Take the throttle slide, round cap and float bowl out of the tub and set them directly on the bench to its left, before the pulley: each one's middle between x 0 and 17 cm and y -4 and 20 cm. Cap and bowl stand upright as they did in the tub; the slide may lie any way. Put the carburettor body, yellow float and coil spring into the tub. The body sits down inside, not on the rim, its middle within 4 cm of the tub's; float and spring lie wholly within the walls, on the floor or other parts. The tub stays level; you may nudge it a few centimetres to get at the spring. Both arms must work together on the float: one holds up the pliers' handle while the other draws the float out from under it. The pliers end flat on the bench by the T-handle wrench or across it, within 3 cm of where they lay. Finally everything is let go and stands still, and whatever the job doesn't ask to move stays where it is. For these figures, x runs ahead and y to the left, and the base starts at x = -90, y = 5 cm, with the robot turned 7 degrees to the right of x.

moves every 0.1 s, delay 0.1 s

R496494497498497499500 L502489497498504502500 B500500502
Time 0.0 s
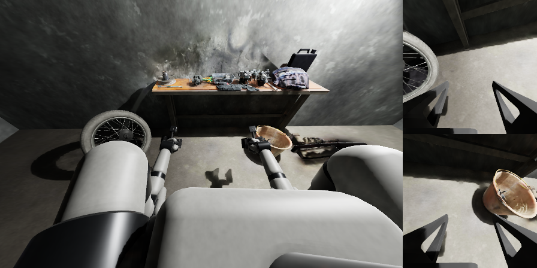C547 R592661382515568572598480499089e580606266 L453663383489568573598520496089e460607267

R494488493496495497500 L504479494497507504500
R489480491495492495500 L506466492496512507500
R487478488494490495500 L506463489494515509500
R487476486493490494500 L506460488494516510500
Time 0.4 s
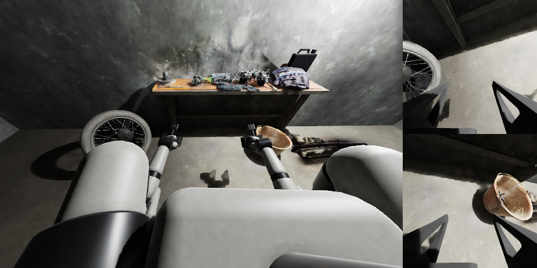C547 R588655380512570570597476508089e584606265 L456654381493571570595526483089e454605266

R488475486493490494500 L504455490495515510500
R486475487493489494500 L506454489494516510500
R487472489494489494500 L507455489494516510500
R488471489494489494500 L506455490494516510500
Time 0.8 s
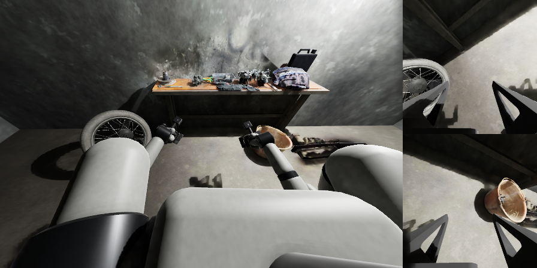C547 R582646374507576564592470525089e591602264 L459637376499576565584536460089e440596267

R486472489493489494500 L506455490494516510500
R487472489493489494500 L506454489494516510500
R487470490494490494500 L505453490495516510500
R488470490494490493500 L505453490494516510500
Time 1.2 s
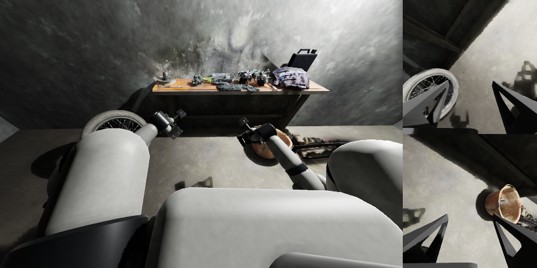C547 R574636369503582557585467542089e599594267 L463619372503581558568541439089e427578271

R487471489494489494500 L505454490494515511500
R488470490494489494500 L506452490495515510500
R489469490495490493500 L505450491495516510500e490430505
R487469490495490494500 L505450492495516510500e495429501
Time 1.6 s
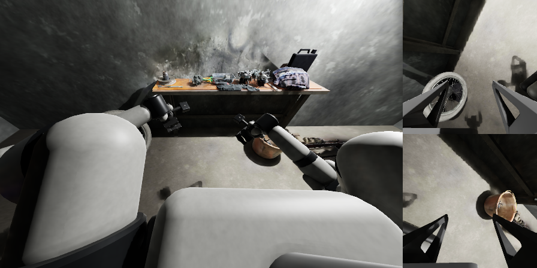C547 R567626364501587550574466558089e605584273 L467603366504587549546542422089e420555275

R487469490494490494500 L505448493496515510500
R488470490494490494500e509456521 L501451494497515510500
R488468491495490494500 L500457493497516509500
R492468495498491493500 L497469492498517507500
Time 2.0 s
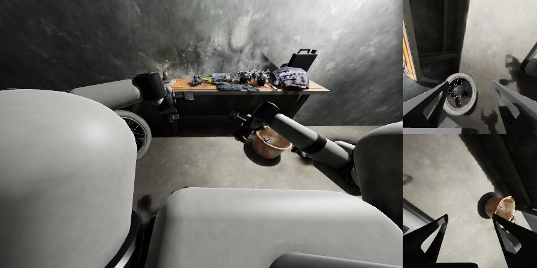C547 R559616358498591541561469573089e609570280 L471585362503591542521540411089e419533274

R493469495498492494500 L495478491498518506500
R491473492497491496500 L491487489498519505500e498470473
R490473491498491496500 L492489488499520504500e500472472
R489472492498491496500 L488488490500518503500
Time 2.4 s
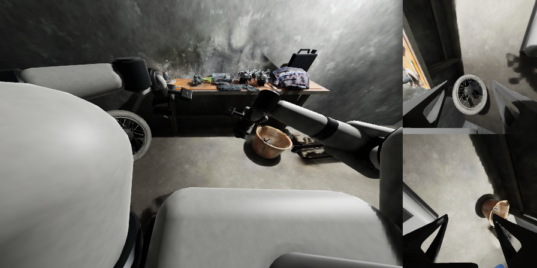C547 R555606355499593537549468581089e610555285 L470578357508593537492537408089e418521266

R487472492498491497500e497452506 L486488492499517504500
R488471493499491497500e496449504 L489490490498518504500
R493469498500492495500 L489490489498518503500
R493469498500492495500 L488490489499518503500
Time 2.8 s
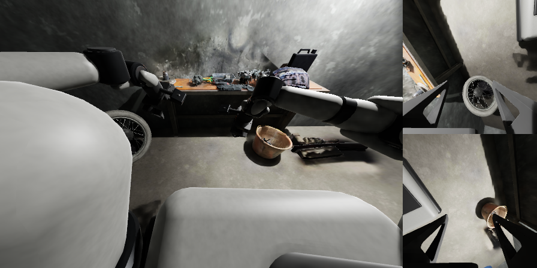C547 R547597349497595531535472589089e609539287 L468574353513594533465535413089e418515257

R489472495499492496500 L488490490499518503500
R488472495500491497500 L490491489498519504500
R487472495499491497500e488456493 L490491489498519504500
R487472495499491496500e485455492 L490491489498519503500
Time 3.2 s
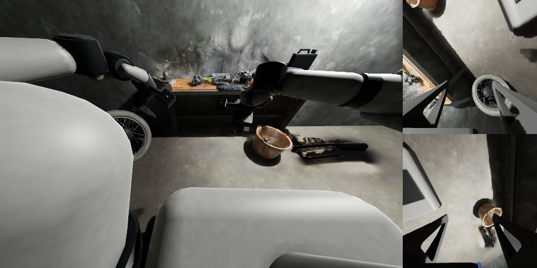C547 R543588346498596528522474594089e606525286 L465570348517595527440531426089e418512253

R487469495499491496500 L489492490498518503500
R485470494499491497500 L489492490498518503500
R487472494499491497500 L491493489498519503500
R487474494499491496500 L493493489498519503500
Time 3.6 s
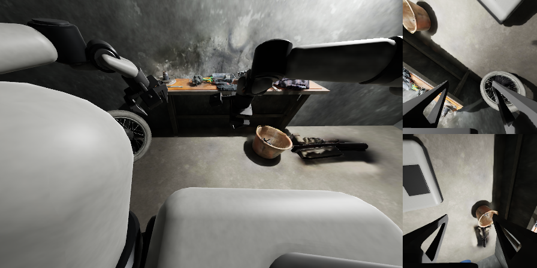C547 R537578341498597523509477597089e601511283 L461566343518596520421526445089e418511253

R487473494499491496500 L494493489498519503500
R486472494499491497500 L495493489498520502500
R487474495499492497500 L495493490498518502500
R493483498500495498500 L497496494498511501500
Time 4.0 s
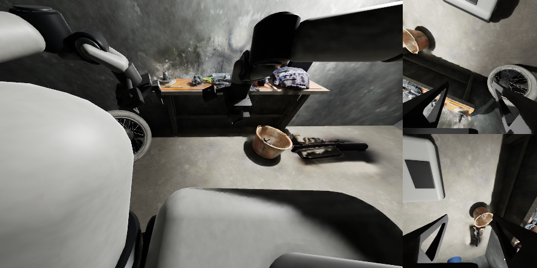C547 R532569337499598519495481598089e597503280 L457563338517598513407520468089e418512255

R494486498500496498500 L499496496499509500500
R495487497499496498500 L498496496499510500500
R494485499500496498500 L497496496499510501500
R494487500501497498500 L498497497499508501500
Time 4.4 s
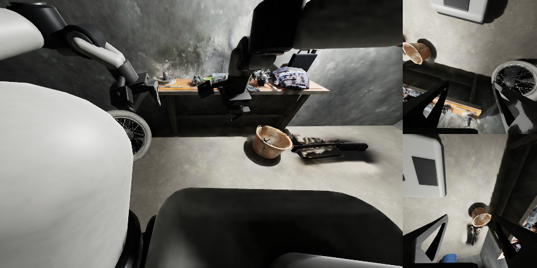C547 R529564335500599517487484598089e595499278 L456561336516598508403518481089e418513257

R496490501501498499500 L500497498500506500500
R498493502 L499495497500507500500
R500496503 L498494496499509500500
R501496504 L498494496499509500500
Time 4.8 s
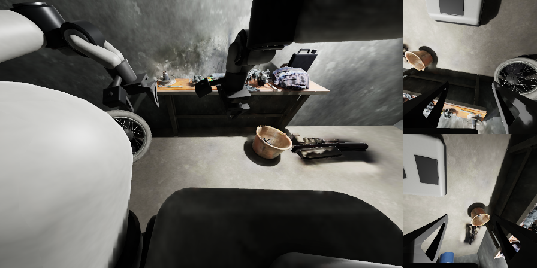C547 R527563334500599516484484597089e594497278 L455560334515599505402516491089e418514259

R501496504 L499495496500509501500e506495506
R501496504 L499497497500507501500e507492504
R501496503 L500494502501503500500
R501498502 L501493504
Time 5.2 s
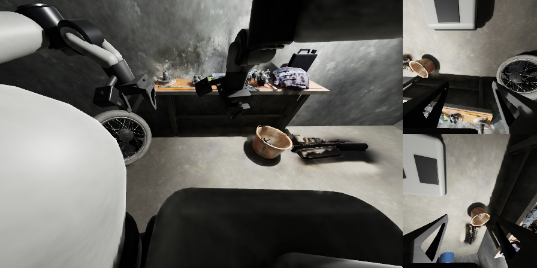C547 R528562335501599516484484597089e594497278 L454560332515599502401515501089e419513261

L500498501
hold
hold
B505499500
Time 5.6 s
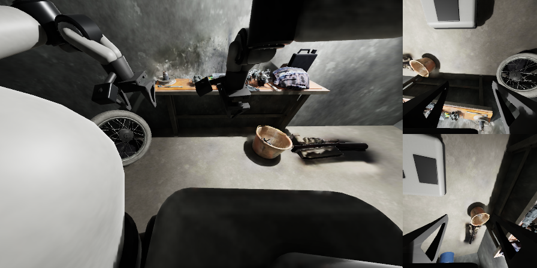C547 R528562335501599517484484597089e594497278 L454559333515599503401515501089e420513261

B510499500
B514498501
B518497501
B519497501
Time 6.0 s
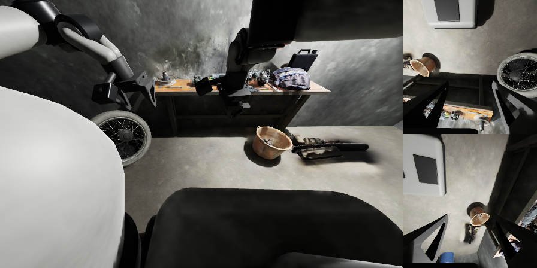C547 R523559336501599517485483597089e589494278 L450556334515599503401515502089e415510263

B519496501
B519497501
B519496501
B520497501
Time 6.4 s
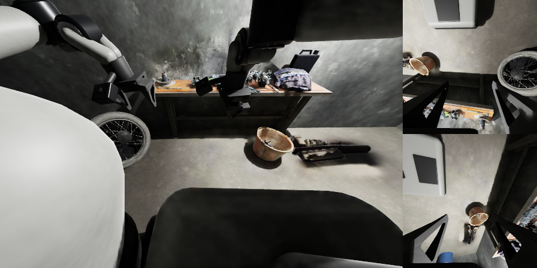C547 R525558334501599517484483597089e591494277 L452555332515599503401515501089e418509260

B520496501
B520496501
B519496501
B519497501
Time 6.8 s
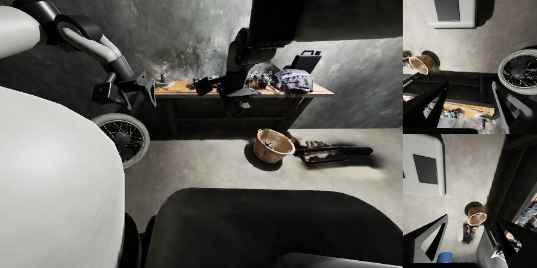C547 R524559336501599517485483598089e589495278 L450556334515599503401515502089e415510263

B519497501
B519497502
B519496502
B519496501
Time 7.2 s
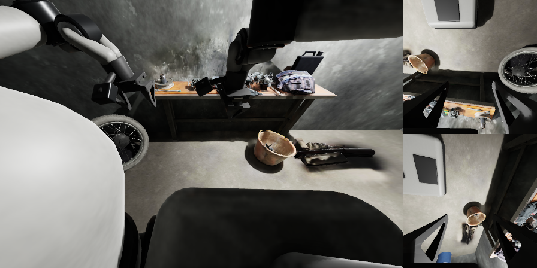C547 R526562332501599517484483597089e592497275 L452559329515599503401515501089e418513257

B519496501
B520496501
B520497501
B520497501
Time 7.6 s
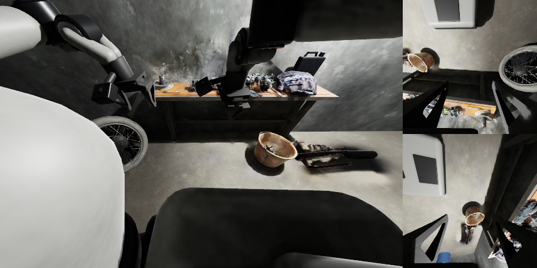C547 R526558333501599517486483598089e591493274 L453554332515599503401515503089e417509261

B520497501
B519496501
B519496501
B519496501
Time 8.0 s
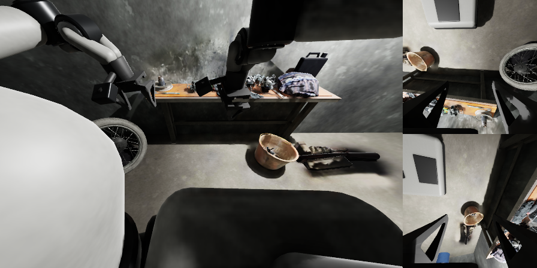C547 R523559336501599517485483597089e589494278 L450556334515599503401515502089e415510262

B519496502
B519497502
B519497501
B519497501
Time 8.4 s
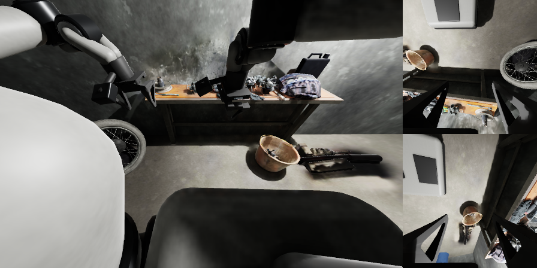C547 R520558340501599517485483597089e586493282 L447554338515599503401515502089e412508266

B519496501
B520496501
B520496501
B520496501
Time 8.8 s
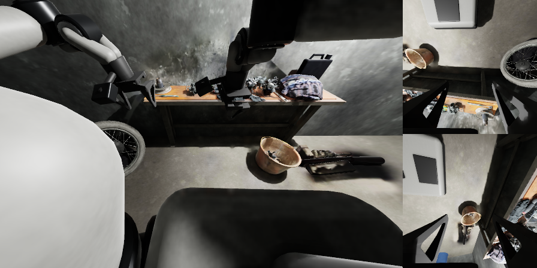C547 R526557334501599517486483598089e591492276 L453554333515599503401515502089e417508261

B520497501
B519497501
B519497501
B519496502
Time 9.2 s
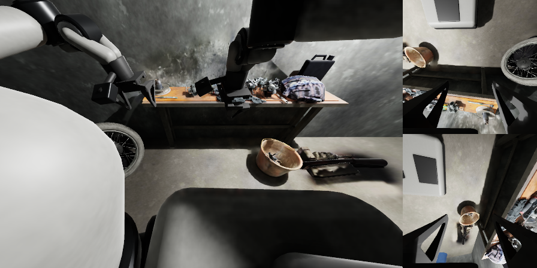C546 R524562337501599517486483598089e589498278 L450559335515599503401515502089e415513264

B519496502
B519496501
B519496501
B519497501
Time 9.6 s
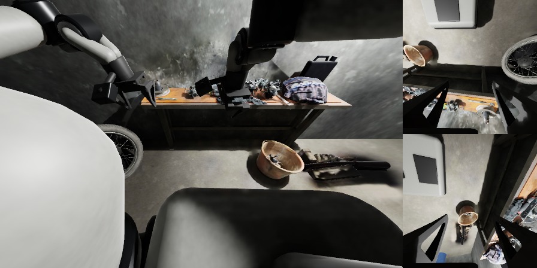C547 R520558331501599517484483597089e586493273 L447554329515599503401515501089e412508257

B519497501
B520497501
B520496501
B520496502
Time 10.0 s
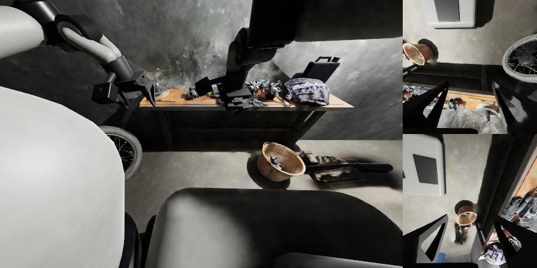C547 R527560336501599517485483598089e593496278 L454557335515599503401515502089e418511263

B519496501
B519496501
B519497501
B519497501
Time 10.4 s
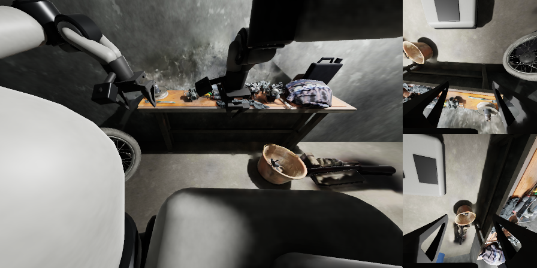C547 R525559337501599517484483597089e591494279 L452556334515599503401515501089e417510262

B519497502
B519496502
B519496501
B520496501
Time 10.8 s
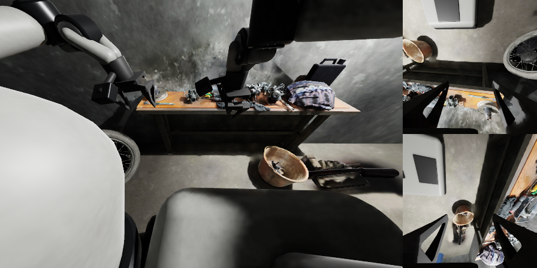C547 R523558335501599517485483597089e589493277 L450555334515599503401515502089e414509262

B520496501
B520496501
B519496501
B519497501
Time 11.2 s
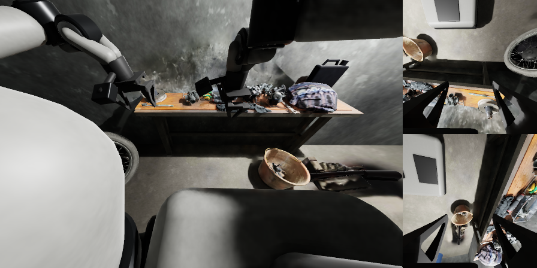C546 R523556335501599517484483597089e589491277 L450553333515599503401515501089e415507261

B519497501
B519497501
B519497502
B519496502
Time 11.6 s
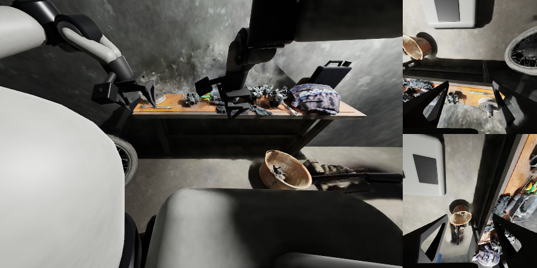C547 R524558335501599517485483597089e590494277 L450555333515599503401515501089e416509261

B519496501
B520496501
B520496501
B520496501
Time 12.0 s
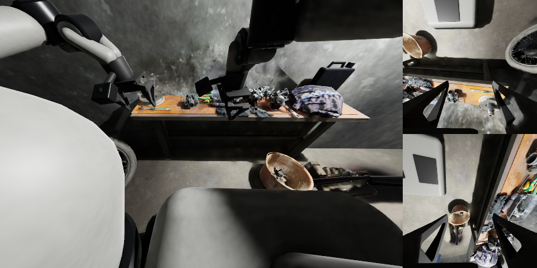C547 R523556337501599517485483597089e588491279 L449553335515599503401515502089e414507264

B519497501
B519497501
B519497501
B519496502
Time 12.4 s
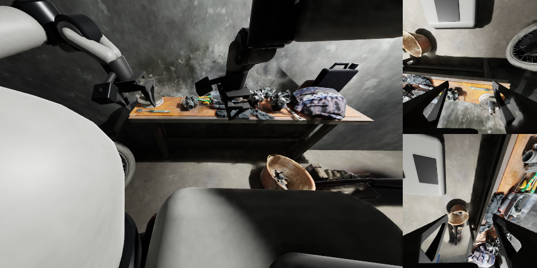C548 R523558333501599517484483597089e590494275 L450555330515599503401515501089e416509258

B519496501
B519496501
B519496501
B520497501
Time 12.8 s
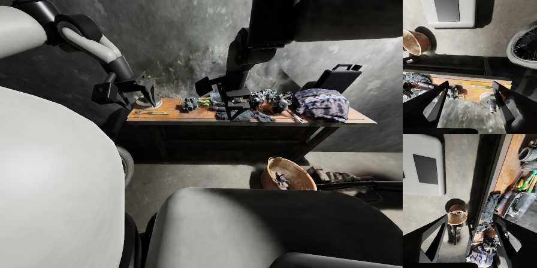C546 R520555339501599517486483598089e586490281 L447552338515599503401515502089e412506267

B520497501
B520497501
B520496502
B519496502
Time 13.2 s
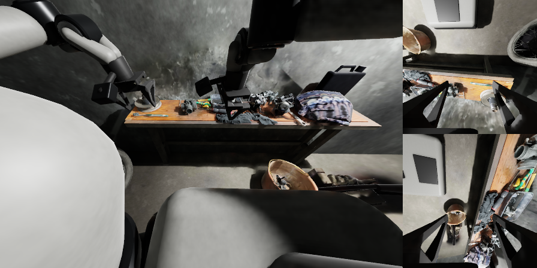C548 R523560333501599517485483597089e589495275 L449557331515599503401515501089e415511259

B519496501
B519496501
B519496501
B519496501
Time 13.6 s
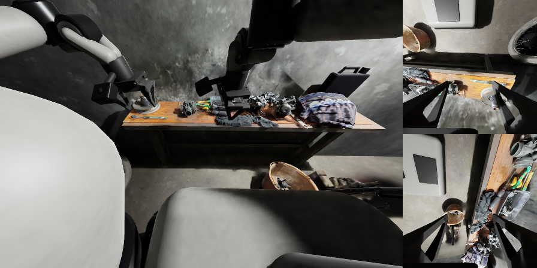C547 R525559336501599517485483597089e591494278 L451556334515599503401515502089e417510262

B519497501
B519497501
B519497502
B519496502
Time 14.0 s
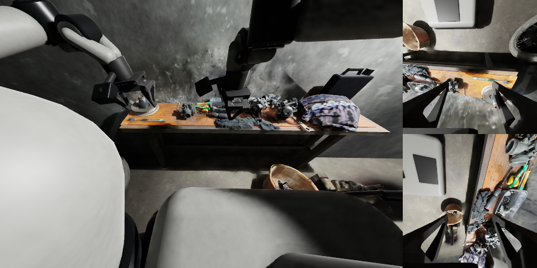C547 R524560334501599517486483598089e589495275 L451557334515599503401515503089e415511263

B520496501
B520496501
B520496501
B520497501
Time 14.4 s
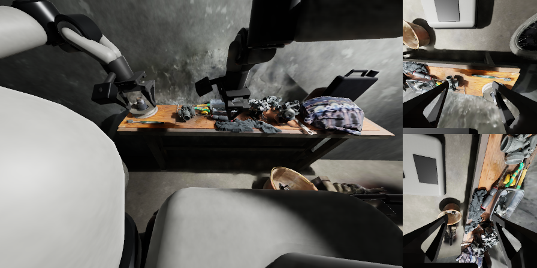C547 R523558334501599517485483598089e589493276 L450555332515599503401515502089e415509261

B519497501
B519497501
B519496502
B519496502
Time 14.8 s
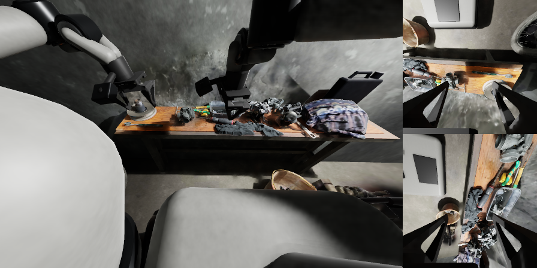C547 R521561331501599517485483597089e586496273 L447557329515599503401515502089e412512258

B519496501
B519496501
B519497501
B519497501
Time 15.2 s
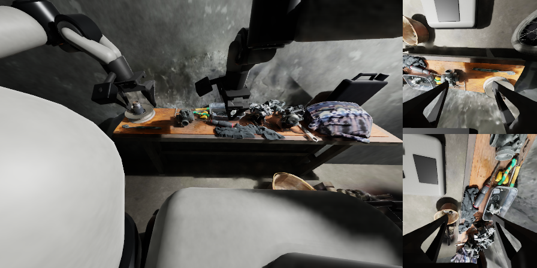C547 R525559338501599517485483597089e590494280 L451556335515599503401515501089e416510264

B519497501
B520496501
B520496501
B520496502
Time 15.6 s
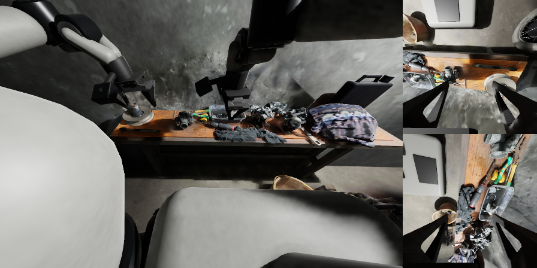C547 R521559334501599517484483597089e587495277 L447556332515599503401515501089e413510260

B519496502
B519496501
B519496501
B519497501
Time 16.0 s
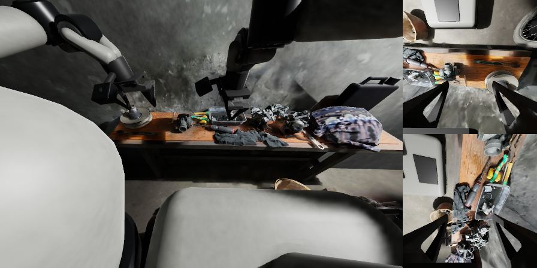C547 R522564336501599517485483598089e588499278 L449561334515599503401515502089e414515263

B519497501
B519497501
B519496501
B519496501
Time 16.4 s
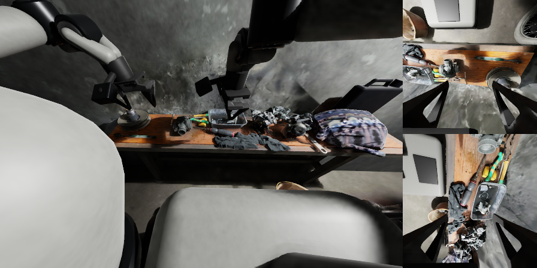C547 R529560334501599517485483598089e594496276 L455557333515599503401515502089e420511261

B520496501
B515497501
B510498501
B505499501
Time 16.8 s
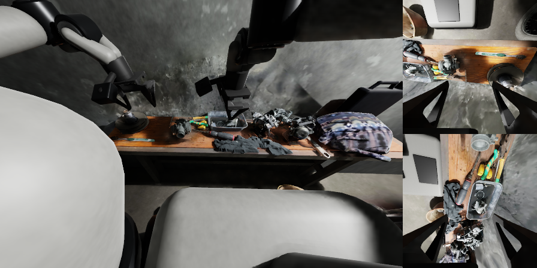C547 R527560332501599517485483597089e593495274 L453557330515599503401515501089e419511258

hold
hold
hold
R513500505500499500460 L507502502500496500464
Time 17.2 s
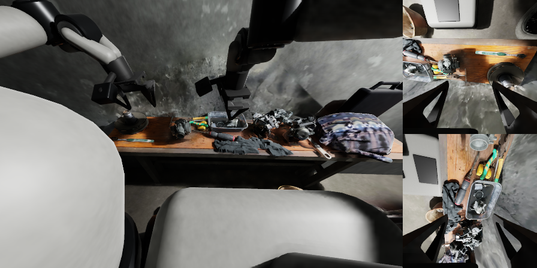C547 R524559334501599517485483597089e590494275 L451556332515599503401515502089e416510260

R526501509500499500460 L514504504500491500464
R538501512500498499460 L523505505499487500477
R540501511500496499460 L524506505499484500500
R528500507500496499461 L517505503500489500500
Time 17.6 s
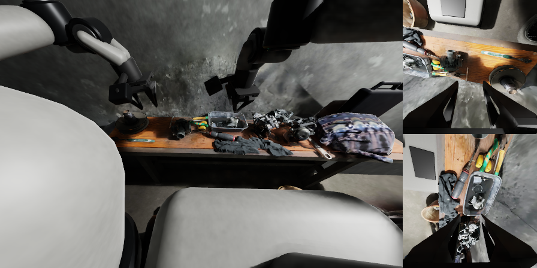C547 R532559337500598518480483596031e595495270 L457557334515599504402515487051e416510259

R525499504499492498476 L518505504500488501500
R525499502499485497500 L523505507500482501500
R527499501499482497500 L531506506499481500500
R530499502499483497500 L531506507500482500500
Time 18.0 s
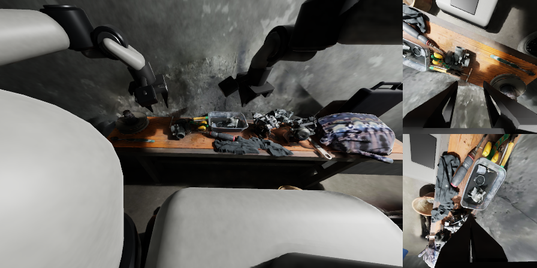C547 R541558338500598518463483591000e600496263 L465560336513599506407514465052e416509259

R528499502499482496500 L532506508500482500500
R527498502500482496500 L533507507500482500500e507497511
R527498502500482497500 L533506508500482500500e508497514
R526497502500481497500 L533503508501483501500
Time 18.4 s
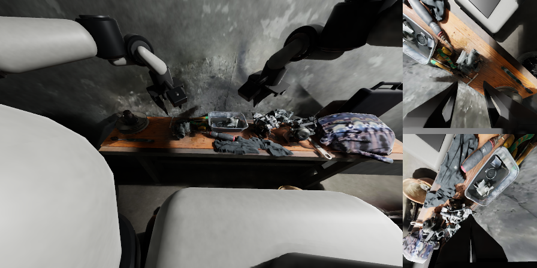C547 R552558339500598517439487578000e605497257 L476564338511599506421512440052e418509262

R527498502499482496500 L535502509502483500500
R527499501499482496500 L534506507500483500500
R526498501500481496500 L534507507500482500500
R526498501500481496500 L534505507500483501500
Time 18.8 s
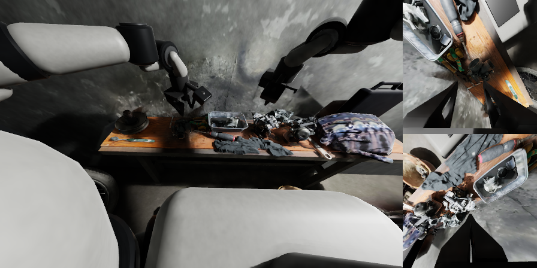C547 R561556340500598517419490557000e607499255 L488567342508599508440511421052e422510271

R526498502500481497500 L535506506500483500500
R526499502499482497500 L534506507500483500500
R525499502499482497500 L533506508500482500500
R524499502500481496500 L533506510501482500500e533499532
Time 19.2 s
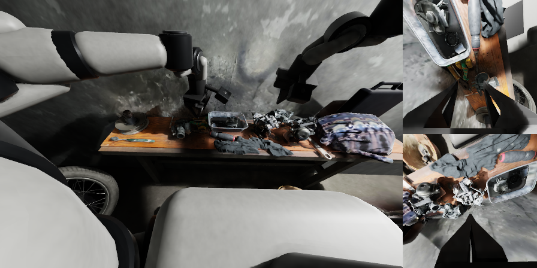C547 R571555340500598517406494533000e608501256 L501570343506600508463509408052e430512283

R523499502500480496500 L534506509501482501500e536500531
R522499502499480497500 L534505507500482501500
R510500502499488500500 L532505507500484500500
R500502501500497501500 L527506506500486500500
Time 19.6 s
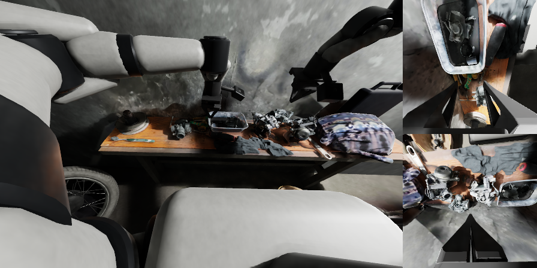C547 R582554341502598518400501508000e609503258 L513572347502600509489509401052e443513294

R496502500 L521506505500489500500
R496501499 L513503503500494500500
R497501499 L508506502500496499500
R497500500 L505508503500496500500
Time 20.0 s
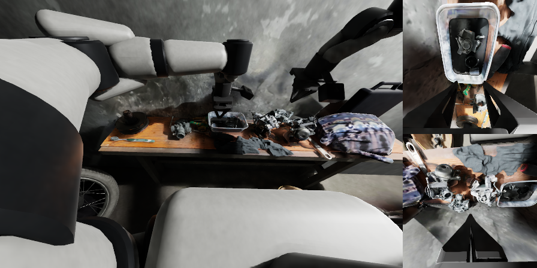C547 R582554341501598518400500507000e609503259 L520574348501600509501509400052e453515300

R498501500 L506510503500496500500e509502504
L506507502501497500500
L504506501500496500500
L504505503501496500500
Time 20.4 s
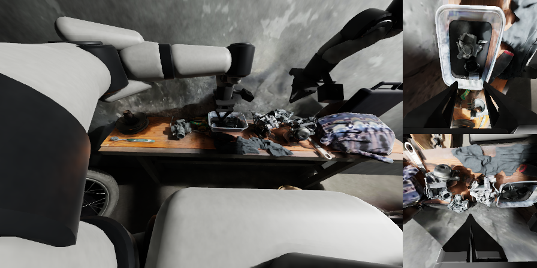C547 R582554341501598518400500507000e609503259 L522577348501600508506508401052e456516302

L504506504501497500500
L504505503500498500500
L502502503
L500500502e503496500
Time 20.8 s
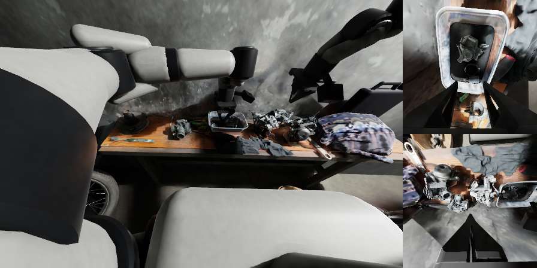C547 R582554341501598518400500507000e609503259 L524579349501600508509507401052e458518303

L499500502e502496499
L499498503
L499499502
hold
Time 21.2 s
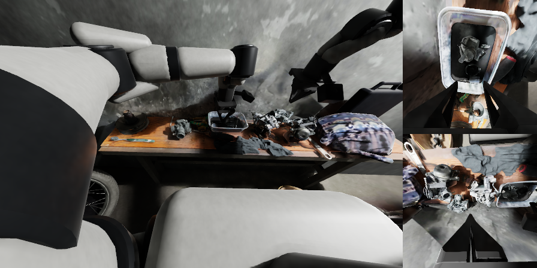C547 R582554341501598518400500507000e609503259 L524579349501600508511508401052e458517303

hold
hold
hold
hold
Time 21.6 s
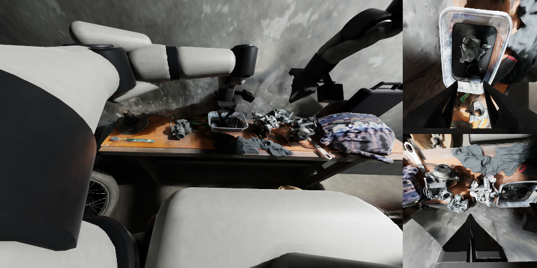C547 R582554341501598518400500507000e609503259 L523579350501600509510509401052e458517303

hold
L502507500498500500500
L504514499495500500500
L505521498494500500500
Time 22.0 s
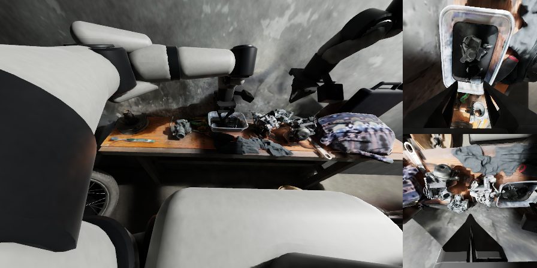C547 R582554341501598518400500507000e609503259 L523580350500600508511508401052e459518303

L506526496494500500500
L504526496496500500500
L503522497
L502515500e502504501
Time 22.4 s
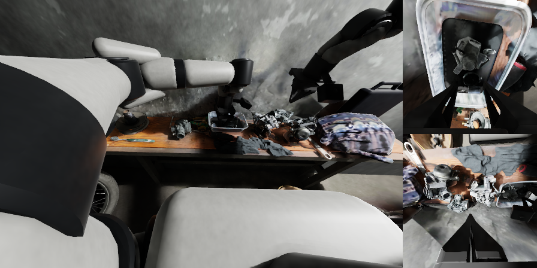C547 R582554341501598518400500507000e609503259 L524589349500600502511502401052e461522305

L501510500e503499500
L501504499
L502500500
L502500500500500500495
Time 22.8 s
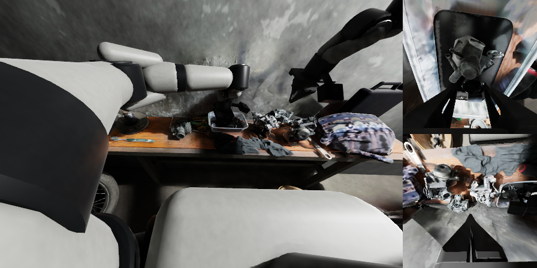C547 R582554341501598518400500507000e609503259 L524593349499600502511502401052e461523305

L503500499500501500495
L502499499500501499490
L502499499500500499490
L501500499500500500490
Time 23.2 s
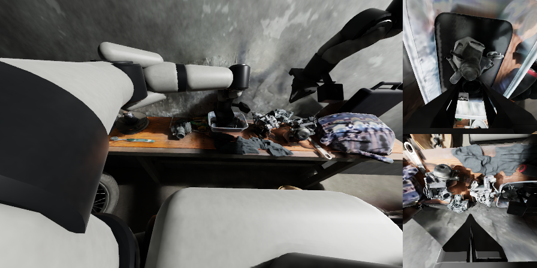C547 R582554341501598518400500507000e609503259 L524593350500600502511502401042e461523305

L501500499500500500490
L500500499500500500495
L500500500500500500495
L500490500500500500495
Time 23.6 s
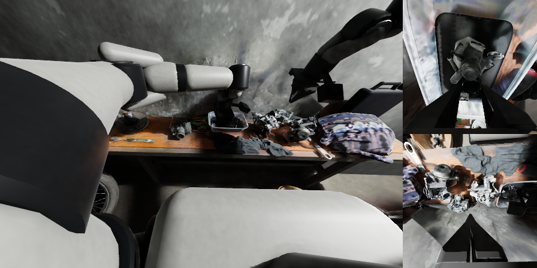C547 R582554341501598518400500507000e609503259 L524593350500600502511502401038e461523305

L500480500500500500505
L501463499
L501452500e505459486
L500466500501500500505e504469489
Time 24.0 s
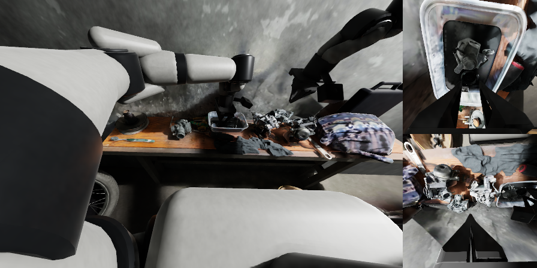C547 R582554341501598518400500507000e609503259 L525584349500600501511501401034e462518304

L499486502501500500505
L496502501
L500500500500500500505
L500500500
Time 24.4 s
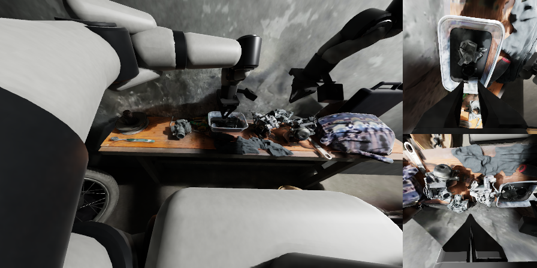C547 R582554341501598518400500507000e609503259 L526578349500600503510503401027e463511301

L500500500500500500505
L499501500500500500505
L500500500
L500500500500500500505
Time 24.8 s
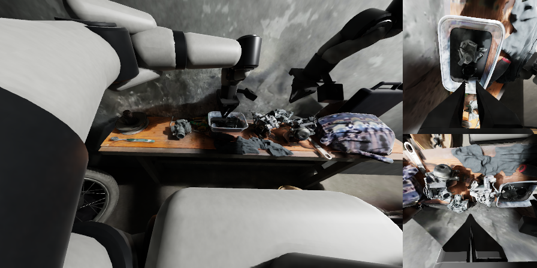C547 R582554341501598518400500507000e609503259 L526578349500600503510503401020e463511301

hold
L499500500500500500505
L500500500500500500505
hold
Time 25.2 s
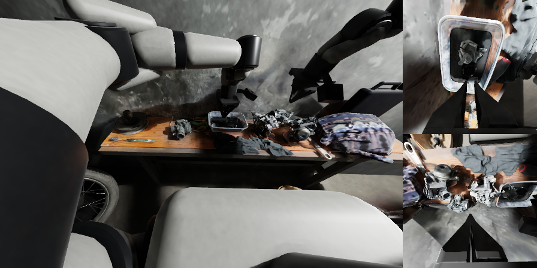C547 R582554341501598518400500507000e609503259 L526578349500600503510503401013e463511301

L500500500500500500505
hold
L500500500500500500505
L500500500500500500505
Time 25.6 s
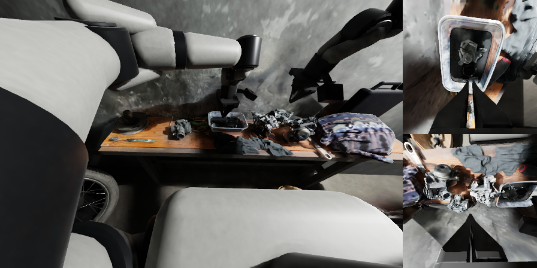C547 R582554341501598518400500507000e609503259 L526578349500600503510503401007e463511301

hold
L500500500500500500505
hold
L500500500500500500505
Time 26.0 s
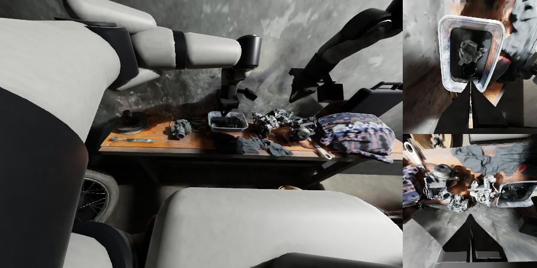C547 R582554341501598518400500507000e609503259 L526578349500600503510503401000e463511301

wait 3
L500502500499500500540
L499504501499500500540
L499507501499500500540
L499509501499500500522
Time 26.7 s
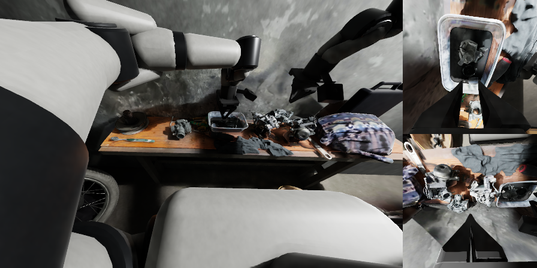C547 R582554341501598518400500507000e609503259 L525578349500600502510502401037e463511302

L499511502500500500510
L499511503
L499515502e503501501
L500517502e504501501
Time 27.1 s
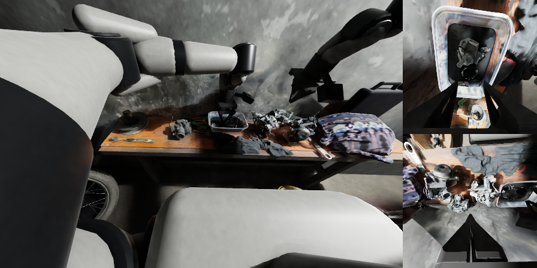C547 R582554341501598518400500507000e609503259 L525583350500600501511501401052e462514302

L500516500
L503511501
L503511500
L503508500
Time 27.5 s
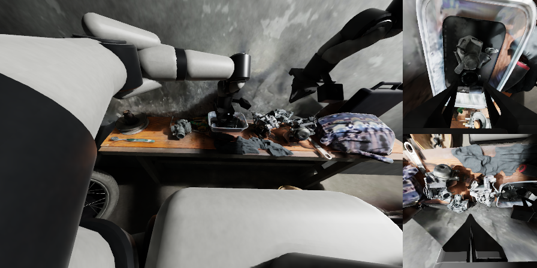C547 R582554341501598518400500507000e609503259 L524589350500600502511502401052e463515303

L502506501
L501507501e504498500
L501508501e505498500
L501504501
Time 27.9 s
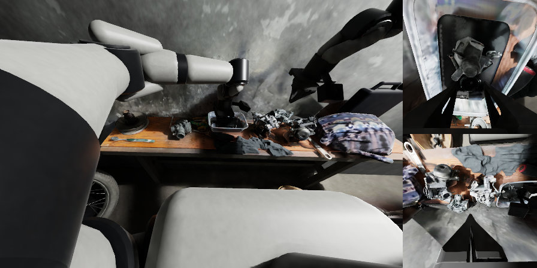C547 R582554341501598518400500507000e609503259 L524593350500600501511501401052e463517304

L503500502
L502502502
L502501502
L502500501
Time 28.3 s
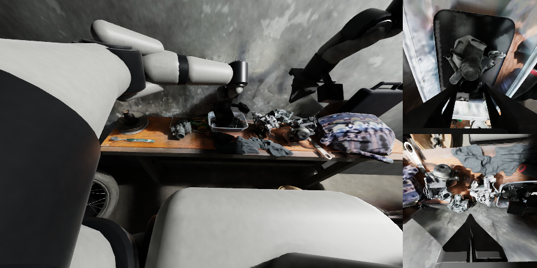C547 R582554341501598518400500507000e609503259 L524594350500600502511502401052e464517304

L502500501
hold
hold
L502499501
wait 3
L500500500500500500494
L500500500500500500494
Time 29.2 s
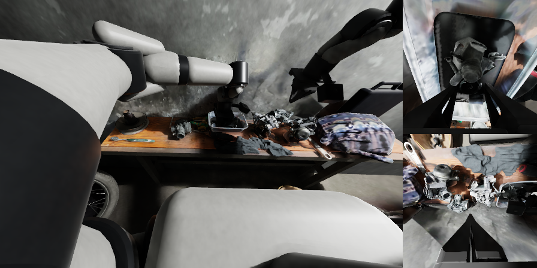C547 R582554341501598518400500507000e609503259 L525594350500600502511502401051e464517304

L500500500500500500488
L500500500500500500488
L500500500500500500488
L500500500500500500488
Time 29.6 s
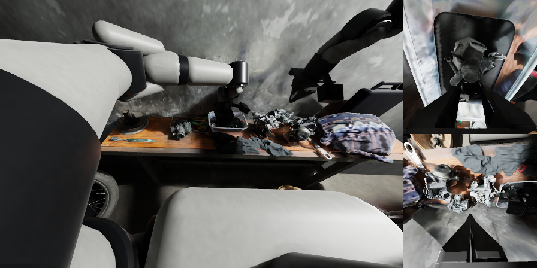C547 R582554341501598518400500507000e609503259 L525594350500600502511502401038e464517304

L500500500500500500494
L500500500500500500494
L500500500500500500494
L500500500500500500504
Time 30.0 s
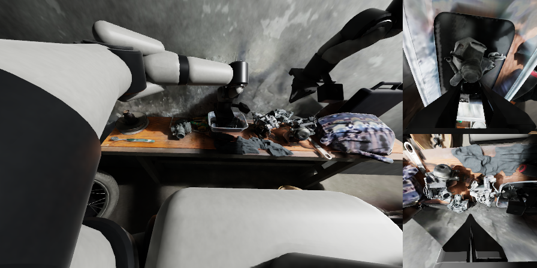C547 R582554341501598518400500507000e609503259 L525594350500600502511502401038e464517304

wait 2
L500496500
L500493500
L500485500
L500476500
L500463500
L500455500
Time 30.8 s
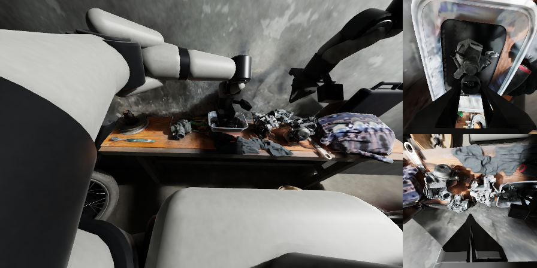C547 R582554341501598518400500507000e609503259 L525588350499600502510502401038e465513302

L498469500
L499487500e502487494
L497500498e501495497
L497500500
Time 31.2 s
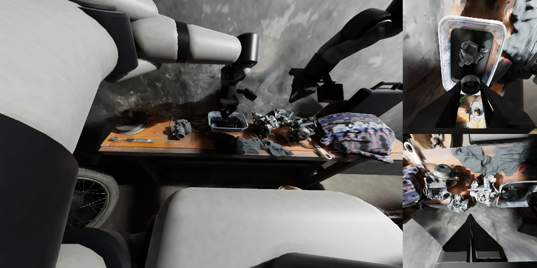C547 R582554341501598518400500507000e609503259 L525579350500600501510501401038e465506299

L499497501
L499497501
L500497501
L500498501
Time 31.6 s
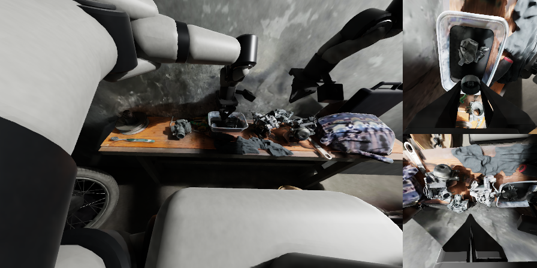C547 R582554341501598518400500507000e609503259 L525579350500600501510501401038e465506299

hold
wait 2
L487498496
L475496492
L465494489
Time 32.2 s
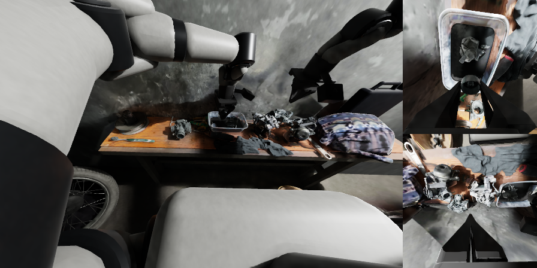C547 R582554341501598518400500507000e609503259 L522578349500600502511502401038e463505298

L463495488
L464495488
L464494488500499500500
L464495487
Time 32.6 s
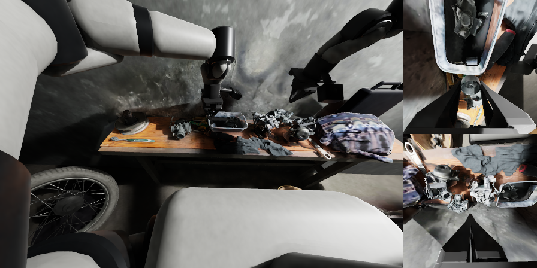C547 R582554341501598518400500507000e609503259 L509575346500600502511502401038e452501291

L463495486
L477497490
L478498490
L473499487
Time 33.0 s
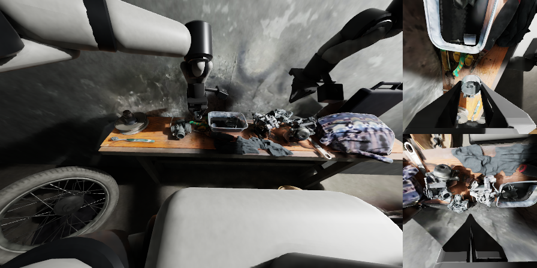C547 R581554341501598518400500507000e609503259 L497573342501600503512503401038e443498282

L462498485498499501500
L474498492
L478499491
L473501487
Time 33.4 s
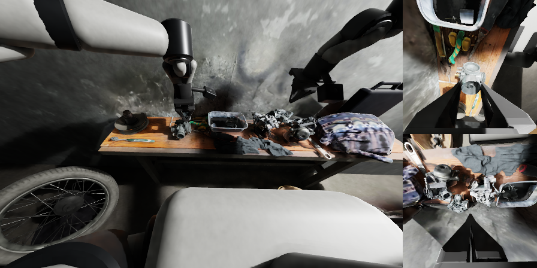C547 R581554341501598518400500507000e609503259 L486573339500600502513502401038e437496274

L462501485
L475500491
L478500490
L474503487
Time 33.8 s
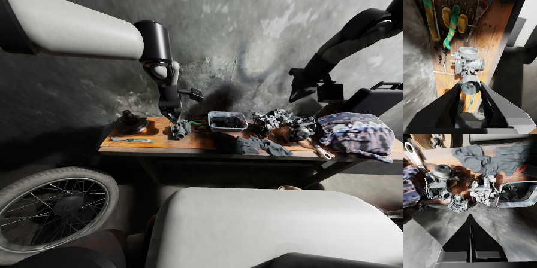C547 R581554341501598518400500507000e609503259 L475573336500600502513502401038e431495265

L466504486
L470511488
L476518488499500500500
L485528491
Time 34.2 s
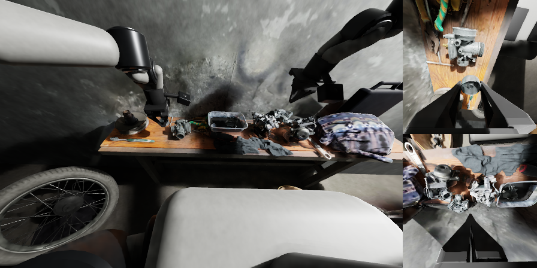C547 R582554341501598518400500507000e609503259 L464575332500600502513502401038e428496258

L493530495
L500527496
L502522496e494511509
L503519498e495510508
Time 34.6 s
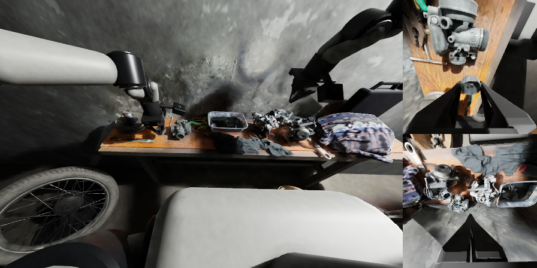C547 R581554341501598518400500507000e609503259 L460584331500600502514502401038e426499257

L502517497
L499514497
L500512497
L499511497
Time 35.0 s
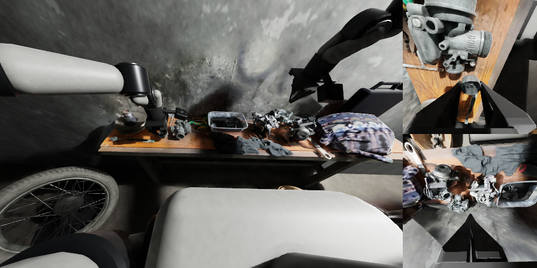C547 R582554341501598518400500507000e609503259 L461589331501600502513502401038e425501260

L500511497
L501511497
L501508497
L501507497
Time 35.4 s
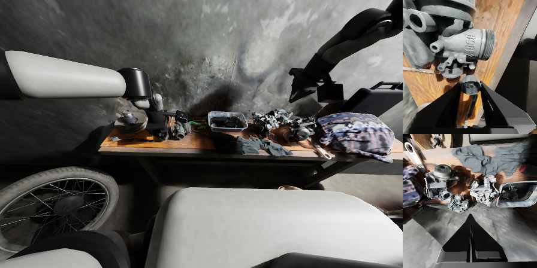C547 R582554341501598518400500507000e609503259 L461592331501600502513502401038e424502261

L500507498
L500506498499500500517
L500505497499500501517
L500503498500500501513
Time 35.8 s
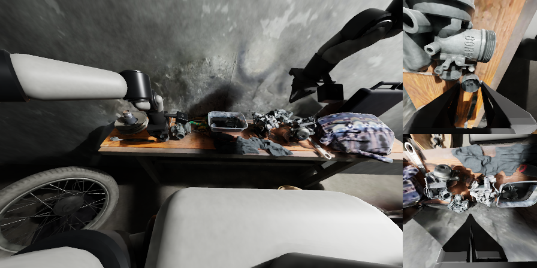C547 R582554341501598518400500507000e609503259 L461593331501600502513501401047e424503261

L500503498
L500503498
L500503498
L500503498
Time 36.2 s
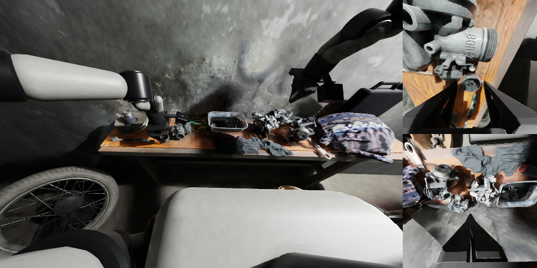C547 R582554341501598518400500507000e609503259 L461593331500600502513502401054e424503262

L500502499
hold
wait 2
L500489499
L500478499
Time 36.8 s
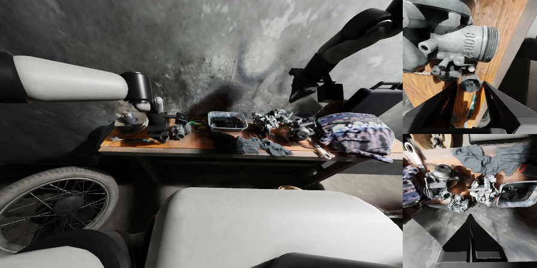C547 R582554341501598518400500507000e609503259 L461593330500600502513502401054e424503261

L501464500
L501456501
L507460503501505500500
L511469503500509500500
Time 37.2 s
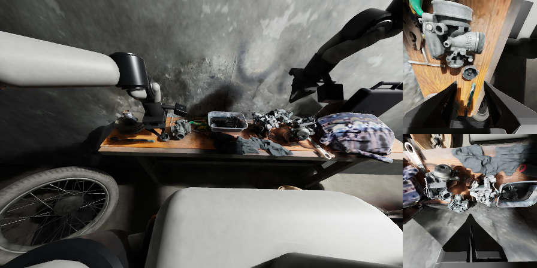C547 R582554341501598518400500507000e609503259 L461582330499600501512501401054e425499258

L519484504499514501500
L523491506500517502500
L528497506500519502494
L527497507499519502494
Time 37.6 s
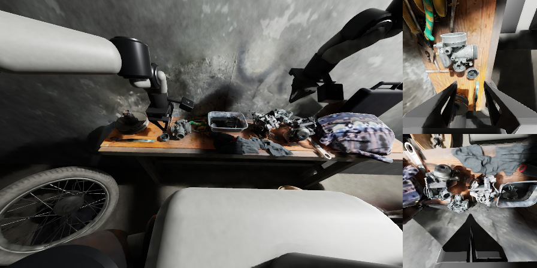C547 R581554341501598518400500507000e609503259 L468576332498600501493501400053e427497259

L528498507499520502488
L527499507499520502488
L525500506499519502488
L525500507499519502494e504506519
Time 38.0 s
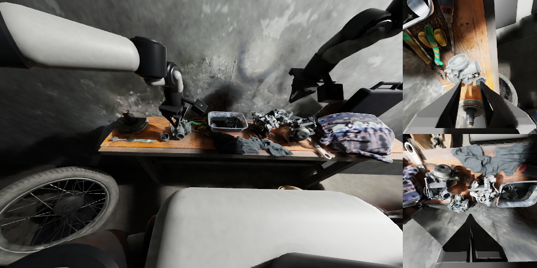C547 R581554341501598518400500507000e609503259 L479576335495600502466501406036e430497265

L526499507499519502500e505507520
L526502506498519502500
L526502506498520502500
L526500507499519502500
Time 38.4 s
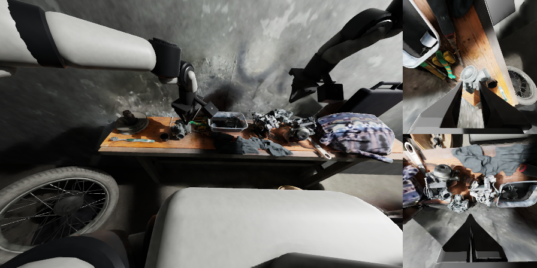C547 R581554341501598518400500507000e609503259 L489576338494600504442499418032e433499272

L526499507499519502500
L525500506499519503500
L524500507499519503500
L525500507499520503500
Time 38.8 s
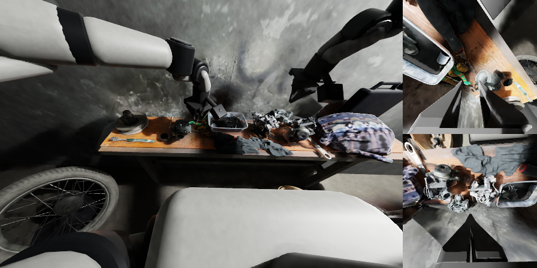C547 R582554341501598518400500507000e609503259 L499576340492600505423497436032e437501280

L525500508499519502500
L525501507499519502500
L515501503499512502500
L513501503499510502500
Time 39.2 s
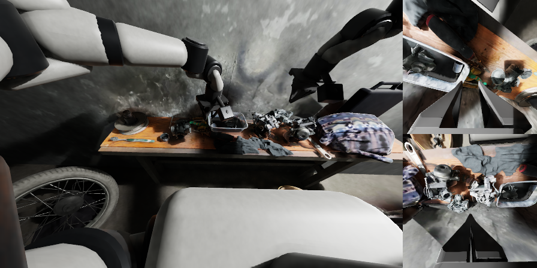C547 R582554341501598518400500507000e609503259 L509577343491599507409495458032e442504287

L513500504499511502500
L514500505500511502500
L508500502500507502500e511496504
L504503502500504501500e510496502
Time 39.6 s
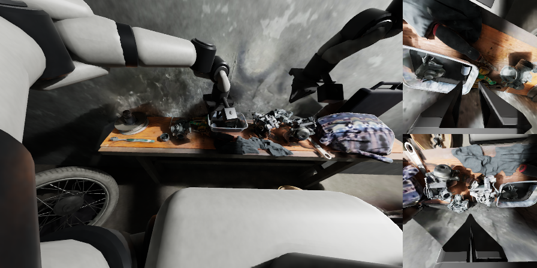C547 R582554341501598518400500507000e609503259 L514578344490599508405493471032e446506291

L503503503500504501500
L506503502500505500500
L505504502500504501500
L504505503500504500500
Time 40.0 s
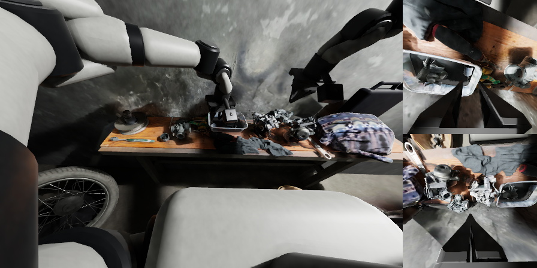C547 R582554341501598518400500507000e609503259 L516579345489599509403492476032e449505292

L504505503499504500500
L503504502
L501501501e505497500
Le503495499
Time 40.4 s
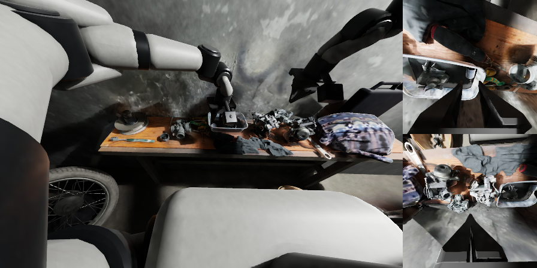C547 R582554341501598518400500507000e609503259 L517582346489599508403491479032e450507294

L499497501
L501497500
L501497500
L500498500
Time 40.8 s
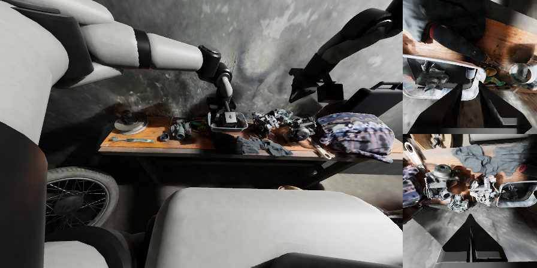C547 R582554341501598518400500507000e609503259 L517582346489599508403491479032e451506294

hold
hold
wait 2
L500506500500502501500
L500512500500503501500
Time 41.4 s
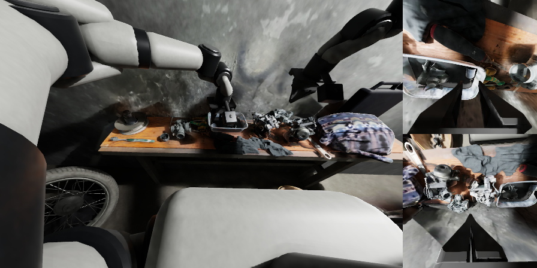C547 R582554341501598518400500507000e609503259 L517582346489599508402491480032e451506294

L500518501
L498521501500502500500
L498518501
L499510500
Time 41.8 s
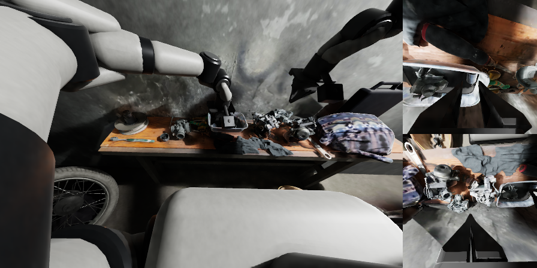C547 R582554341501598518400500507000e609503259 L517587346489599509402491483032e451508295

L499508501
L499509501
L499511501
L498511501
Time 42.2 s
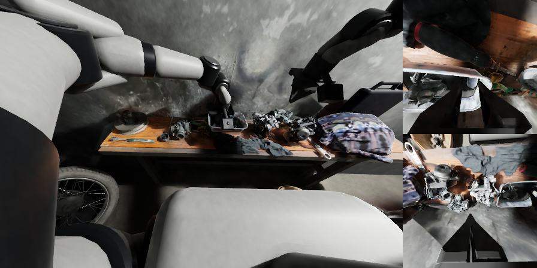C547 R582554341501598518400500507000e609503259 L517590346489599509402491484032e451509296

L499509502
L498508502
L498507501
L498506501
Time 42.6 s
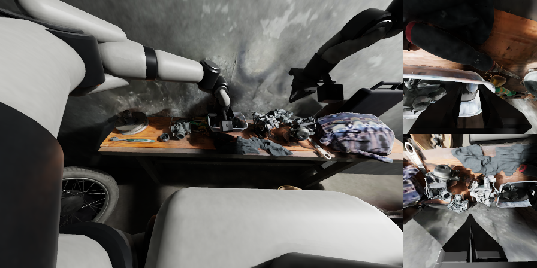C547 R582554341501598518400500507000e609503259 L517592347490599509402491484032e452510296

L498505501500500501494
L497504501500500501494
L498503501500500500488
L498503500500500500488
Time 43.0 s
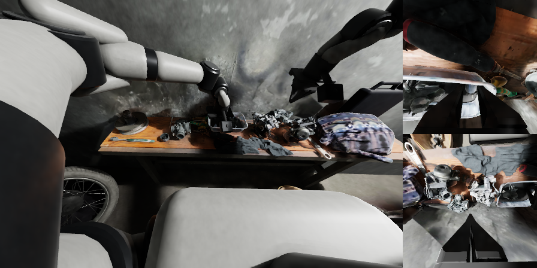C547 R582554341501598518400500507000e609503259 L517592347489599509402491484024e452511297

L498503500500500500488
L499503500500500500494
L499503500500500500494
L499503500500500500494
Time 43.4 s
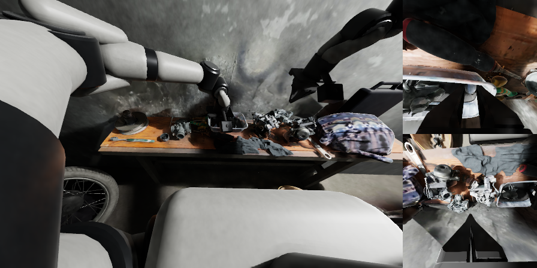C547 R582554341501598518400500507000e609503259 L517592347489599509402491484022e452511297

L499503500500499500504
L499503499
L498503499
L498502499
L499503499
L499503500
L499502500
L499502499
L500498499
L500494499
L500483499
L500472499
L491463502501503500500
L483461502501506500500
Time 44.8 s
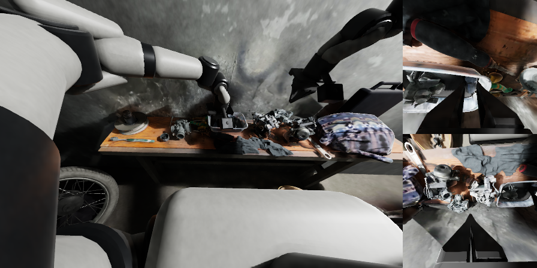C547 R582554341501598518400500507000e609503259 L516587347490599508402491484022e451509295

L470471504500507501500
L465480505501507501500
L465486505501507501500
L463487508501507500500
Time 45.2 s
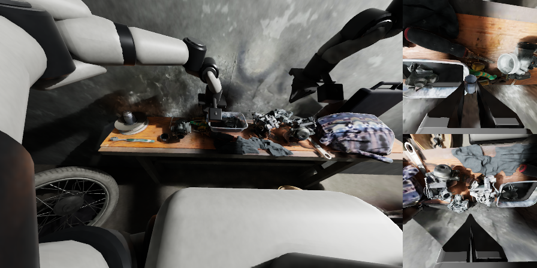C547 R582554341501598518400500507000e609503259 L506579347490599509401490495022e445505290

L465487508501508499500
L462490507501508499500
L476494504501504500500
L476494505501504500500
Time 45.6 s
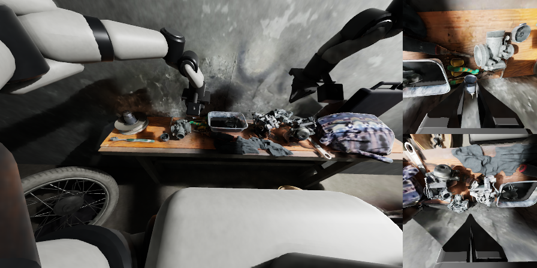C547 R581554341501598518400500507000e609503259 L493576349491599510401490506022e440505287

L471493505501507499500
L462493506501507499500
L473496505
L476497504500504500500
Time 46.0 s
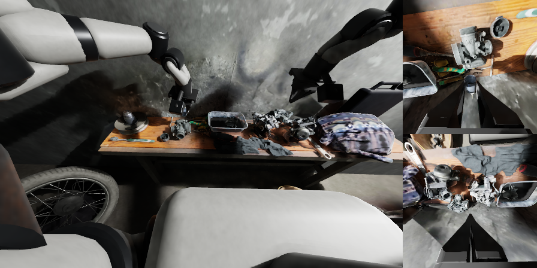C547 R581554341501598518400500507000e609503259 L481575351492599511402490514022e436506284

L472496504500507499500
L463496506501507499500
L473498503500503500500
L475499502500504500500
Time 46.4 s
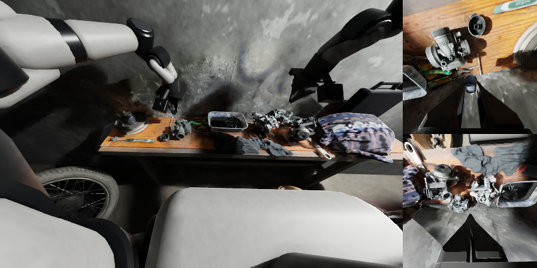C547 R581554341501598518400500507000e609503259 L470574353493599512403490523022e432509284

L471497503500507500500
L463498504500507500500
L463508502500506500500
L466516502500506499500
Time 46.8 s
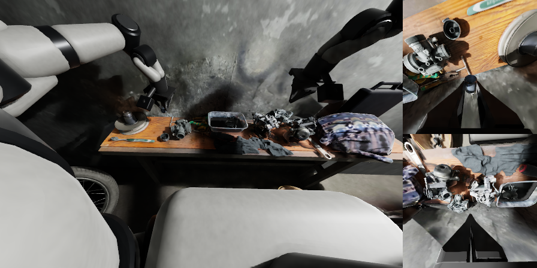C547 R581554341501598518400500507000e609503259 L459574355494599514406490532022e428514284

L478527498498504499500
L491527497
L498520499
L499515500
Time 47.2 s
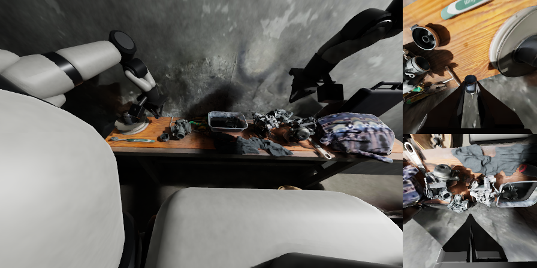C547 R581554341501598518400500507000e609503259 L451584355495599512407491536022e424523284

L499512501e498500497
L501510501e500497497
L501505501
L501498504
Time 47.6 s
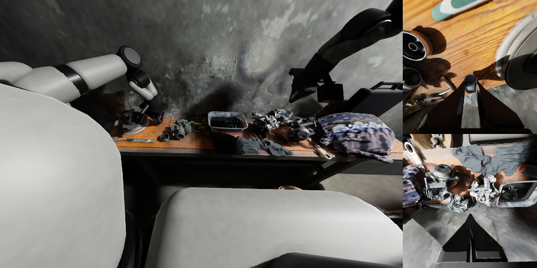C547 R581554341501598518400500507000e609503259 L450591354495599511407492536022e423526283

L500501503
L500503502
L501504502e501494498
L501500502e502490498
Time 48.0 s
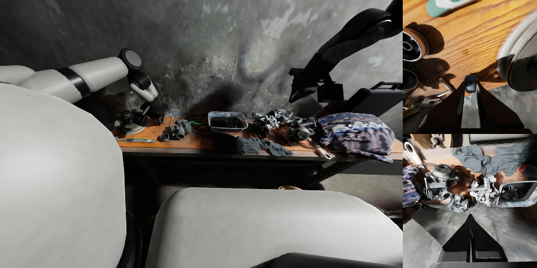C547 R581554341501598518400500507000e609503259 L450593355495599512407491536022e423526283

L500498502
L501499502
L500499502501500500514
L500499502501500500512
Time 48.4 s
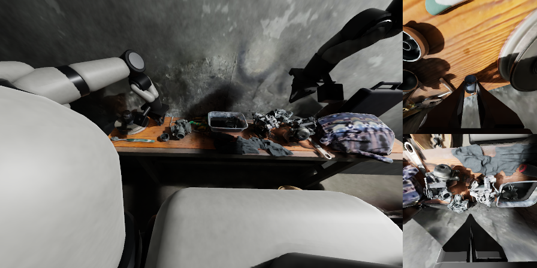C547 R581554341501598518400500507000e609503259 L451593355495599512407491537023e423525283

L500499501501500500509e501495499
L501497501e501494499
L501494502
L500495503
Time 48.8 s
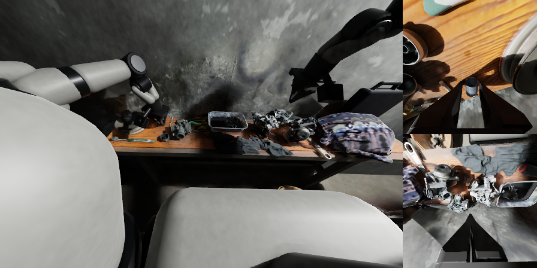C547 R581554341501598518400500507000e609503259 L451594355495599512407491537033e423524283

L500496502
L500497501
hold
hold
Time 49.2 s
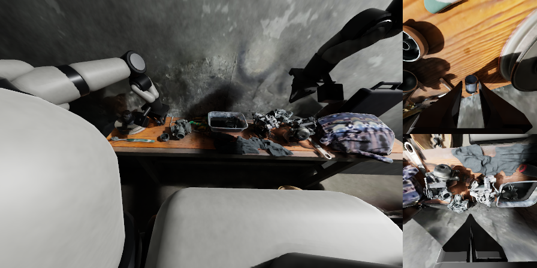C547 R581554341501598518400500507000e609503259 L451593355496599513407491537033e423524283

hold
hold
L500489499
L500477497
L502464497
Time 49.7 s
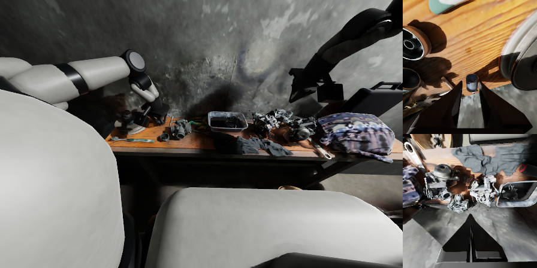C547 R581554341501598518400500507000e609503259 L452591355496599513407492537033e424522282

L503458496
L516464496
L527471497500501499500e519468499
L538483500500501498539e522474503
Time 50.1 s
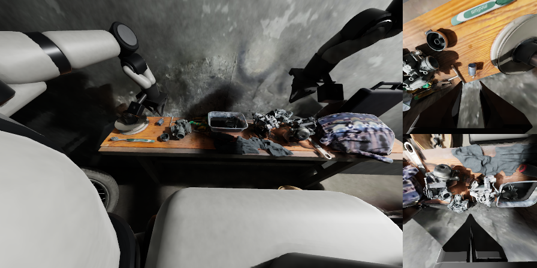C547 R581554341501598518400500507000e609503259 L454578352495599512407491535033e427512280

L542488503501501497539
L542493503501501498525
L540497500500500498506
L539497500500500498500
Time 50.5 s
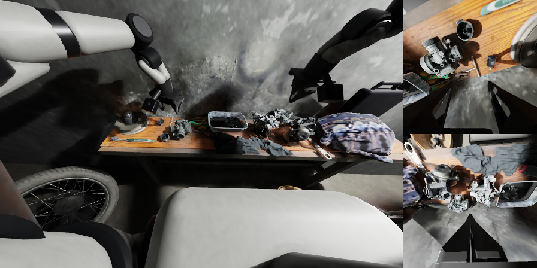C547 R581554341501598518400500507000e609503259 L469575352499599511406495535071e434505282

L540496501501501498500
L526498501
L526499500500501499500
L532500500499500498500
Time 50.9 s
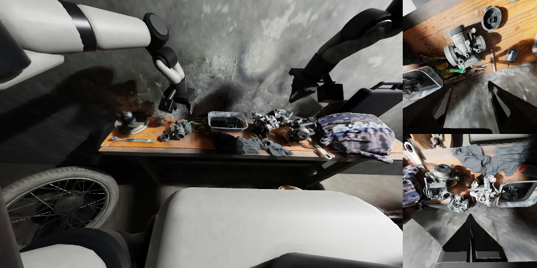C547 R582554341501598518400500507000e609503259 L482574352502599512406498535071e440502284

L541499500
L529499499500501499500
L526499499500501499500
L530500500500500498500
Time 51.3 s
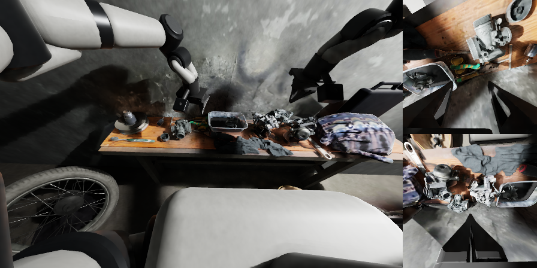C547 R582554341501598518400500507000e609503259 L494574351504599511406500534071e445501287

L540500499500500498500
L529500498
L526500499500501499500
L531500500500500498500
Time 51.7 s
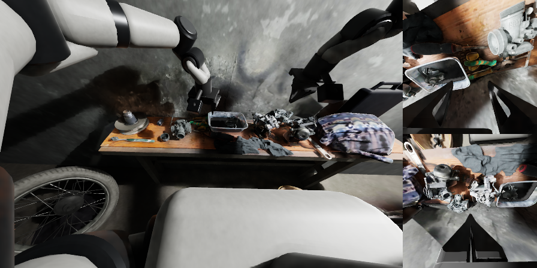C547 R582554341501598518400500507000e609503259 L505574351507599511406503533071e450500290

L539500499499500498500
L529500497
L526501499500501499500
L529501500500500498500
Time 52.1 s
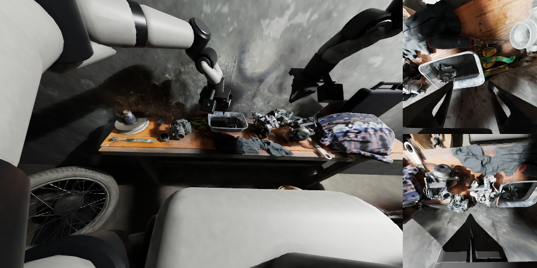C547 R582554341501598518400500507000e609503259 L516573350509599510406506533071e456501292

L533501499
L529502496499501498500
L522503499
L517505500
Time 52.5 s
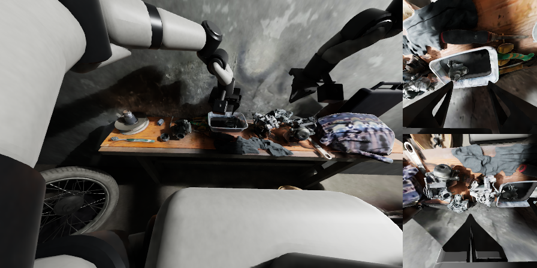C547 R582554341501598518400500507000e609503259 L526574350511599510406507532071e461501295

L516508499
L514507498
L511505499
L510504500500500499500
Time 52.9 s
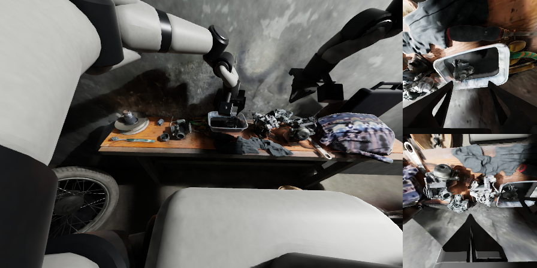C547 R582554341501598518400500507000e609503259 L531576350511599510406508532071e463503296

L511504499
L510505498
L510504498
L507503499
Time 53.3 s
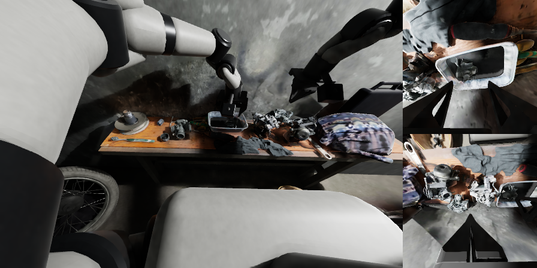C547 R582554341501598518400500507000e609503259 L533577350512599510405508531071e465503297

L504502500
L503501500
L503501500
L503501500
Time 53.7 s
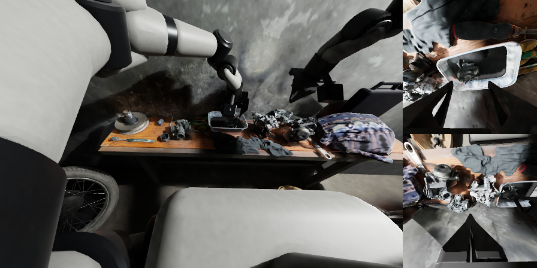C547 R582554341501598518400500507000e609503259 L534578350512599510405509532071e465504297

hold
hold
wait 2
L500505500500500499500
L500509501
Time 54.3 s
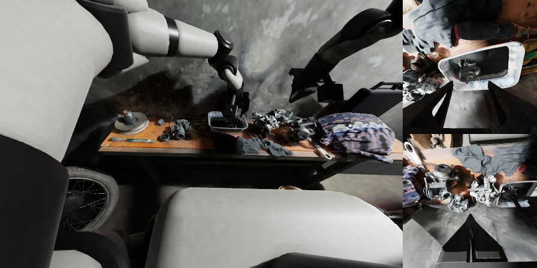C547 R582554341501598518400500507000e609503259 L535578350513599510406509532071e465504298

L502514500499499499500
L503516499
L504517498
L503518498
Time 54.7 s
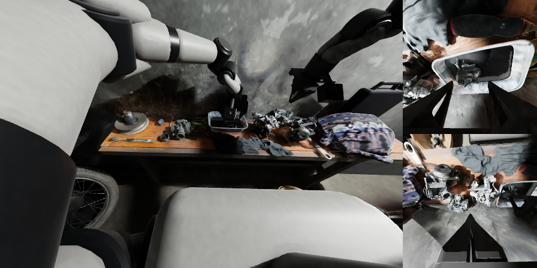C547 R582554341501598518400500507000e609503259 L535582352513599511405509530071e465507299

L504516498
L504514498
L503511498
L502509499
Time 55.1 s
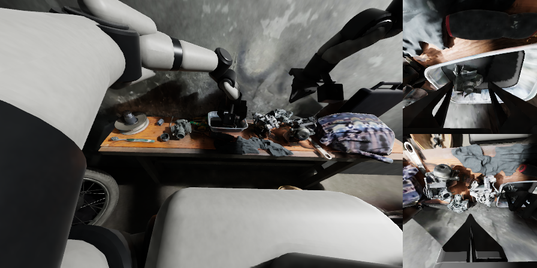C547 R582554341501598518400500507000e609503259 L536588352513599510405509531071e466510301

L501508499
L502509499
L501507499
L502506499
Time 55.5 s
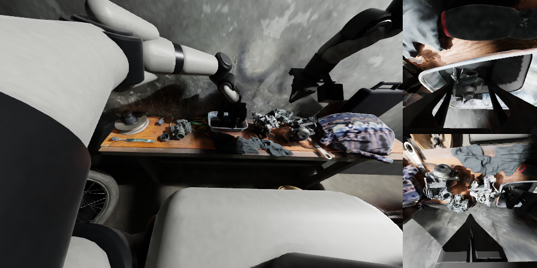C547 R582554341501598518400500507000e609503259 L537591352513599510405509531071e466511302

L501505500
L501505499
L501504498
L500502498500500499493
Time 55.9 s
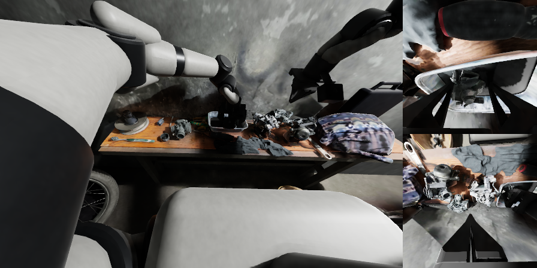C547 R582554341501598518400500507000e609503259 L537592352513599510405509531071e466512302

L501501498500500499493
L500501499499500500486
L501501498499500500486
L500501497499501500486
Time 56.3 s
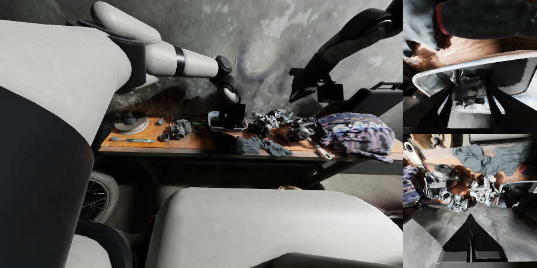C547 R582554341501598518400500507000e609503259 L537592353513599511405509530060e466512302

L500500498500501500493
L500501499500500500493
L499500499500500500493
L499500499
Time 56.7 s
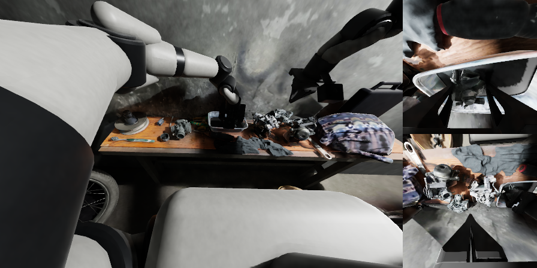C547 R582554341501598518400500507000e609503259 L537592352513599511405509530060e466512302

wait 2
L500495499
L499491499
L498477499
L497464500
R497500500 L489459502501497500490
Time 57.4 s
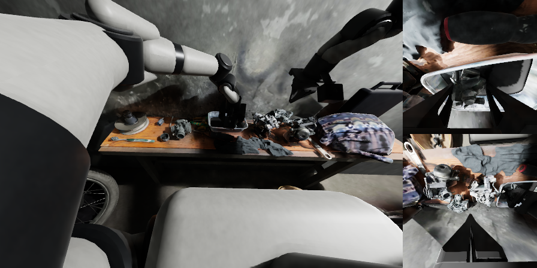C547 R582554341501598518400500507000e609503259 L536589351513599509405510531060e466510301

R493501501499500499500 L483460502501495499490
R493500501 L483473502501496500490
R485500502500499497500 L476483502502494501490
R479502503500500494500 L469489498501492500490
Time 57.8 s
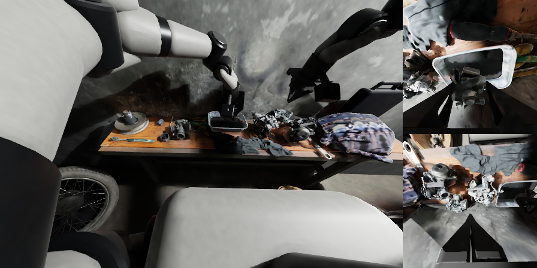C547 R580554341502598517400501507000e609503260 L531578350513599510404510526060e462503296

R474503503499499494500 L466488499501490500490
R469503504499499494500 L463488502502489500490
R467503504499500493500 L464489500502489500490
R461504504499499492500 L462491499501489499490
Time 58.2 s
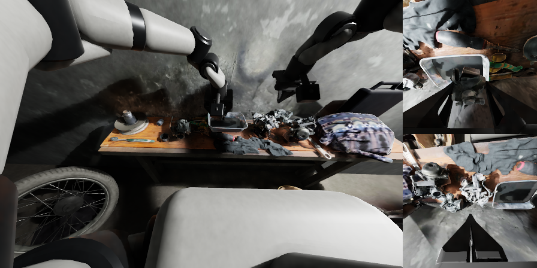C547 R571556343510598516401509508000e606502265 L518576349511599511401509515060e453499290

R474502502500499495500e483489511 L475492502501492499490e482497487
R476504502500499496500e481488510 L476492501501493499490
R473502506500500495500 L472492499501492499490
R469503509500501494500 L463493498501490500490
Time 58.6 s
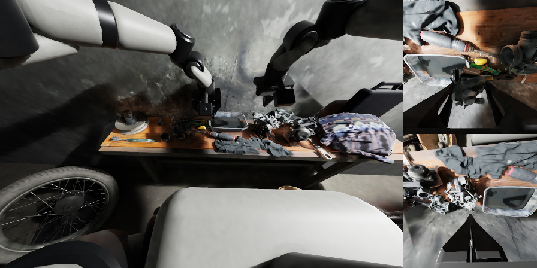C547 R560560344518598513402517507000e600500270 L506574348510599512401510505060e446497284

R477504504500500495500 L473493502502492500490
R484511504500500497500e483493509 L476492501502493500490
R488518506500501496500e482494510 L471493499501492500490
R484519509500501497500 L463493498501490499490
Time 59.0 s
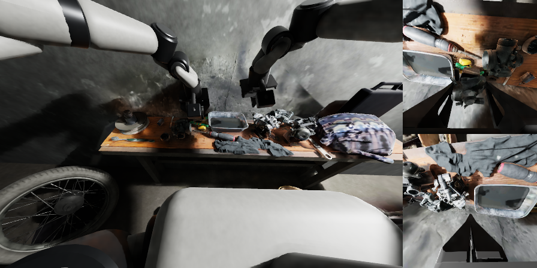C547 R552563346524596512403523508000e594499276 L495574346508599513401509494060e441496278

R484511506 L474494501502493499490
R492518506 L476494500502494499490
R497527508e492505509 L472494499501494500490
R497534509e492507512 L463494498501492500490
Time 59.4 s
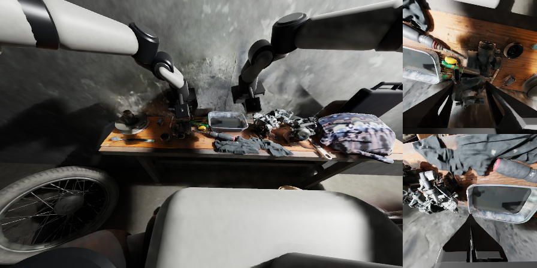C547 R547570348525596513403525508000e590500281 L484574345508599514402510485060e436496272

R496522505 L474495500501494500490e487503486
R496518504 L474494500502494500490e488503486
R500521505 L469495499502493500490
R500528505 L460498496501492501490
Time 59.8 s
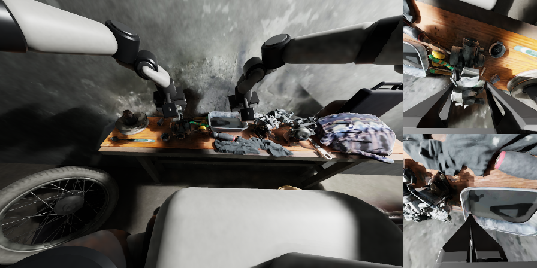C547 R547580350526596513403525508000e589503284 L473573344507599515403510476060e432496266

R499521502 L472496499501494501490
R502514501 L474494500501495500490
R506511502 L467494501502493500490
R508513502 L459495500502491500490
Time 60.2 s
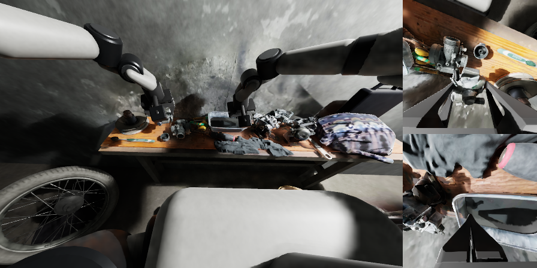C547 R547587351525596512403525507000e589506286 L462574342505599514405510469060e429497261

R512512499 L460504499501491500490
R516507500 L465511499501492500490
R520501500 L477522499501495500490
R518501499 L487526500
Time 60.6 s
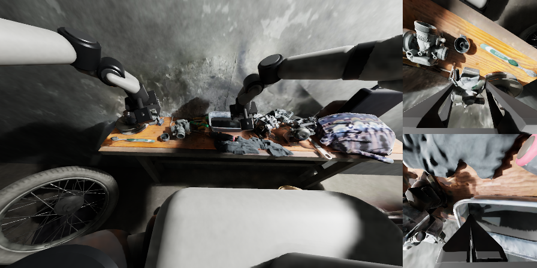C547 R551590351525596513403524508000e590507285 L449577341504599516409510460060e426498258

R514501499 L495521502
R508501499 L498516503
R504501499 L500513503
R502501499 L501511503
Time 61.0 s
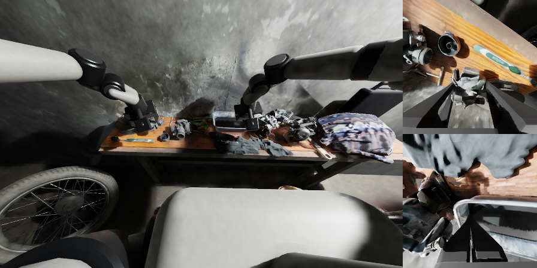C547 R555590351525596513403524508000e592507284 L445586341503599516410510458060e425501259

R502501499 L501509502
R502501499 L501506503
R502501499 L501505503
L501505504
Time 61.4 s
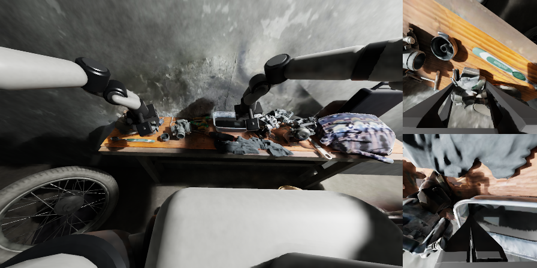C547 R555590351525596513403524508000e592507284 L445590341504599516410510457060e425502260

L501506503
L501504503e496505501
L501502503e496504501
L499501503
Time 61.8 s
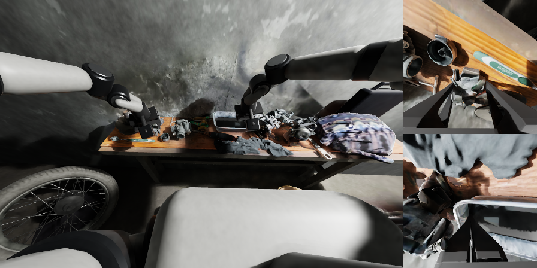C547 R556591351525596513403524508000e592507284 L446593341505599516410511459060e424503261

L495499503501499501519
L496499503501499501519
L496499502501499501515
L496498502
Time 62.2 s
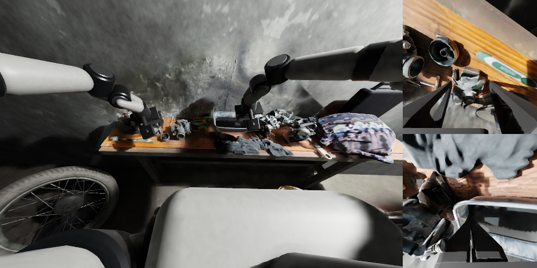C547 R556591351525596513403525508000e592507284 L447593341504599516410511459076e424503261

L497498502
L498498502
L498498502
hold
hold
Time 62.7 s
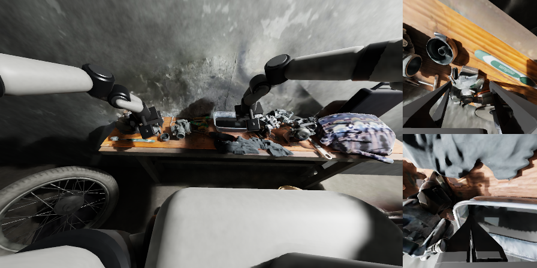C547 R556591351525596513403525508000e592507284 L446593341504599517410511458077e424503261

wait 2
R496488500 L500490499
R492477500500499500500 L499480497
R490460498501497501500 L500466495
R490448499502494503500 L501458494
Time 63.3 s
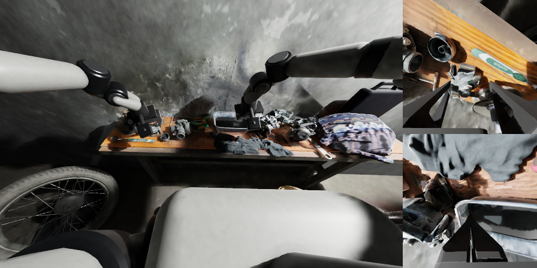C547 R554587349525596511403524506000e592505282 L445589340503599516410509458077e424502259

R496441496502491505500 L506460494500502500500
R503442494502489507500 L511465495499505500500
R516455494502488507500 L521476497497508501500
R524466495502488508500 L526485500497510501500
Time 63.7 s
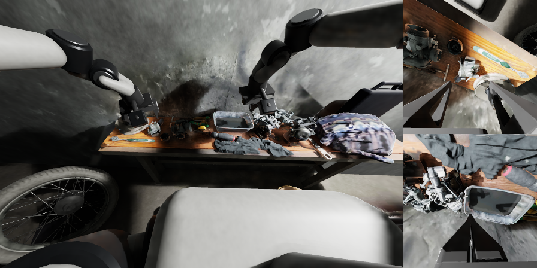C547 R553566346515598516402517490000e593499276 L447575338503599515408509461077e425499254

R524480497501492505500 L525492500497510501500
R528489497501493505533 L525496501497510501513
R532492496501491506533 L527498501496510502513
R536494494501490506526 L532498502495511501508
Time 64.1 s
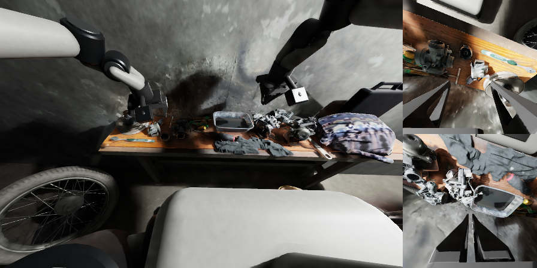C547 R562558345505598520403509476017e600499270 L456572338502599511404505473085e427498258

R526499496500495504506 L521499501497508500500
R523501495499494504500 L519500501497507501500
R524497494500491505500 L520501500497508501500
R527497495501492505500 L524501501497509501500e505504518
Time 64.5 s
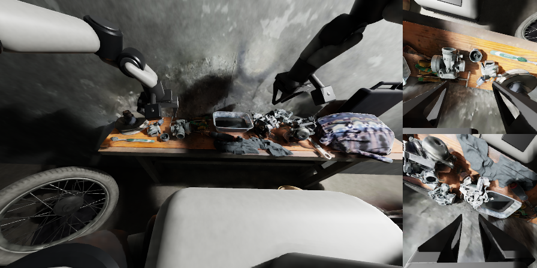C547 R572555343496598521407504464032e607505267 L465572338501600506401502484089e430497264

R527504494499495503500 L520501501497508500500e503505515
R515502495499496502500 L513502499497505500500
R504498499 L513504498497504500500
R499497500 L512505499497504500500
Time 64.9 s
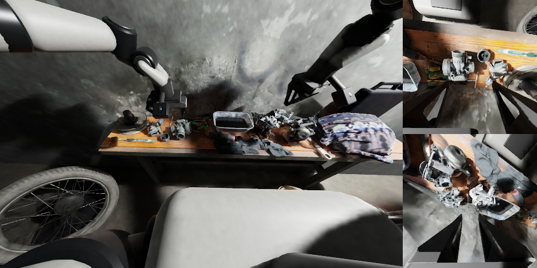C547 R581556341491597521409500457032e612508264 L471572339500600504400501492089e431498269

R499499501 L512505499497505500500
R499499501 L510504500498504500500
R499498501e496492497 L509502500499503500500
R499498501e495490496 L508503500499503500500
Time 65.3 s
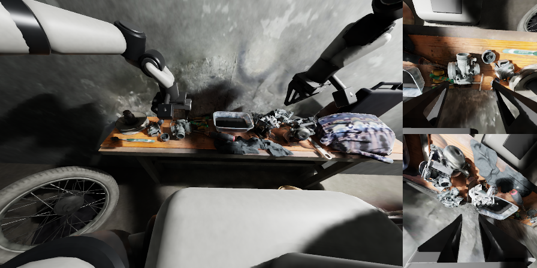C547 R581556340490597520410500457032e612508263 L475574339500600502400500497089e433499272

R498495503 L508503500498503500500
R499495504 L508503500498503501500
L504502500
R501502500 L503500500
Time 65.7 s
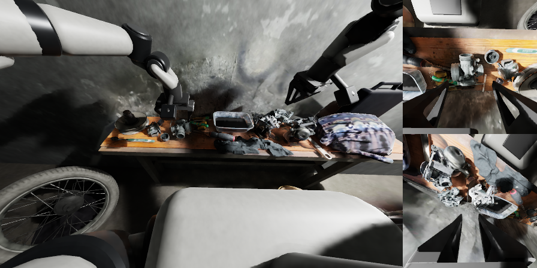C547 R581555341490597521410500457032e611507262 L477575339499600500400499501089e434499274

hold
hold
hold
hold
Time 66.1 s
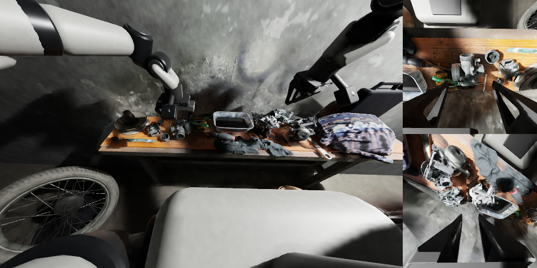C547 R581555341490597521409500458032e611506262 L477575339499600500400499501089e434499275

hold
hold
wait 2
L502508501500499500500
L504517502500497499500
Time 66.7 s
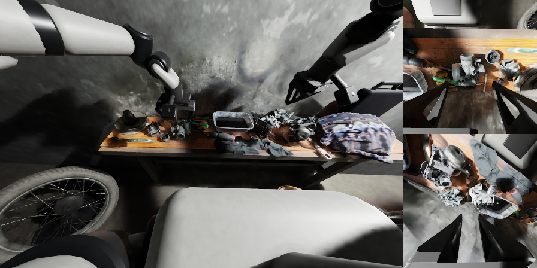C547 R581555341490597521409500457032e611506262 L478575339499600500400499501089e434500275

L504520501
L503517499
L500512499
L496509499
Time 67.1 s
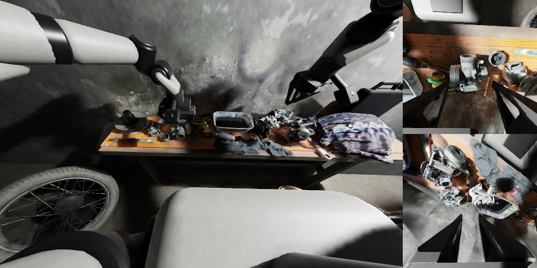C547 R581555341490597521409500457032e611506262 L478581340499600500400499498089e434502277

L494506499
L494505498500501498500
L496506498500500495500
L498509499500500493500
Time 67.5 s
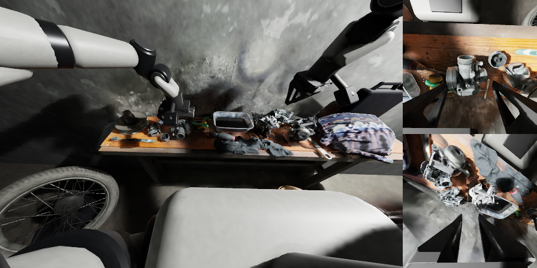C547 R581555341490597521409500457032e611506262 L477583340501600500400501499089e433503277

L501511499500500492500
L503513498500500491500
L506512498500500492500
L507511498501500493500
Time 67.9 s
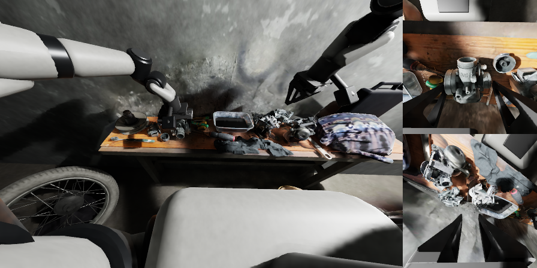C547 R581555341490597521409500457032e611506262 L478587340512599499401512499089e430506277

L505506499501500496500
L501503500
L500500501501500500460
L500500501501500500460
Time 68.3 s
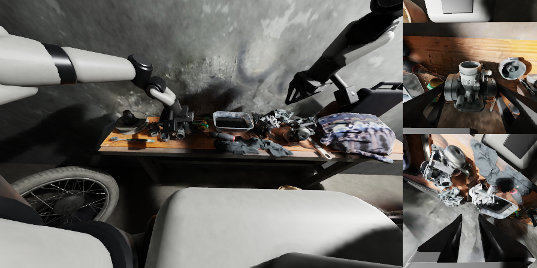C547 R581555341490597521409500457032e611506262 L479590339516599499401516499085e429508277

L500500501501500500460
L500500501501500500460
L500500501500500499460
L498489501
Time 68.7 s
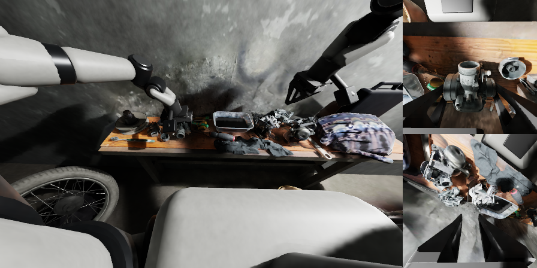C547 R581555341490597521409500457032e611506262 L479590339516599500401516499081e429507277

L497479500
L497461501
L496447504
L498461505
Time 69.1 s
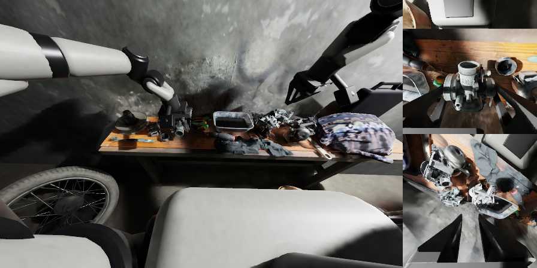C547 R581555341490597521409500457032e611506262 L479582338517598497401517499081e430505275

L500482504
L499497500
L498499499
L499498500
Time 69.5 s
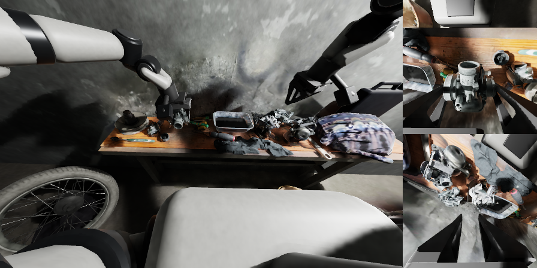C547 R581555341490597521409500457032e611506262 L479575339517599499401517500081e431502274

L499497500
L499497500
L500498500
L500498501
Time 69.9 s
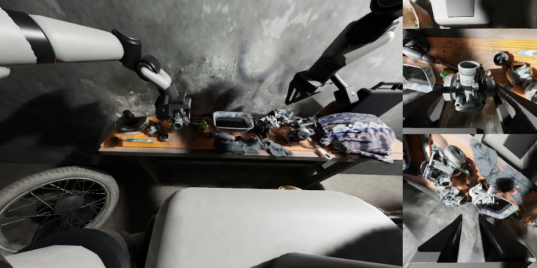C547 R581555341490597521409500457032e611506262 L478575339517598499401517500081e431502274

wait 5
L514499502
L527499505
L538500506501501500490
L541502505500503501490
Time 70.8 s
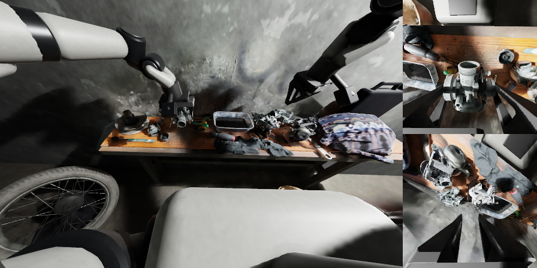C547 R581555341490597521409500457032e611506262 L483574341517598500402517498081e433502276

L539501505
L541501505
L539500507501501500490
L538500508501502500490
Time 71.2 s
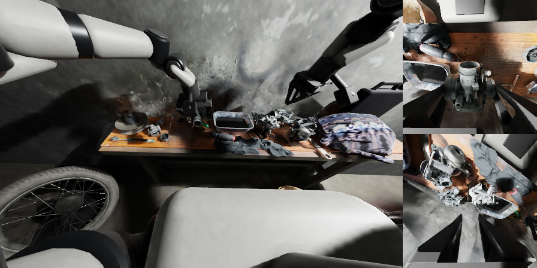C547 R581555341490597521409500457032e611506262 L499574342516599499401516501081e439502282

L526500505
L527501504
L530503505
L538502507499501500490e517511521
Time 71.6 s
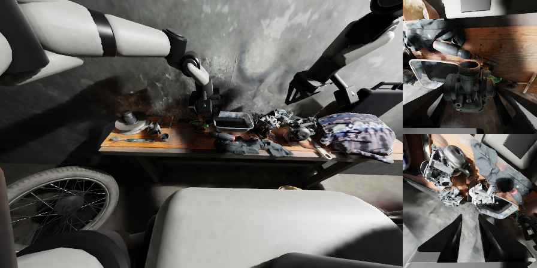C547 R581555341490597521410500457032e611506262 L509574345516599500401516503081e444503287

L529502502e511510515
L527504503
L529506505
L538503506500501500490
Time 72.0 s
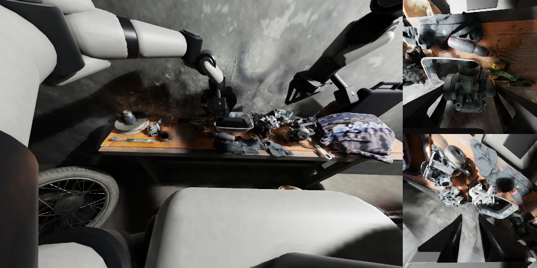C547 R581555341490597521410500457032e611506262 L521574347516599500401516504081e450505293

L530501500
L528504502
L530507506
L534506506499501500490
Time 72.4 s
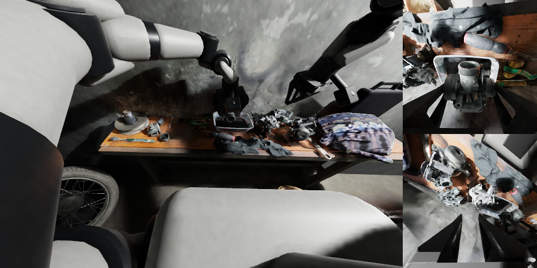C547 R581555341490597521410500457032e611506262 L532574349516599500401516505081e458507298

L531514501
L522520502
L513520501
L507519501
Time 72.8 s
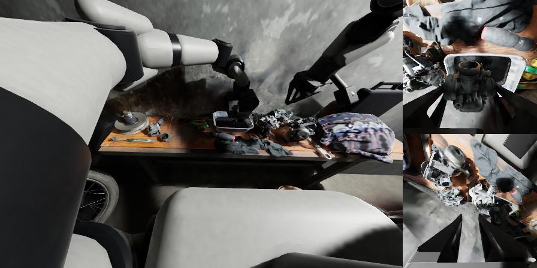C547 R581555341490597521409500457032e611506262 L542578350516599498401516507081e465511302

L504517500
L502518500e498512504
L502516500e497512504
L503511499
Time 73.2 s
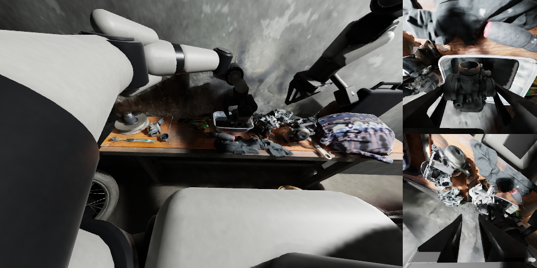C547 R581555341490597521409500457032e611506262 L543584351515599499401516506081e466515303

L503509498
L504509498
L504510498
L504509497
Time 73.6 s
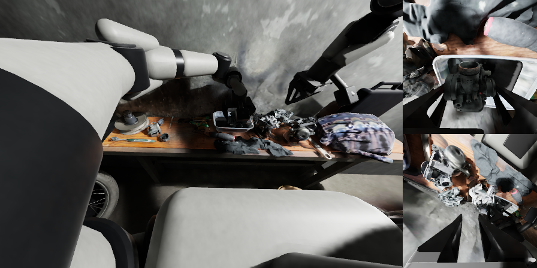C547 R581555341490597521409500457032e611506262 L542586351515599499401515505081e465517304

L503508498
L504506498
L504505498500501499514
L503505498500501499509
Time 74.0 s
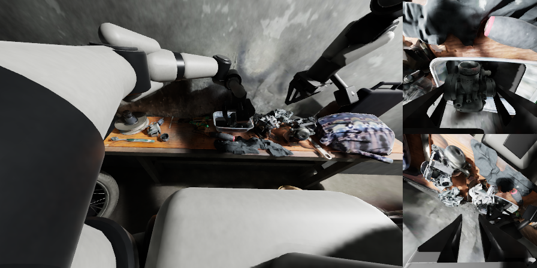C547 R581555341490597521409500457032e611506262 L543588351515599498401515506081e465518304

L503504498500501499509
L502504498
L502504498
L502504498
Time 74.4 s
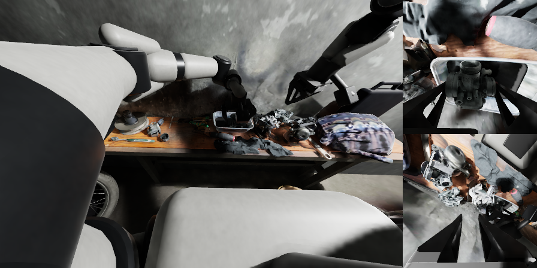C547 R581555341490597521409500457032e611506262 L543588351516599499401516506089e466518304

L502503498
L501503498
L501502498
hold
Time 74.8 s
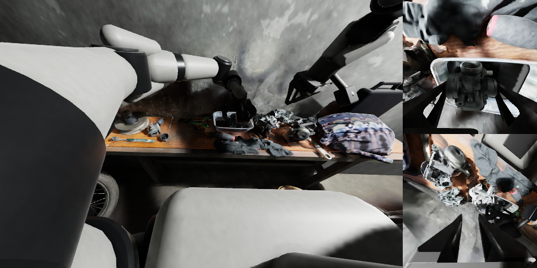C547 R581555341490597521409500457032e611506262 L543588351516599499402517506089e466518305

hold
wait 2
L498488500
L496477501
L493463500501499500500
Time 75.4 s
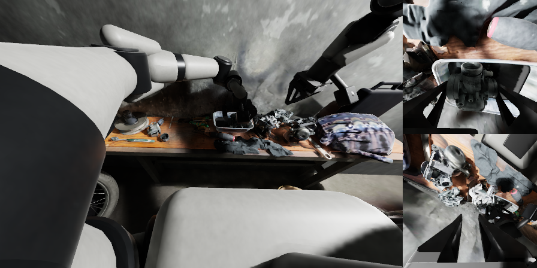C547 R581555341490597521409500457032e611506262 L544587350517599498402517507089e465517304

L489455503
L483462502501494501500
L478473502501490501500
L470488502501484501460
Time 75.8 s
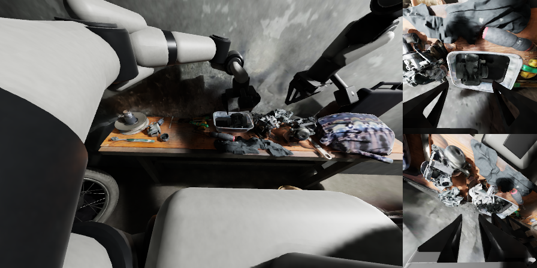C547 R581555341490597521409500457032e611506262 L541573350518598500402518502089e462510300

L466496503501481501460
L465500502500480500460
L466499502501479499470e473490480
L467499502501479499486e474491479
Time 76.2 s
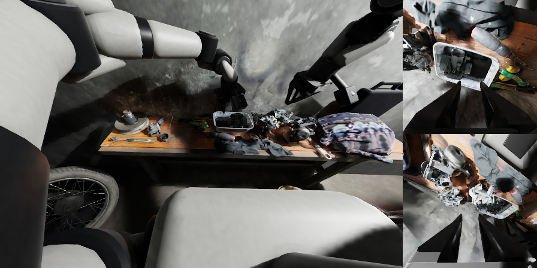C547 R581555341490597521409500457032e611506262 L529573350516599505404517478034e453504294

L466500501501479499500
L466500501501479499500
L467499501501480499500
L467499502501480499500
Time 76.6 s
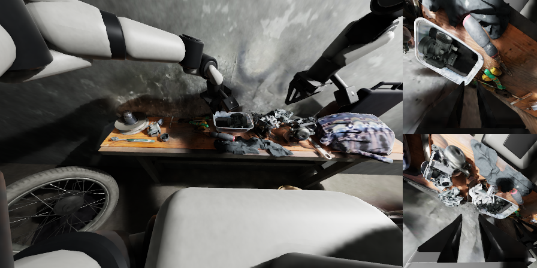C547 R581555341490597521409500457032e611506262 L516574350515598511414519452024e444501286

L467500501501479499500
L467500501501479499500
L468499501501480499500
L480498501501488499500
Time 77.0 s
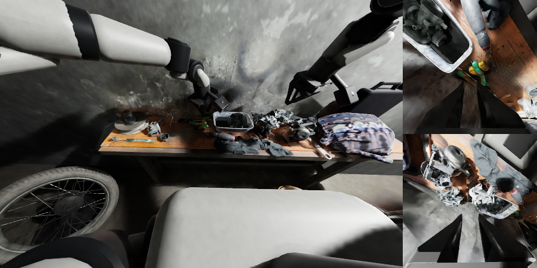C547 R581555341490597521409500457032e611506262 L504575351513598516431520430024e439499279

L483499500501489499500
L482501500501487499500
L479502499500487500500
L487499501500493500500
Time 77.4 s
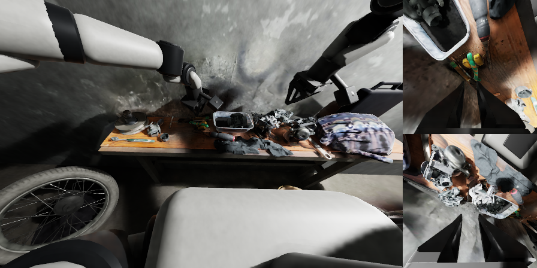C547 R581555341490597521409500457032e611506262 L497577351511598519444521420024e437498276

L494501501500496499500e495503499
L496505501500496499500e496505501
L494508502500495499500
L493506502500496500500
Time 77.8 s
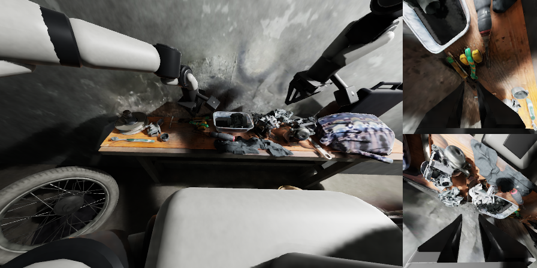C547 R581555341490597521409500457032e611506262 L494578351510598519449522417024e436499275

L494506501500497500500
L494507501500497500500
L494507501500496500500
L495505501
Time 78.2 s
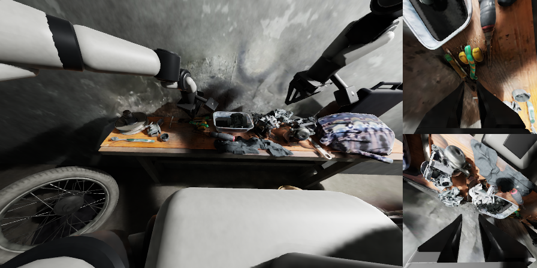C547 R581555341490597521409500457032e611506262 L493580352509597520453522415024e435500276

L498502500
hold
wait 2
L500506500499497500500
L501513500499495499500
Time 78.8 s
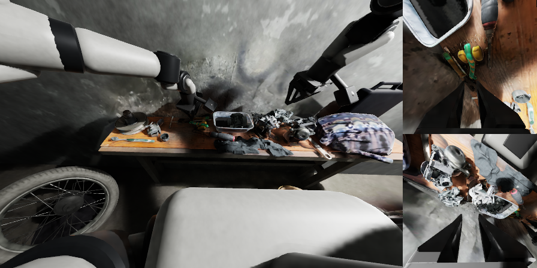C547 R581555341490597521409500457032e611506262 L492581353509597521455523414024e435500276

L503520500499496499500
L504523500499497499500
L504520502
Re495492497 L503517502
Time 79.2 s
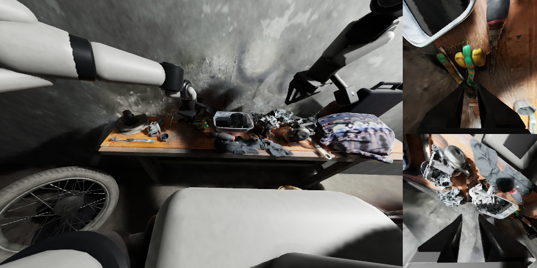C547 R581555341490597521409500457032e611506262 L493588352509597521459523412024e436503279

Re495492497 L501511503
R500496501 L499508503
R499496501 L499504503
R501503498 L498502503
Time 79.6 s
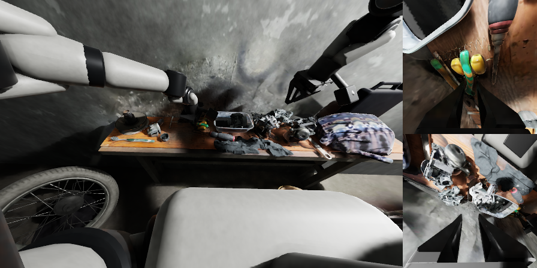C547 R581554341490597522409500458032e610504261 L494593352510598520460522411024e436505282

R501504498 L499500503500500500475
L498500503500500500475
L499500502500500500488
L499500501500500500488
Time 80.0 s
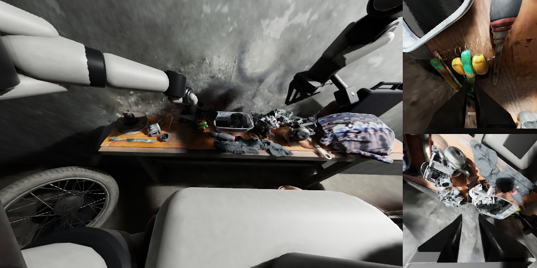C547 R581555340490597521409500458032e610504261 L493593353509598520460522411012e436505282

L499500501500500500488
R489501500500496499500 L499496501500500496490
R478503500501491498500 L498492501500500492490
R467505499501487497500 L496489500500499487490
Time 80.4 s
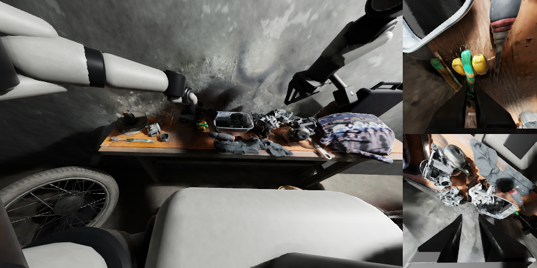C547 R580555341491597521411501455032e609504262 L494593353512597520459523412012e435506281

R460507497501485497500e491497512 L495486499500499485490
R469506498501488497500e491496509 L494488499500499488490
R468503497501488497500 L494488500500499488490
R465501499502487497500 L496487500500499486490
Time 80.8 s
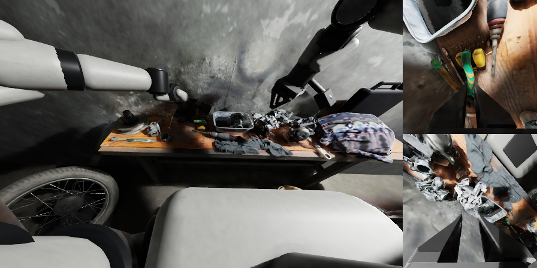C547 R567558340491598520419505441032e607504266 L492589353528594518464528411012e430507276

R465503497501487497500 L495488501500499487490
R466505497501487497500 L491489502500498487490
R466505498501486497500 L491488501501498485490
R467505497501487497500 L492489501501498487490
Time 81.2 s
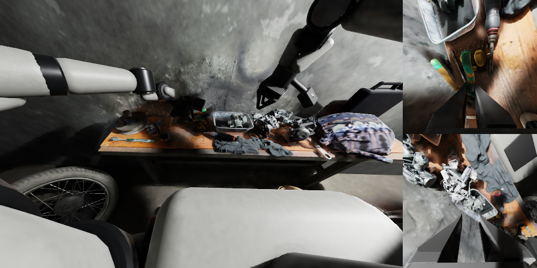C547 R554559341491597521431510429032e604505272 L490585352545588517469534411012e426508272

R466508496499488498500e485499517 L490490501500498488490
R466508498499489498500e482498517 L492489501500499486490
R465506499500490498500 L491490501500499487490
R466506501499492499500 L490491501500499487490
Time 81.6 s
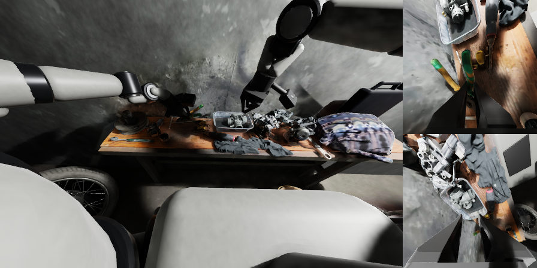C547 R541562340491598519444510418032e598506280 L487582352559579517475538411012e422510269

R465507503498492500500 L491490501500499487490
R465510503498493500500 L491489501500498487490
R465513500496494501500e475502519 L494491502500499492490
R464511501496494501500e472500517 L497494502501499497490
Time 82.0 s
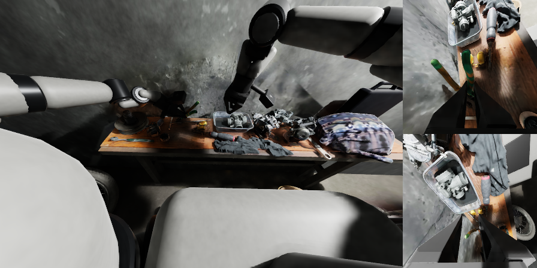C547 R527565342489598516452509413032e590508288 L484580352571569517482540410012e420513268

R463510502496494501500 L500494501
R464512503497494501500 L501494500
R468517501497495501500 L500495501
R473518500496496501500e477505511 L501496501
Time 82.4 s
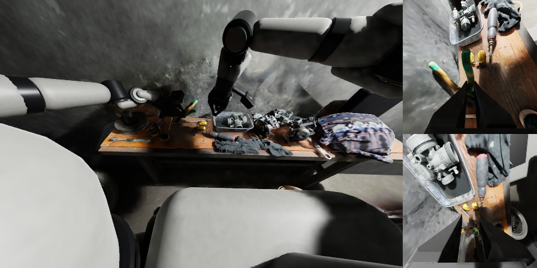C547 R514570343487599511459505409032e580510295 L483580353571568517483540410012e420513267

R484511501498497500500e484497504 L501496501
R491510501 L500496501
R493510502 L501496501
R494513502 L501497501
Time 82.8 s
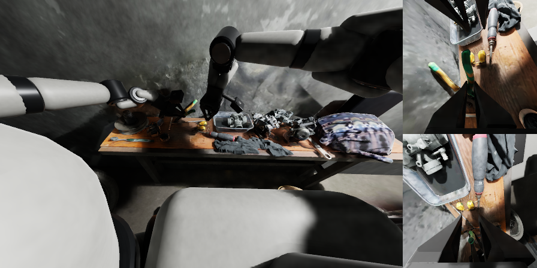C547 R508575343487599508462502408032e575511298 L483580353571568518484540410012e420513267

R494512500499500501500 L502498501
R496511500 L502498500
R497510501e495498500
R497509501e494497500
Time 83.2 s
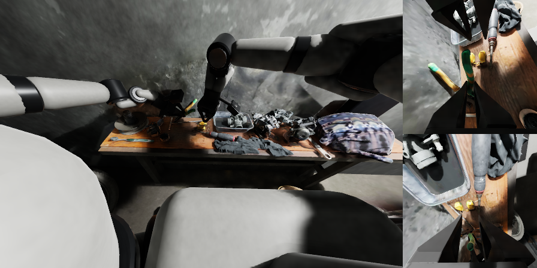C547 R506579344486599507462501407032e573513299 L483579353572567518484541410012e420513267

R497506501500499500500
R496505502
R497505501
R499503500
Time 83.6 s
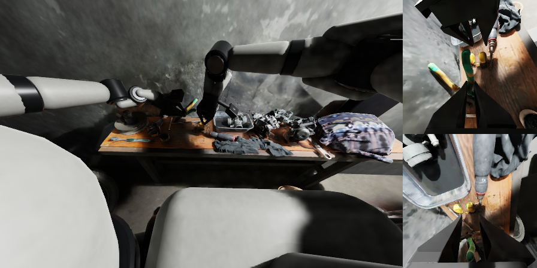C547 R505582344486599507463502407032e572513299 L483579353572567518484541410012e420513267

hold
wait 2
R497506502
R495511503
R493516502
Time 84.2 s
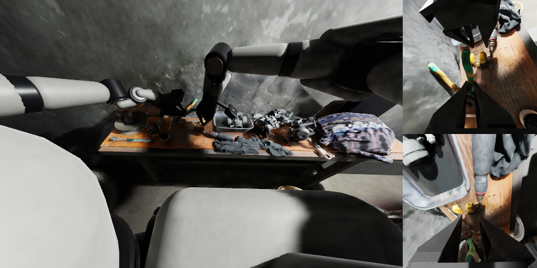C547 R504583344485599507463501407032e571514300 L483579353572567518484541410012e420513267

R493519503
R496519502
R498517502
R499511502
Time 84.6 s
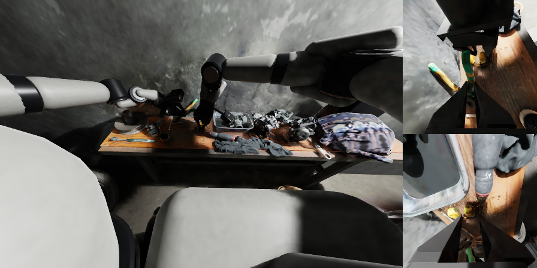C547 R502590345485599506463500407032e569518302 L483579353572567518484541410012e420513267

R500508502
R500504501
R500503501e497497499
R500502501501500499494e497496499
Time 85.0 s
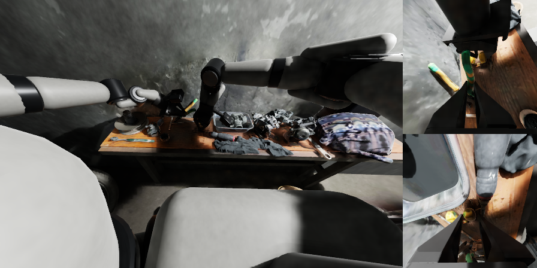C547 R501592345485599506463500407032e569519303 L483579353572567518484541410012e420513267

R501500501501500499494
R500498500500500500488
R500499500500500500488
R501500500500500500488
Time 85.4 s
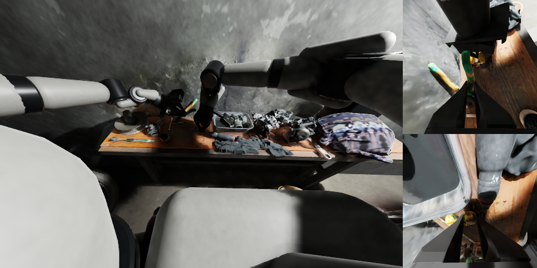C547 R502593345486599507463501407026e569519302 L483579353572567518484541410012e420513267

R500499500500500500494
R500499500500500500494
R500496498500500500494
R500493497500500500504
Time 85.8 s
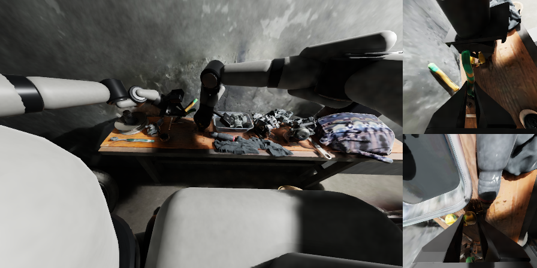C547 R502593345486599507463501407026e569518302 L483579353572567518484541410012e420513267

R502486496
R502479493
R507467494
R509460495
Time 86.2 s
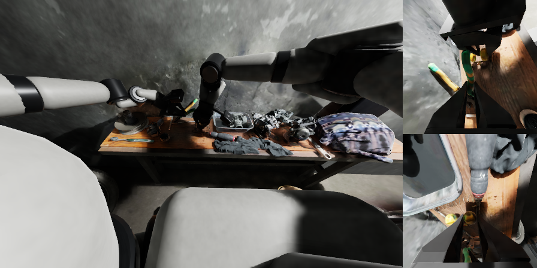C547 R502587343486599507464501407026e569515301 L483579353572567518484541410012e420513267

R507473497
R503490497
R501501496
R501502496
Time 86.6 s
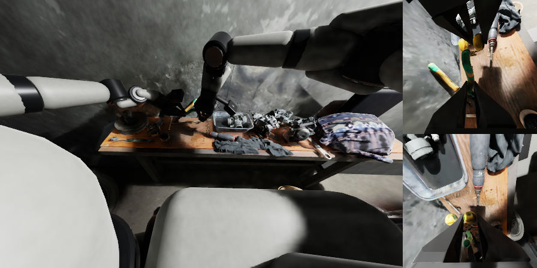C547 R503577343486598510463504407026e571510298 L483579353572567518484541410012e420513267

R501502496
R501502497
R501502497
hold
hold
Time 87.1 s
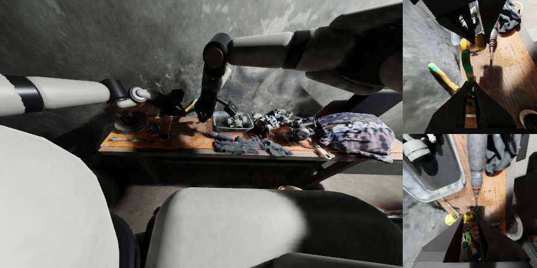C547 R503578343485599508463502407026e571510298 L483579353572567518484541410012e420513267

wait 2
R512500503500501497500
R525500507501502494500
R535501512503503492500
R537500513504503492500
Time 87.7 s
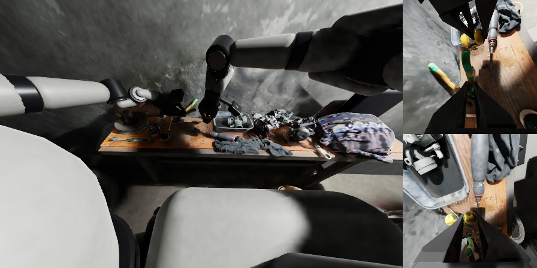C547 R509579343490599507462503408026e573510298 L483579353572567518484541410012e420513267

R529500509503503493500
R524506508503502494500
R519510508503501495500e500494495
R516510507502501496500e498494496
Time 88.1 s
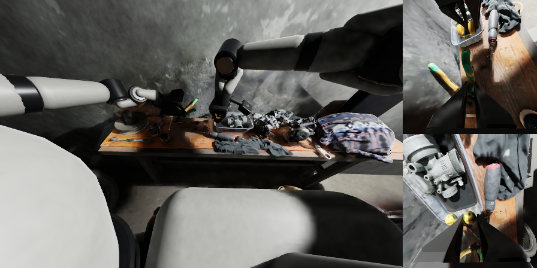C547 R521582345500600510460509409026e576509296 L483579353572567518484541410012e420513267

R507507507
R502509505
R499509504
R501510504
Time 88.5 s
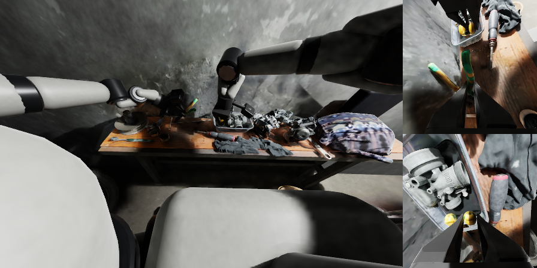C547 R524586346503599510460511409026e576508295 L483579353572567518484541410012e420513267

R500507504
R499506505
R499507505e496498500
R500507504e496498500
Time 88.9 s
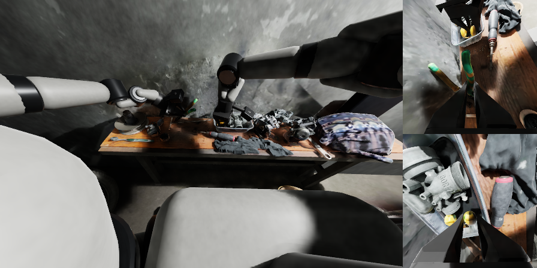C547 R525589346503599510459510409026e576510296 L483579353572567518484541410012e420513267

R499503504
R498501504
R497500505502500500514
R497499504502500500507
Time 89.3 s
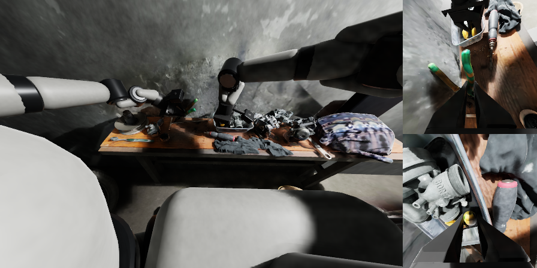C547 R526591346504599510459510410027e576510296 L483579353572567518484541410012e420513267

R497498504
R496499502
R497499503
R497499503
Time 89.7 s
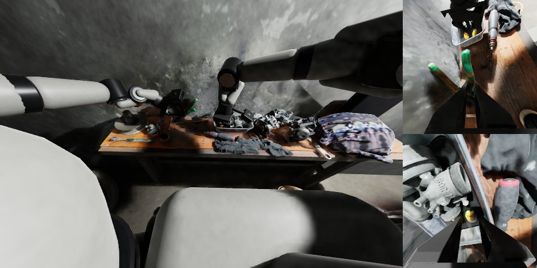C547 R525591347504599510459511410033e575510296 L483579353572567518484541410012e420513267

R498499503
R499499502
hold
hold
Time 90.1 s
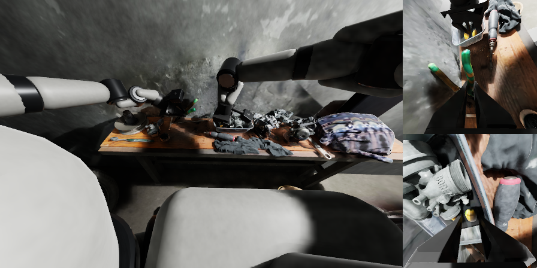C547 R525591347504599511459512410033e575509296 L483579353572567518484541410012e420513267

hold
R500489499
R500478498
R500466496500501500500 L501502500500500502490
R500461494 L502504500500500505490
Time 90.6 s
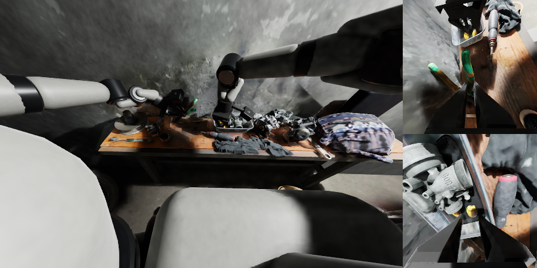C547 R524587347504599512459513410033e575507295 L483579353572567518484541410012e420513267

R501472494 L502503500500501505490
R506476496500505501500 L505506499500501509490
R511474496500509502500 L506511499500501514490
R520472500502514503500 L509512498500502518490
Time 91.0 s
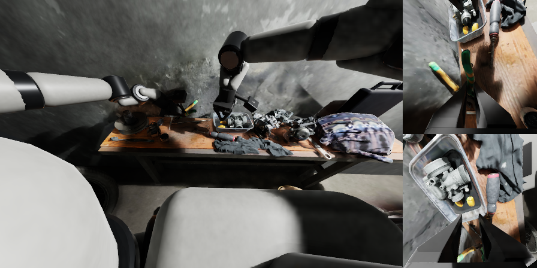C547 R525576345503599511454511412033e575502291 L483581354564574519482539410012e421511268

R524474504504517503500 L511512499500502519490
R527478504503519503500 L510512499500502520490
R528477506503520503500 L509514498500502520490
R529480504503519503500 L508515498500502519490
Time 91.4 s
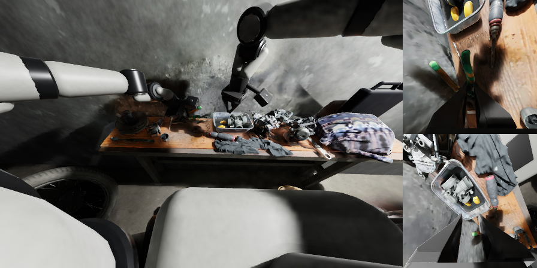C547 R533566346500599514435511425033e578495284 L486586354543588520472534410012e425508271

R530481503503519503500 L507515498500502519490
R534485500502519503500 L505514498500502517490
R538488498502519503500 L505514498500502515490
R526492498502512502500 L503510498499502509490
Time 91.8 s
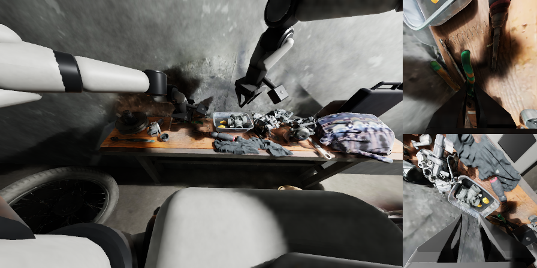C547 R544561346500599516417509445033e580489276 L488591354522595521465527411012e430507276

R526493498501511502500 L502504498499501504490
R531495495500514502500 L498503498
R528495496501512502500e504493483 L498503498
R531494497501512502500 L498503498
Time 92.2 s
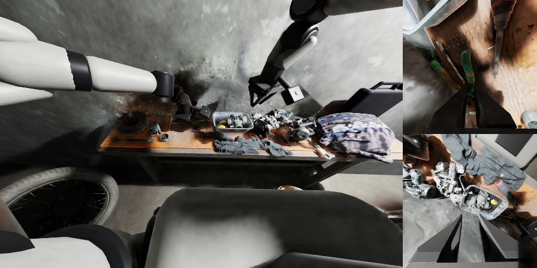C547 R555560344500599516408507460033e583487270 L489592354517596521463526411012e432506279

R526492496501512503500 L498503498
R525494495500512503500 L498503498
R518496498501507501500 L498502498
R513497498501505501500 L498502498
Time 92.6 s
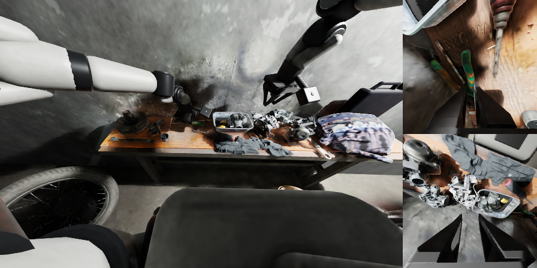C547 R565558343500599517403504475033e585486264 L489592354517596521462526411012e432506279

R513497497501506501500 L498502499
R515498497500507501500 L499502499
R514497499500505501500 L499502499
R510497499500504501500
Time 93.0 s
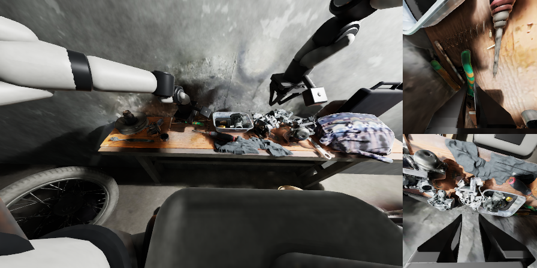C547 R570557342500599517402503482033e586486262 L489592354516596521462525411012e432506279

R509498497500504501500
R509499497500504500500
R510498498500503500500
R508498498500503501500
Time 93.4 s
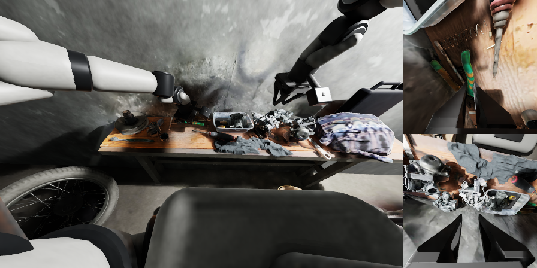C547 R573557341500599517401502487033e587486261 L489592354516596521462525411012e432506279

R506499498 L499501499500500500514
R503500498 L499500499500500500514
R502499499 L500500500500500500513
R502499499 L503496503
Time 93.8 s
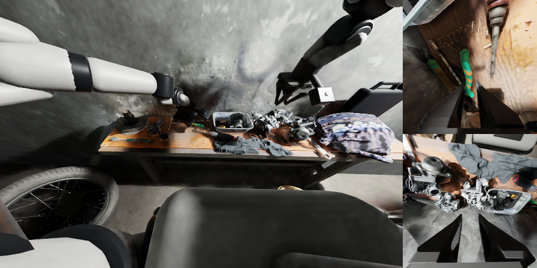C547 R574557341500598517401502489033e587486260 L488594353516597519462524411024e432506279

L502496502
L501497502
L501498501
L502499501
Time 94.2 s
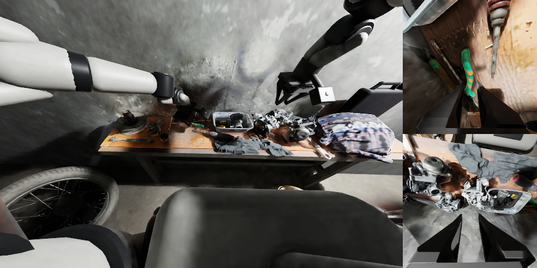C547 R574557341500598517401501489033e587486260 L488593353516597520462524411025e432506278

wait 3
L499489498
L497479495500501500500
L498473494501505501500
L499473494502508501500
L505483493502513502500
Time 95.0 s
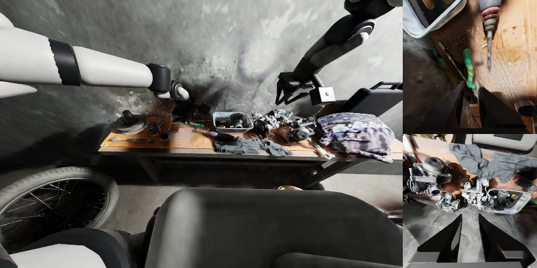C547 R575557341500598517401501489033e587486260 L488586352516597520458525413025e431504275

L507491495503517504500
L509496495503519504500
L510498495503519504500
L510499495503519504500
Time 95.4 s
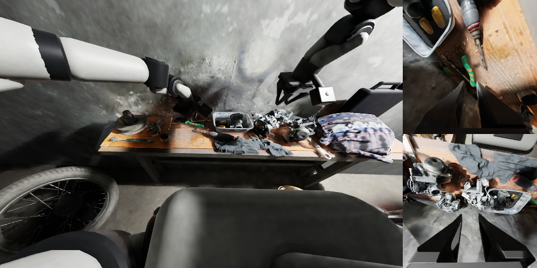C547 R575557341500598517401501489033e587486260 L492583349517596520438527427025e431502273

L511499495503519504500
L510498496504519504500
L509497498504519504500
L510497498504519504500
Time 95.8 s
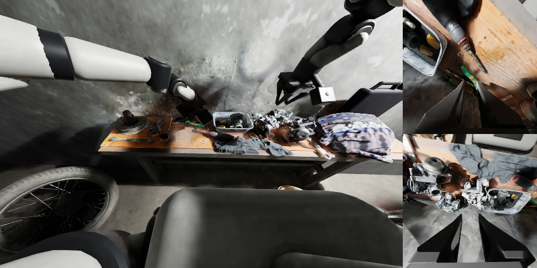C547 R575557341500598517401501489033e587486260 L496583346517597519419525448025e432502274

L512497499504519503500
L513498498504519503500e501505507
L512498498504519503500e501505508
L507502497502511502500
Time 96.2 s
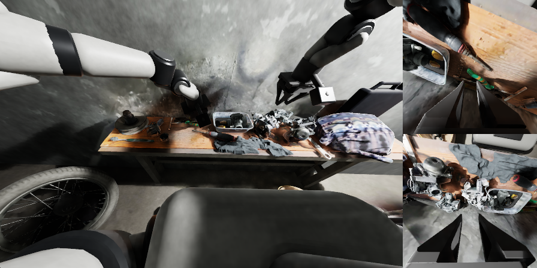C547 R575557341500598517401501489033e587486260 L500581346518596521407523473025e433502276

L506503495501510501500
L507501497502511502500
L508501496501512502500
L509500498502512501500
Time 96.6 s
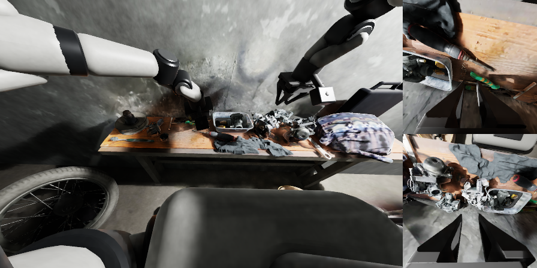C547 R575557341500598517401501489033e587486260 L503582344518596520403520489025e434503278

L507500499502512501500
L507501498501512502500
L505500499501508501500
L503500500501503500500
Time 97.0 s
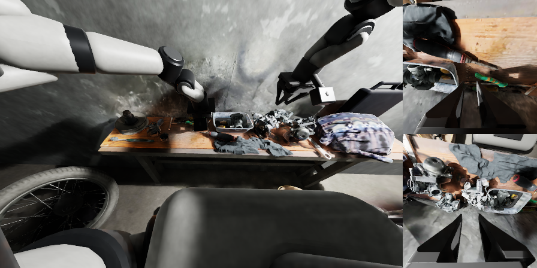C547 R575557341500598517401501489033e587486260 L506581343519596520402518505025e435503280

hold
hold
hold
L503507502500501500500
L506512503500502500500
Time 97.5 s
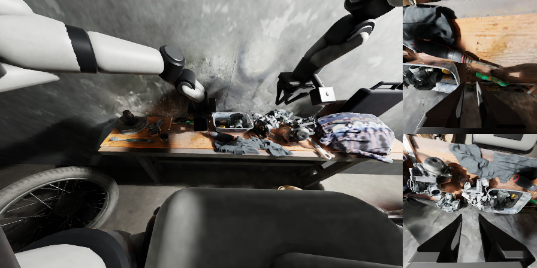C547 R575557341500598517401501489033e587486260 L506581343519596521402518507025e436504281

L509520504499502500500
L508523506500501500500
L506523505
L505520503
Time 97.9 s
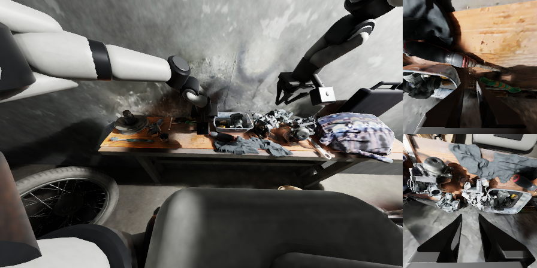C547 R575557341500598517401501489033e587486260 L509588345519596520402518510025e437507285

L503514504
L502510503
L500506501
L500504501
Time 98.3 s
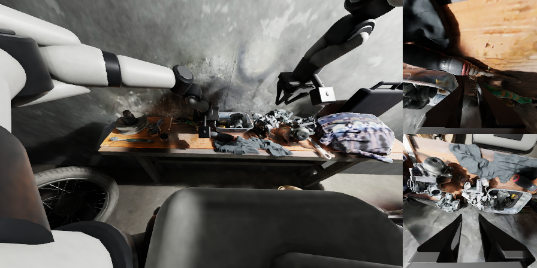C547 R575557341500598517401501489033e587486260 L510593346519596520402518510025e438510287

L500502501500500500495
L499502501500500500495
L499501501499500500492
L499502501499500500492
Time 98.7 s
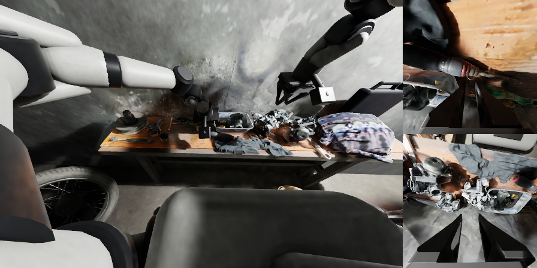C547 R575557341500598517401501489033e587486260 L510593346519596520402518510019e438510288

L500501500499500500492
L501500499500500500494
L501500499500500500495
L501500499500500500495
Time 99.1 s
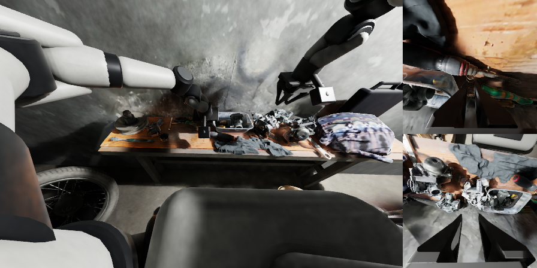C547 R575557341500598517401501489033e587486260 L510594347519596520402518510013e438510288

L498490498500500500506
L497480496
L496463497
L495451499
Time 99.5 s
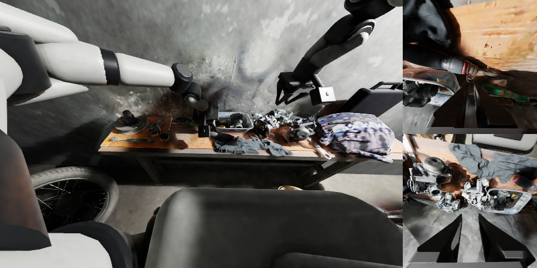C547 R575557341500598517401501489033e587486260 L510590345520596519402518510013e438508286

L497464502
L497486502
L497501499
L497501499
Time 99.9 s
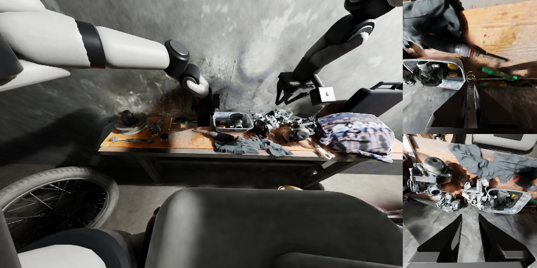C547 R575557341500598517401501489033e587486260 L510579346520596521402519510013e438503283

L497500499
L497500499
L498500499
hold
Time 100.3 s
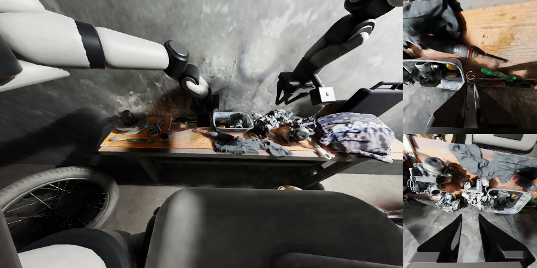C547 R575557341500598517401501489033e587486260 L509579346520596521402518510013e438503283

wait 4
L511500502500498505500
L521500505500496509500
L531503506500496509500
L528504507501496508500
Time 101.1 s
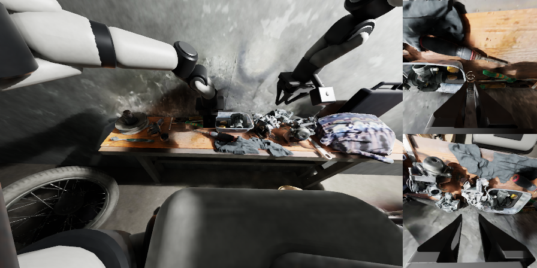C547 R575557341500598517401501489033e587486260 L513580345511597520401510506013e442503286

L522505506501497507500
L516507504500498505500
L509509504500498503500
L505510504
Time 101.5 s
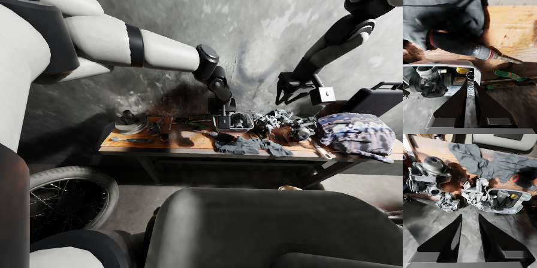C547 R575557341500598517401501489033e587486260 L521583346502598520400501503013e449504291

L504510503
L503506503
L502505504
L501506504
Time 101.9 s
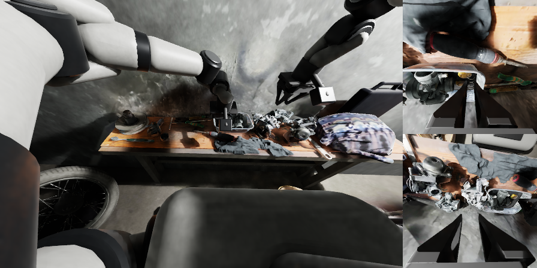C547 R575557341500598517401501489033e587486260 L522585346501598519400501502013e451505293

L500508504
L501506504
L502504503
L502504503
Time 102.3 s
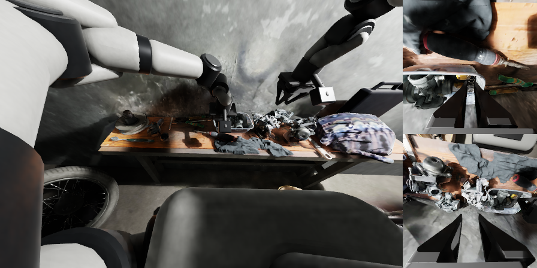C547 R575557341500598517401501489033e587486260 L522587347500598520400500501013e451506293

L502503503501500500514
L502502502501500500509
L502501503501499500505
L502500503
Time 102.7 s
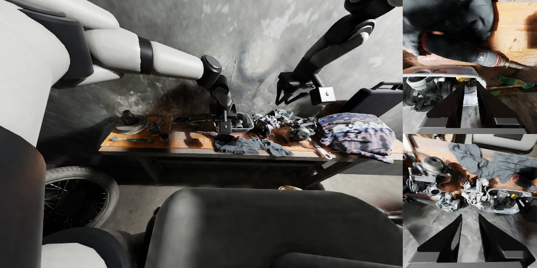C547 R575557341500598517401501489033e587486260 L522588347500598520400500501023e451506294

L502500502
L501500502
L500500502
hold
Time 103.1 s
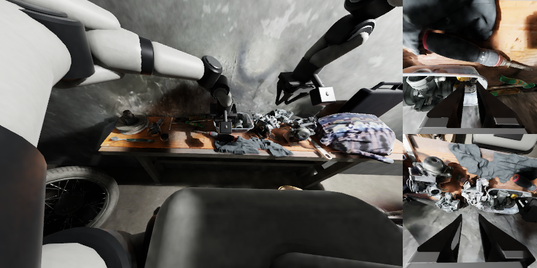C547 R575557341500598517401501489033e587486260 L522588347500598520400500501023e451506294

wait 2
L500490500
L500479500
L495467498499501500500
L490459497498501500500
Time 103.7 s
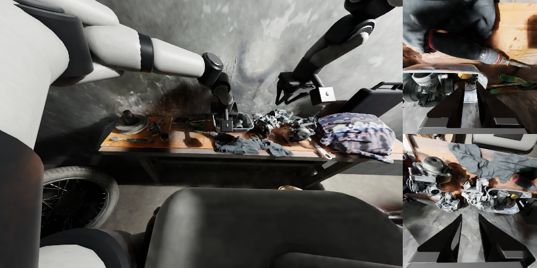C547 R575557341500598517401501489033e587486260 L523585346500598520400500501023e451505293

L478460492496500500500
L472461488495500501500
L465462485494501501500
L463462483493501500500
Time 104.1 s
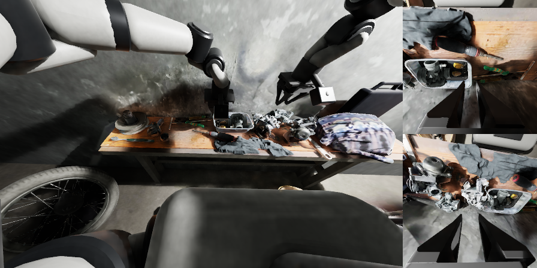C547 R575557341500598517401501489033e587486260 L515570343500599513400499503023e447499286

L475476490496500500500
L489489498
L500497499
L500498499
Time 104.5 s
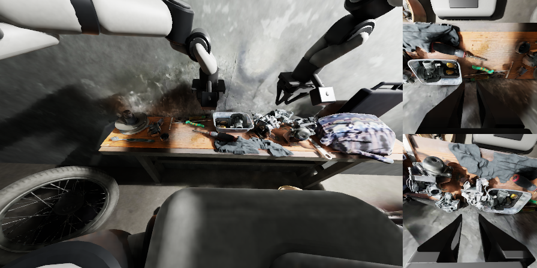C547 R575557341500598517401501489033e587486260 L506563340500600509400500502023e443496281

L501498498
L501498498
L501498498
L501498499
hold
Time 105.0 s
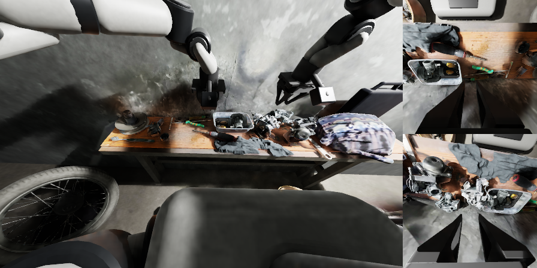C547 R575557341500598517401501489033e587486260 L506563340500600509400500503023e443496281

hold
hold
hold
hold
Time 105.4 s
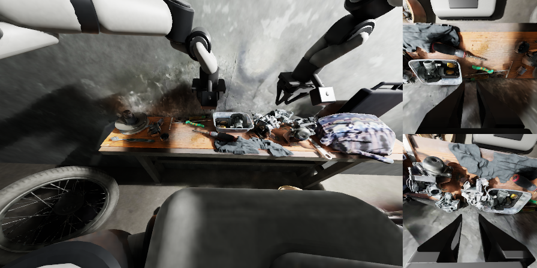C547 R575557341500598517401501489033e587486260 L506562340500600509400500503023e443496281

hold
hold
hold
hold
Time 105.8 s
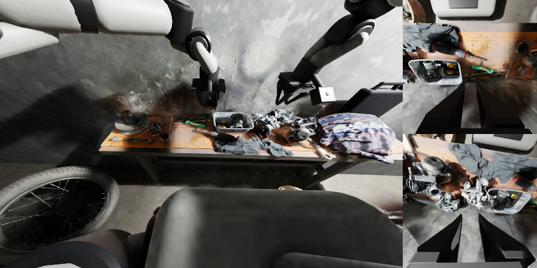C547 R575557341500598517401501489033e587486260 L506562340500600509400500503023e443496281

hold
hold
hold
hold
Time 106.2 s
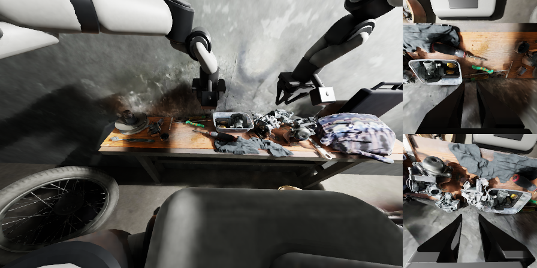C547 R575557341500598517401501489033e587486260 L506562340500600509400500503023e443496281

done
